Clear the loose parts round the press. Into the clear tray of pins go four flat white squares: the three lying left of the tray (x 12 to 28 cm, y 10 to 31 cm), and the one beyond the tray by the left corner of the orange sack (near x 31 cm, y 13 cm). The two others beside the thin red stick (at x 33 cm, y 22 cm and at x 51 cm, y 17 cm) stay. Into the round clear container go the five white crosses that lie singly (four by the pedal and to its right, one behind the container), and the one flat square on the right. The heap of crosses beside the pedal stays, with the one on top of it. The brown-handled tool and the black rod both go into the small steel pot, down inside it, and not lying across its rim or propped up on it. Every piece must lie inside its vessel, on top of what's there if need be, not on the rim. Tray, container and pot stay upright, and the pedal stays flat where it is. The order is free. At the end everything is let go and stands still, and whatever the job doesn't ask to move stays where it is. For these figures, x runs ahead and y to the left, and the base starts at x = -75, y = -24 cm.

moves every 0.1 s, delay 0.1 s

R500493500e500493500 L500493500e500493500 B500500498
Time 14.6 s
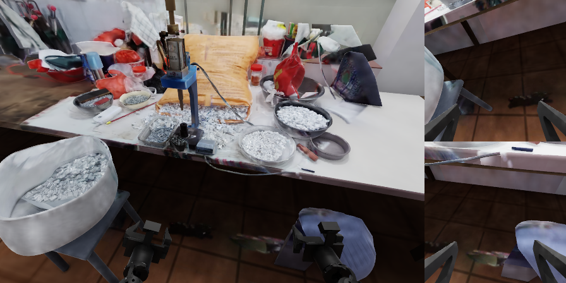C540 R581651330502536593600499498089e571640171 L452653332498536593594532489089e441638173 E500540

R500484501e500486501 L500487501e500487501
R500478501e500481501 L500481501e501481501
R500476501e500478501 L500478501e501478501
R500475500e500477500 L500477501e500478501
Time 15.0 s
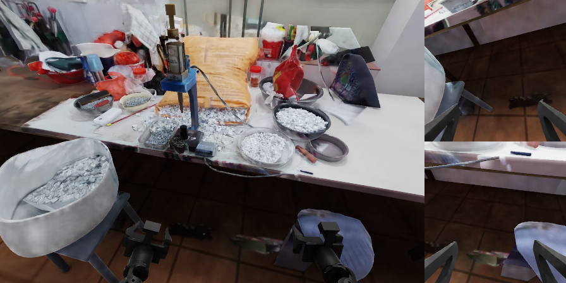C540 R578653325505537593600499495089e564642167 L450654330500536593594532487089e434640172 E500540

R500476500e500477500 L500477501e500478501
R500476500e500477500 L500477501e500478501
R500476501e500477500 L499477501e501478501
R500476501e500477500 L500477501e501477501
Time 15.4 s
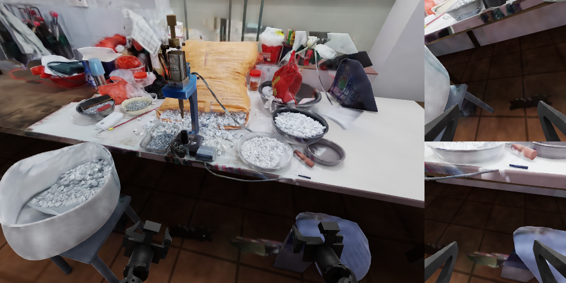C540 R579655324502536593600499498089e570645166 L451657326498536593594532489089e439643168 E500540

R500476500e500477500 L500477501e500477501
R500477500e500477500 L499477501e500478501
R500477500e500477500 L500478501e500478501
R500477500e500477500 L500478501e501478500
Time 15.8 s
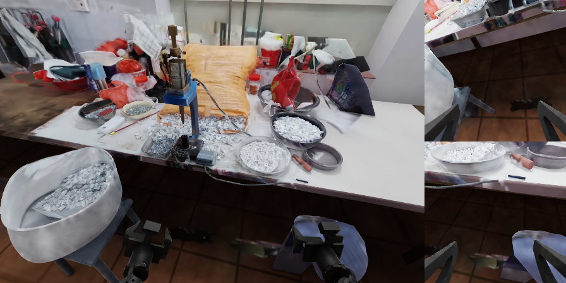C540 R582653326503536593600499498089e571643167 L453655328498536593594532489089e441641170 E500540

R500477500e500477500 L500477501e500478501
R500477500e500477500 L500477501e500477500
R500476501e500477500 L500477500e500477500
R500476500e500477500 L500477500e501477500
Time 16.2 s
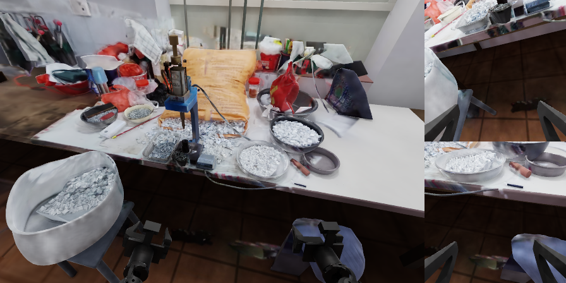C541 R581656321502536593600499498089e572645163 L453657323498536593594532490089e441643164 E500540

R500476500e500477500 L499478501e501478501
R500477500e500477500 L499477501e500478501
R500477501e500478500 L500477501e500478501
R500477500e500477500 L500477501e500478501
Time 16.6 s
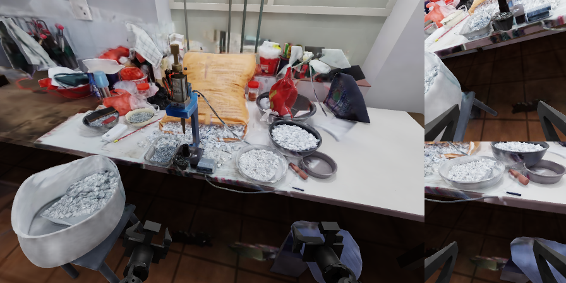C540 R578654324502536593600499498089e568644165 L450656326498536593594532489089e438642167 E500540

R500477500e500477500 L500477501e500477501
R500477500e500477500 L500477501e500477501
R500477500e500477500 L500478501e500477500
R500477500e500477500 L500478500e501477500
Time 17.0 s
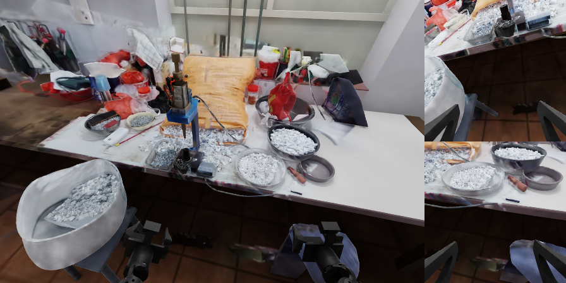C540 R582653326502536593600499498089e572643167 L454655328498536593594532489089e442641169 E500540

R500477500e500477500 L499477500e501477500
R500477500e500478500 L500477500e500477500
R500477500e500478500 L500477500e500478500
R500477501e500478500 L500477500e500477500
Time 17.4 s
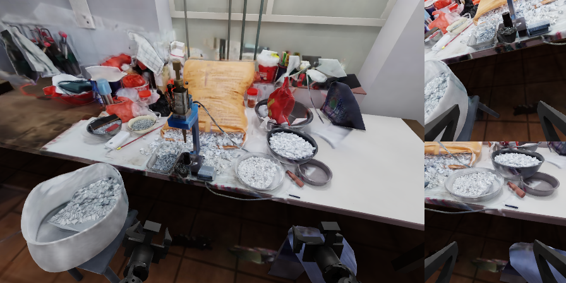C540 R581657321502536593600499498089e571647162 L453659323498536593594532489089e441645164 E500540

R500477501e500477501 L500477501e500477500
R500477500e500477500 L500477501e500477501
R500477500e500477500 L500477500e500477500
R500477500e500477500 L500477500e500477500
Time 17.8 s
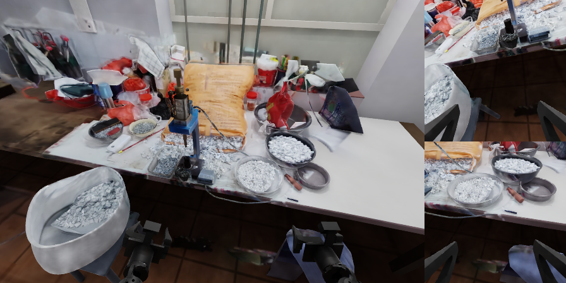C540 R581652324501536593600499499089e572642165 L452654324497536593594532490089e442640166 E500540

R500477500e500477500 L500477500e501477500
R500477500e500477500 L500477500e501478500
R500477500e500477500 L499478500e500478500
R500478500e500477500 L499478501e500478500
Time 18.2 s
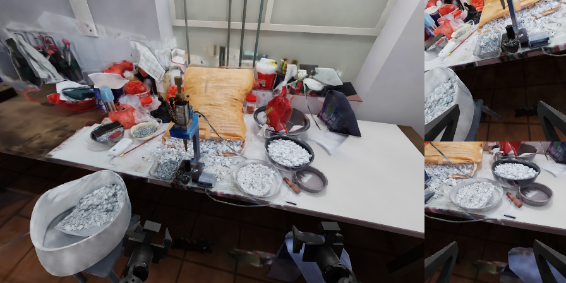C540 R581653325502536593600499498089e571643166 L453655327498536593594532489089e440641168 E500540

R500477500e500477500 L500477501e500477501
R500477500e500477500 L500477500e500477500
R500477500e500477500 L500477500e500477500
R500477500e500477500 L500477500e500477500
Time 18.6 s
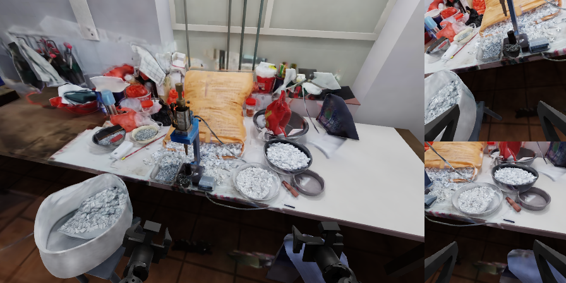C540 R577654323503536593600499497089e566643164 L449655326499536593594532489089e436641167 E500540

R500477500e500477500 L500477500e500477500
R500477500e500477500 L500477500e500478500
R500478500e500477500 L500477501e501478500
R500478500e500477500 L500478501e500478500
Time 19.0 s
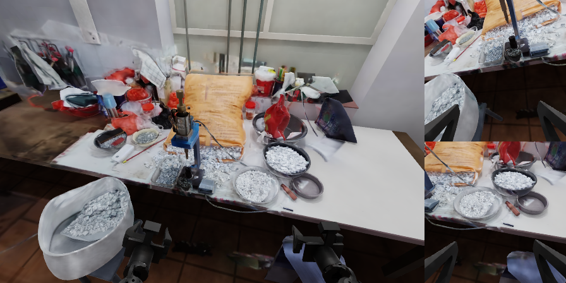C541 R577655320503536593600499498089e567644161 L449657323498536593594532489089e436642164 E500540

R500477500e500477500 L499477500e500477500
R500477500e500477500 L500477500e500477500
R500477500e500477500 L500477500e500477500
R500477500e500477500 L500477500e500477500
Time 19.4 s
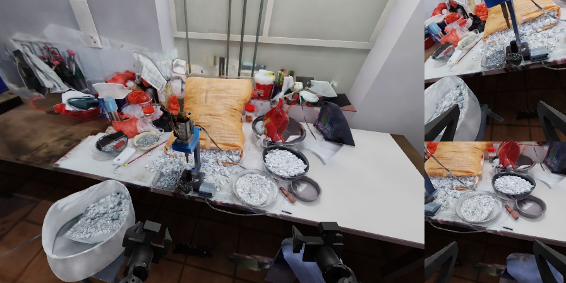C541 R580661321503536593600499497089e569651163 L452663324499536593594532489089e439649166 E500540

R500477500e500477500 L500478500e500477500
R500477500e500477500 L500477500e500478500
R500477500e500477500 L500477500e500478500
R500478500e500477500 L500477500e500477500
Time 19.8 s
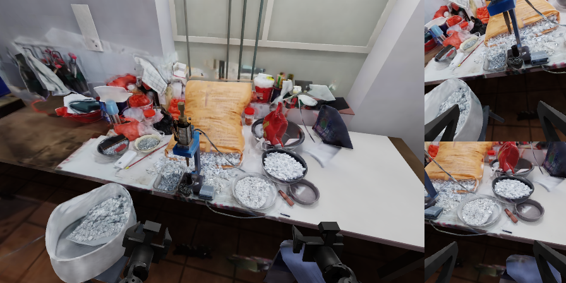C541 R580654324502536593600499498089e571644166 L452656326498536593594532489089e440642168 E500540

R500478500e500477500 L500477501e500477501
R500477500e500477500 L500477501e500477501
R500477500e500477500 L500477500e500477500
R500478500e500478500 L500478500e501478500
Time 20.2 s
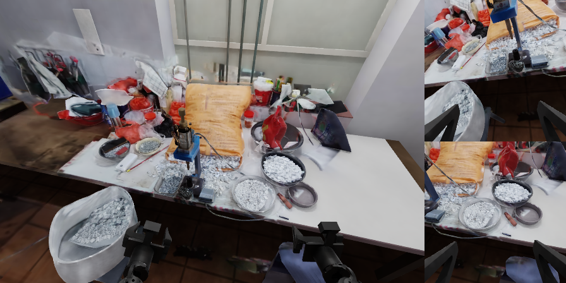C541 R580655323503536593600499497089e568645165 L452657327499536593594532488089e438643168 E500540

R500486500e500485500 L500485500e501485500
R500492500e500492500 L500491501e500492500
R500497500e500497500 L500496500e500497500
Re500499500 L500498500e500499500
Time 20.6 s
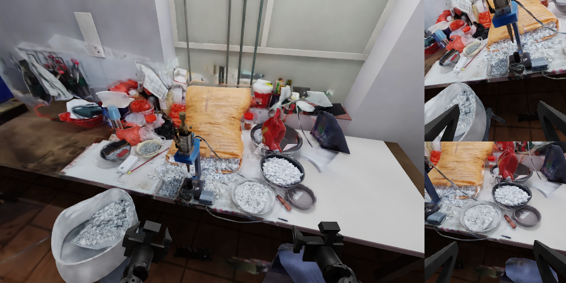C540 R578656328502536593600499498089e567646169 L449658330498536593594532489089e437644171 E500542

Re500499500 Le500499500
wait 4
E485645
E485645
E492602
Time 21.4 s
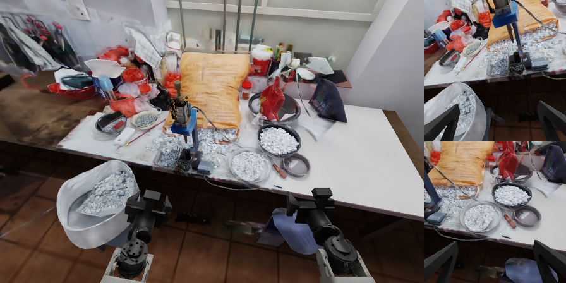C548 R577651327499536593600499501089e573641168 L449654324495536593594532493089e442640165 E498554

E499528
hold
R510505495497498499500 L493505491496502500500
R519511491494497499500 L487511481492505501500
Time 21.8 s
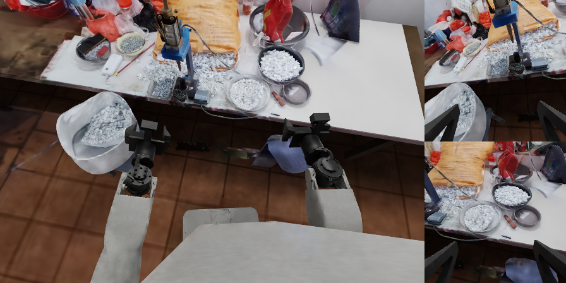C569 R576647327495536593600500505089e578637168 L447650321494538592595531494089e443634161 E497569

R528517486491496498491 L482516474489506502493
R529519484490496497491 L482517472489506502493
R529520484490495497495 L484516472489506502500
R518512490494497498500 L490509482493504501500
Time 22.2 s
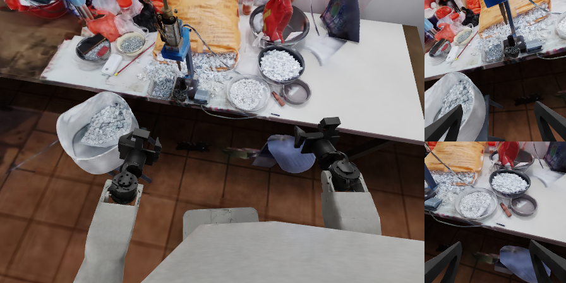C569 R586653323492546588600498510080e585635167 L441656312499549587593531483082e436630156 E497569

R518512490494497498494 L490510482493505501494
R521516487492496499494 L488512479491506501494
R529519484490495498500 L484515473489506502500
R523514488493497497500 L486511480492504502500
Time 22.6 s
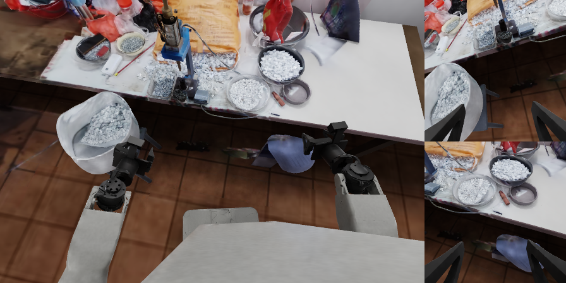C569 R597660318489556582599497515074e595632165 L435661303504560580591530472076e427623152 E497569

R519512489493496498493 L490510481492505501495
R521515487492495499493 L489513478490506501495
R530518484490495498500 L482515474489506502500
R524513488493498497500 L487511481493504502500
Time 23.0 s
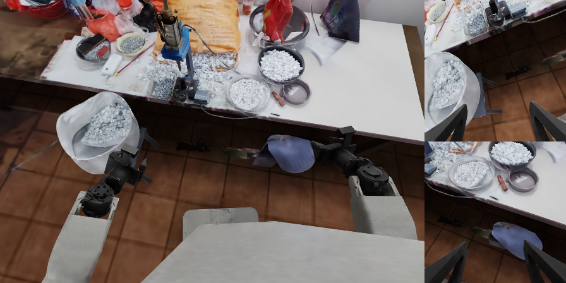C569 R604665314486563577598497521067e603629164 L432665297509568573589528464071e420617149 E497569

R518512489493497498494 L489512480492504501494e490487494
R521515487492496499494 L488514477490505500494e488485494
R531519484490495498500 L481516474489506502500
R526513489493497497500e527485500 L485512481492504502500
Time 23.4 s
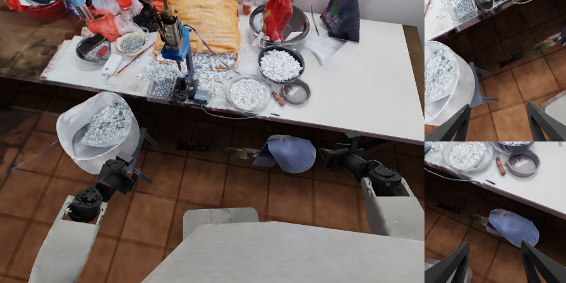C569 R615672309484572568597497526061e614625164 L426671287513577562585523453065e413611146 E497569

R519512489493496498494 L487512480492504502495
R521514486492496499494 L486513477491505501495e491487496
R529520482490495498500 L483516472489507501500e488485496
R525513488493497497500 L485511481493504502500
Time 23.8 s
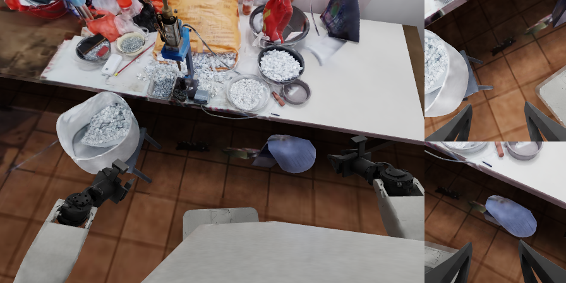C569 R624678304482578560595498531055e623620164 L420676279516584551582518445060e407605145 E497569

R522511490493497498494 L488511481492504501494
R523513488492496498494 L486514477490506501494
R530519484490495498500 L481516473489507502500e489487500
R522511490494497498500 L485510482493504502500e501497497
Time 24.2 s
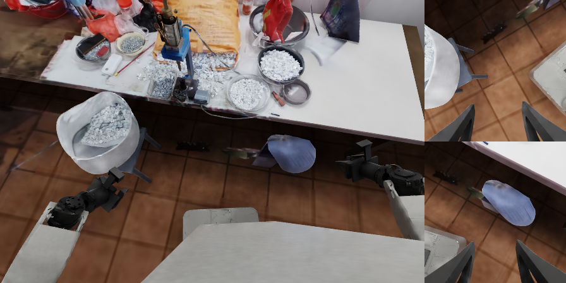C569 R633684299481584550593500536049e631615166 L415682270518590539577511437054e403601145 E497569

R516506493496498498500 L489510483494503501495
R510505494496498499500 L491512480492504500495
R511507492495498499500 L486512480491505501500e496495501
R512506494496498498500e504497503 L485510483493504502500e501499499
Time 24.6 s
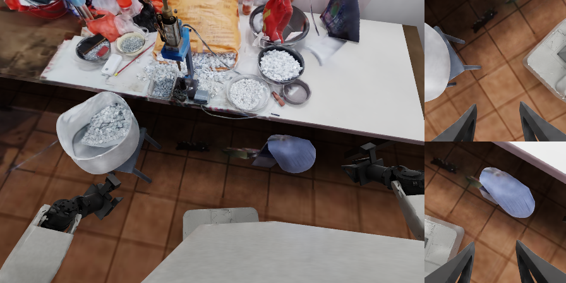C569 R639687297481587545592500538049e636612168 L411686262520594528573505431049e401599145 E497569

R507503496498498499500e499500502 L491505491497501501500
R503501499 L496504492497501500500
R500499500 L495504492496502500500e507505499
R499498500 L494504491496503501500e511507498
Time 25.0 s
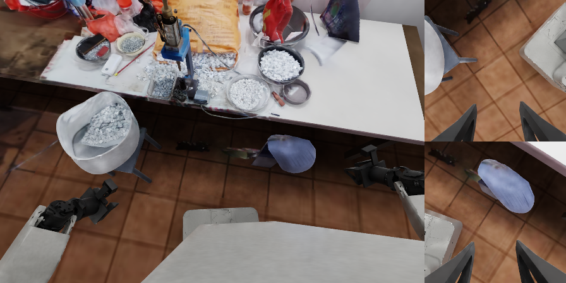C569 R641689295482589543592499540049e637611168 L408688258519596522571502429049e402599144 E497569

R499498500 L495503495
L497502496499501500500
L496503494498501500500
Re494504500 L495503494497501500500e511508499
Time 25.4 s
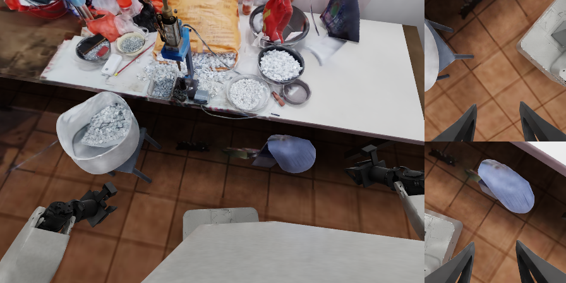C569 R641689295482589543592500540049e637612168 L407690257520596520570501429049e404601144 E497569

Re493505500 L496501495e515511498
hold
hold
hold
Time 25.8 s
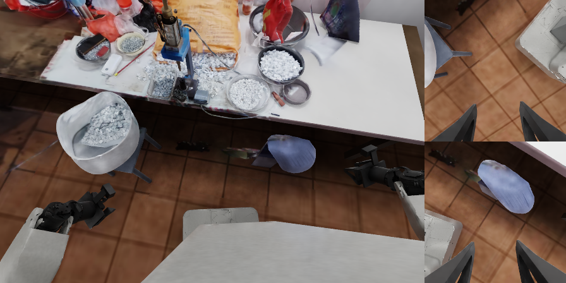C569 R641689295482588543592500540049e635613168 L405690255519596518570499428049e407603144 E497569

hold
B505502499
B509505497
B513507496
B516509495
B517510495
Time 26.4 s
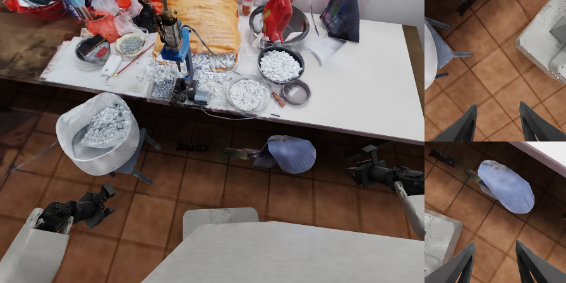C569 R637691302482588543592500539049e630615174 L401692264519597518569499427049e402605152 E497569

B518510495
B518510495
B518510495
B518510495
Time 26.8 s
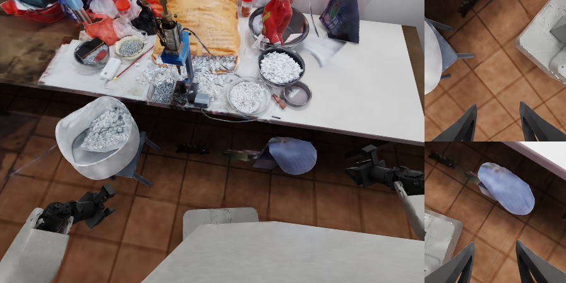C570 R638692293482588543592500539049e631616166 L402693256519597518568499427049e402606144 E497569

B517510495
B517509495
B517509496
B517509495
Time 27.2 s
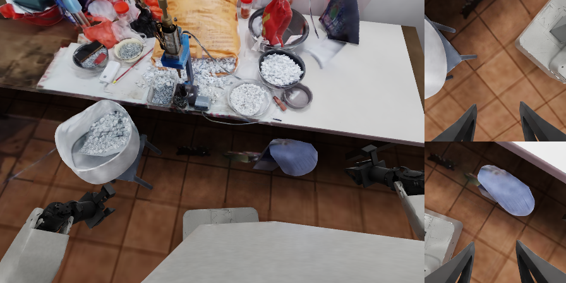C570 R641689294482588543592500539049e634613167 L405690257520597517568499427049e405603145 E497569

B517510495
B518510495
B518510495
B518510495
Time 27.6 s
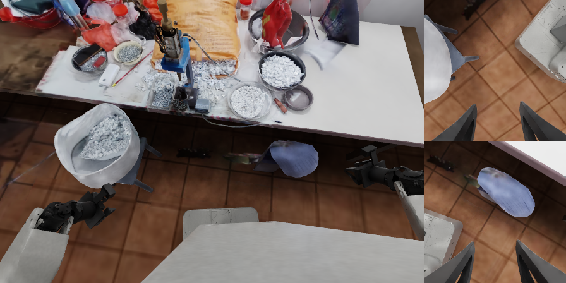C570 R638690291483588543593500538049e630614164 L402692258520597517567499426049e401605146 E497569

B518510495
B517510496
B517510495
B517510495
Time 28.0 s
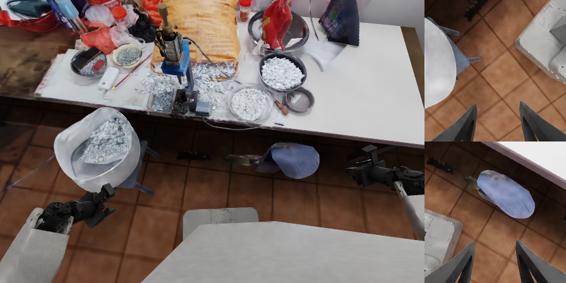C569 R640694296482588543592500538049e632618168 L404696261520597517568499427049e403608149 E497569

B517510495
B518510495
B518510495
B518510495
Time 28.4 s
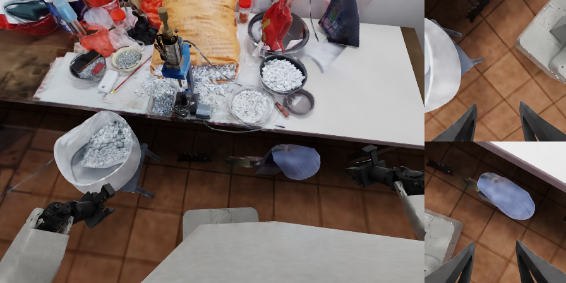C570 R637688296482588543592500539049e630612169 L401690260519597518569499427049e401603148 E497569

B517509495
B517509495
B517509495
B517510496
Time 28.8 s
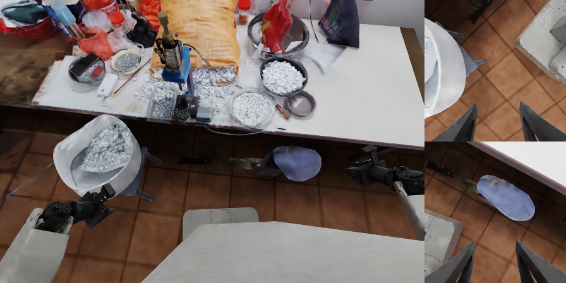C570 R638688294482588543592500539049e631613167 L403690258520597517568499427049e402603146 E497569

B518510496
B518510495
B518510495
B517510495
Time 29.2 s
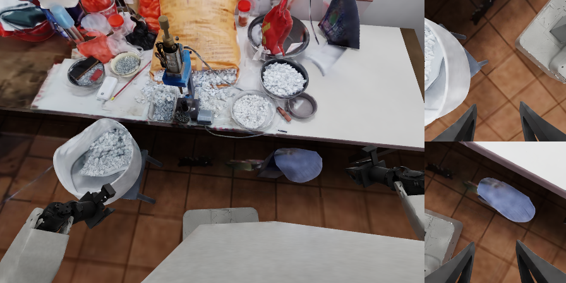C570 R640690293482588543592500538049e632614166 L404692259520597517568499426049e403604147 E497569

B517510495
B517510495
B517510495
B518510495
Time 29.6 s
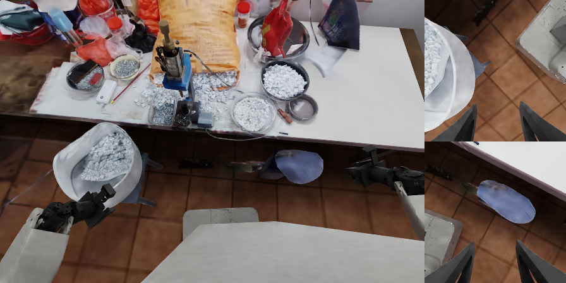C569 R642686296482588543592500539049e636610169 L407688259519597518569499427049e407601147 E497569

B518510495
B518510495
B517510495
B517510495
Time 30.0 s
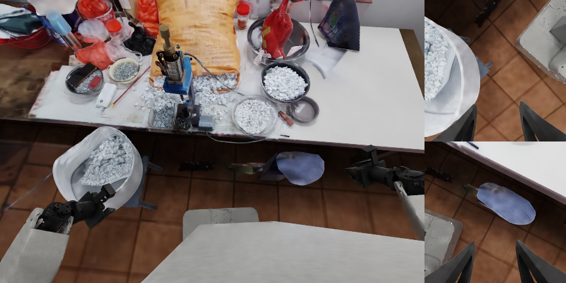C570 R641689295482588543592500539049e635614167 L405691257519597518569499427049e406604145 E497569

B517509495
B517509495
B517509495
B517510495
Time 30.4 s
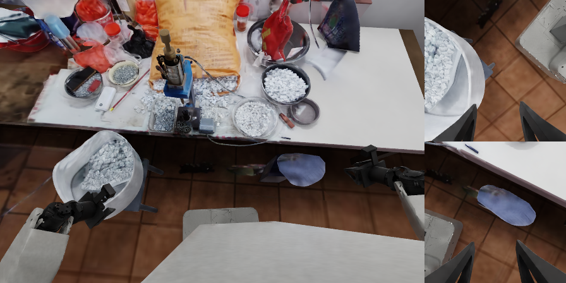C570 R640690291482588543592500538049e632615164 L403692257520597517568499427049e403605145 E497569

B517510495
B518510495
B518510495
B518510495
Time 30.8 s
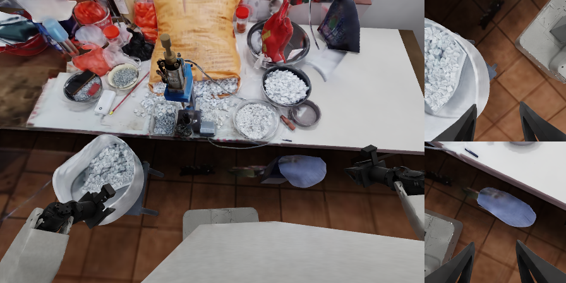C569 R643689294482588543592500539049e636613167 L407691258520597517568499427049e407604146 E497569

B518510496
B517510496
B517510495
B517510495
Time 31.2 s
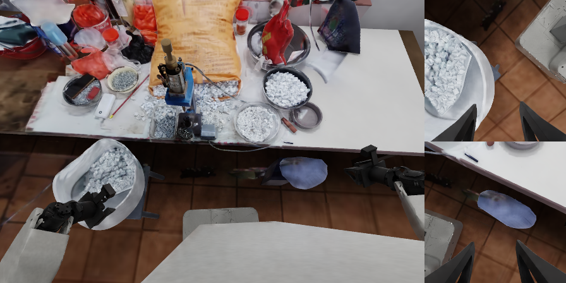C570 R640689293482588543592500539049e632613166 L404691258520597517568499427049e403603146 E497569

B517510495
B517510495
B518510495
B518510495
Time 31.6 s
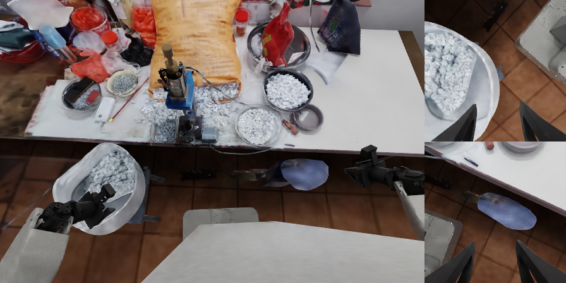C569 R643691291482588543592500539049e636615164 L407693255520597517568499427049e407606143 E497569

B518510495
B517510495
B517510495
B517510495
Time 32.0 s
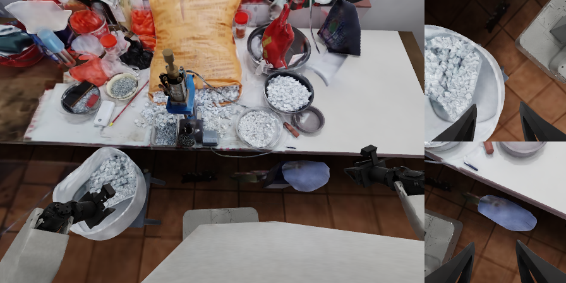C569 R635692294482588543592500539049e629616167 L400694258520597517568499427049e400607146 E497569

B517509495
B517509495
B517510495
B517510495
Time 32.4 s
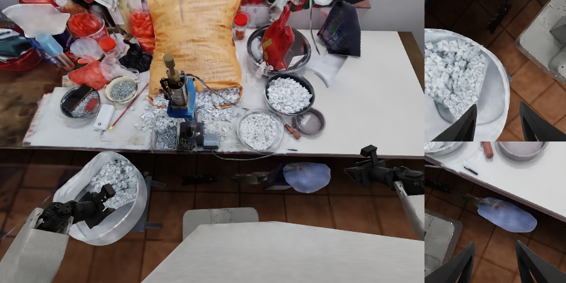C570 R640691292482588543592500539049e634615165 L405692255519597518569499427049e405605143 E497569

B518510496
B518510495
B518510495
B517510495
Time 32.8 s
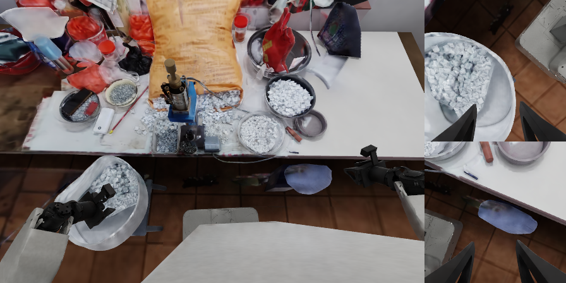C569 R641686293483588543593500537049e632611166 L405688261520597517567499426049e403601149 E497569

B517510495
B517510495
B517510495
B517510496
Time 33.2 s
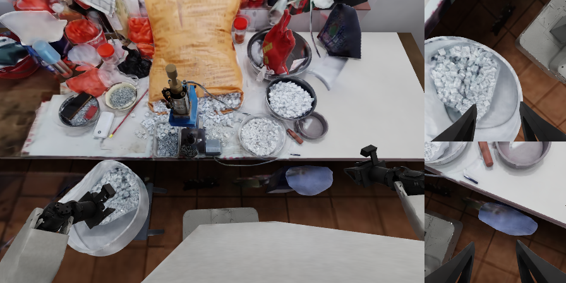C569 R645690288482588543592500538049e637614161 L409692254520597517568499426049e408605142 E497569

B517510495
B517510495
B517509495
B518509495
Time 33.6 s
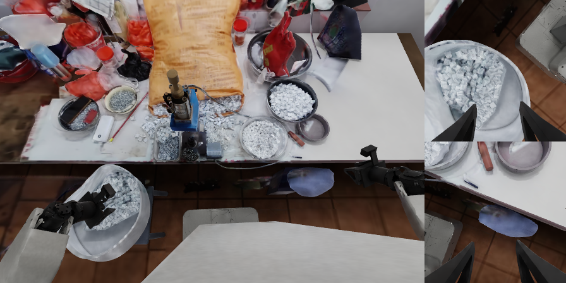C569 R643687300482588543592500540049e638612173 L408689262519597518569499428049e409602150 E497569

B518510495
B518510496
B517510495
B517510495
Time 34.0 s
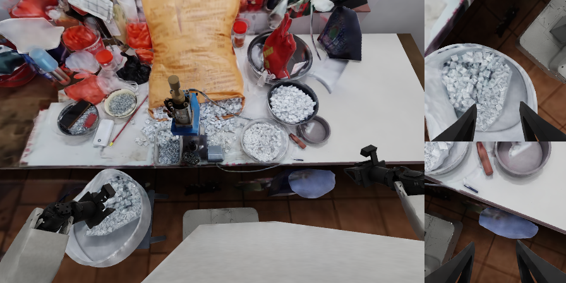C570 R640691291482588543592500539049e633615164 L405693255520597517568499427049e405605143 E497569

B517510495
B517510495
B517510495
B517510495
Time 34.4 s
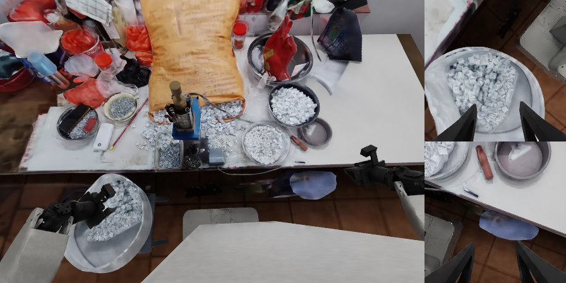C570 R638690293482588543592500538049e630614165 L402692258520597517568499427049e401605146 E497569

B517510495
B517510495
B517510496
B517510496
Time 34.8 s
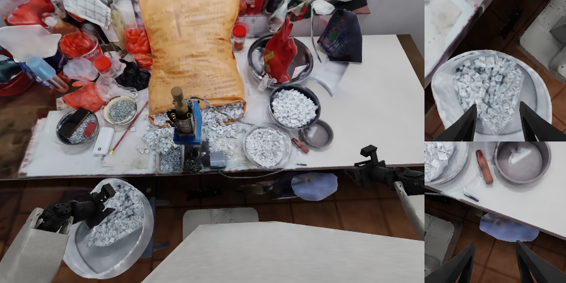C570 R639689292482588543592500538049e631614165 L403691258520597517568499426049e402604145 E497569

B517510495
B518510495
B518510495
B518509495
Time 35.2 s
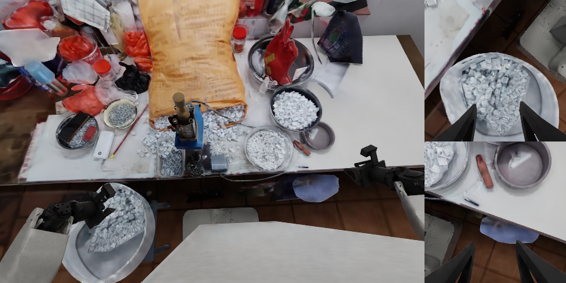C570 R639689294482588543592500539049e632613167 L403691257519597518569499427049e404604145 E497569

B517509495
B517509495
B517510495
B517510495
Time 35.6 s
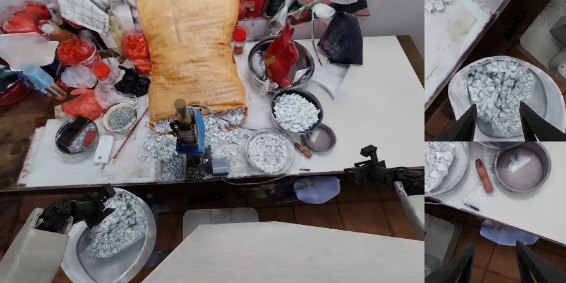C570 R640693292482588543592500538049e632617165 L404694258520597517568499426049e403607146 E497569

B517510495
B517510495
B517510495
B513508497
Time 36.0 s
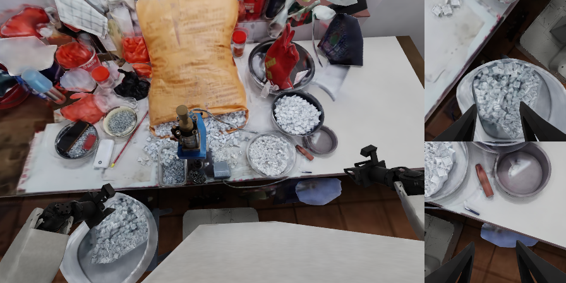C570 R641690295482588543592500539049e634614168 L405692260520597517568499427049e405605147 E497569

B508505498
B504503499
hold
hold
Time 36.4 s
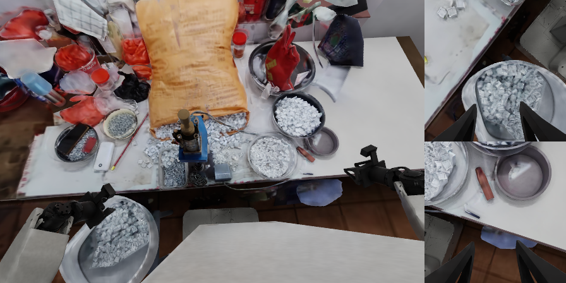C570 R643688293482588543592500540049e637613166 L407690253519597518569499428049e409603141 E497569

hold
R494505506498498497500
R488511511497496494500
R480516519497494492495
R483516524497493489495
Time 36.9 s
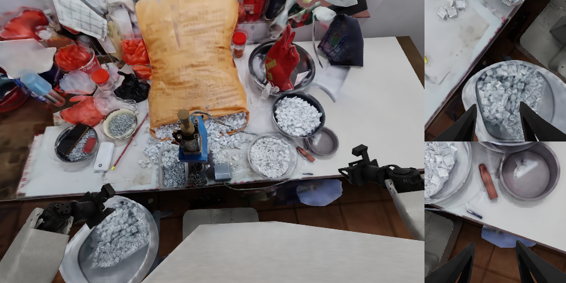C570 R637693295485591538590496544047e638614170 L407690253519597518569499428049e409603141 E497569

R488511521498494491500
R487510522498494492500
R487514523497494489500
R486515519497494491500
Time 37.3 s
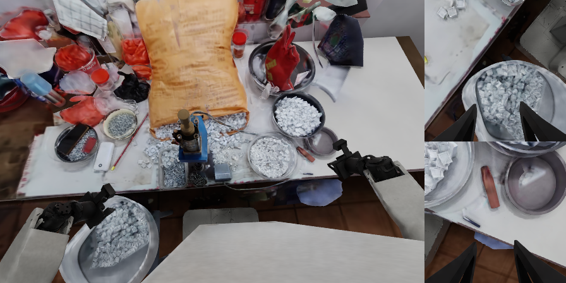C570 R631701301495595532584487553044e640618180 L407690253519597518569499428049e409603141 E497569

R486511524498494492500
R488513526498494489500
R488513521498495491500
R490510521499496494500
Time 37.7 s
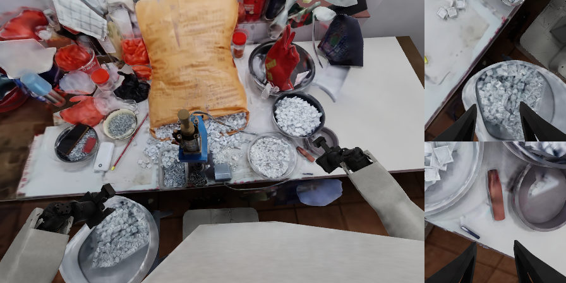C570 R623708309502596528577480561044e640621191 L407690253519597518569499428049e409603141 E497569

R495511518499496494500
R495515512498497494500
R496510513499498496500
R499505511500499497500
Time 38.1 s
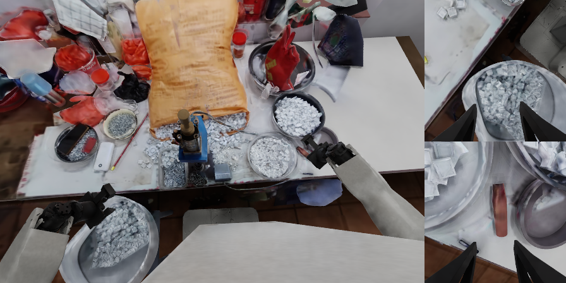C570 R620713313508596526573477565044e638624199 L407690253519597518569499428049e409603141 E497569

R501505508e491506505
R500507504e489507501
R497509501
R497508500
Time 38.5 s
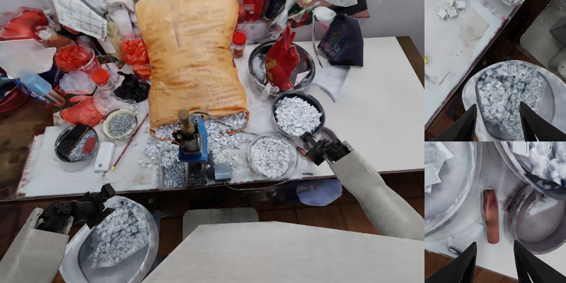C570 R621716315510596526572475564044e636626201 L407690253519597518569499428049e409603141 E497569

R499507502
R500506504
R499505503
R499502501e493503499
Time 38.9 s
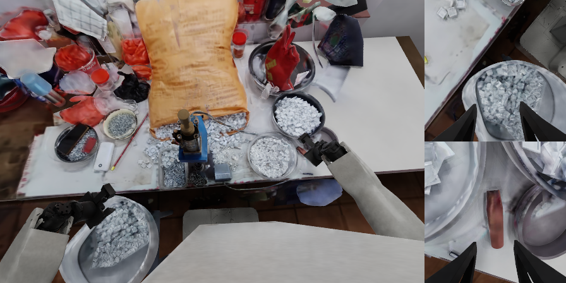C570 R621718316509596526572475565044e634627202 L407690253519597518569499428049e409603141 E497569

Re494502498
R498500500
hold
hold
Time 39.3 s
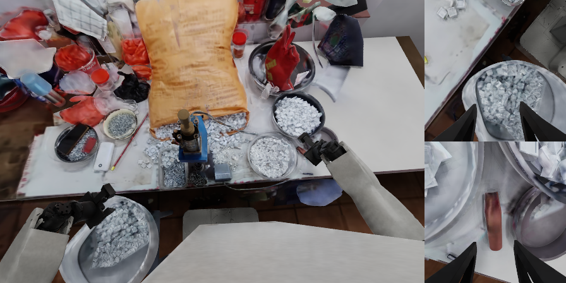C570 R621718317510596527572475565044e633629202 L407690253519597518569499428049e409603141 E497569

hold
R500502499499499501500
R501505499
R503507499498498501500
R503505502
R504504503499498500500e496501504
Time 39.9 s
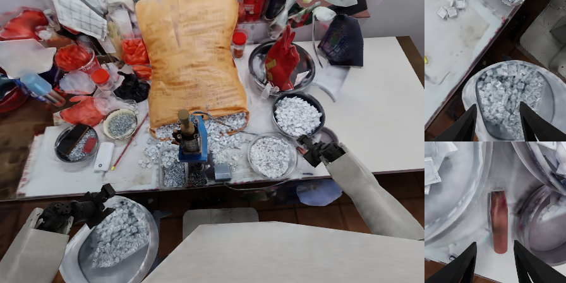C570 R620721315508597525571477566044e633629202 L407690253519597518569499428049e409603141 E497569

R505503503
R504504502
R500505502
R500506503
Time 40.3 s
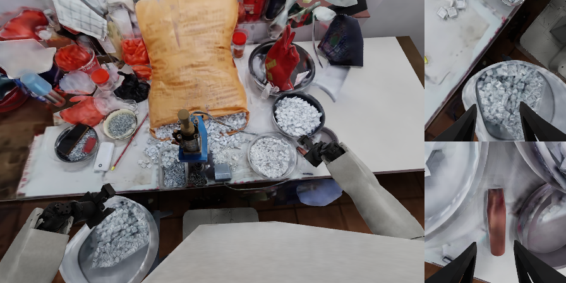C570 R622723316507597524570478568044e632629204 L407690253519597518569499428049e409603141 E497569

R500506503
R500505503500500500500
R500505503
R501505504e490505503
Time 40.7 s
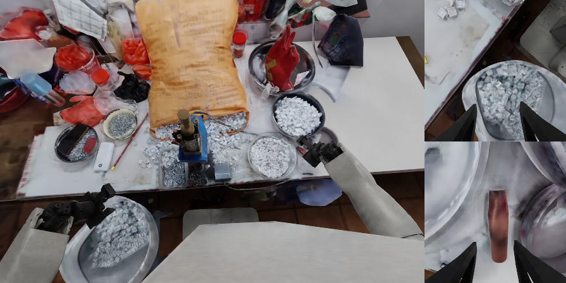C570 R622727316507597523570479568044e630631205 L407690253519597518569499428049e409603141 E497569

R500505504e488506502
R498506503
R498506502
R500505503
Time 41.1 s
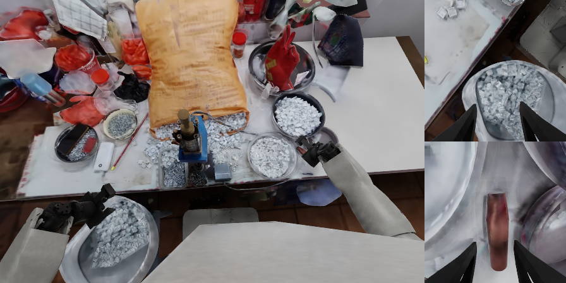C570 R623730317507597523570479568044e627632206 L407690253519597518569499428049e409603141 E497569

R500505504
R500504503
R500501503
R500498502e493502499
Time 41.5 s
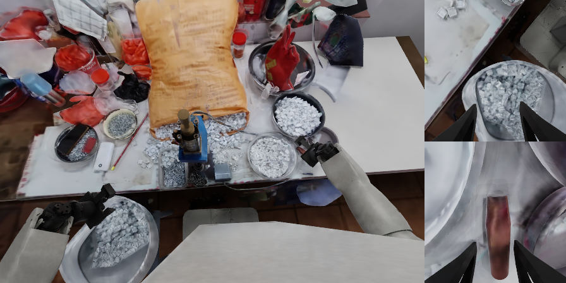C570 R623732318507597523570479568044e626633207 L407690253519597518569499428049e409603141 E497569

R500497502500499500465e494502499
R498499501500500501465
R499499500500500500478
R499499500500500500487
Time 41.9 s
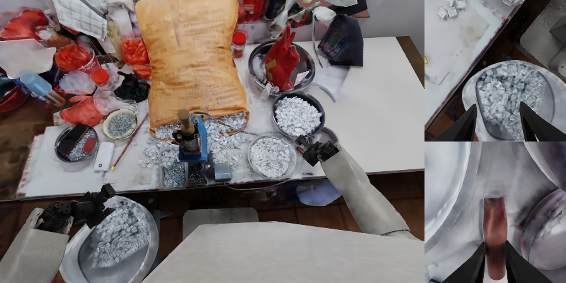C570 R623731319507597524570478568022e625634207 L407690253519597518569499428049e409603141 E497569

R499499499500500500487
R500499500500500500487
hold
hold
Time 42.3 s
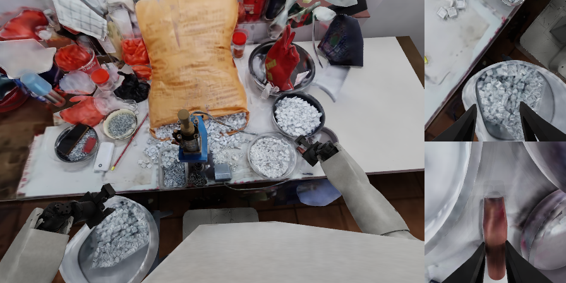C570 R623731319507597524570478568022e625634206 L407690253519597518569499428049e409603141 E497569

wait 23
R499486497
R498474495
R501465496
R509460499501499498490
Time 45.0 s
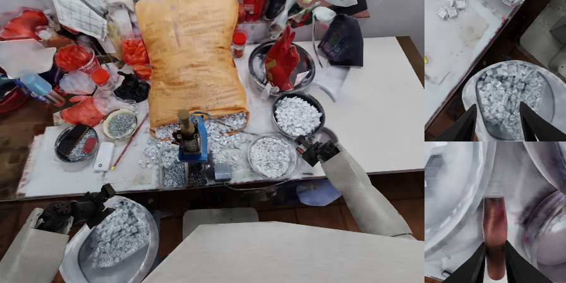C570 R620725316505597523570480568022e628632205 L407690253519597518569499428049e409603141 E497569

R518471507500491498490
R521484514499484499490e526483514
R528494518498481499490e524484523
R529494522499482499490
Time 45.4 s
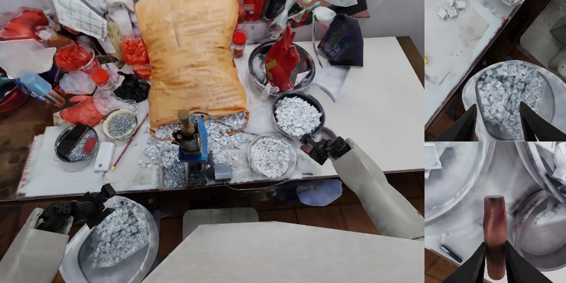C570 R626719319501598521557482580022e636627207 L407690253519597518569499428049e409603141 E497569

R526494522499481499490
R527494523499481499490
R527493523499482499490
R528493523500482499490
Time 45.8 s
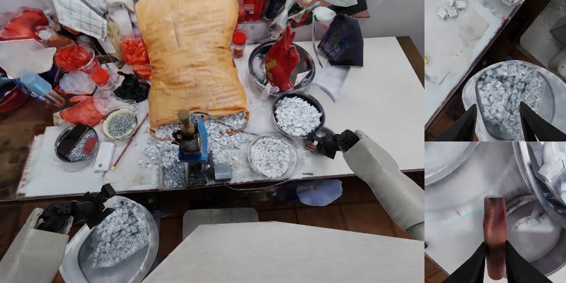C570 R633720324495598517537486592022e642622215 L407690253519597518569499428049e409603141 E497569

R526494523500482500490
R525496521499482500490
R521502518499488499490
R515506516500493499490
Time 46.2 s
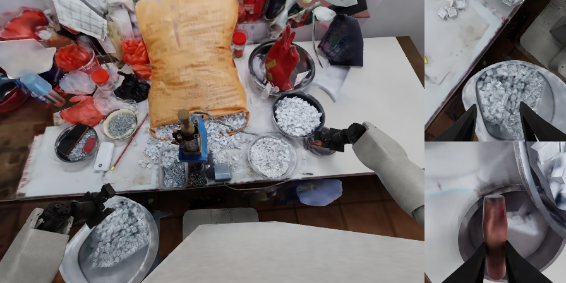C570 R642722331490599512511489599022e644619226 L407690253519597518569499428049e409603141 E497569

R509508511501496500490
R502505507
R498504505
R498505504
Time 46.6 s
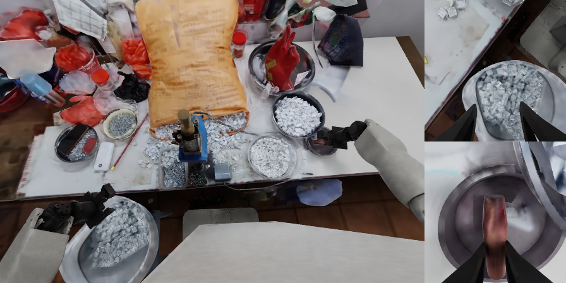C570 R645725333490599511508489599022e642620231 L407690253519597518569499428049e409603141 E497569

R499505504
R499504504
R499504504
R500505504
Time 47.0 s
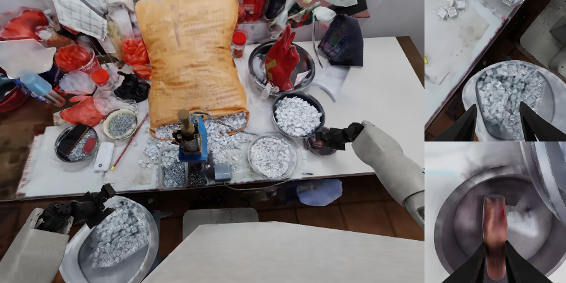C570 R645728332490599511508489599022e641621232 L407690253519597518569499428049e409603141 E497569

R499503504
R498499505501500500520
R499497504501500500520
R500496504501499500516
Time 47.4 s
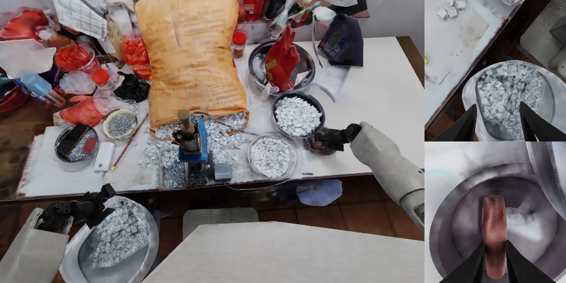C570 R645730333490599511508490599032e639622233 L407690253519597518569499428049e409603141 E497569

R500497503
R500497503
R501497502
R500498501
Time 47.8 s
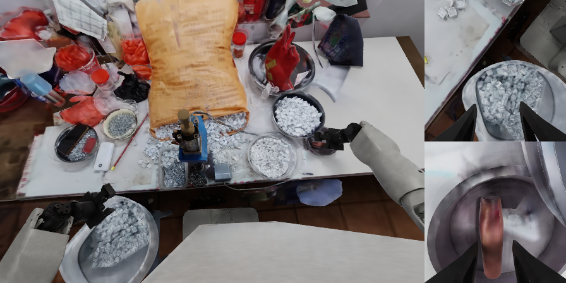C570 R645729333490599512507489599041e640621233 L407690253519597518569499428049e409603141 E497569

R500498501
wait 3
R500488500
R500478500
R498463495
R500457487
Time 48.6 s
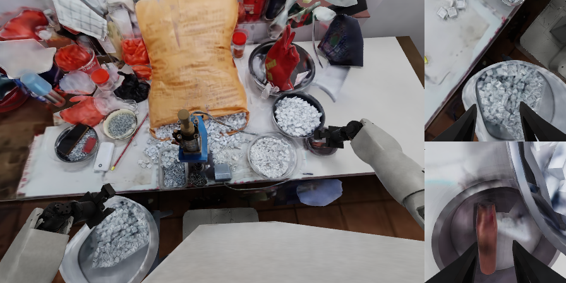C570 R642722335489599513507488599041e643619230 L407690253519597518569499428049e409603141 E497569

R493471474498500498500
R488489465496499497500
R483499463495499497500
R480502462495498498493
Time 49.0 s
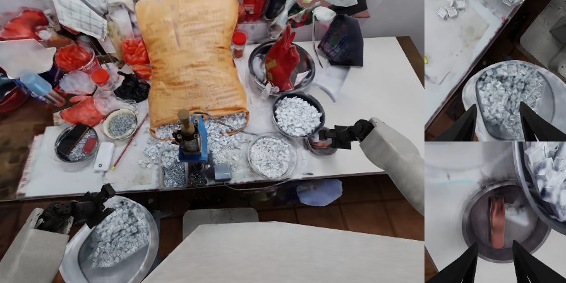C570 R640713327492599512507489599041e650614222 L407690253519597518569499428049e409603141 E497569

R481500464496498498493
R486499466496499498500
R486499466496499497500
R484499465496499497500
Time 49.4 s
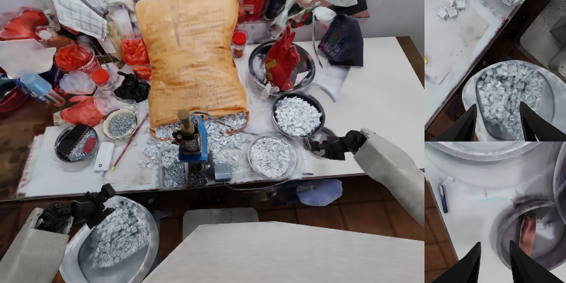C570 R631714313495600506504494600034e653612213 L407690253519597518569499428049e409603141 E497569

R483499466496499498500
R485503468496499498494
R488505473496499498494
R490505477497500498500
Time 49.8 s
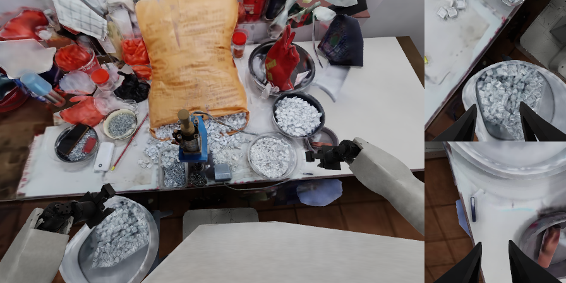C570 R625715303497600503503497600029e654611209 L407690253519597518569499428049e409603141 E497569

R492503483
R495502487
R497505492
R499507496
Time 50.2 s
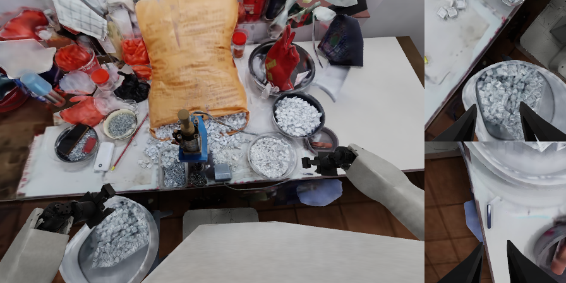C570 R623716297498600501502499600028e654611206 L407690253519597518569499428049e409603141 E497569

R500508498
R499508498
R498507499
R498506500
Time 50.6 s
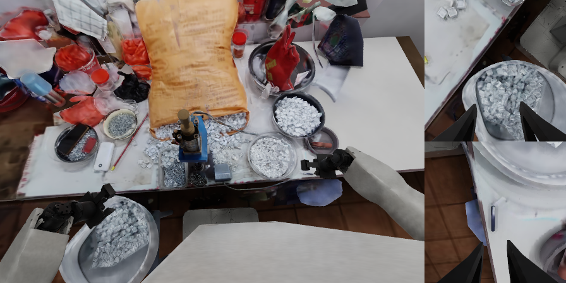C570 R623720296499600500503500600028e653612206 L407690253519597518569499428049e409603141 E497569

R499505500
R499502500
hold
hold
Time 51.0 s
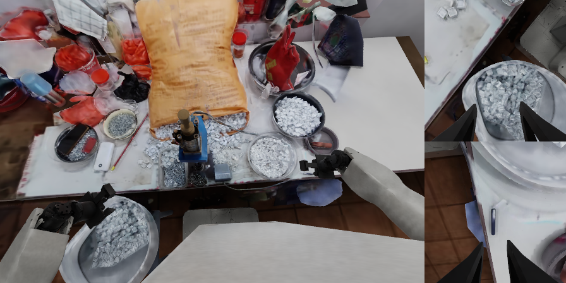C570 R623721296499600500503500600028e652613206 L407690253519597518569499428049e409603141 E497569

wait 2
R500502499499499500500
R501505499
R501506498
R502506498499499500500
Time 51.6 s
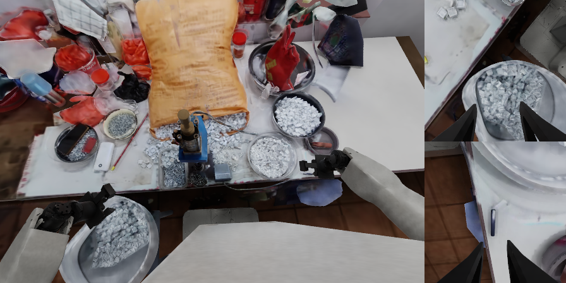C570 R623723296499600500502500600028e652613206 L407690253519597518569499428049e409603141 E497569

R502507498
R502507499
R501503500
R500503499
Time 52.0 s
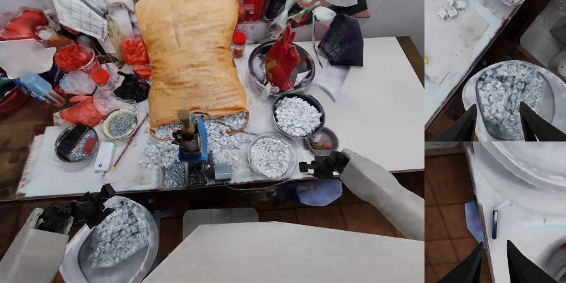C570 R624726295499600499501501600028e650614207 L407690253519597518569499428049e409603141 E497569

R500505499
R500507499
R499507499
R499506499
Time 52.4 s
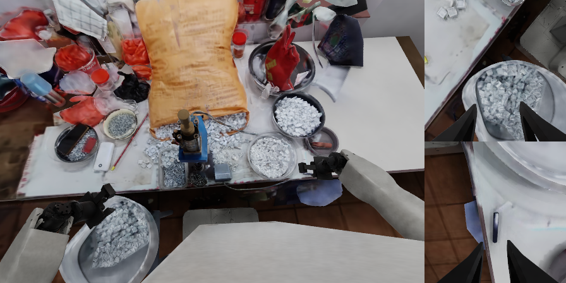C570 R624728295499600499501501600028e649615207 L407690253519597518569499428049e409603141 E497569

R500504500
R500504500
R500505500
R499507500
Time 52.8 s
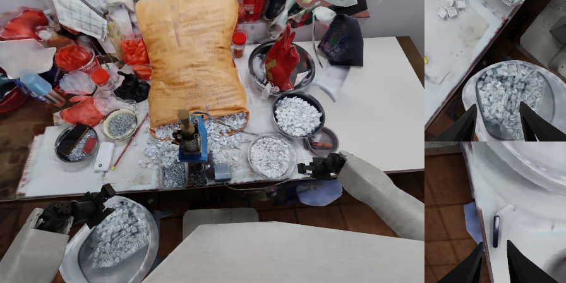C570 R624730295499600499501501600028e648617207 L407690253519597518569499428049e409603141 E497569

R499507499
R499506500
R499506500
R500506500
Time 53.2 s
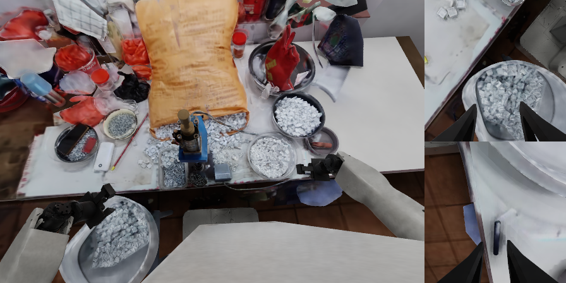C570 R624733295499600499501501600028e647618208 L407690253519597518569499428049e409603141 E497569

R499506500
R499506500
R500506500
R500500500
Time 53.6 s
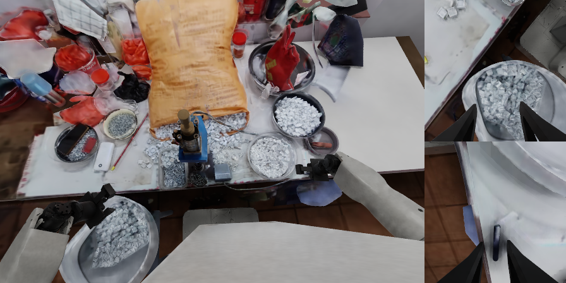C570 R624735295499600497501503600028e646619208 L407690253519597518569499428049e409603141 E497569

R500500500500500500500
R500499500
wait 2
R501499500
R500499500500500500472
R500499499500500500472
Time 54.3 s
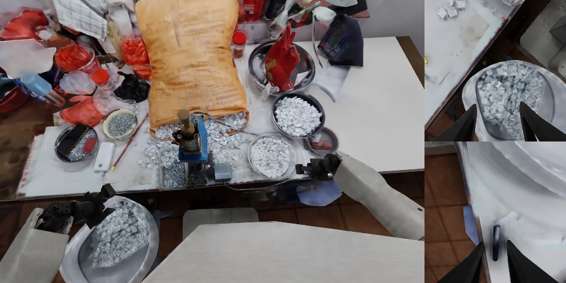C570 R624735295499600498500502600014e646619209 L407690253519597518569499428049e409603141 E497569

R501499499500500500486
hold
hold
R500498499499500500495
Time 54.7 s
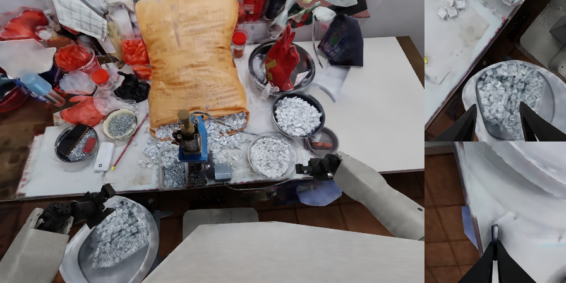C570 R624735295499600499500501600005e646619208 L407690253519597518569499428049e409603141 E497569

R500498499500500500495
R500499499500500500496
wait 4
R500487500
R500475500
R502463502
R508457505502500499495
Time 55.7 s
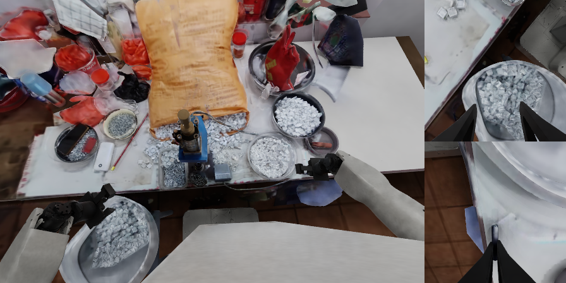C570 R622728295498600498501502600005e649616208 L407690253519597518569499428049e409603141 E497569

R514468517502500500496
R519484525502500502496
R518493527
R516494532502501502495
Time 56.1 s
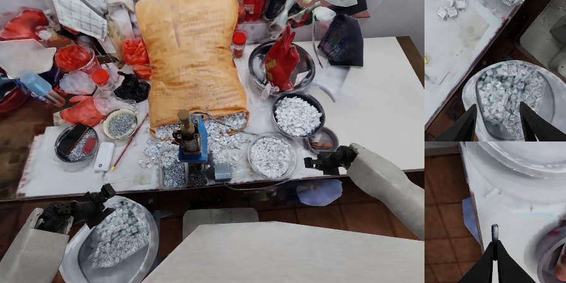C570 R628720300497600500501501600005e653612209 L407690253519597518569499428049e409603141 E497569

R515497534502501503495
R517500537503502503495
R511499524
R510498524502501502495
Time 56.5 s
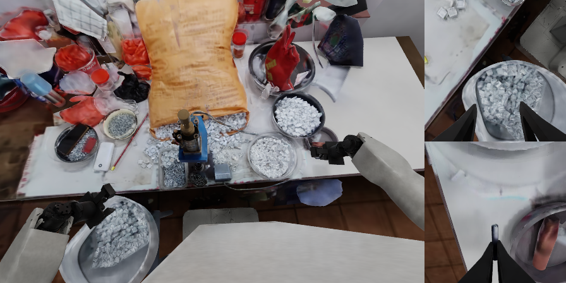C570 R636719314494600503503497600005e650614217 L407690253519597518569499428049e409603141 E497569

R512498529502500503495
R517501535502501503495
R510497526
R509497526502501502495
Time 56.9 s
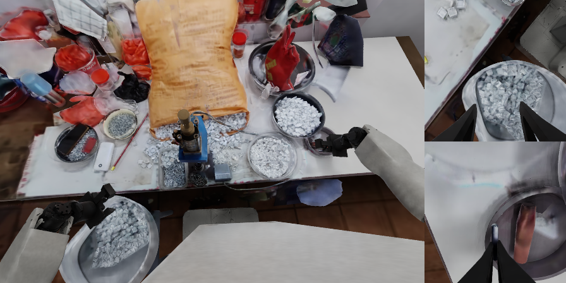C570 R641719324491599505504495600005e647616224 L407690253519597518569499428049e409603141 E497569

R511500528501500503495
R517503532501501503495
R509497527502501502495
R509498528503501502495
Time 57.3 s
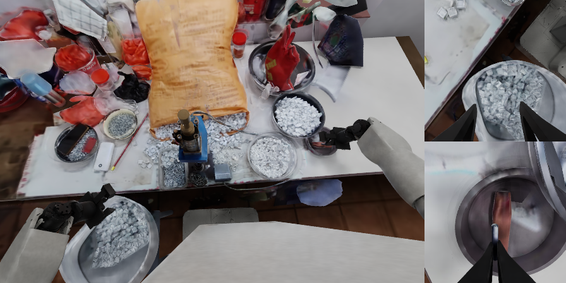C570 R646720333487599506505494600005e644618233 L407690253519597518569499428049e409603141 E497569

R511503527502500502495
R512507522
R504508518
R499511514
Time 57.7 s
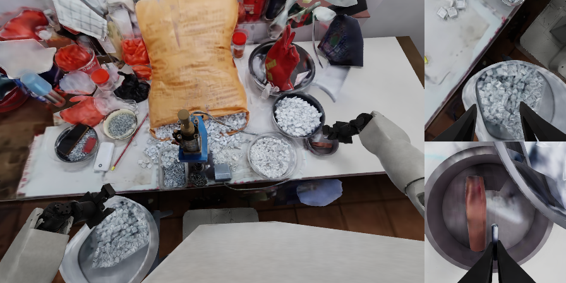C570 R651723340486599507505493600005e639619241 L407690253519597518569499428049e409603141 E497569

R499515506
R498510502
R498508502
R499507502
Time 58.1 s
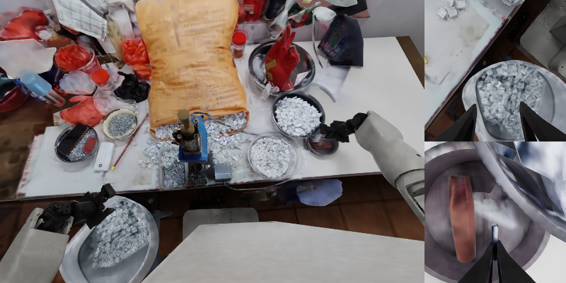C570 R651728341485599507505494600005e635620246 L407690253519597518569499428049e409603141 E497569

R498506503
R497506503
R498506502
R498506502
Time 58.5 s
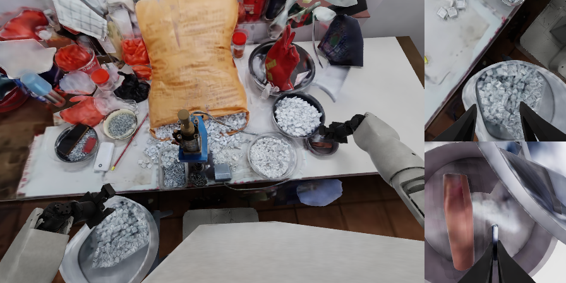C570 R651731341485599507505493600005e634621247 L407690253519597518569499428049e409603141 E497569

R498504503
R498502502501500501518
R498499503501500501518
R499499502501500500515
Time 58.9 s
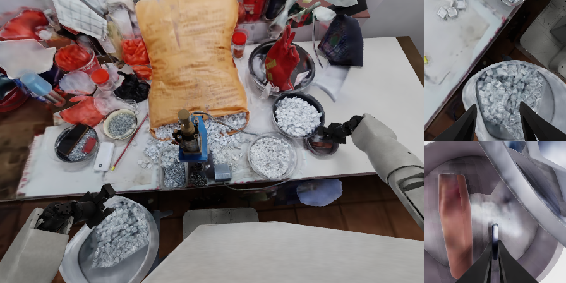C570 R651733341485599508505493600020e632621249 L407690253519597518569499428049e409603141 E497569

R499499501
R499498502
R499498502
hold
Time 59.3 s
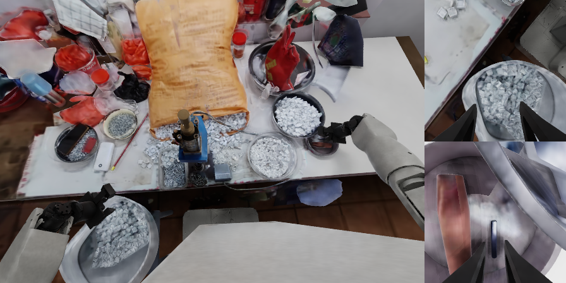C570 R650733342485599508505492600022e633621247 L407690253519597518569499428049e409603141 E497569

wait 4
R500487500
R500474500
R496459496
R499450490
R489464482498499498500
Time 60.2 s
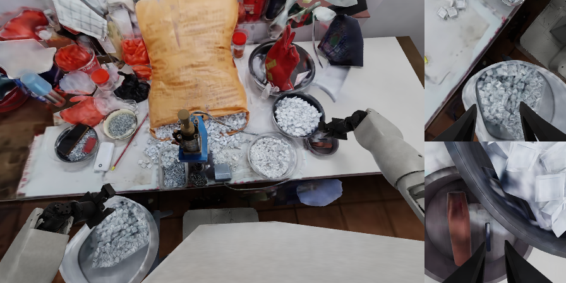C570 R646718343484598510506491599022e638620241 L407690253519597518569499428049e409603141 E497569

R479483477498499498500
R469495475
R476500480
R481498481498499499505
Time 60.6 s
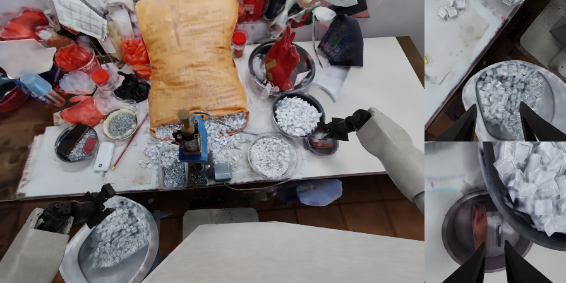C570 R636714335485598508504492600022e645618231 L407690253519597518569499428049e409603141 E497569

R479495482498500498505
R469492481
R480497484
R482498482498499498500
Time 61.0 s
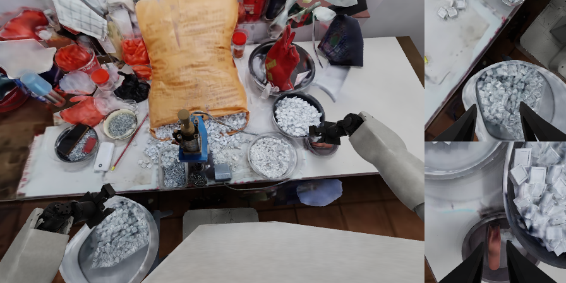C570 R626712330486599508504493600026e645618226 L407690253519597518569499428049e409603141 E497569

R479497480498500497500
R468493480
R478498484
R479500484498499499505
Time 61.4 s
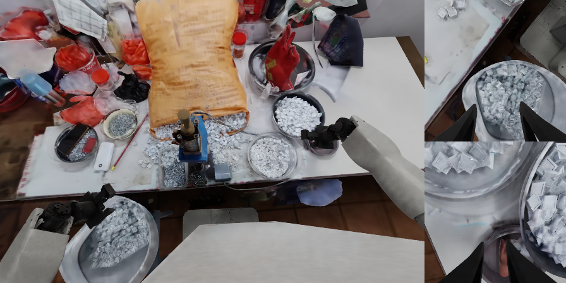C570 R618710326488599508505493600026e646618222 L407690253519597518569499428049e409603141 E497569

R475498484498500498505
R465495483
R474498486
R475501487498499499500
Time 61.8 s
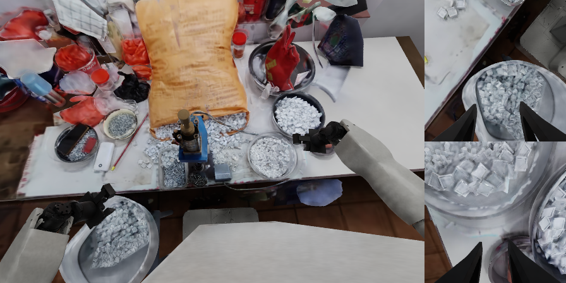C570 R607709320489599506504494600030e645620219 L407690253519597518569499428049e409603141 E497569

R472500488498499498500
R463497488
R472497492
R474499495499500499505
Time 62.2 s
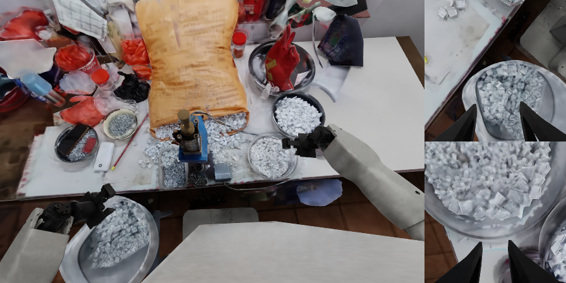C570 R598709316491599505504496600030e642622218 L407690253519597518569499428049e409603141 E497569

R471500495498500498505
R463499495
R470498498
R473499500499500499500
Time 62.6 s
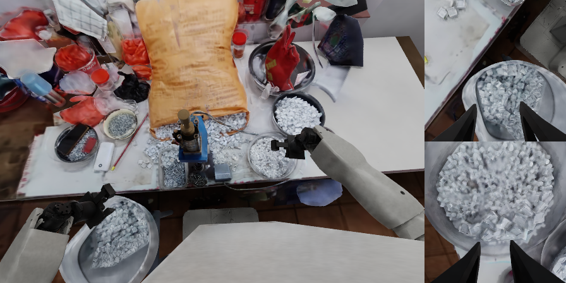C570 R584710314491600504503497600035e637625220 L407690253519597518569499428049e409603141 E497569

R471501501
R463500503499500499500
R471500501
R473501502499499499505
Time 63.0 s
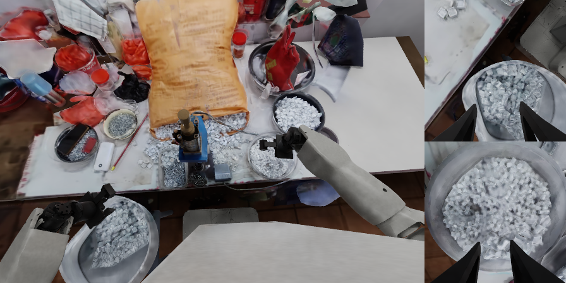C570 R575711314494600502504498600035e632629223 L407690253519597518569499428049e409603141 E497569

R472502505499500498505
R465502507
R470500505
R472501504499499500500
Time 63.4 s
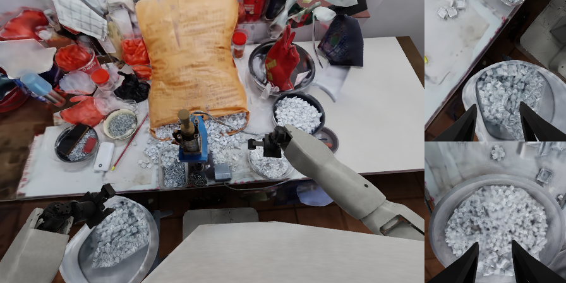C570 R561712316494600502504498600039e624633227 L407690253519597518569499428049e409603141 E497569

R472503504
R465504506499500498500e466513510
R471500505e471511504
R469503502499500500505
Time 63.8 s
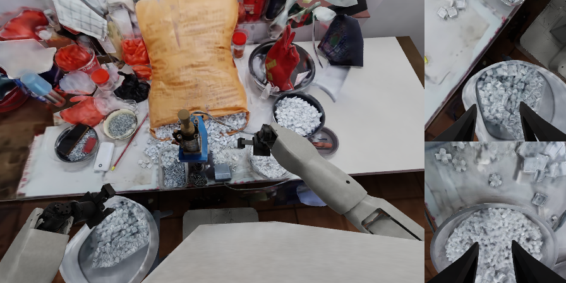C570 R551713318497600502504498600039e615636231 L407690253519597518569499428049e409603141 E497569

R474506501498500499505
R478507505
R478503505e475507503
R483502503e478506499
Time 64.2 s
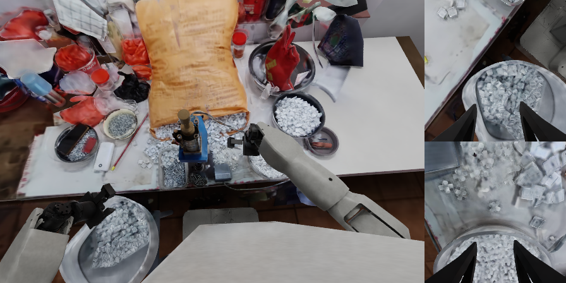C570 R543715320499600501504499600043e607639233 L407690253519597518569499428049e409603141 E497569

R489506499
R494511495
R499511496
R500509498
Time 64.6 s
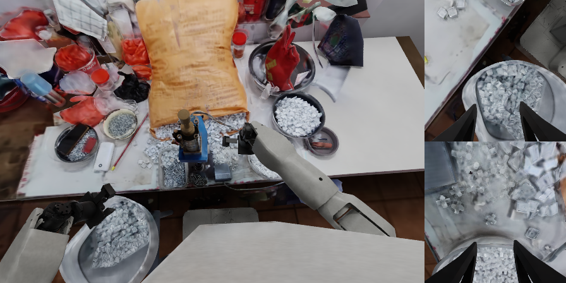C570 R541718320499600500505500600043e601641232 L407690253519597518569499428049e409603141 E497569

R498508498e487503494
R497508498e485504493
R496509496
R496506494
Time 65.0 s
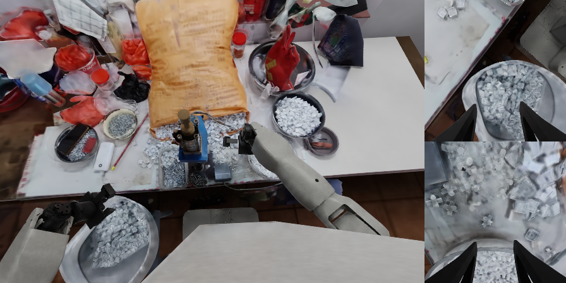C570 R540721321499600501505499600043e598642231 L407690253519597518569499428049e409603141 E497569

R499502497
hold
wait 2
R501507496499499499500
R502513495
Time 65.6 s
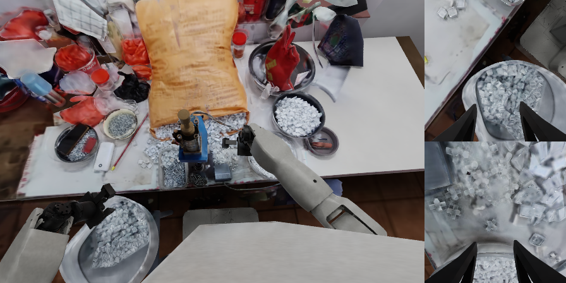C570 R540722320499600500504500600043e597642231 L407690253519597518569499428049e409603141 E497569

R501518494499500499500
R499517495
R498511496
R498509498e489502496
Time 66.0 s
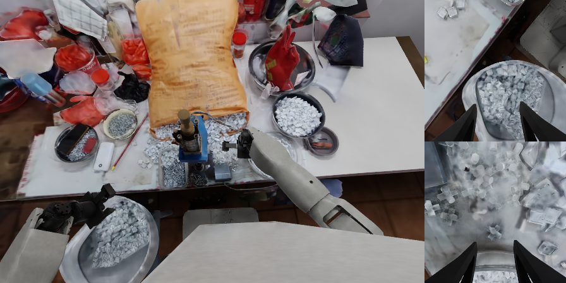C570 R541729318500600499504501600043e595643230 L407690253519597518569499428049e409603141 E497569

R499509500e489501496
R498509499
R498507497
R499506499
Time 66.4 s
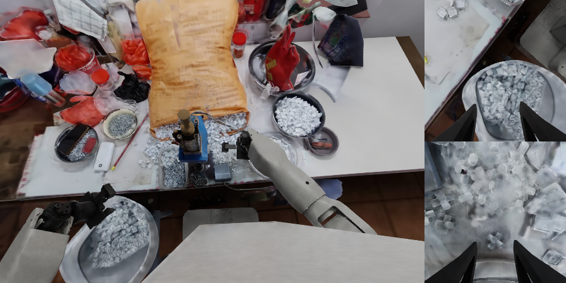C570 R540732318500600499504501600043e592644229 L407690253519597518569499428049e409603141 E497569

R500507499
R499507499
R499504500
R499500501500500500465
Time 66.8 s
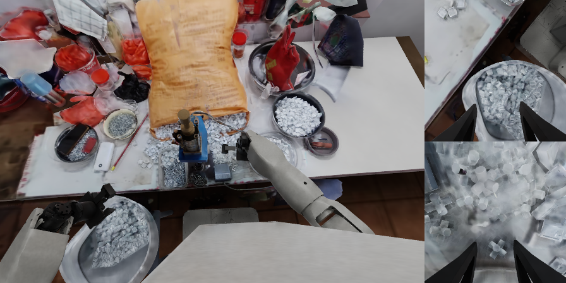C570 R540735317500600499504501600043e591644229 L407690253519597518569499428049e409603141 E497569

R499500500500500500465
R499500503502500500478
R500498502501500499491
R500497500500500499491
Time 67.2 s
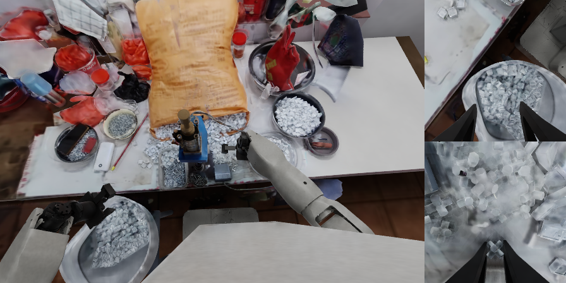C570 R540735318500600499504501600019e591644229 L407690253519597518569499428049e409603141 E497569

R501498500500500500491
hold
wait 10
R500487500
R499476501
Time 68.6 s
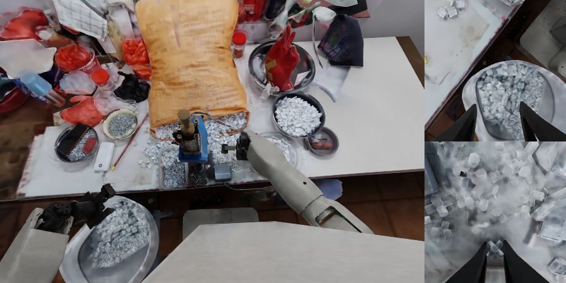C570 R539734317499600499503501600019e592644229 L407690253519597518569499428049e409603141 E497569

R502464502501501500490
R506460502
R520472499501505498490
R534487496500509497490
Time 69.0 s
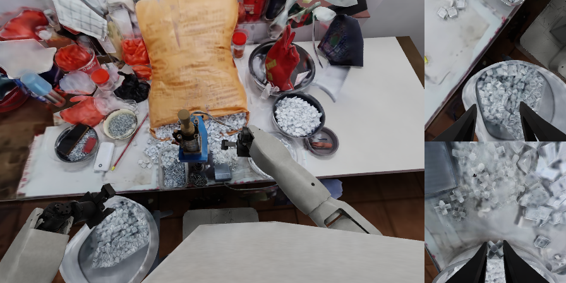C570 R540719318499600501506499600019e597643227 L407690253519597518569499428049e409603141 E497569

R536498492499509497490e508499481
R536502490499508497490e504500478
R532504490499509498490
R524505488499508499490
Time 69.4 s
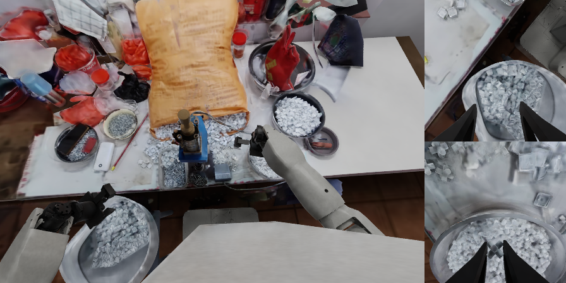C570 R556719317503600500519499598019e601643222 L407690253519597518569499428049e409603141 E497569

R516503493500505499490
R514507497500503498490e492502490
R510511498e486503491
R506513497499502500490
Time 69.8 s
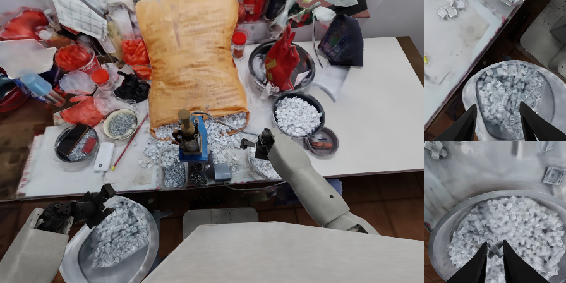C570 R564722316506600501525498597019e601643218 L407690253519597518569499428049e409603141 E497569

R499511493
R500509496
R501507501e487502496
R499507501e485502496
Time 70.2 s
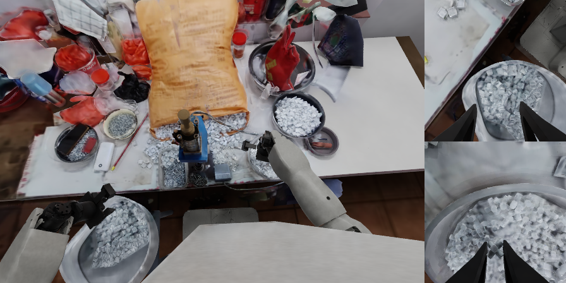C570 R565726315505600499525500597019e598644216 L407690253519597518569499428049e409603141 E497569

R495508499
R494509496
R498508497
R499505499
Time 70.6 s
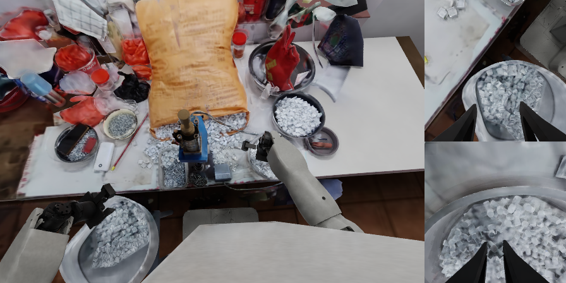C570 R564728315505600499525500597019e594645216 L407690253519597518569499428049e409603141 E497569

R498502499500501500518e492500497
R497500500500500500518e493500497
R497500499500500500514
R497500499
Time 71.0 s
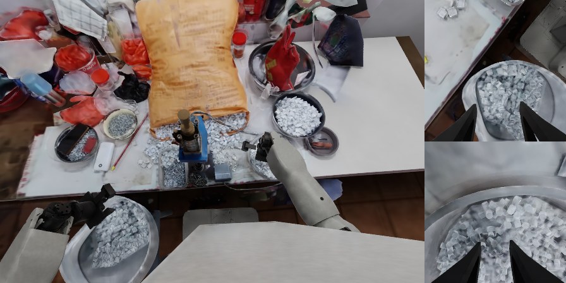C570 R564729315505600499526499597034e593645215 L407690253519597518569499428049e409603141 E497569

R498500499
hold
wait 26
R500487500
R500475500
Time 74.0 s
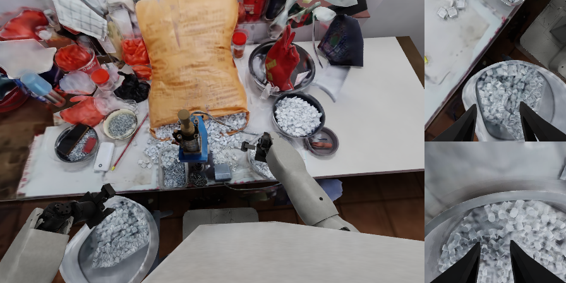C570 R563729314505600499526500597035e593645215 L407690253519597518569499428049e409603141 E497569

R492462507501502501500
R489457515501504500500
R482472520500507500508e479501515
R479486524501508500508e467503517
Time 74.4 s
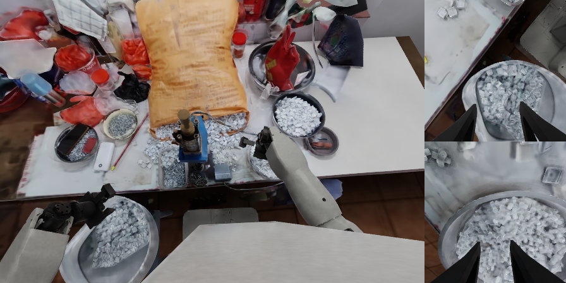C570 R560717316505600497530501595036e592645216 L407690253519597518569499428049e409603141 E497569

R476495520500508501505
R474497511499505502500
R485497510499504501500e472500508
R494498507e474500502
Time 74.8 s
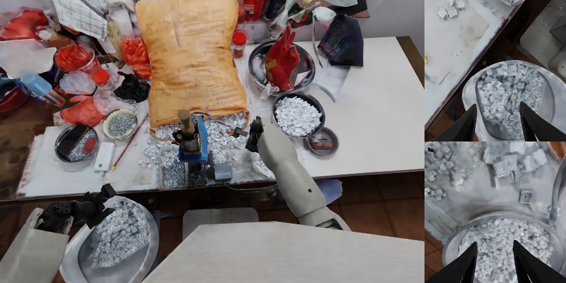C570 R552715323505600498539500592042e581646222 L407690253519597518569499428049e409603141 E497569

R493502504500502501500
R490506501
R495507502
R497506503499501500500e480499501
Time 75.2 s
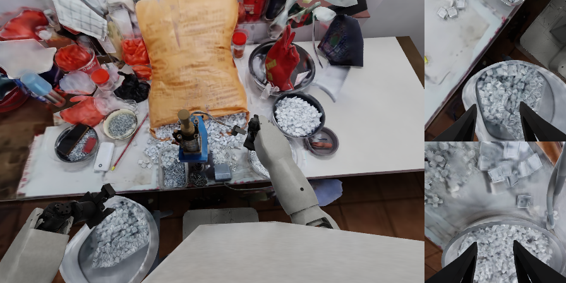C570 R550717324505600497541501591042e574646222 L407690253519597518569499428049e409603141 E497569

R497504504e478498501
R491504504
R491503501500500502500
R499501502
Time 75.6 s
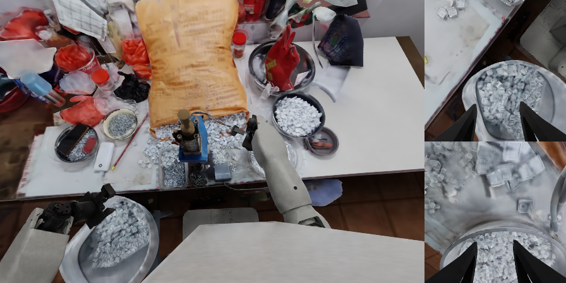C570 R548720325504600496542502591042e570646223 L407690253519597518569499428049e409603141 E497569

R501498501
R502498501
hold
R501498501
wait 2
R500501512499500499500
R499504523498500498500
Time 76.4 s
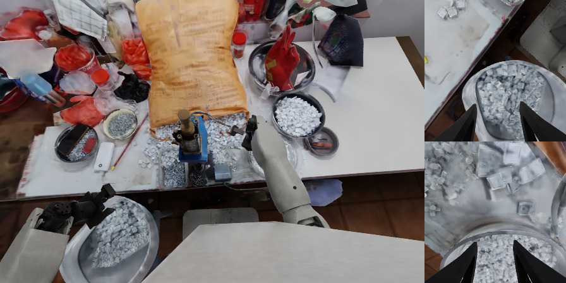C570 R549720326504600496542502591042e569645226 L407690253519597518569499428049e409603141 E497569

R499506535498500497500
R496504538499500497500
R496501526
R497508513
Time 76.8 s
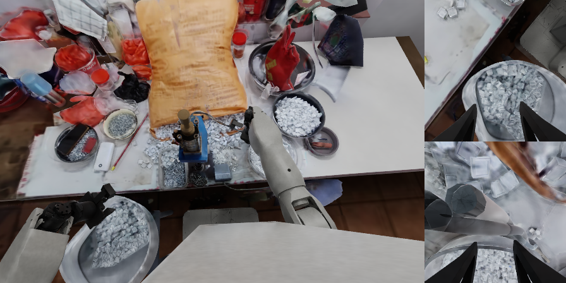C570 R549722338508600494543502590042e566643237 L407690253519597518569499428049e409603141 E497569

R500516504
R499516497
R498512498
R498510500
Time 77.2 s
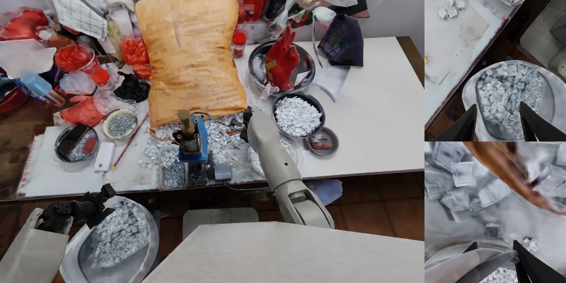C570 R549728339508599494543502590042e564642240 L407690253519597518569499428049e409603141 E497569

R498510500
R499508499
R498505499
R498504500
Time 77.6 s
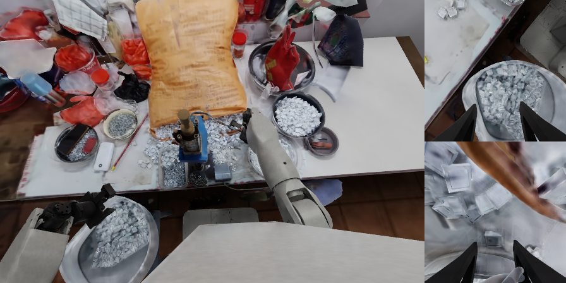C570 R550732338508599493543502590042e563642241 L407690253519597518569499428049e409603141 E497569

R498505500
R499506499
R499506499
R499503499499500500466
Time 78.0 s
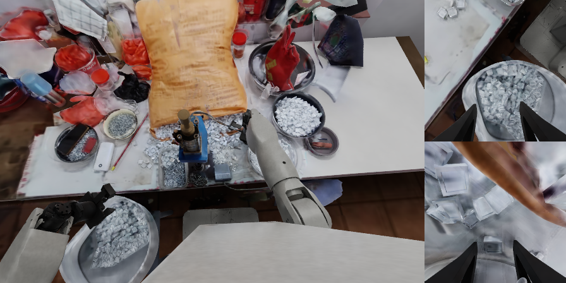C570 R550735338508599494542502590042e563641242 L407690253519597518569499428049e409603141 E497569

R498500500499500500466
R497499499499500500479
R497499499500500500491
R498499499500500501491
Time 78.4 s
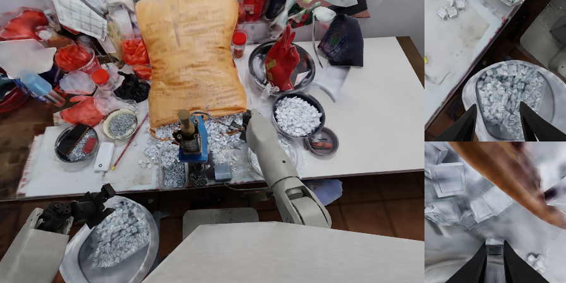C570 R550735339508599493543502590019e563641243 L407690253519597518569499428049e409603141 E497569

R498499499500500501491
hold
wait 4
R499489501
R498478501
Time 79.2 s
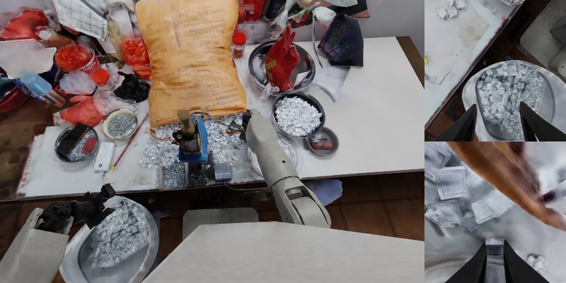C570 R549734339507600493543503590019e563641242 L407690253519597518569499428049e409603141 E497569

R500467502
R502462502500500499490
R514472495500495498490
R521482490501490499490
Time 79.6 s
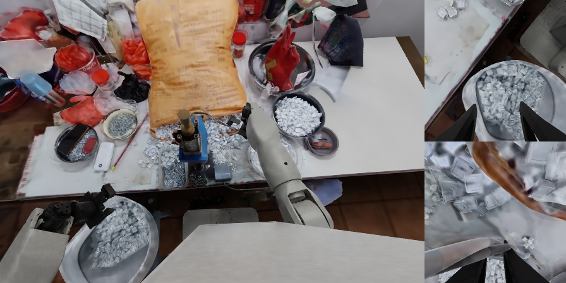C570 R547720340506600494540503591019e566643239 L407690253519597518569499428049e409603141 E497569

R528495483500486500490
R530503479499484500490
R529505479500483500490
R528503480500483500490
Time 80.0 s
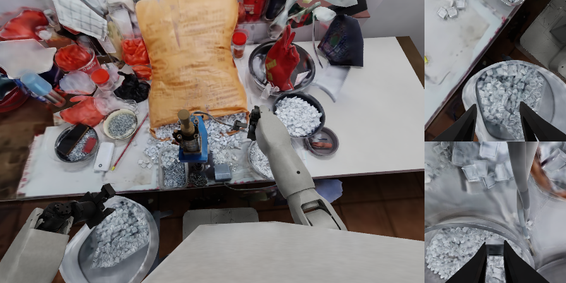C570 R556719334506600496519503598019e576644232 L407690253519597518569499428049e409603141 E497569

R527504481501483500490
R527505483501484500490
R519504488500490500490
R513509491500495499490
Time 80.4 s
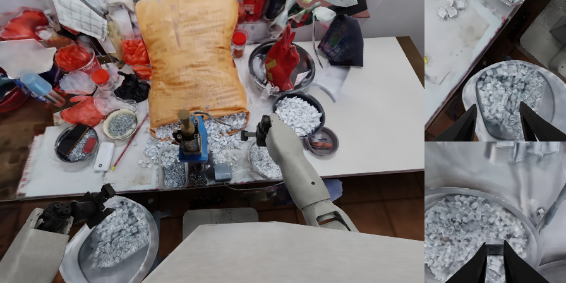C570 R564720328505600497500503600019e585645226 L407690253519597518569499428049e409603141 E497569

R509512495500497499490e511498498
R506513495500497500490e510498499
R507509496
R509507499
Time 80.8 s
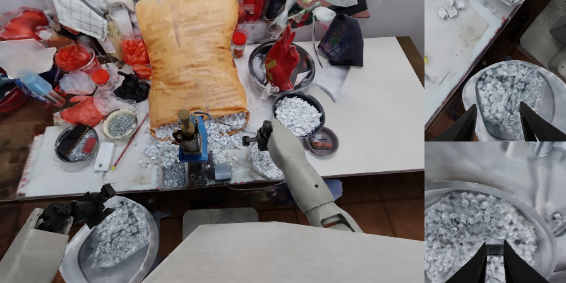C570 R566725325505600498495503600019e588645224 L407690253519597518569499428049e409603141 E497569

R505507500
R503508499
R502507500
R501506501
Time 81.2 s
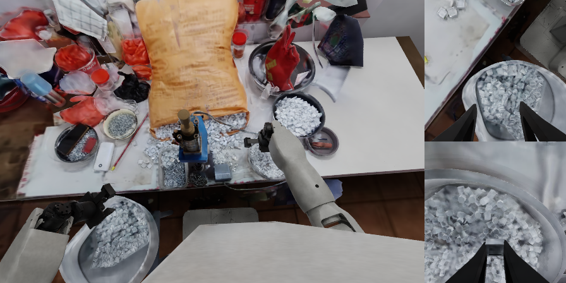C570 R568728325506600498495503600019e589645225 L407690253519597518569499428049e409603141 E497569

R501506501
R499504501500499500514
R499501500500499500514
R499499501500500500511
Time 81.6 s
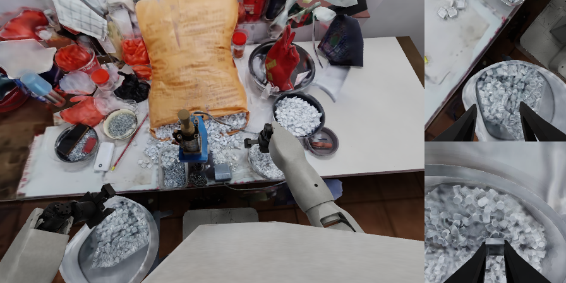C570 R568730325506600497495503600025e589645225 L407690253519597518569499428049e409603141 E497569

hold
hold
hold
hold
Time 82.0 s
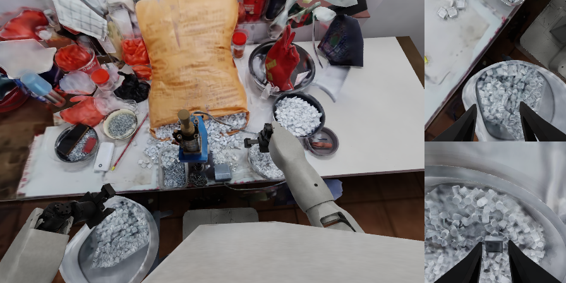C570 R568730325506600498495503600031e589645225 L407690253519597518569499428049e409603141 E497569

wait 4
R500488500
R500478500
R496465496500499501500
R494460493500498501500
R485473485500493504505
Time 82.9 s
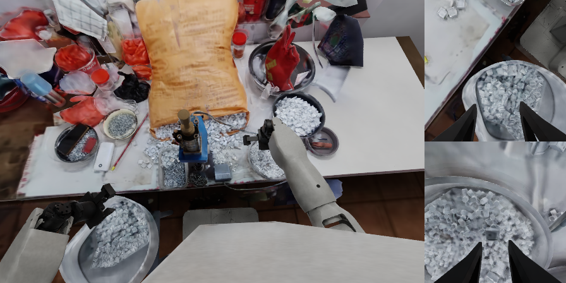C570 R564718325504600498494502600031e590645223 L407690253519597518569499428049e409603141 E497569

R477488479499489507505
R483499480498491506500
R483500480499491506505e510498490
R479499480499489507505e511497490
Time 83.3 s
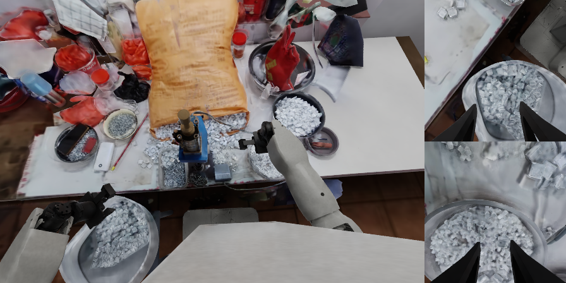C570 R555716318495600496481503598037e592645218 L407690253519597518569499428049e409603141 E497569

R485498486499491505500
R485498486499491505500
R478498482499489508500
R480499483499491506500
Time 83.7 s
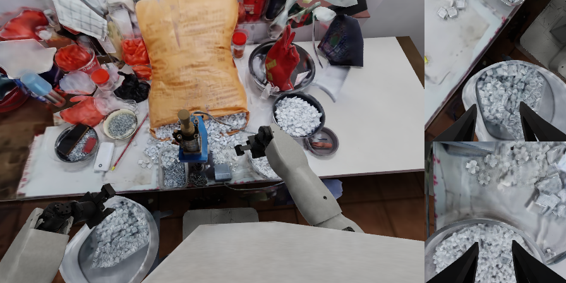C570 R546714313485599494467501594039e593645216 L407690253519597518569499428049e409603141 E497569

R485503485499494504507
R486505488500494504507e505498497
R486505488500494504500e506498498
R490505489499494503500
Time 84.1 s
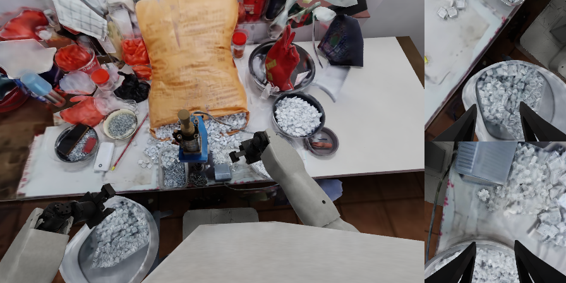C570 R538716307479597492459499591045e594645214 L407690253519597518569499428049e409603141 E497569

R500503496
R502505498
R501506499
R501508498
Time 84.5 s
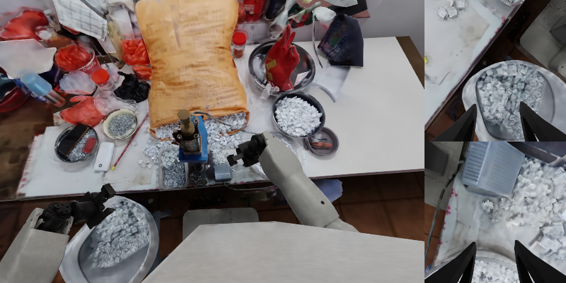C570 R538718306478597491457499590045e594645214 L407690253519597518569499428049e409603141 E497569

R500507497
R499507498
R498507498
R498505498
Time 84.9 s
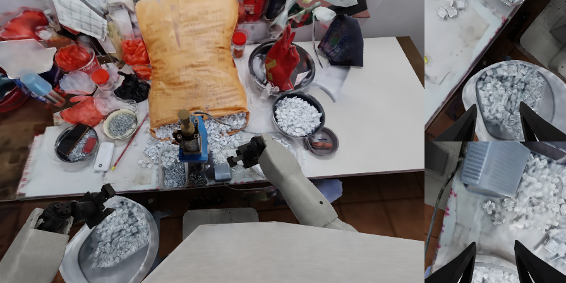C570 R538722305478597491457499590045e594645214 L407690253519597518569499428049e409603141 E497569

hold
hold
hold
hold
R498506501
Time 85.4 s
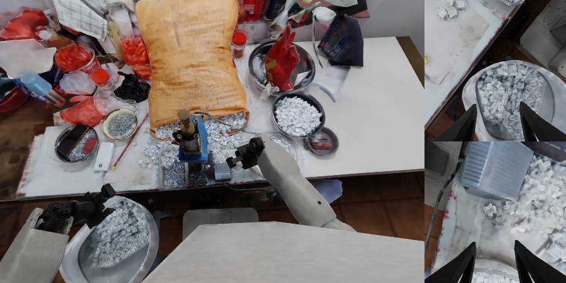C570 R537722305478597490457499590045e593645214 L407690253519597518569499428049e409603141 E497569

R495512501501498500500
R494516499
R494515498
R497510499
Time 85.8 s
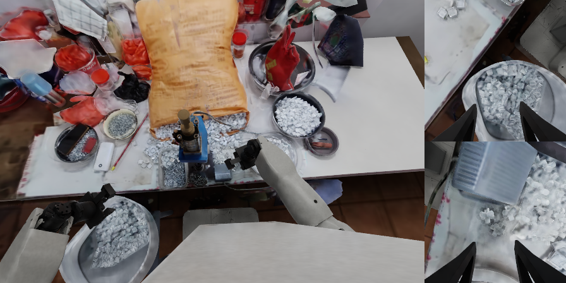C570 R536728305479597491455498589045e591645215 L407690253519597518569499428049e409603141 E497569

R497508499
R498508499
R497508499
R498506499
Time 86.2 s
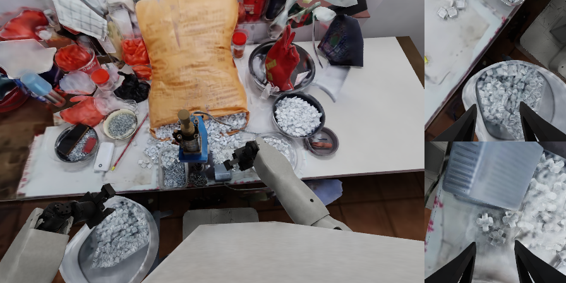C570 R535732305479597491455498589045e590645215 L407690253519597518569499428049e409603141 E497569

R498505499
R498506500
R498507499
R499504499
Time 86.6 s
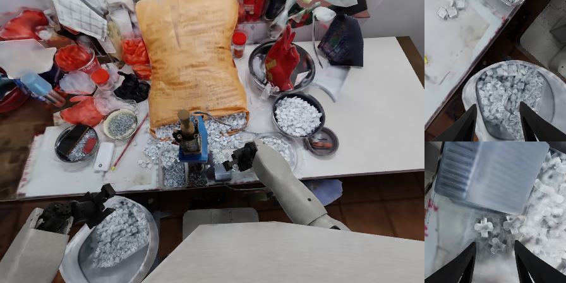C570 R534734305479597491455498589045e589646216 L407690253519597518569499428049e409603141 E497569

R499500499500499500463
R499500499500499500462
R498500502501500501476
R498498502502500501490
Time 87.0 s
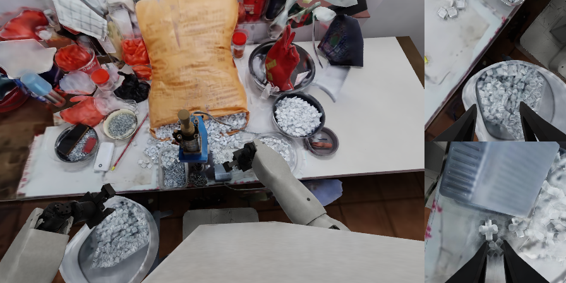C570 R534734304479597491455499589019e589646216 L407690253519597518569499428049e409603141 E497569

R500498499500500500490
R501499498499500500490
R502499499
R502499498
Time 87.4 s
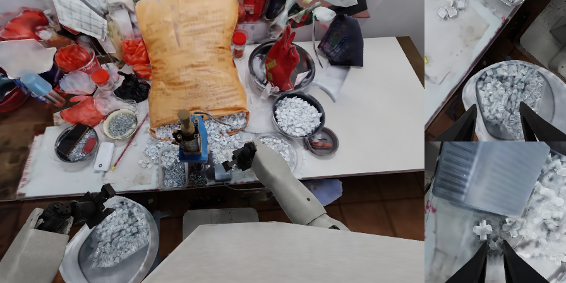C570 R534734305479597491454498589019e589646216 L407690253519597518569499428049e409603141 E497569

R501499498
R501499498
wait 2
R503486501
R505474502
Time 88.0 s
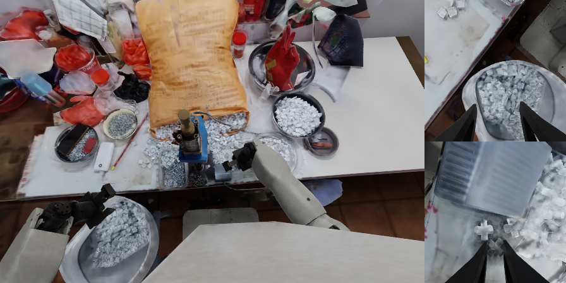C570 R534733304479597490454499589019e590645216 L407690253519597518569499428049e409603141 E497569

R509462505
R516460505
R528475502501506499490
R536491500500510499490
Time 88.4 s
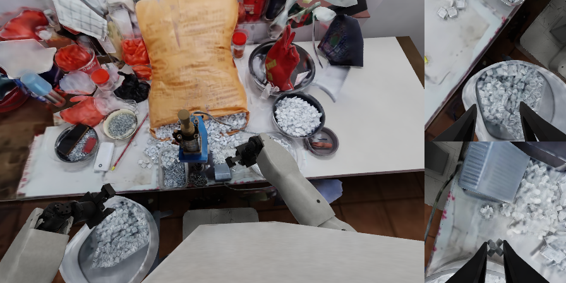C570 R538718307477597492456497590019e594645213 L407690253519597518569499428049e409603141 E497569

R541501495499511499490
R540504494499511499490
R538502497499511499490
R535502498499510499490e518494491
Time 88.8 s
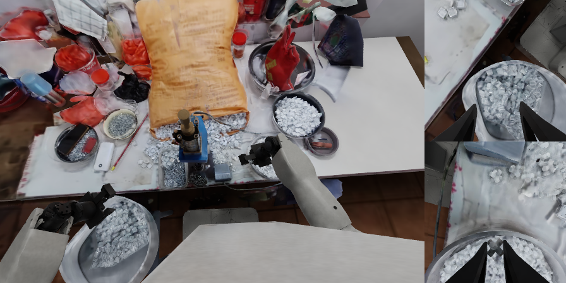C570 R552719306477597493469499595019e599644209 L407690253519597518569499428049e409603141 E497569

R525501498500506499490e514495494
R521506499500504499490
R518510499500504500490
R514511499500504500490
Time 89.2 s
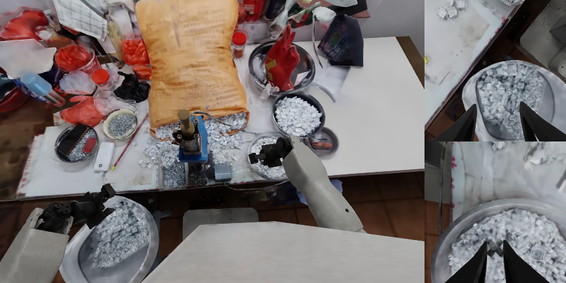C570 R563721306477597495478500598019e604642207 L407690253519597518569499428049e409603141 E497569

R511509498
R505508499
R502508500
R501508500
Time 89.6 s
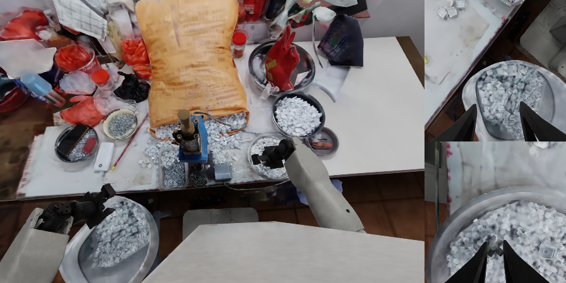C570 R566725305478597495480500598019e604642206 L407690253519597518569499428049e409603141 E497569

R500507500
R500507500
R499507501
R498505502
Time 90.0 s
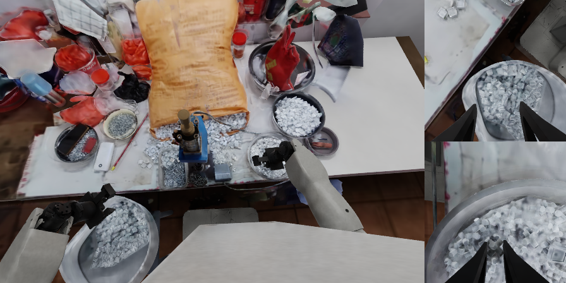C570 R567729305478597495481501598019e604642207 L407690253519597518569499428049e409603141 E497569

R498502502500500500519
R498500502501500500519
R498499501501500500514
R498499500
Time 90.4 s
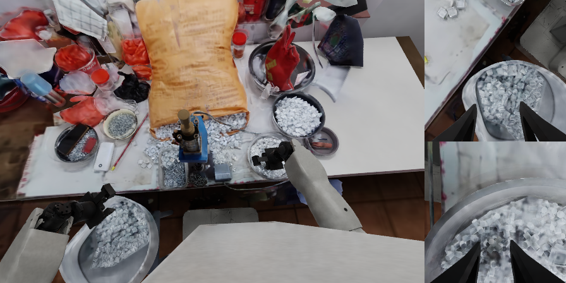C570 R567729305478597495481501598035e603643207 L407690253519597518569499428049e409603141 E497569

R498499500
R498499501
hold
hold
hold
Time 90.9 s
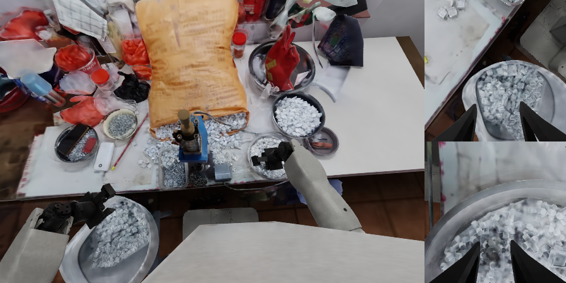C570 R567730305478597495481501598036e603643207 L407690253519597518569499428049e409603141 E497569

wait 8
R500488500
R501478500
R496466499500501501500
R495461497
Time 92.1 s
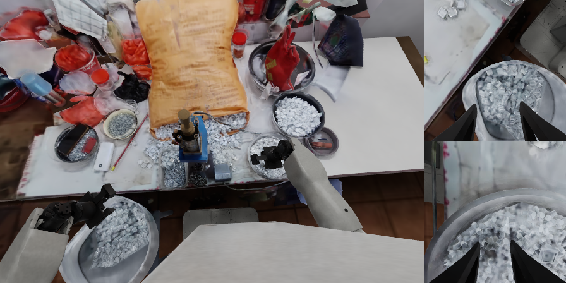C570 R564722306477597496481500598036e603643206 L407690253519597518569499428049e409603141 E497569

R484471494500507503500
R473484492500513505500
R466495488499516506500
R459498485499516507500
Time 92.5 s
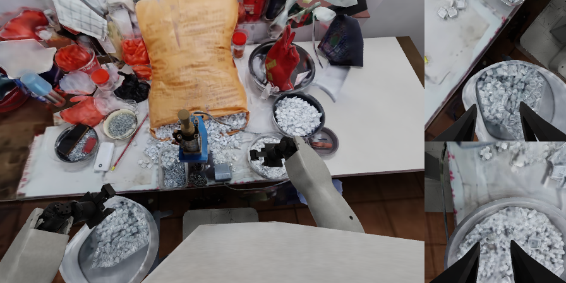C570 R557714304473596500496499600036e599643200 L407690253519597518569499428049e409603141 E497569

R460498487500516507505
R464497490500515506505
R478498492499509504500e484499488
R482502495499507503500e488499492
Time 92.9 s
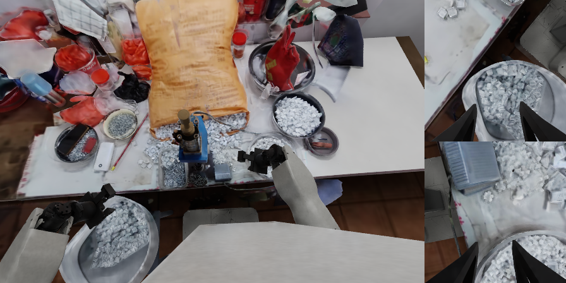C570 R543714299466594505515500599040e588644193 L407690253519597518569499428049e409603141 E497569

R486506497500507503500
R486506498500507502500
R483505495499505503500
R489507495
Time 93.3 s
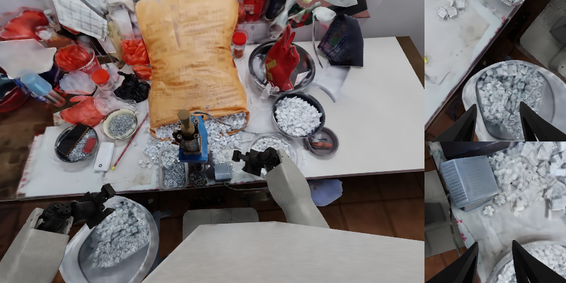C570 R538716299464593509523499597040e583644191 L407690253519597518569499428049e409603141 E497569

R495507498
R497507500
R496506501
R495506500
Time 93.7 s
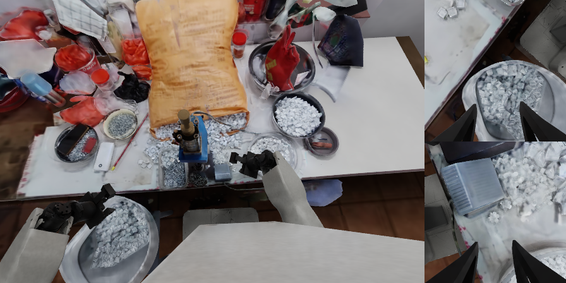C570 R537720298464593509525500597040e581644191 L407690253519597518569499428049e409603141 E497569

R495505501
R497503501
R498501501
hold
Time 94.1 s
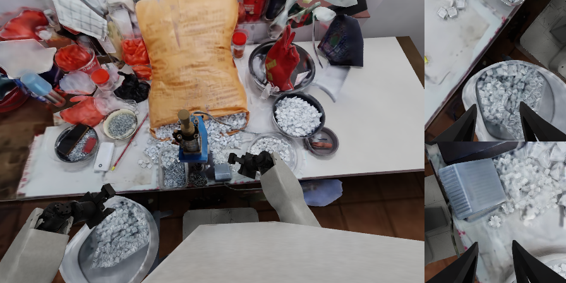C570 R536722298464593509525501597040e580645191 L407690253519597518569499428049e409603141 E497569

R499498501
R499498501
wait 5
R496506500500499499500
R493513501500498499500
R491517501
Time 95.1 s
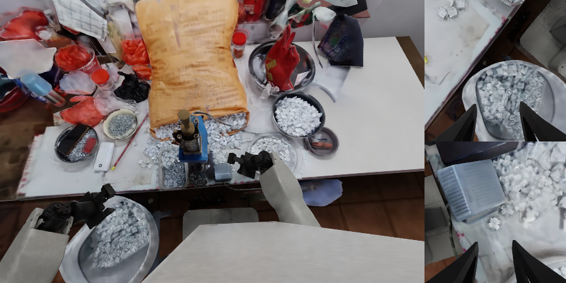C570 R534724299464593508523500597040e579645192 L407690253519597518569499428049e409603141 E497569

R493515502499499500500
R496510502
R496508502
R497507502
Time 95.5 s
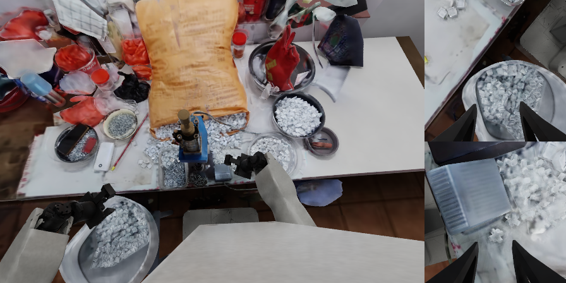C570 R532729299464593507522501598040e577645195 L407690253519597518569499428049e409603141 E497569

R496507500
R497506500
R497506501
R497506501
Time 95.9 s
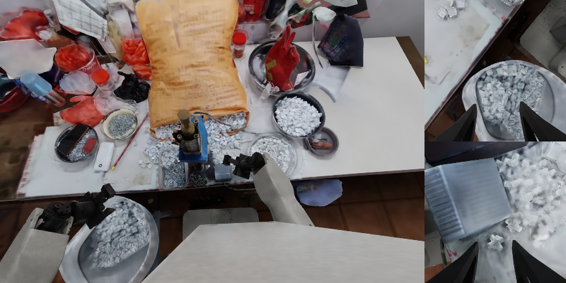C570 R531732299464593507522501598040e576646196 L407690253519597518569499428049e409603141 E497569

R497506501
R498503500
R499501500500499500468
R500499500500499500468
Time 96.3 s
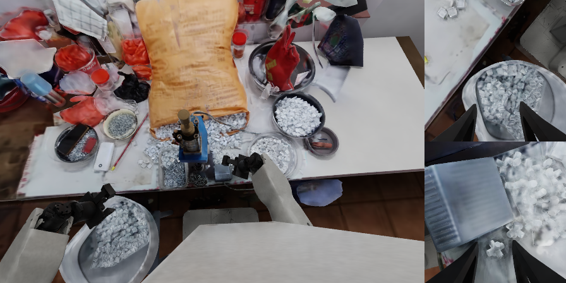C570 R530734299464593507522501598027e575646197 L407690253519597518569499428049e409603141 E497569

R500499500500500500481
R501499500500500499489
R501500500500500499489
R501499500500500500489
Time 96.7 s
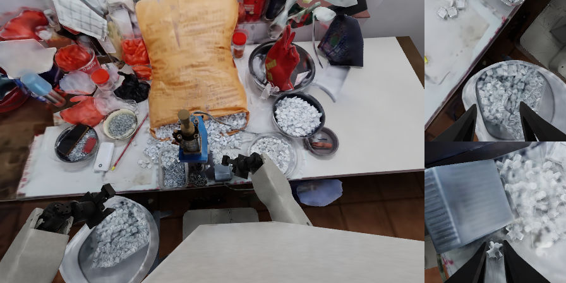C570 R529734300463593507521501598020e575646197 L407690253519597518569499428049e409603141 E497569

hold
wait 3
R504487499
R509476498
R514464500
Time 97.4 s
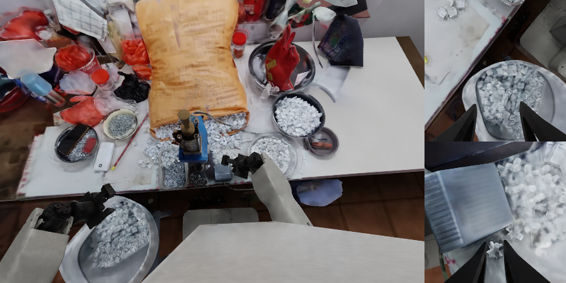C570 R529729300462592507521501598020e577645196 L407690253519597518569499428049e409603141 E497569

R521462498500501499490
R529474503500497498490
R534487510501492498490
R536495513501491498490
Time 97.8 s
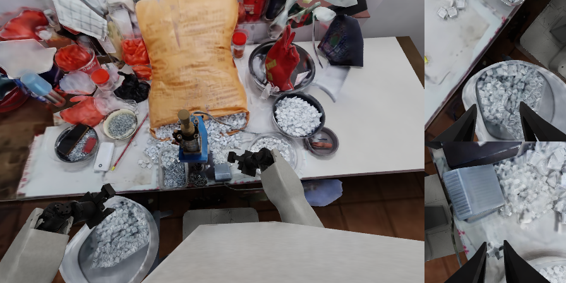C570 R536719300463593506518501598020e582645194 L407690253519597518569499428049e409603141 E497569

R538496518501490497490
R536499518500489497490
R536501519500488497490
R525499513500492498490e524496519
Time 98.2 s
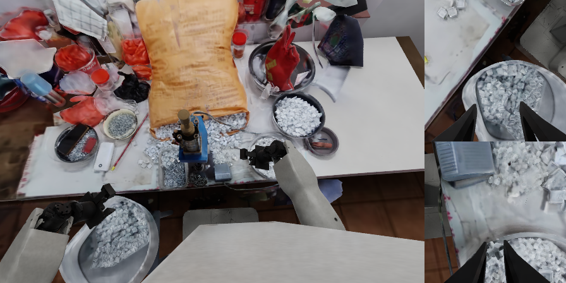C570 R552719307466594500502500600020e594644202 L407690253519597518569499428049e409603141 E497569

R525499513500492498490e524495518
R529500514500490498490
R534502515500489498490
R527499514501493498490
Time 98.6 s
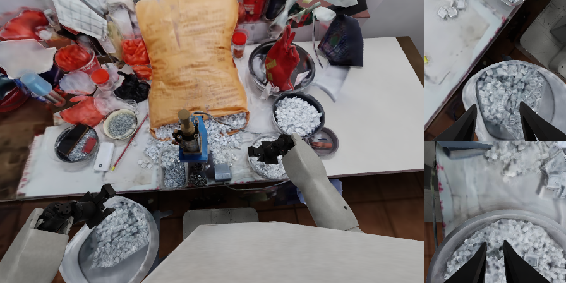C570 R561720311468594496489500599020e601643210 L407690253519597518569499428049e409603141 E497569

R519504510500496499490
R513509506500497499490
R511512504500497499490
R507508504
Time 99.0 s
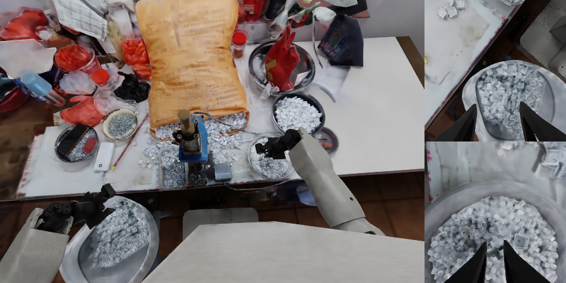C570 R567723314469595495484500599020e605642214 L407690253519597518569499428049e409603141 E497569

R506508502
R503506503
R501507502
R500507500
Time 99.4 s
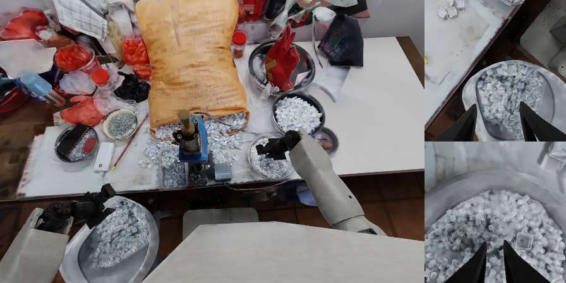C570 R569726315469595495483500599020e605642216 L407690253519597518569499428049e409603141 E497569

R500507500
R499506501
R498505501
R498502501500499501519
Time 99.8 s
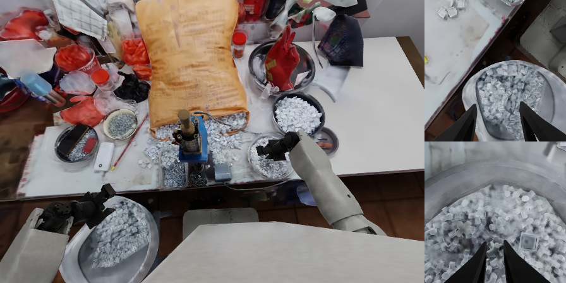C570 R570729315470595494483501599020e605642216 L407690253519597518569499428049e409603141 E497569

R498500501500499501519
R499499501500499500514
R498498500
R498499500
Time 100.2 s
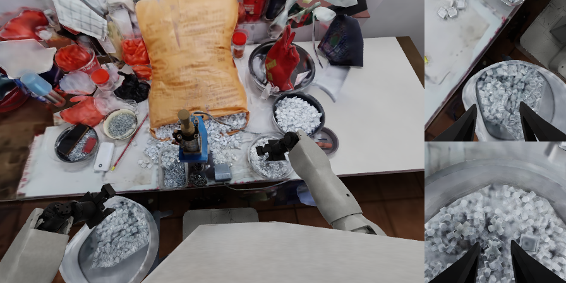C570 R569729315470595494482501598037e604642217 L407690253519597518569499428049e409603141 E497569

hold
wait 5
R500486500
R500474500
R490463499501498499500
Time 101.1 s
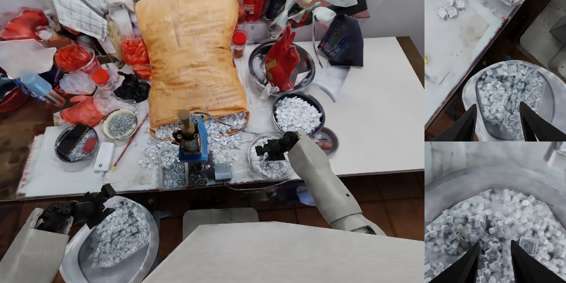C570 R567725315469595494481500598037e604642216 L407690253519597518569499428049e409603141 E497569

R483459497501496499500
R473473493501492498500
R466490492502490498500
R465499492501489497500
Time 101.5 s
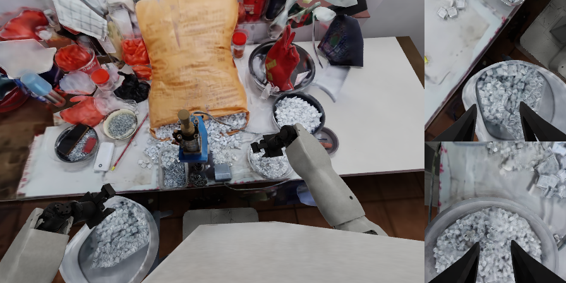C570 R558714314472596493472499596037e605642216 L407690253519597518569499428049e409603141 E497569

R478498496501493499500
R477495499501493499500
R473495499502492498500
R465497496502489498500e495500511
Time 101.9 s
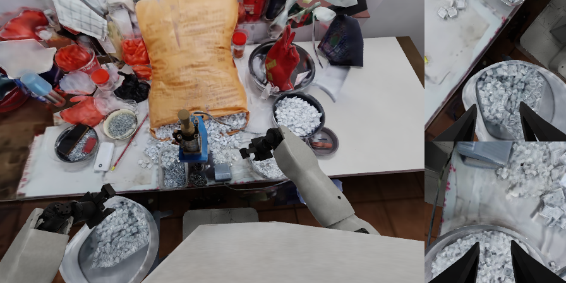C570 R548715311476597491461499592037e602643217 L407690253519597518569499428049e409603141 E497569

R474496496502493500500e498499507
R480498499502494499500
R481501501502494499500
R477503497501493499500
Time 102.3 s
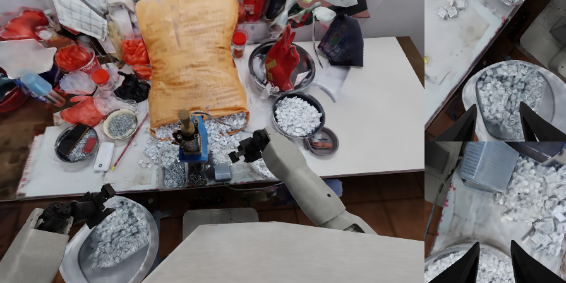C570 R538715309478597490452498588037e599643219 L407690253519597518569499428049e409603141 E497569

R478501497501495500500
R485500499501497499500
R492504500
R497507500
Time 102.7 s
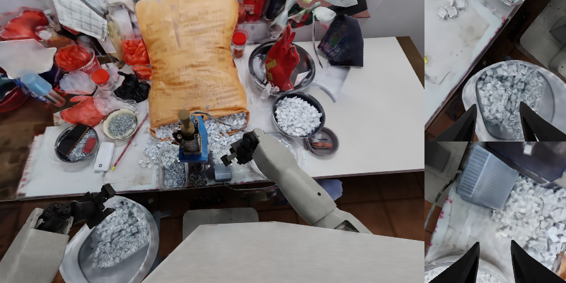C570 R530716308480597490446498584037e596644221 L407690253519597518569499428049e409603141 E497569

R498508499
R498507499
R497507500
R497506500
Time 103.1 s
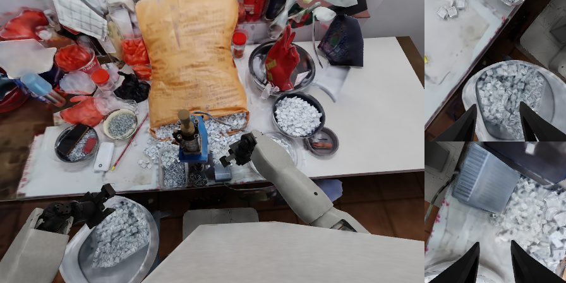C570 R529720307480597490446498584037e595644221 L407690253519597518569499428049e409603141 E497569

R497506500
R498503500
hold
hold
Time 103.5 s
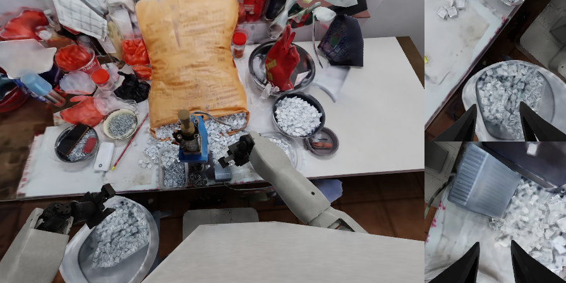C570 R528721307480597489446498584037e594644222 L407690253519597518569499428049e409603141 E497569

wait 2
R499506499501499501500
R498512498
R498518496501499500500
R497517495
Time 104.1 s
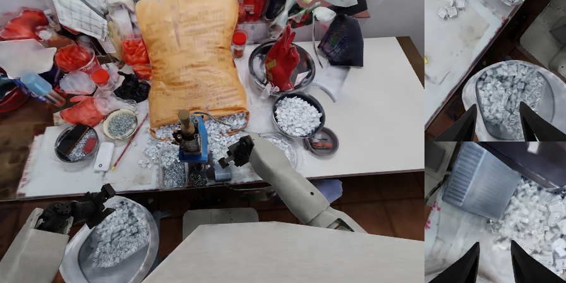C570 R528725307479597491445496584037e593644222 L407690253519597518569499428049e409603141 E497569

R497511496
R497508497
R498508499
R498508499
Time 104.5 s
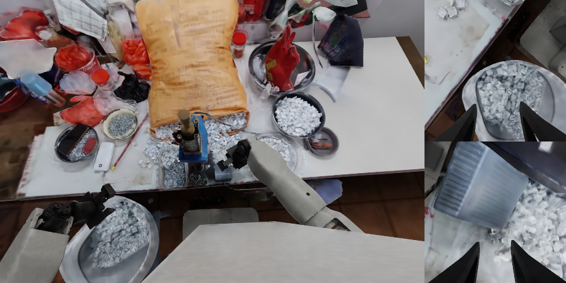C570 R527729306479597492445496583037e592645221 L407690253519597518569499428049e409603141 E497569

R498506499
R498505499
R498506499
R498507499
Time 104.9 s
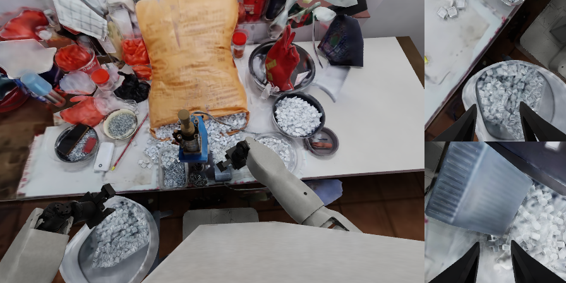C570 R526732306479597491445496583037e591645222 L407690253519597518569499428049e409603141 E497569

R499504499
R499500499500500501472
R500499500500500501471
R500500499500500500484
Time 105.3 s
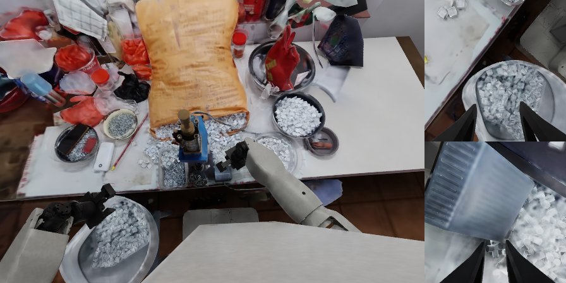C570 R526734306479597492445495583019e590645222 L407690253519597518569499428049e409603141 E497569

R501500499500500500490
R501499499499500500490
R501499499499500500490
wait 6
R502487501
R505475502
R508462504
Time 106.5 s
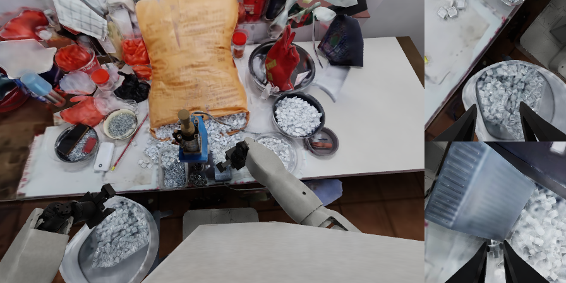C570 R526730305479597490444496583019e592645222 L407690253519597518569499428049e409603141 E497569

R514459505502502499490
R526471502501509498490
R534486499500515499490
R525498495499510499490
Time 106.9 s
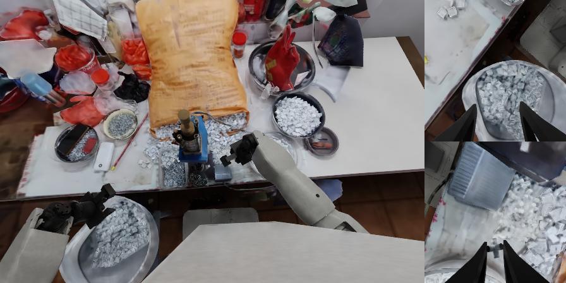C570 R532718308478597494451495587019e596644219 L407690253519597518569499428049e409603141 E497569

R526502493499511498490
R529501495499515499490
R522498499500512500490
R525501497500512499490
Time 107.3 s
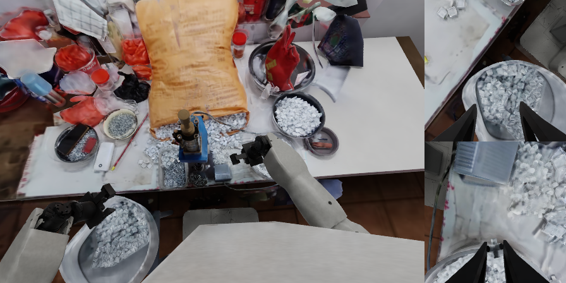C570 R545718307479598496469498595019e600643212 L407690253519597518569499428049e409603141 E497569

R529501497500515499490
R523500498500511499490
R524501496500511499490
R529500497500516499490
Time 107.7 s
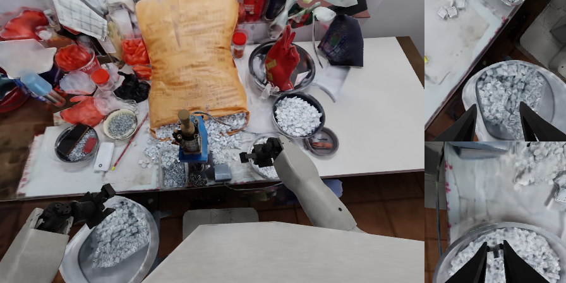C570 R554719306480598498484499599019e603643207 L407690253519597518569499428049e409603141 E497569

R524499499501512499490
R523502496500512499490e508496489
R525501496500514500490
R523500498500511499490
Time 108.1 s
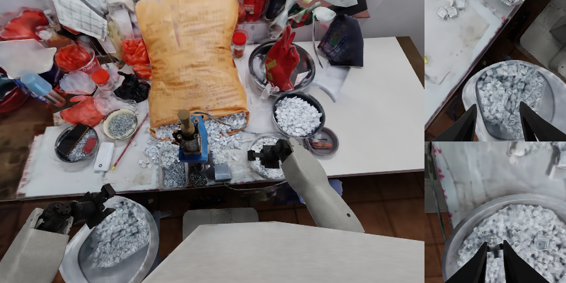C570 R564719305480598502505499600019e605642203 L407690253519597518569499428049e409603141 E497569

R521506499500507498490
R513510499500506499490
R512511500500506500490
R508507500500504500490
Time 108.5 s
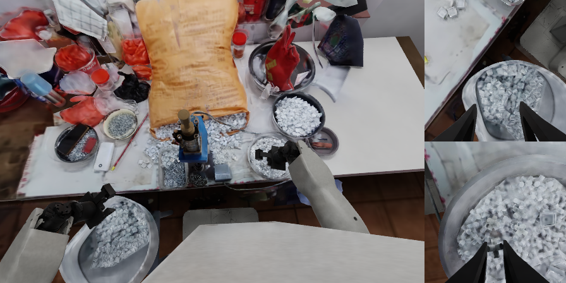C570 R572722306482598503513499599019e606641201 L407690253519597518569499428049e409603141 E497569

R502508499
R499507500
R499507501
R498506501
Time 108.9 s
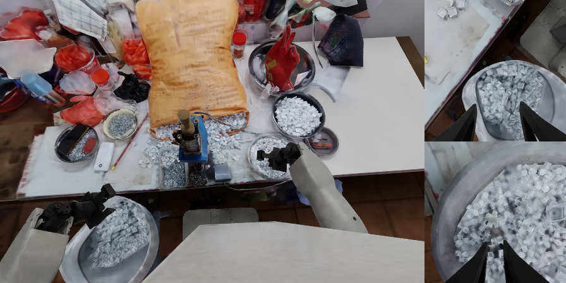C570 R573726304483598503515500599019e605642201 L407690253519597518569499428049e409603141 E497569

R498506501
R498506502
R498504502
R498501502501500500519
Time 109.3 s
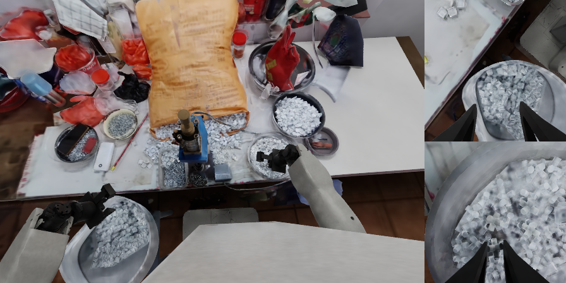C570 R574729304483598502515500599019e604642201 L407690253519597518569499428049e409603141 E497569

R497499502501500500519
R497498502501500500514
R498498502
R499498503
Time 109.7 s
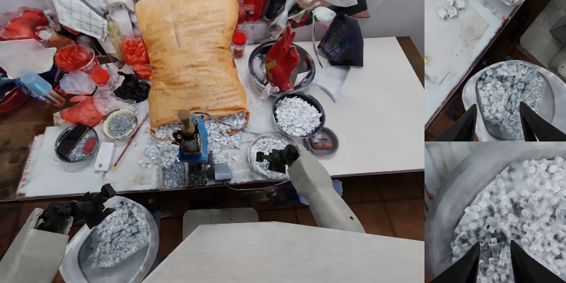C570 R573729304483598502515500599036e604642202 L407690253519597518569499428049e409603141 E497569

R499498502
R499498501
hold
hold
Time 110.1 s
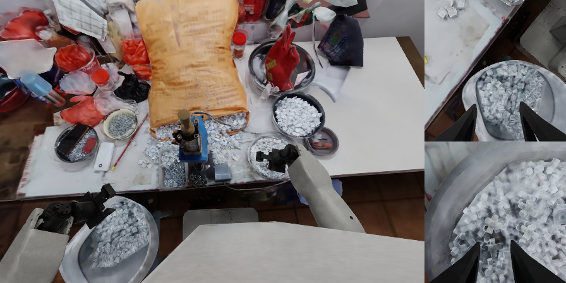C570 R573729305482598503515500599036e604642201 L407690253519597518569499428049e409603141 E497569

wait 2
R500488500
R500477500
R500465507500501500500
R503462511500503499500
R502473524499510499500
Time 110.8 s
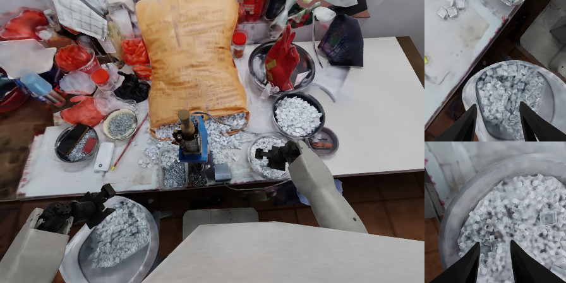C570 R571719306482598503517500599036e604642203 L407690253519597518569499428049e409603141 E497569

R499485534499515499500
R495493540499517499500
R490494539498517499500
R490496537497518499500
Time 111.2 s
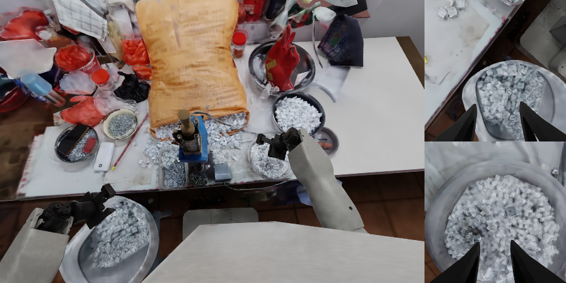C570 R570715319485599505538501592036e598644211 L407690253519597518569499428049e409603141 E497569

R492496539498518500500
R493496540498517500505
R492496540498517500505
R492496540498518500505e457498536
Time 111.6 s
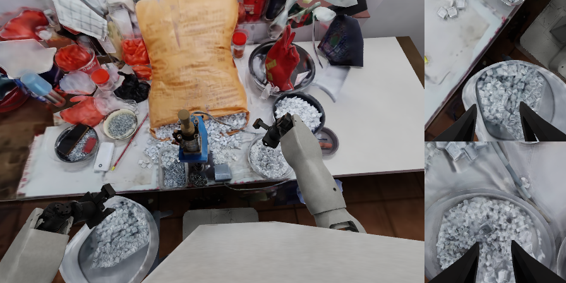C570 R568715333488599504560504580040e587645224 L407690253519597518569499428049e409603141 E497569

R492495539498517500500e453497535
R489497525498511501500e461496524
R484500519499508503500
R489503518499508502500
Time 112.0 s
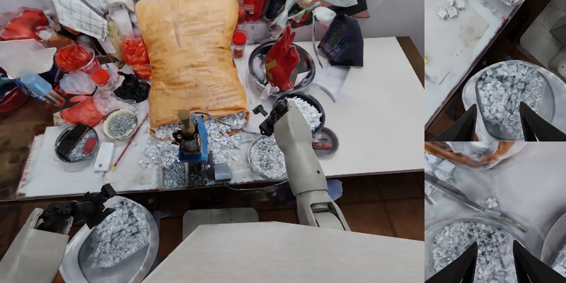C570 R565713345488599505572505569042e574644235 L407690253519597518569499428049e409603141 E497569

R497507516498509500500
R497503513498506500500e476493517
R498502511500503501500e476494512
R491505506
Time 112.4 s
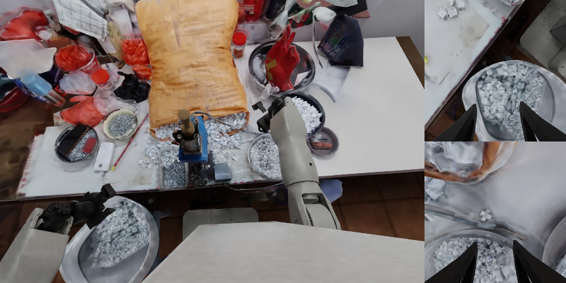C570 R566717349490599504579505562042e568642240 L407690253519597518569499428049e409603141 E497569

R490507501
R497508499
R501507500
R501507501e491497504
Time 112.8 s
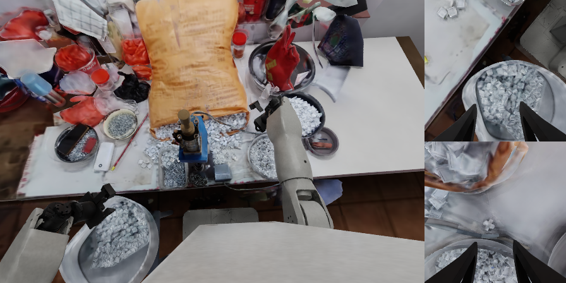C570 R564720350489599504578506562042e563641243 L407690253519597518569499428049e409603141 E497569

R499505502e490496504
R496502502
R496499501
hold
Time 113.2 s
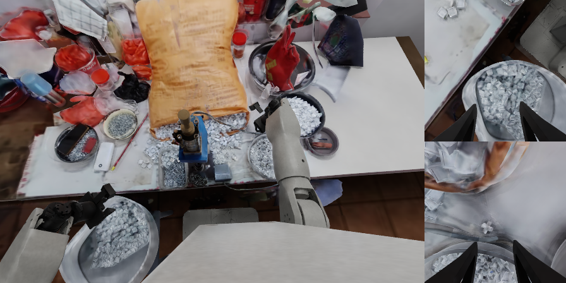C570 R563722350489599504578507562042e561641243 L407690253519597518569499428049e409603141 E497569

hold
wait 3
R496506499502500499500
R491513496504499499500
R488518494
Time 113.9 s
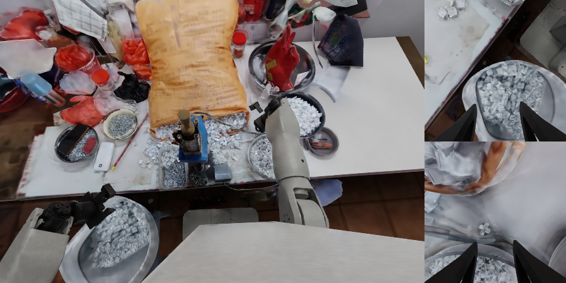C570 R564722352490599507578503562042e560641243 L407690253519597518569499428049e409603141 E497569

R487520492
R492519496
R497515500
R498507502
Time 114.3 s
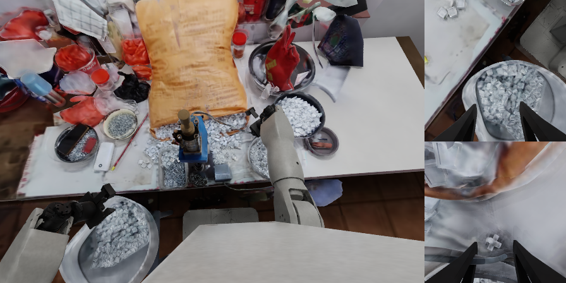C570 R560732349490599507578504563042e557640243 L407690253519597518569499428049e409603141 E497569

R497505501
R498505499e505500499
R499507497e506500498
R501504497
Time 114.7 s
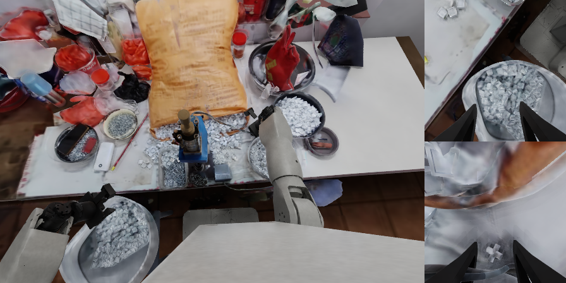C570 R557733350488599508577505563042e557640244 L407690253519597518569499428049e409603141 E497569

R508502496
R508501494
R507500492
R505501492
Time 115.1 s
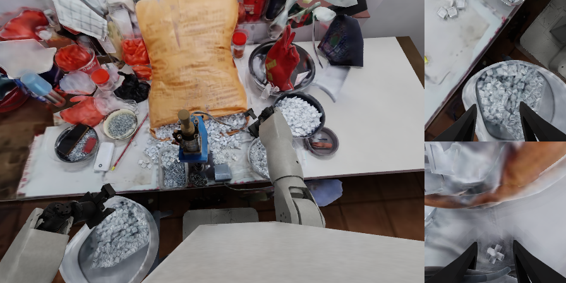C570 R559734349489599508578504563042e558640244 L407690253519597518569499428049e409603141 E497569

R503501494500500500466
R502500497500500500466
R502499499500500500480
R502500499500500500489
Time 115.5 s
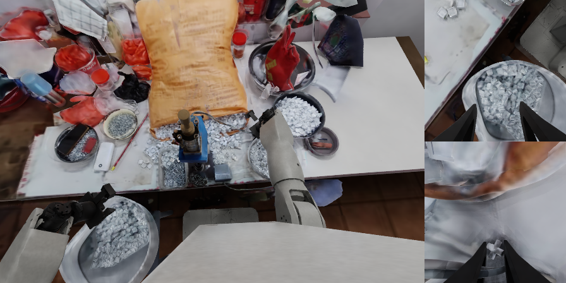C570 R560734348489599508578504563020e559641242 L407690253519597518569499428049e409603141 E497569

R502500499500500500489
R502499499500500500489
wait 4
R498491503
R495482506
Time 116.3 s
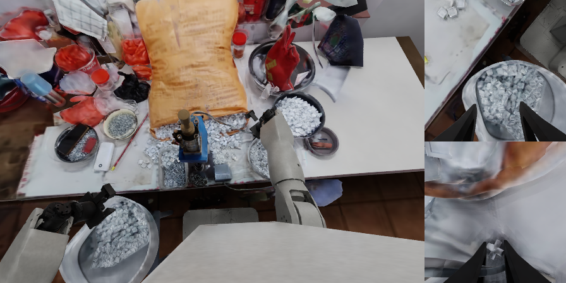C570 R560733347488599508577504563020e559641241 L407690253519597518569499428049e409603141 E497569

R499468504
R502459500
R515467489501500499490
R525483477500499498490
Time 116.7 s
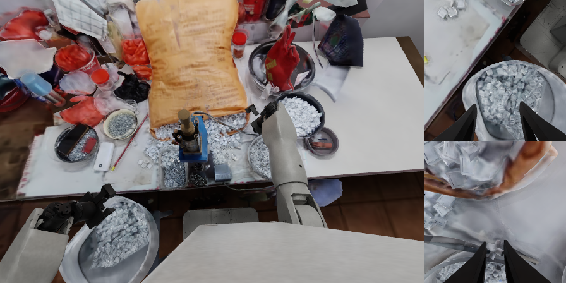C570 R559721349487599509577504564020e561642238 L407690253519597518569499428049e409603141 E497569

R525496473499498498490
R524502470498498498490
R522502472499497499490
R521501473500497499490e507503475
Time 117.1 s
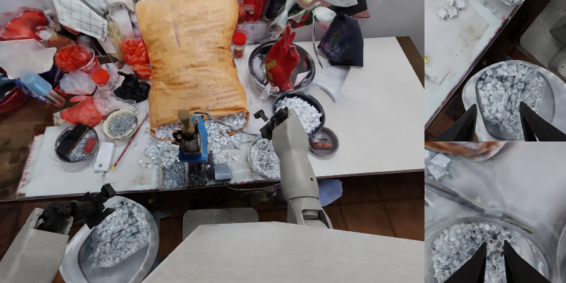C570 R570719338489599507575504566020e568645228 L407690253519597518569499428049e409603141 E497569

R516502482e500501483
R510509486
R501512489499498501490
R501511491
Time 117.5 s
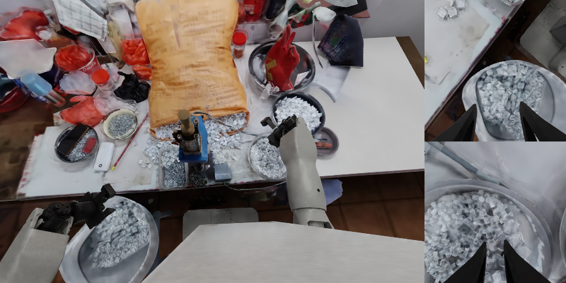C570 R576722331490599507574503567020e570646222 L407690253519597518569499428049e409603141 E497569

R503508493
R502509496
R499509498
R498508500
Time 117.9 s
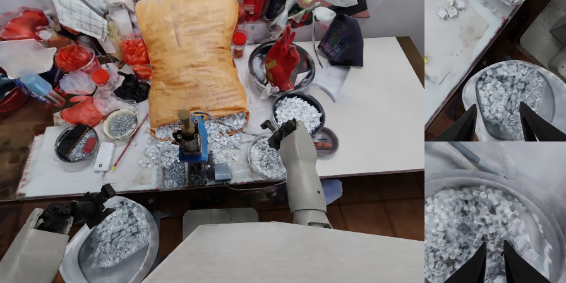C570 R578726329490599506573503568020e570646221 L407690253519597518569499428049e409603141 E497569

R497507501
R496507501
R496506502
R496504502
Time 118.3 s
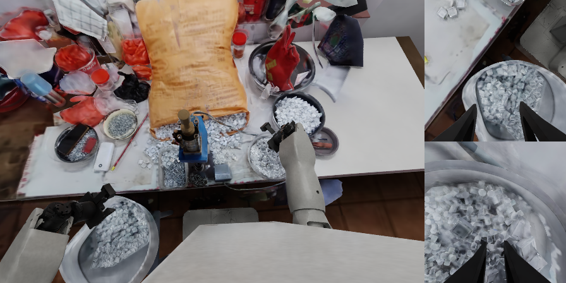C570 R578729328490599506573503568020e569646222 L407690253519597518569499428049e409603141 E497569

R497501502501500500519
R496499502501500500519
R496498502500500500514
R496499501
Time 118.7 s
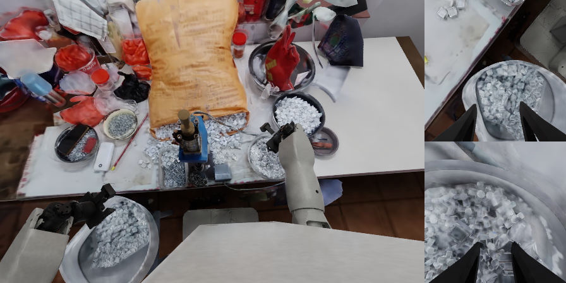C570 R578730329490599506573503568037e569646222 L407690253519597518569499428049e409603141 E497569

R497499501
R497498501
R498499501
hold
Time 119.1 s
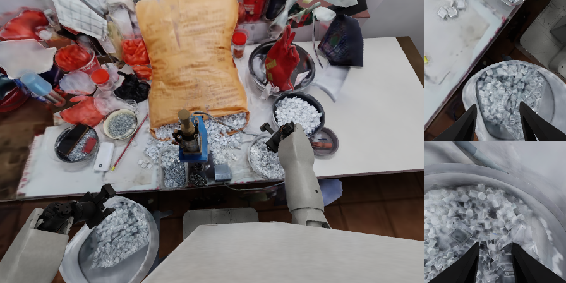C570 R577730329490599506573503568037e569646222 L407690253519597518569499428049e409604142 E497569

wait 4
R500487499 L502503512499499501500
R500474500 L504506523499498501500
R503464500 L504507536500497502496
R509463497 L501505542500496502500e503528533
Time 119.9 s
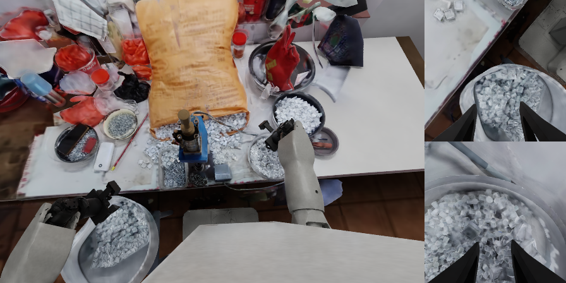C570 R575723330489599506573504568037e569646221 L410693257519597516571498429048e409607146 E497569

R513464494 L501506542500496502500e505529535
R522473487502499500500 L504506543500496502500
R527481481503497501500e510500477 L507508541499495501500
R532487475502496502500e510499474 L505507540499495501500
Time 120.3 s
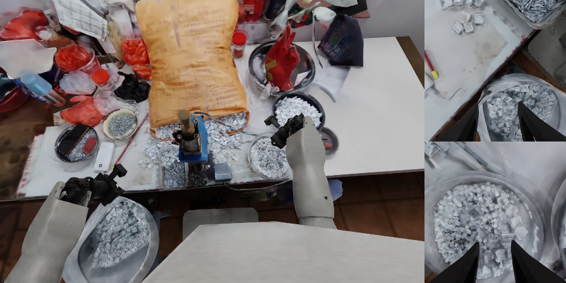C570 R581709327487599509572503569037e574647215 L412697274515598515575499434045e409617160 E497569

R521494481 L500503528501497501500
R518495482501498501500 L500502528501498502500
R524494481503497502500 L503507530499496502500e512519529
R532492477503496502500 L507510537498496501500e516524537
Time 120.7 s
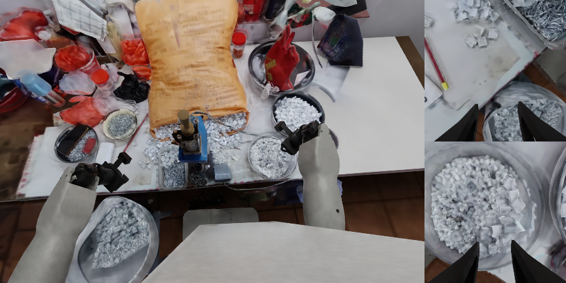C570 R588707320484598511569503572037e577646208 L412701284511598514577500437045e410623170 E497569

R526498481 L506503530501497500500
R523497481501497501500 L504502530501497500500
R524494480502496503500 L504507529499496501500
R530493476503496502500e524494475 L505509538498495501500
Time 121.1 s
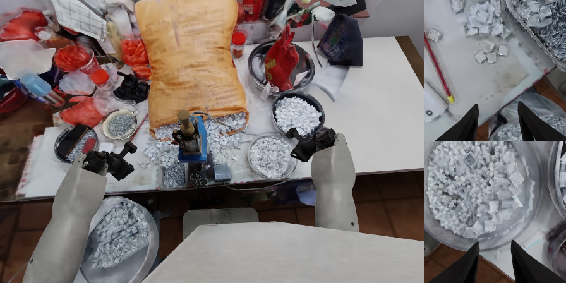C570 R597705313480597513566503575037e583646200 L414704295510599513580499441045e415630181 E497569

R525497481e522494481 L504502530500497501500e518515528
R526497480501497500500 L503501531501497501500e521515528
R528495480502497502500 L506508530499496500500
R530493477503496502500 L512512535498496499500
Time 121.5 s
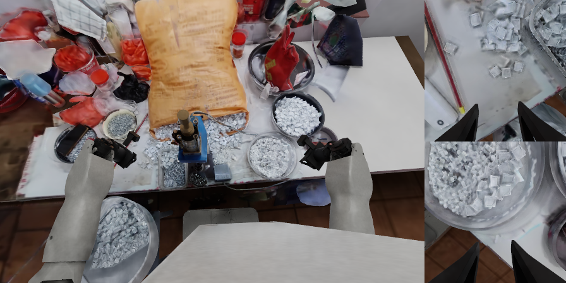C570 R606705306478597514564503577037e588644194 L414706305508599513583501444045e419635191 E497569

R523496482 L506502528500497500500e520510528
R522497481501497501500e519492482 L502500530500496501495e523510529
R524494480502496502500e522490480 L506507532499496501495
R534492477503496501500 L513512536498496500500
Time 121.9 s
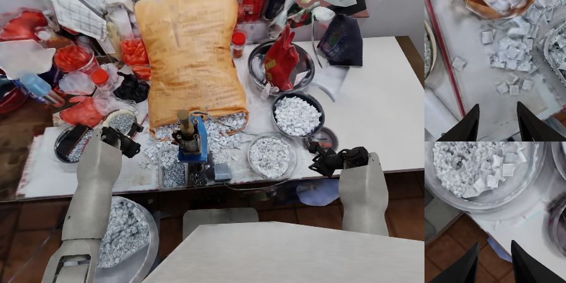C570 R614703299472595517560503580037e594642187 L416710317506599511586501449040e427639205 E497569

R529495482 L509503528
R520497483501498501500 L504503527501497500500e525505528
R518496484502496502500 L502508524500497501500e530505529
R523495483502497501500e517490485 L509513523499497500500
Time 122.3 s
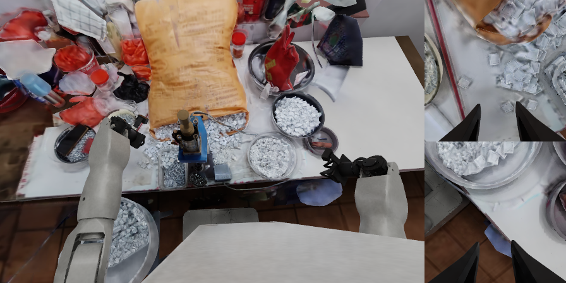C570 R624701292471594519557501582037e600639181 L415713327502599510588503454040e433641216 E497569

R522496483501498500500e518489485 L518509522499499498500
R517497488 L508504518
R514497491501498500500 L500505512e521501516
R510497493 L498507505e524502512
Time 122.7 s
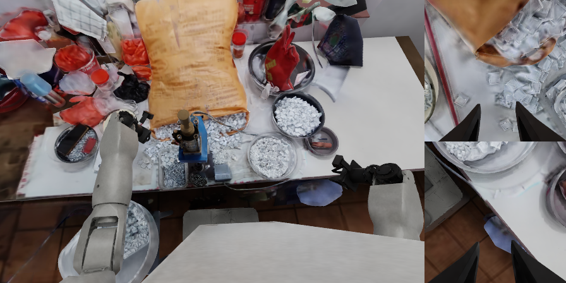C570 R631701287470593519556501583037e604637178 L418716334503599510589502453040e441642224 E497569

R509497493 L508510502
R510497493501499500500 L515510502
R509497494 L506508502
R509497494e511493494 L500506503e517500509
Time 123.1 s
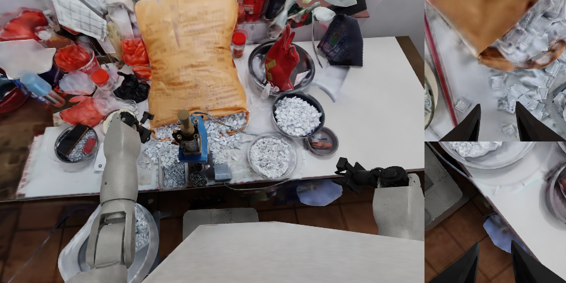C570 R633700285469593520555500584037e605636176 L421720334504599509589500454040e446642227 E497569

R509497494500499500500e512493494 L500505505e519500510
R508498495 L507503505
R504498498 L512502503
R502498500 L505500501
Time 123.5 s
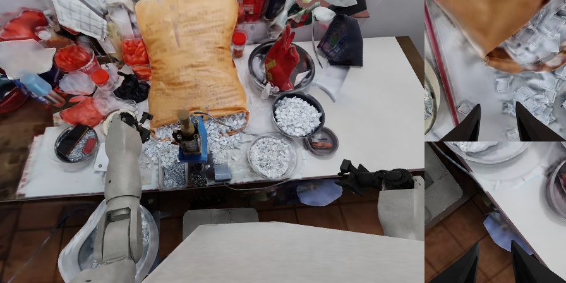C570 R635700283468593520554501584037e607635175 L420722335504599510589501454040e450643229 E497569

R502498500
R502498500
R502498500
R502498500
R501498500
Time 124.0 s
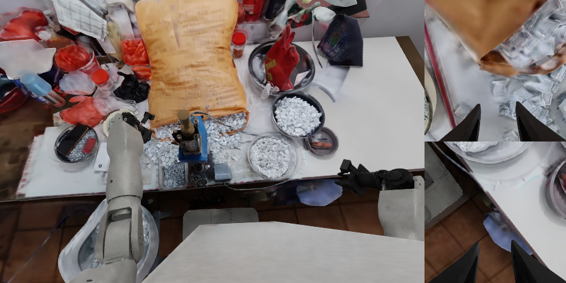C570 R635700283468593520554500584037e607635175 L420722335504599510589501454040e450643229 E497569

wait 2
L500502499500498500500
L500505498500496500500
L501507498500496499500
L505508498500496499500e519500506
L504507499500496499500e522499508
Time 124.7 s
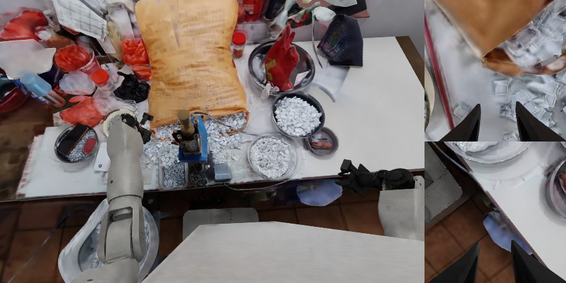C570 R635700283469593520554500584037e608634175 L418724334504599510591501459040e453643230 E497569

L508504501
L510505502
L504505502
L501507501500499500500e512498508
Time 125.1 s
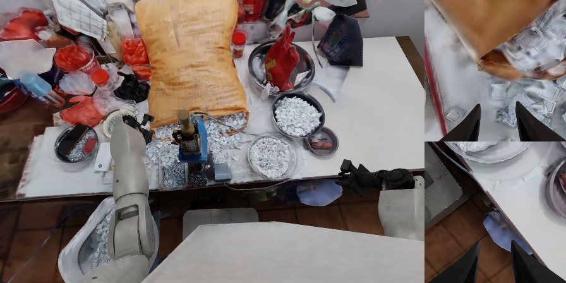C570 R635700283469593520554500584037e608634175 L420727334504599510592500460040e457643232 E497569

L501507500e513498508
L506505502
L508505502
L504506502
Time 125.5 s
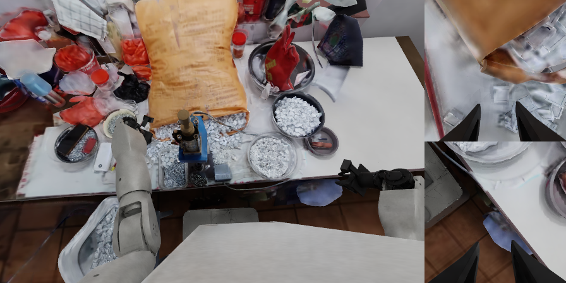C570 R635700283469593520554500584037e608634175 L420730334504599510592500461040e460642235 E497569

L501507502
L502506501
L502504501e508497506
L503505501e508497507
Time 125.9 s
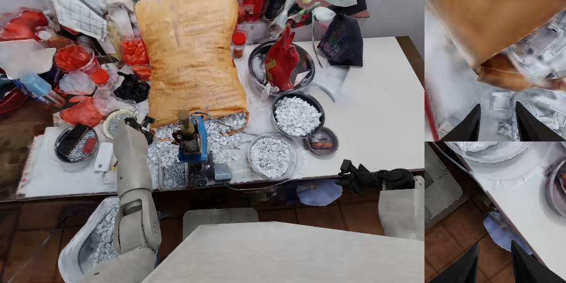C570 R635700283469593520554500584037e608634175 L419732334504599510592500462040e460642236 E497569

L506506502
L506504502
L503504502
L501505501
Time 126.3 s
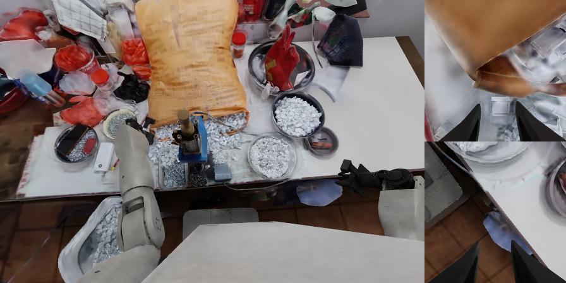C570 R635700283469593520554500584037e608634175 L420734335504599510592500462040e462641238 E497569

L502505501
L502505501
L500500500
L500500500500500500500
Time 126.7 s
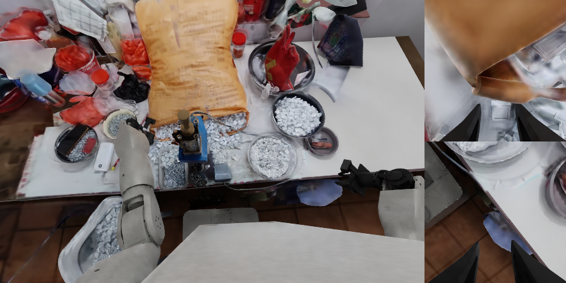C570 R635700283469593520554500584037e608634175 L420735335505599509593499462039e462641239 E497569

hold
hold
hold
L501500498
L501499499500500500470
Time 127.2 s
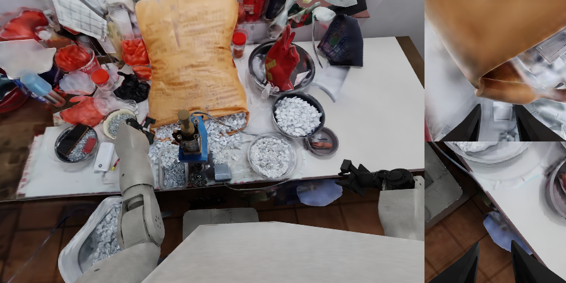C570 R635700283469593520554500584037e608634175 L420735336504599510592500462039e462641239 E497569

L500499499500500500470
L500499499500500500482
L500499500500500500491
L500498500500500500491
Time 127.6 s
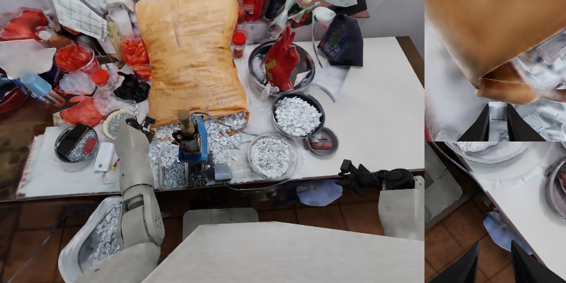C570 R635700283469593520554500584037e608634175 L420735336505599510592500462019e462641238 E497569

L500498500500500500491
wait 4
L500488498
L500476497
L498464497
L497458498
L501466490502506502490
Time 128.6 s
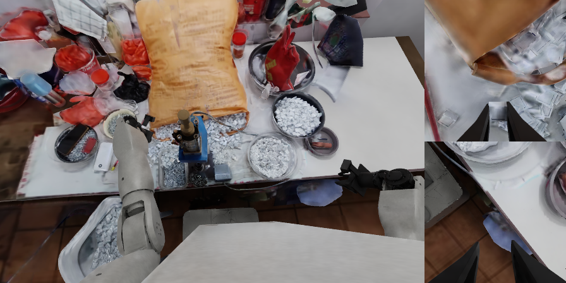C570 R635700283469593520554500584037e608634175 L422724334507599509592497462019e462643232 E497569

L504475482502511502490
L511491472501515501490e502506466
L514501469500517501490e502505466
L517503471500518501490
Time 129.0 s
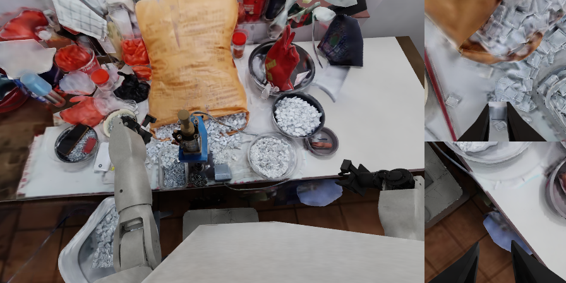C570 R635700283469593520554500584037e608634175 L425718326507599510584500446019e461645221 E497569

L521501472501519500490
L517499473501519500490
L512499472501518500490
L512500472501518500490
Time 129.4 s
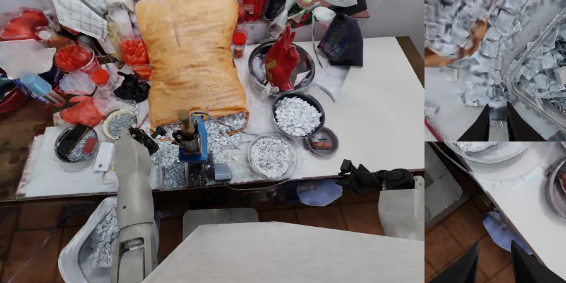C570 R635700283469593520554500584037e608634175 L435718316511599509566500425019e460646208 E497569

L515500472501518500490
L518500472501519500490
L517500472501519500490
L515500472501518500490e482494469
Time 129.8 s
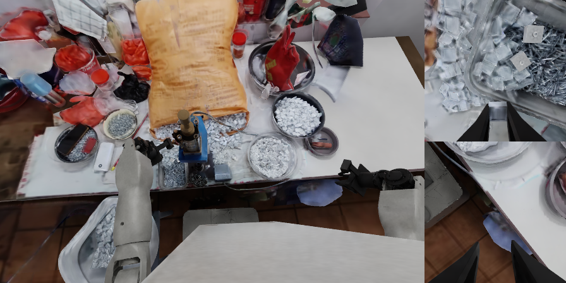C570 R635700283469593520554500584037e608634175 L442719307513599508547501412019e458646198 E497569

L514500472501518500490e481493471
L513501473502519501490
L512502476502517501490
L507502484501511500490
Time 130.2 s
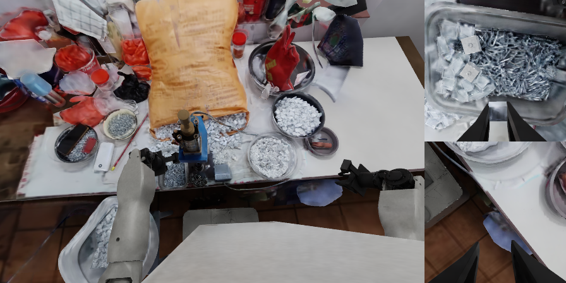C570 R635700283469593520554500584037e608634175 L450720295516599505521502402019e452644187 E497569

L504508492500505500490
L501512497
L501512499501502501490
L502508499
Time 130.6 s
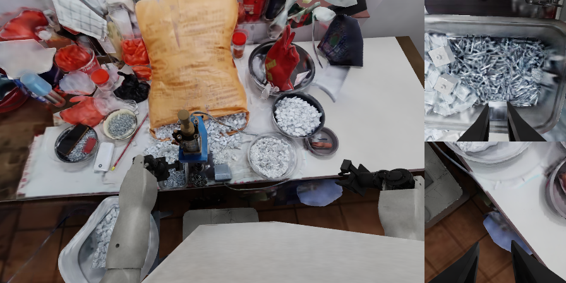C570 R635700283469593520554500584037e608634175 L451723291516599504516502401019e451643184 E497569

L501507501
L499507502
L499507502
L499505503
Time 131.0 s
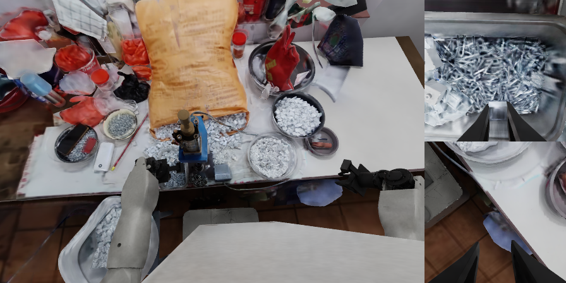C570 R635700283469593520554500584037e608634175 L451728290516599504516501401019e451643184 E497569

L499505504
L500506504
L500504504
L501501504501500500514
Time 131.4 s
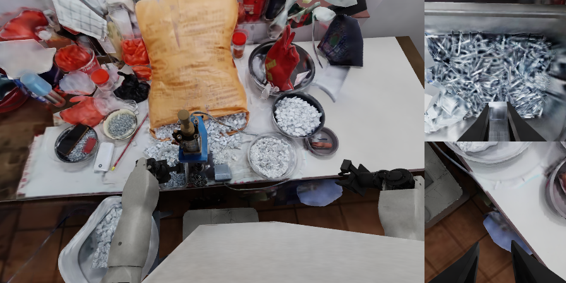C570 R635700283469593520554500584037e608634175 L451730290516599504515501401019e451644185 E497569

L501498504501500500514
L501498504501501500512
L501498503
L500498504
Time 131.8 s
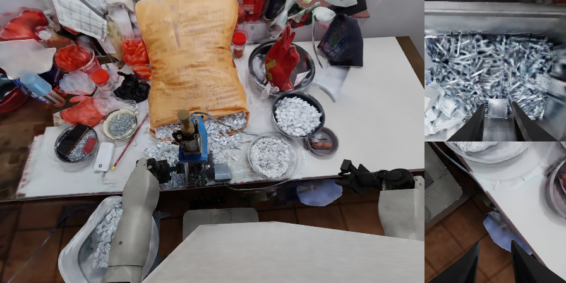C570 R635700283469593520554500584037e608634175 L451730291516599504515502401031e451644185 E497569

L500498503
L500498502
hold
hold
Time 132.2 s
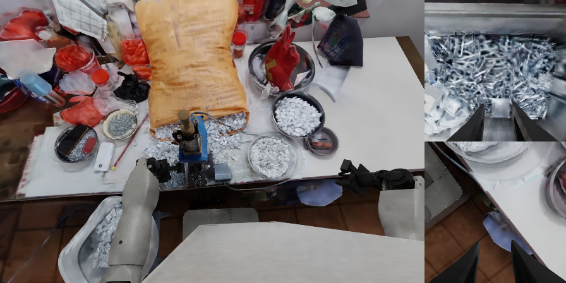C570 R635700283469593520554500584037e608634175 L451730291516599505515502401031e451644185 E497569

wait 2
L500488500
L500477500
L495465502
L490462503500501500500
L477473506500508502500
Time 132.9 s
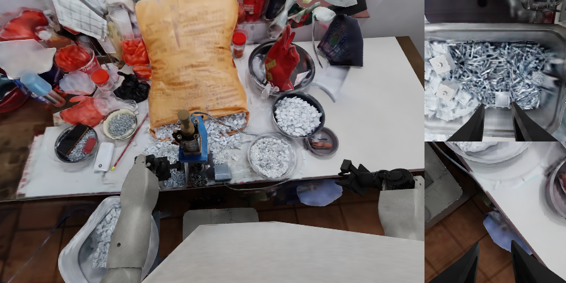C570 R635700283469593520554500584037e608634175 L452719292517599504513502401031e449643185 E497569

L468485509500514504500
L462494510499517505507
L462495514499517505507e457491519
L463497514500517505508e458489519
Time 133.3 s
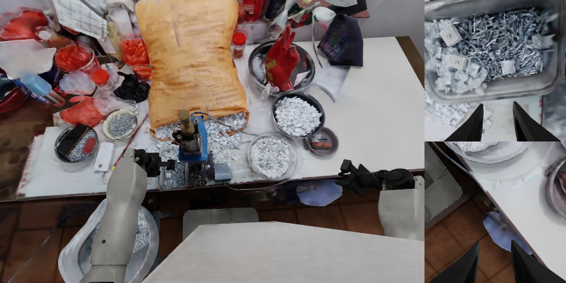C570 R635700283469593520554500584037e608634175 L442716295513599502494502400035e440642187 E497569

L461497514500517505505
L460497513500516505506
L462496513500516505505
L477496509501510503500
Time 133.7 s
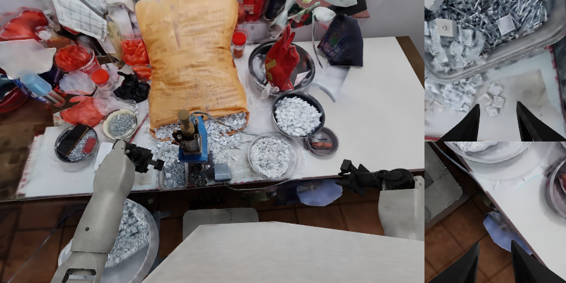C570 R635700283469593520554500584037e608634175 L427716300506600499467501406044e426638194 E497569

L479500507501507502500
L481504506500508502500
L481506505499508503500
L483501505500505503500
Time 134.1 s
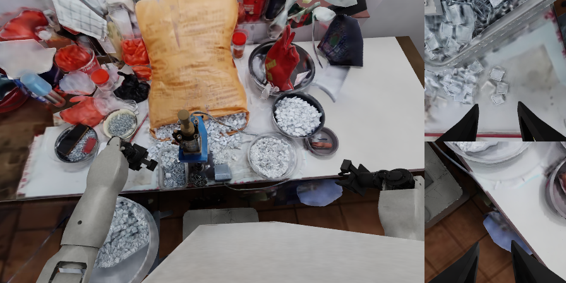C570 R635700283469593520554500584037e608634175 L422718302504600498457500410044e421636198 E497569

L489502505
L494505502
L496508500
L498507500
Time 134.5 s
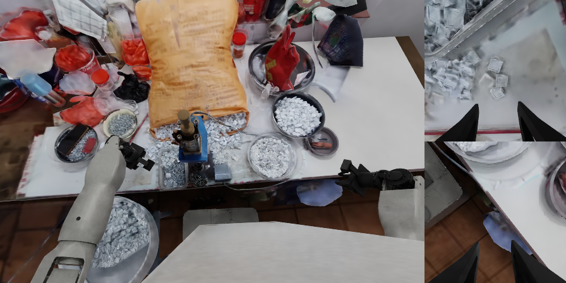C570 R635700283469593520554500584037e608634175 L418720304503600499455500411044e419636200 E497569

L498506500
L498505501
L499505501
L499503500
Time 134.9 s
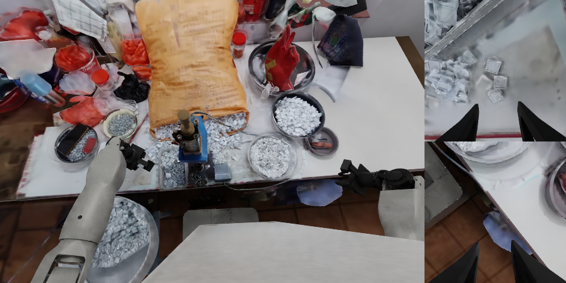C570 R635700283469593520554500584037e608634175 L417722304502600499455500411044e419636200 E497569

hold
hold
hold
L502508499500505500500
L504516498501509500500
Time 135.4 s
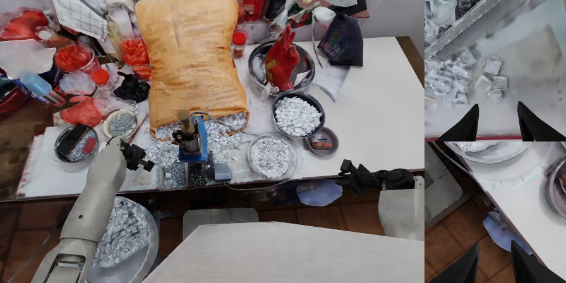C570 R635700283469593520554500584037e608634175 L418724304502600500453501412044e419636201 E497569

L502512497500506500500
L498509498
L495509500
L497510501
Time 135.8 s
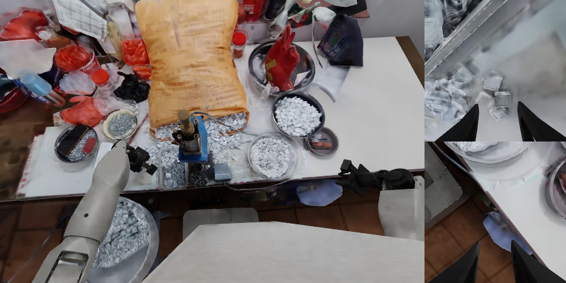C570 R635700283469593520554500584037e608634175 L419729303503600500448501414044e420636201 E497569

L499508500
L501505500
L501504500
L500505501
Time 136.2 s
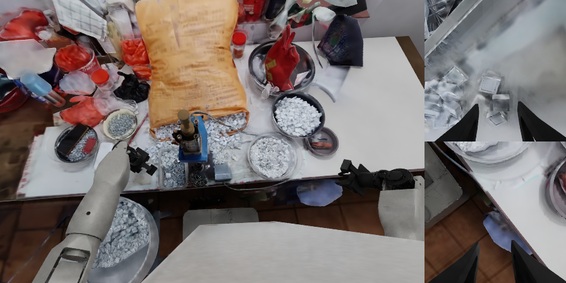C570 R635700283469593520554500584037e608634175 L419732303502600500448501414044e420636203 E497569

L500506500
L501507500
L501504500
L501501500500500500464
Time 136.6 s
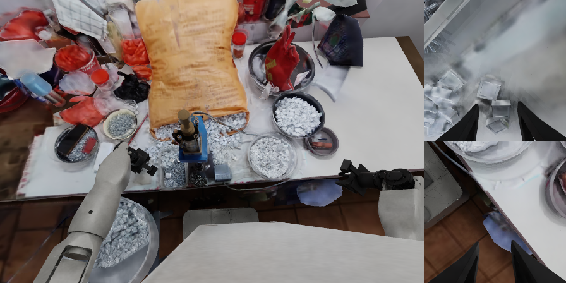C570 R635700283469593520554500584037e608634175 L419735303502600499448501414044e421636204 E497569

L500498501500500500464
L500498501500500500478
L500498501500500500491
L500498500500500500491
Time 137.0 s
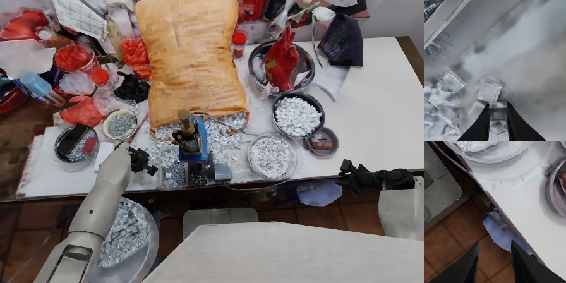C570 R635700283469593520554500584037e608634175 L419735303502600500448501414019e421637204 E497569

L500499500500500500491
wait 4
L500487500
L500474500
L500461501
L496457498
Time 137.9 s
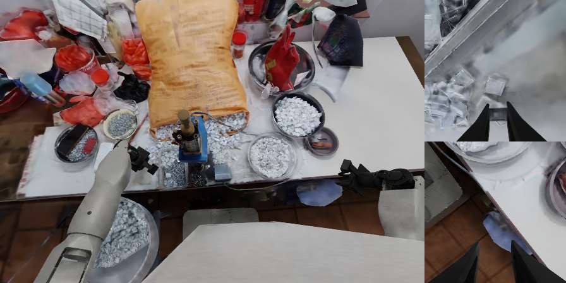C570 R635700283469593520554500584037e608634175 L421727304503600500448501414019e420636202 E497569

L509469492499498500490
L524482488498496498490
L530492488498496496490
L536499486498496495490
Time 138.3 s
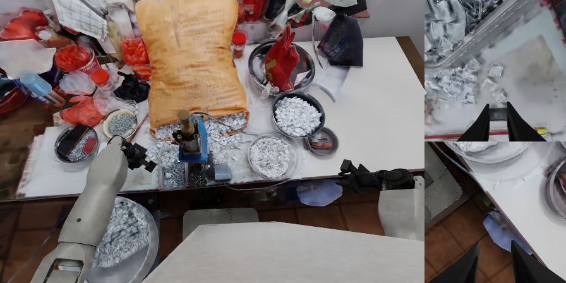C570 R635700283469593520554500584037e608634175 L423717302504600499451500413019e419635198 E497569

L535501486498495495490e511503491
L539502486497494494490e513504491
L525501490498496496490
L525501491498496497490
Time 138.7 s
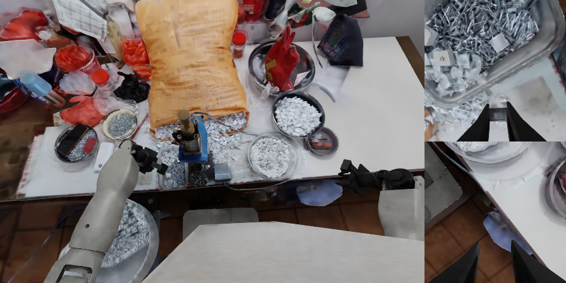C570 R635700283469593520554500584037e608634175 L438718297511599496457501410019e425638194 E497569

L531500489498495496490
L538501487497494495490
L529501490498496496490
L528502489498496496490
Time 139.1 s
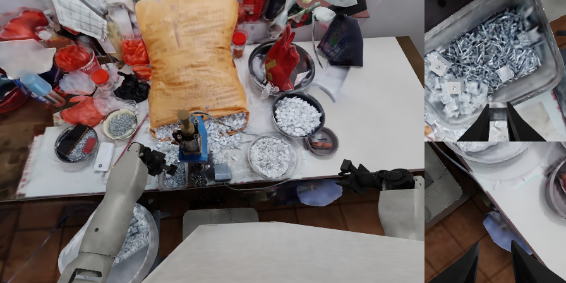C570 R635700283469593520554500584037e608634175 L450719294516599494463500407019e431640192 E497569

L529502489498495495490
L530502488498494495490
L522502491498496497490e506500495
L514508493e502499499
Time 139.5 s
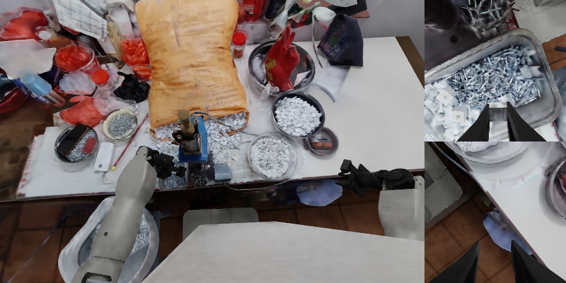C570 R635700283469593520554500584037e608634175 L460720291522597493470500405019e436641190 E497569

L506513496
L501514498500499500490
L502509499
L502507500
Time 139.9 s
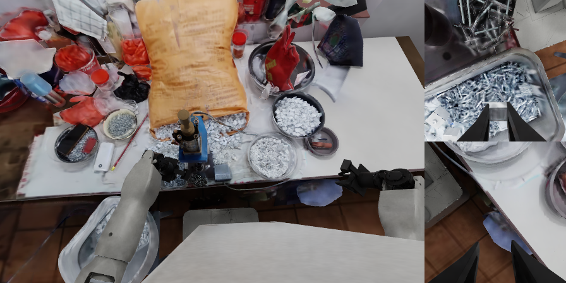C570 R635700283469593520554500584037e608634175 L462724289522597492470499405019e437641190 E497569

L502507501
L500508500
L499507500
L500507500
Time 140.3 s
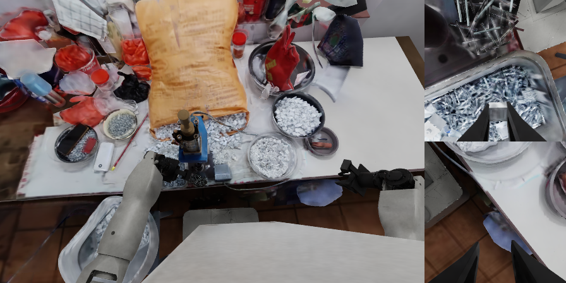C570 R635700283469593520554500584037e608634175 L462727289522597493470500404019e438642190 E497569

L500507500
L500505500
L500502500500500500515
L500500500500500500515
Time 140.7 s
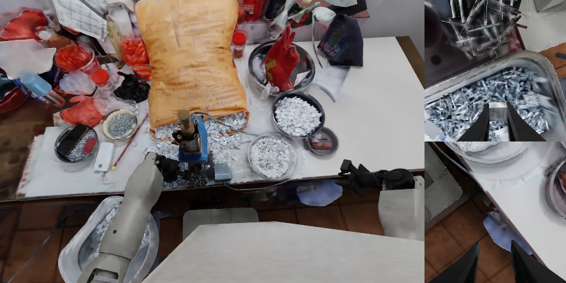C570 R635700283469593520554500584037e608634175 L462729289522597492471499404020e438642191 E497569

L500500501500500500512
hold
hold
hold
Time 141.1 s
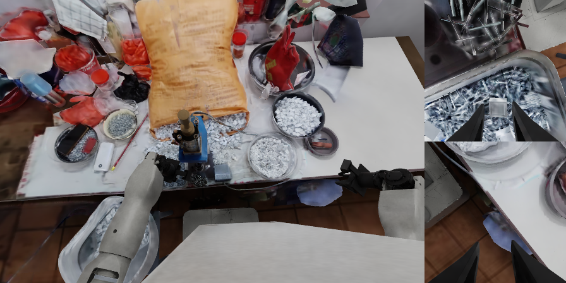C570 R635700283469593520554500584037e608634175 L462730289522597493471499404031e438642191 E497569

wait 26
L500486500
L500475500
L490463504501498501500
L477459507501496502500
L465474509500494504500
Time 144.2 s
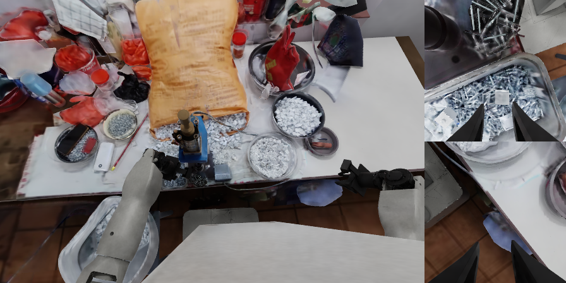C570 R635700283469593520554500584037e608634175 L460718291522597494472500404031e436641190 E497569

L461490511501493505500
L463498510501493505500e481493507
L477499505500496504500e484494505
L473498508500496504507
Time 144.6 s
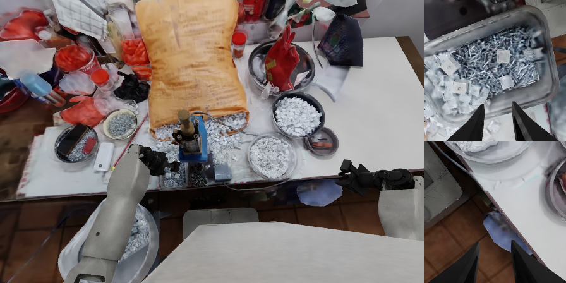C570 R635700283469593520554500584037e608634175 L448716295517598496480500402032e432640191 E497569

L468497512501494505507
L463498513501492505500
L474498508500495504500
L473498509500495504500
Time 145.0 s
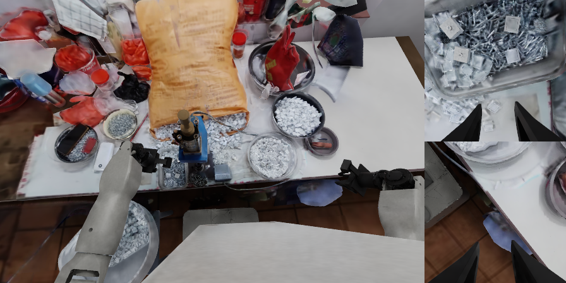C570 R635700283469593520554500584037e608634175 L436715299512599498489500401037e428639194 E497569

L469498510500494504500
L463498512500493505500e486494512
L471497510500495504500e486494509
L473498510500496504505
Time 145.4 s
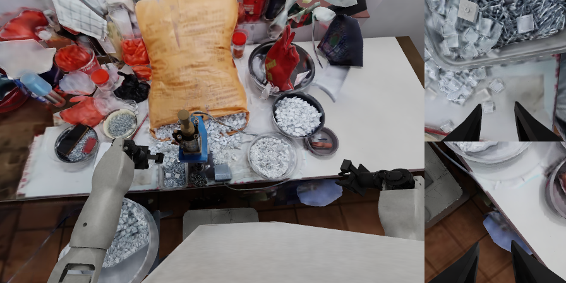C570 R635700283469593520554500584037e608634175 L427716302507600499495499400037e426638197 E497569

L475501509500495504505
L475502508500495504500
L479501507500496503500
L482500506501497502500
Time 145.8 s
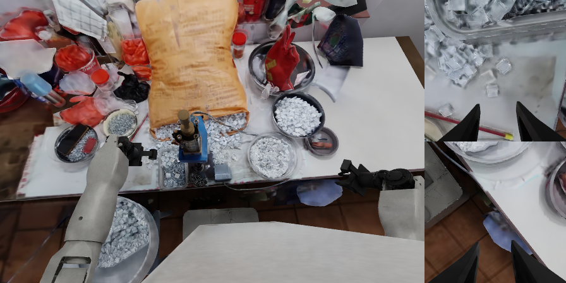C570 R635700283469593520554500584037e608634175 L418717305503600499501499400041e423637200 E497569

L488503504
L494506501
L496507499
L497506500
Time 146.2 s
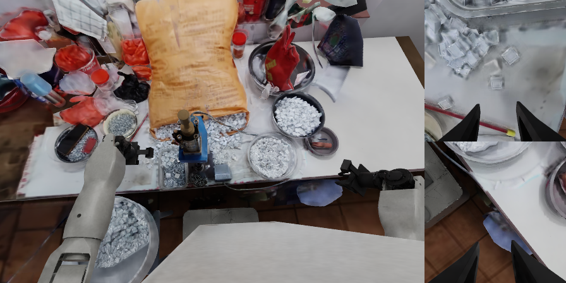C570 R635700283469593520554500584037e608634175 L414719306501600500504500400041e423637202 E497569

L497506501
L497506501
L499506501
L500503500
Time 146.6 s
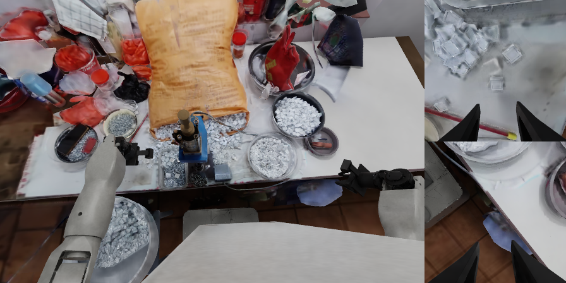C570 R635700283469593520554500584037e608634175 L413722307501600500504500400041e423637203 E497569

hold
hold
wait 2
L500508501500499501500
L500516502
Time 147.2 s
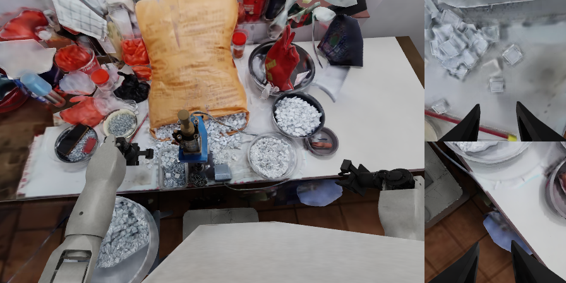C570 R635700283469593520554500584037e608634175 L413723307500600500504500400041e424638203 E497569

L501514501
L502511501
L499510501
L499510502
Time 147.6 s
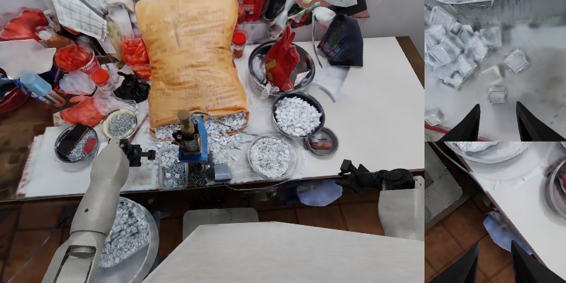C570 R635700283469593520554500584037e608634175 L413729307500600500505500400041e425638205 E497569

L500509500
L501506500
L501505500
L500505501
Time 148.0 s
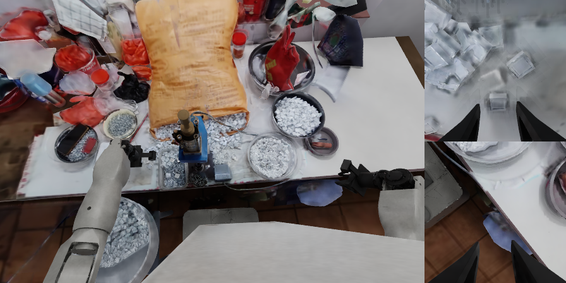C570 R635700283469593520554500584037e608634175 L413732307500600500505500400041e426639207 E497569

L500506501
L501507500
L501504500
L501501500499499500468
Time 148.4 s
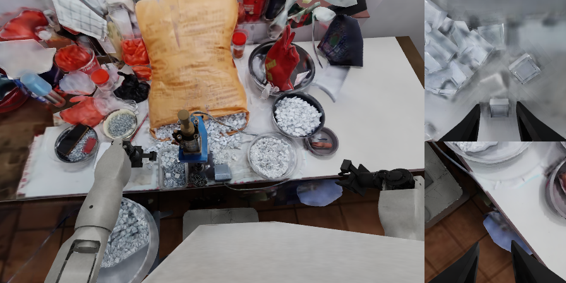C570 R635700283469593520554500584037e608634175 L413735307500600500505500400041e427639208 E497569

L500499500500499500468
L499498501500499500480
L500499500500500500491
L500499500500500500491
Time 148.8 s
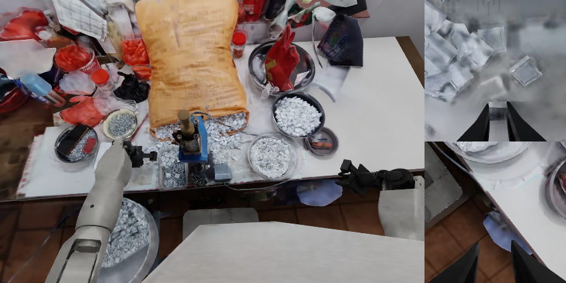C570 R635700283469593520554500584037e608634175 L413735307500600500505500400019e427639207 E497569

L500499500500500500491
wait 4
L500488500
L500477500
L499465501
L496460499
L506465492500499500490
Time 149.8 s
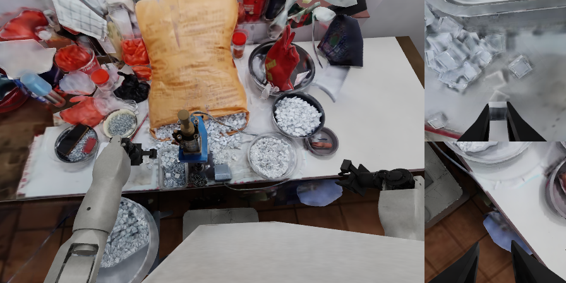C570 R635700283469593520554500584037e608634175 L415724308501600499505499400019e426639204 E497569

L519473486500499498490
L531489479499499497490
L536500476498498496490
L536504477498498496490
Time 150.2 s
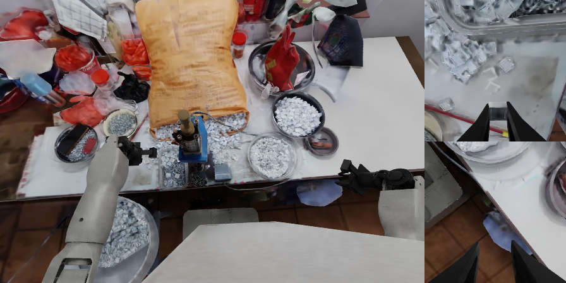C570 R635700283469593520554500584037e608634175 L423717303503600500507499400019e425638197 E497569

L536503478499498495490e509500481
L535501480499498496490e508500481
L531501480499498496490
L532501481499498496490
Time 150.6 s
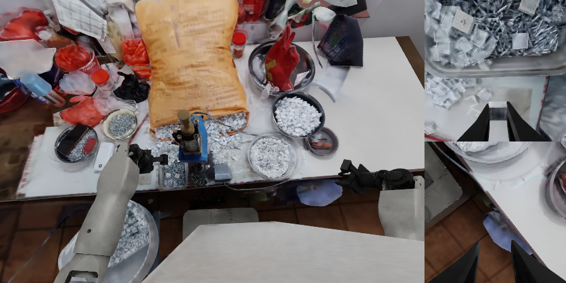C570 R635700283469593520554500584037e608634175 L436718296508600498510498401019e430639190 E497569

L535502479499498496490
L535502479499498496490
L534503479499498496490
L530504481499498497490
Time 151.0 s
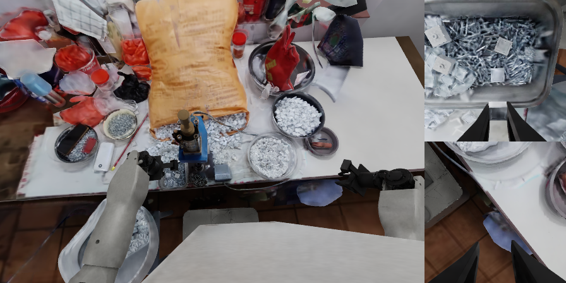C570 R635700283469593520554500584037e608634175 L447718289513599498512496401019e434640185 E497569

L525504485500499497490
L516510491
L508513495
L504514496
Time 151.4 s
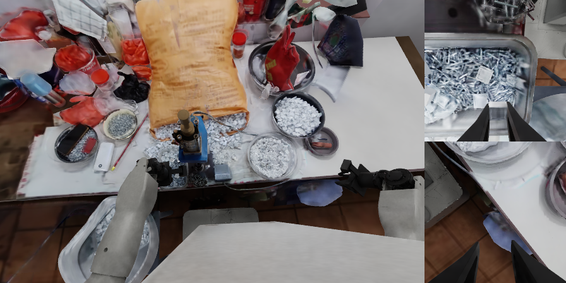C570 R635700283469593520554500584037e608634175 L456722284516599497513495401019e439640181 E497569

L503509498
L501507500
L501506501
L501507501
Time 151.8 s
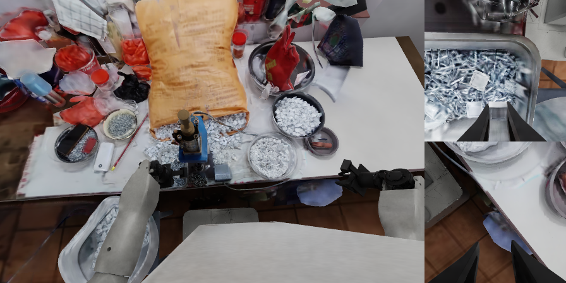C570 R635700283469593520554500584037e608634175 L456726283516599497514495401019e440641181 E497569

L501507500
L501507500e497499503
L501507501e497499503
L500504500
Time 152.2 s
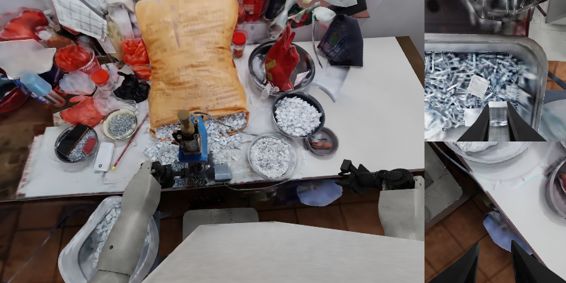C570 R635700283469593520554500584037e608634175 L458729283517599497513495401019e441641182 E497569

L497500501500499500514
L497498501500499500514
L498498501500500500512
hold
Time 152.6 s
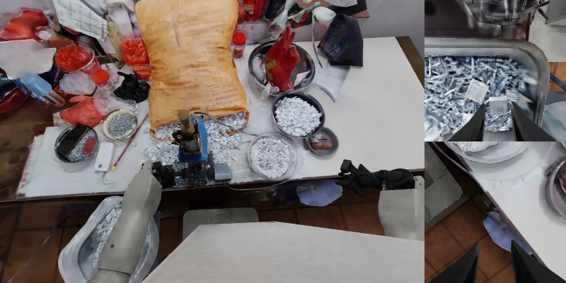C570 R635700283469593520554500584037e608634175 L457730283517599497514495401031e440641182 E497569

L498499501
L498499500
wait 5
L500488500
L500478500
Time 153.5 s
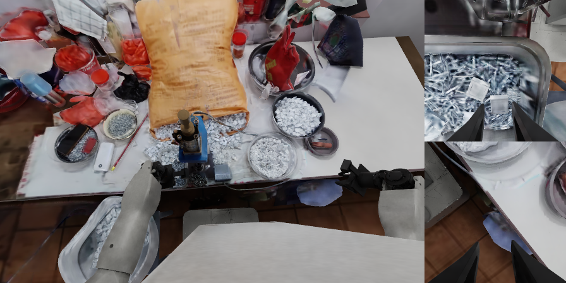C570 R635700283469593520554500584037e608634175 L457729283517599497514495401031e440641182 E497569

L496466503500499500500
L490462505500498501500
L481473511501492503500
L475485516501486504500
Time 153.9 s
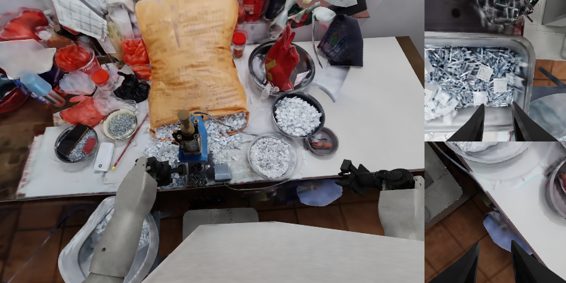C570 R635700283469593520554500584037e608634175 L453716286516599498518495402031e438640182 E497569

L473495516500483505505
L475498517500483505505
L477498519500484504506
L476498519500484503500e501502517
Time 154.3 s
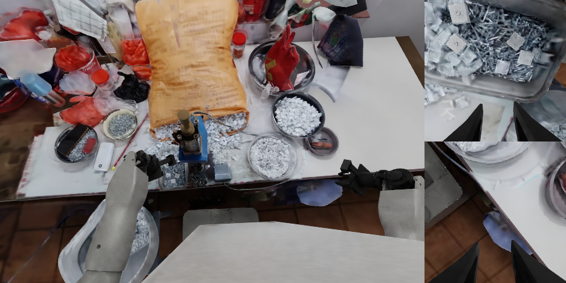C570 R635700283469593520554500584037e608634175 L441716292508600501541497409036e438641185 E497569

L474498520499483504505e499502519
L473497519499484504500
L482497514500490503500
L487501511500492502500
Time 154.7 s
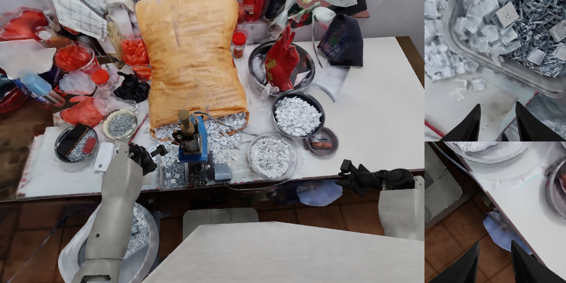C570 R635700283469593520554500584037e608634175 L430715299503600501559499420040e438642191 E497569

L489505509499493502500
L489507508499492502500
L491503508500494501500
L496503507e514503508
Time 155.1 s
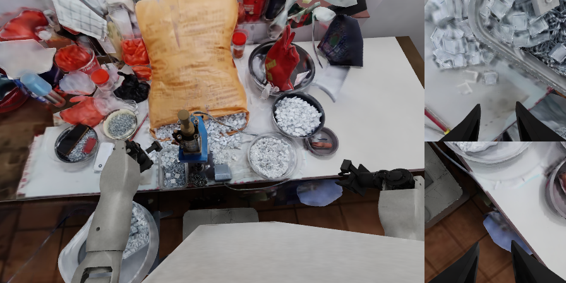C570 R635700283469593520554500584037e608634175 L426717301501600500567499425040e439643195 E497569

L501506503e515503506
L506509501
L507509500
L503507501
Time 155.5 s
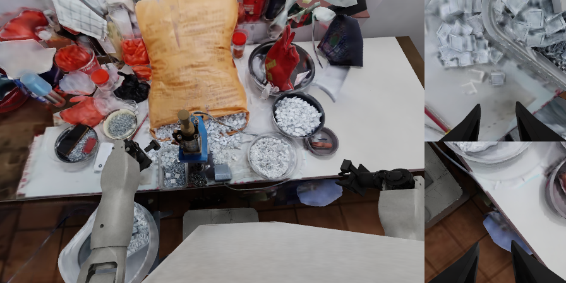C570 R635700283469593520554500584037e608634175 L425720301500600500567500426040e442644197 E497569

L502506502
L502505502
L503502502
L504500501e507501502
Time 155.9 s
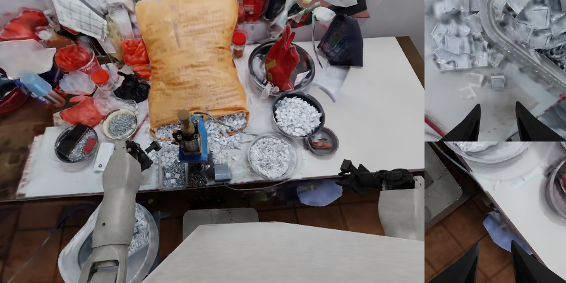C570 R635700283469593520554500584037e608634175 L425723301500600500567499426040e443644197 E497569

L503499501e507501501
L504499501
L504499501
L502499501
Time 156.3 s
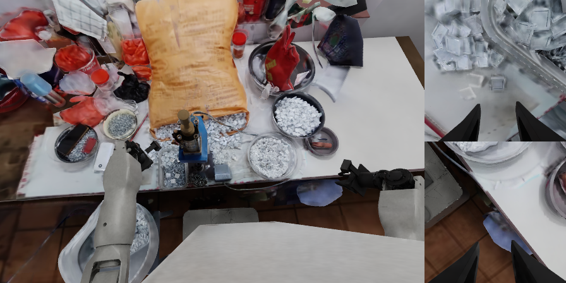C570 R635700283469593520554500584037e608634175 L425723302501600500568500426040e444644198 E497569

L501498501
L502499500
hold
hold
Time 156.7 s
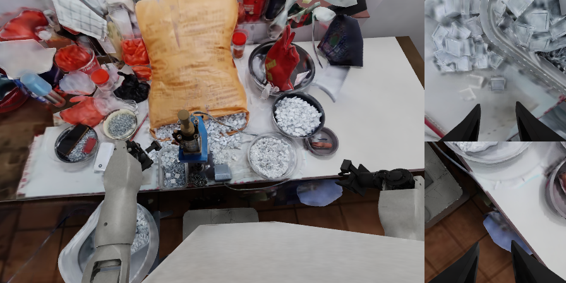C570 R635700283469593520554500584037e608634175 L425723302501600500567500426040e445644198 E497569

hold
hold
L499508501
L499516502499499501500
L500513501
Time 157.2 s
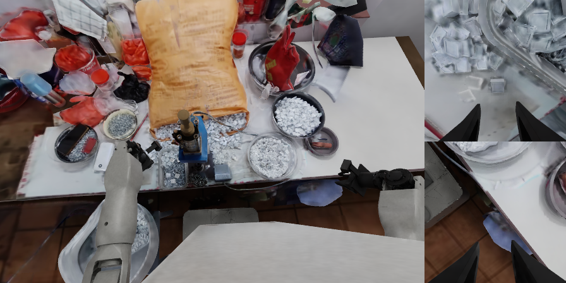C570 R635700283469593520554500584037e608634175 L425725302500600500567500426040e445644198 E497569

L501510502
L500510502
L500511502
L501509501
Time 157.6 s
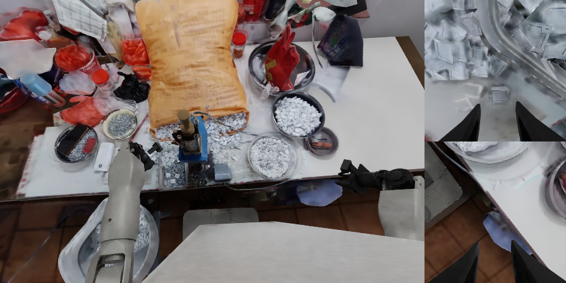C570 R635700283469593520554500584037e608634175 L425730302499600499568500427040e447645201 E497569

L501506501
L501505501
L501505501
L501506501
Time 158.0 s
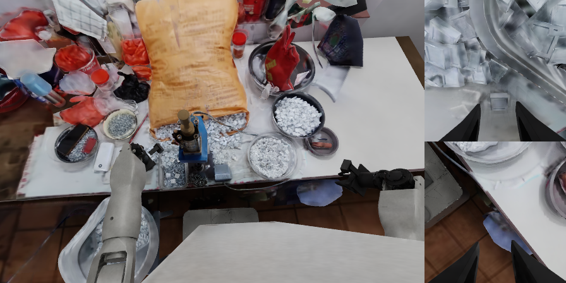C570 R635700283469593520554500584037e608634175 L425733302499600499568499426040e447645202 E497569

L501507501
L501504502
L501501502501500500469
L501498502501500500469
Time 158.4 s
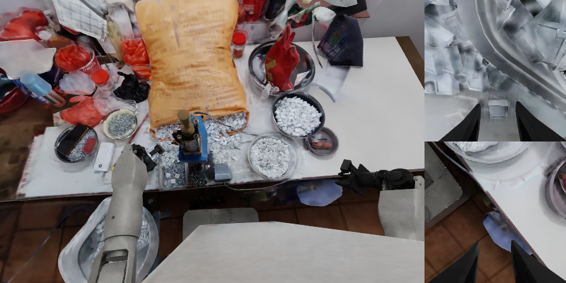C570 R635700283469593520554500584037e608634175 L425735302499600499568500426028e448645202 E497569

L501498501501500500481
L501500499500500500487
L501500500500500500486
L500499500500500500486
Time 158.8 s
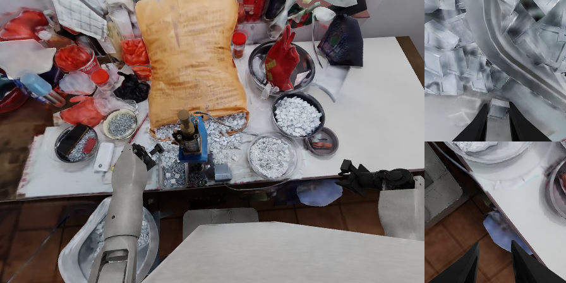C570 R635700283469593520554500584037e608634175 L425735303499600500568500426024e448645203 E497569

L500499500500500500486
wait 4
L500488500
L500478500
L499466500500500500490
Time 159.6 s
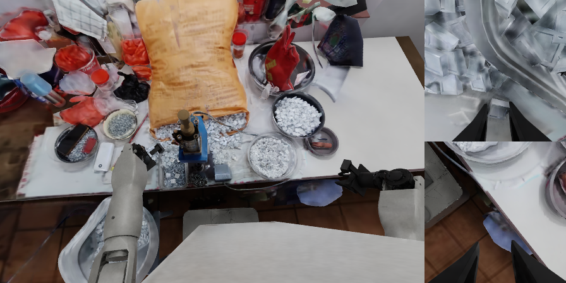C570 R635700283469593520554500584037e608634175 L427732303501600500568499426024e447645201 E497569

L495460499
L506465498502497499490
L519472496504494497490
L533487492504492495490
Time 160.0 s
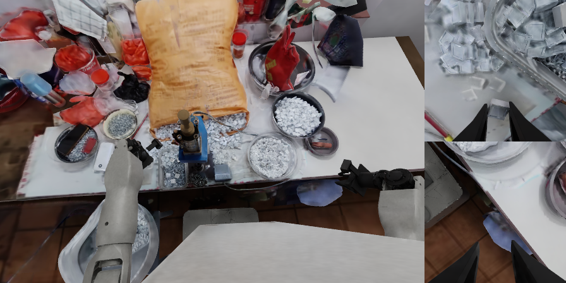C570 R635700283469593520554500584037e608634175 L427718303501600503571501430024e448645197 E497569

L544499490505492493490
L542504492505492493490e547502486
L540503491504492493490e550501487
L540501494505491493490
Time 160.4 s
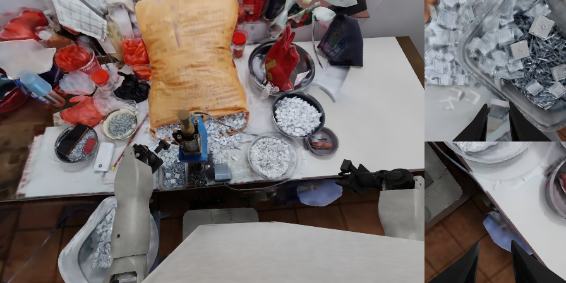C570 R635700283469593520554500584037e608634175 L442719300509599510579499438024e461645191 E497569

L539500495505492493490
L539502495505491493490
L535504493504491494490
L529503493504493495490
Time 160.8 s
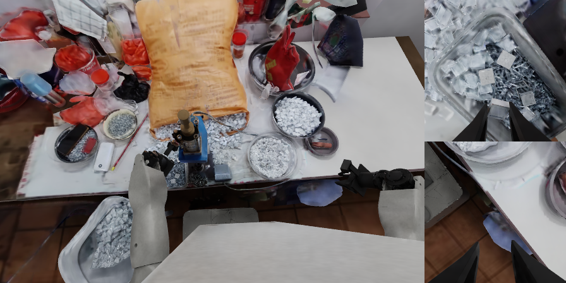C570 R635700283469593520554500584037e608634175 L454719300515597518584497446024e474645187 E497569

L521508495502496497490e510496492
L511512497e498498496
L501513497
L497509498
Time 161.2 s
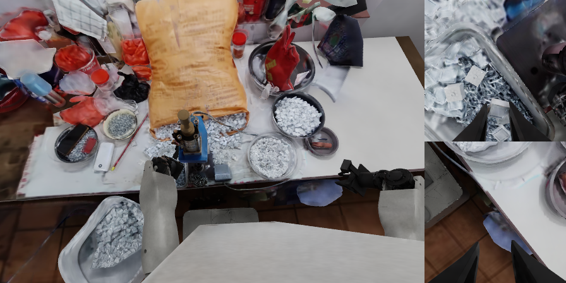C570 R635700283469593520554500584037e608634175 L463724298517596521587495451024e481644185 E497569

L499506500
L500506501e490500500
L499506502e488500500
L496506500
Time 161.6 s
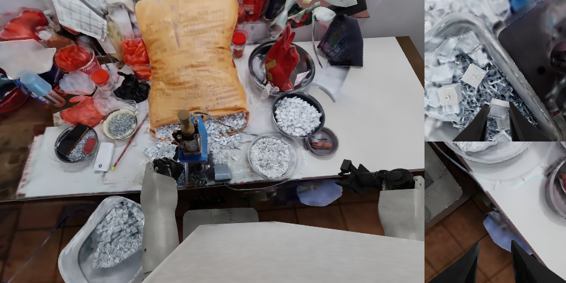C570 R635700283469593520554500584037e608634175 L464726298518596522587495451024e480644185 E497569

L494506500
L497506501
L499503501501500499515
L499500502501500499515e493500499
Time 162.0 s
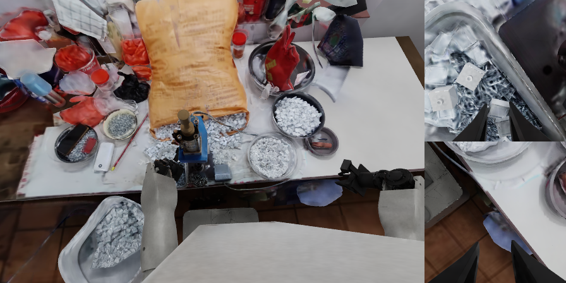C570 R635700283469593520554500584037e608634175 L463729297518596521587495451025e478644185 E497569

L498498501500500500512e493499499
L497499500
L497499499
L497499499
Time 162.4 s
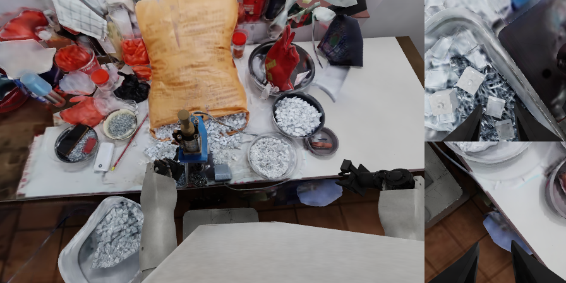C570 R635700283469593520554500584037e608634175 L463729298518596522587495451037e477644185 E497569

L498499499
hold
hold
hold
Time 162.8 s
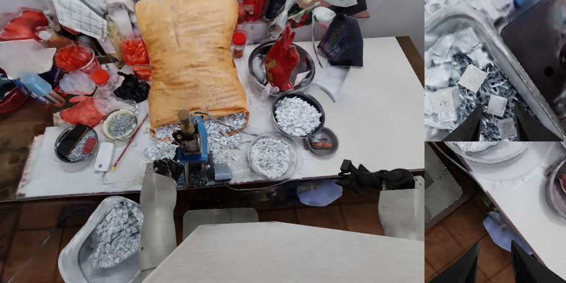C570 R635700283469593520554500584037e608634175 L463729298518596522587495451037e477644185 E497569

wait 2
L500486500
L501473500
L495456498
L492449492
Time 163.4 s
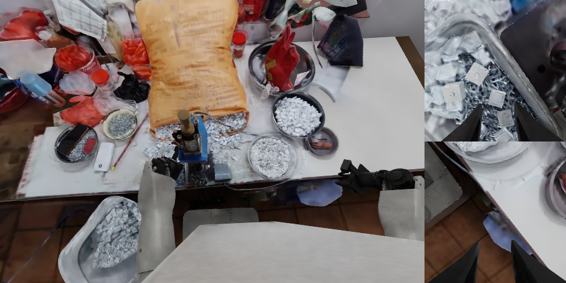C570 R635700283469593520554500584037e608634175 L463722298518596521587494451037e476644183 E497569

L482461482502500501500
L476477475503500501500
L476487469502499500500
L488493477e504492479
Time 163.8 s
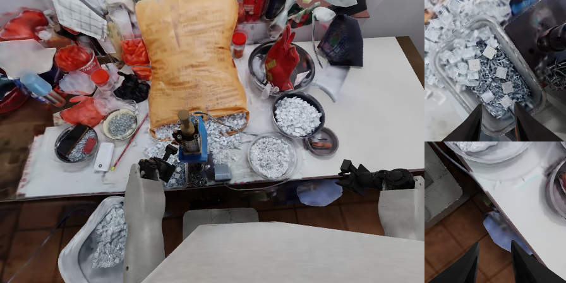C570 R635700283469593520554500584037e608634175 L454708290517595524588497452037e471642173 E497569

L489492479502500499500e506492481
L485490479504500499500
L482489473504500499500
L485496476
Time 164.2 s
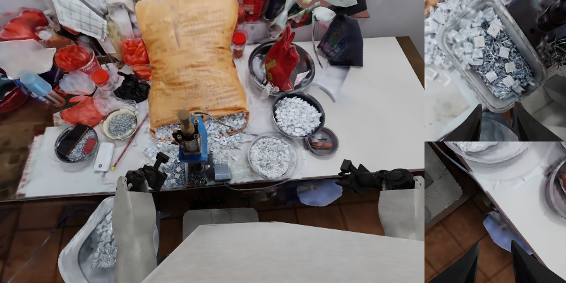C570 R635700283469593520554500584037e608634175 L447704282518594528587498451037e471639165 E497569

L487496478
L487492481502500499500
L484490481503500500500
L485495480
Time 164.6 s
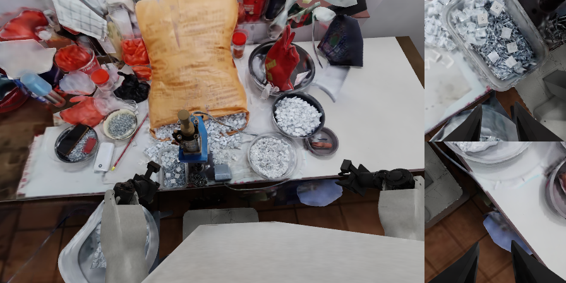C570 R635700283469593520554500584037e608634175 L441702274517594530588499452037e470635158 E497569

L492497486501500499500e490491484
L494496491e489492487
L492495492
L494496493502500501500
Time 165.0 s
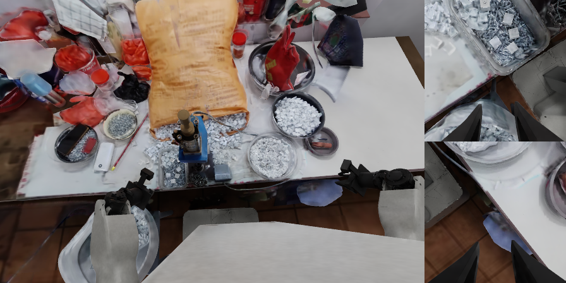C570 R635700283469593520554500584037e608634175 L438702269518594530588498452037e468633153 E497569

L496496493
L496497493e495494492
L497497494e493494492
L496497494
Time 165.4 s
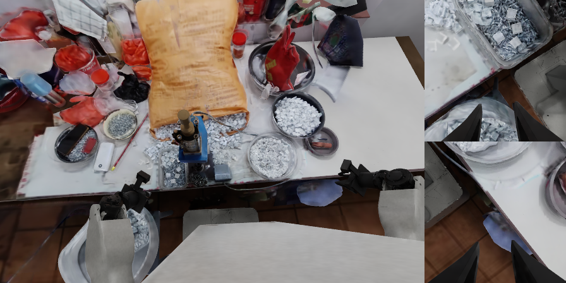C570 R635700283469593520554500584037e608634175 L436701267518593532588499452037e467631150 E497569

L496497496
L499498498
hold
L501498501
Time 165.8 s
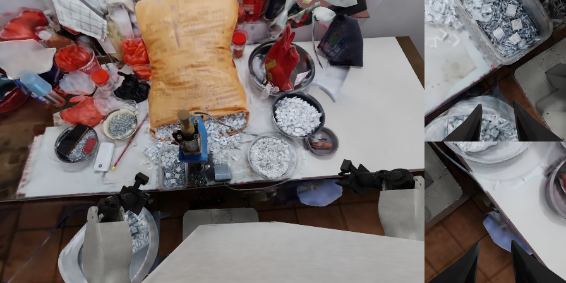C570 R635700283469593520554500584037e608634175 L435701266518593532588499452037e466631149 E497569

L501498501
hold
hold
hold
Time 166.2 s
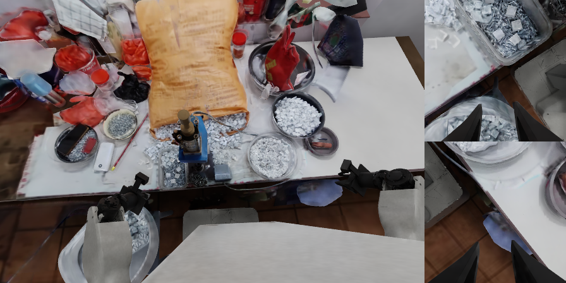C570 R635700283469593520554500584037e608634175 L435700266518593532588500452037e466631149 E497569

hold
hold
hold
hold
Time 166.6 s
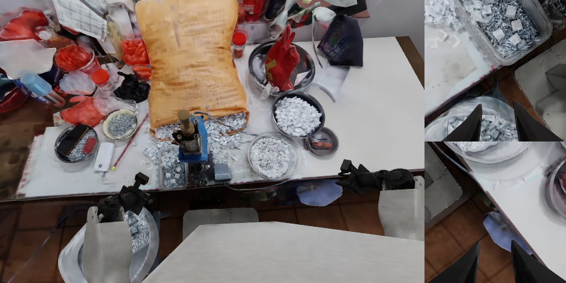C570 R635700283469593520554500584037e608634175 L435700266518593532588500452037e466631149 E497569

hold
hold
hold
hold
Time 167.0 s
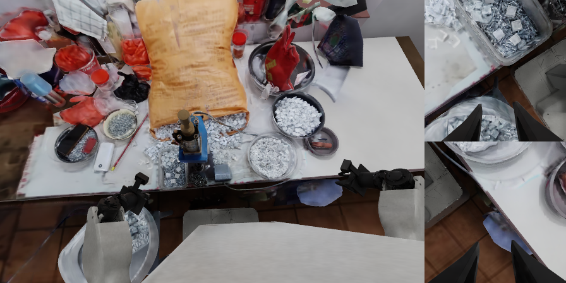C570 R635700283469593520554500584037e608634175 L435700266518593532588500452037e466631149 E497569

done
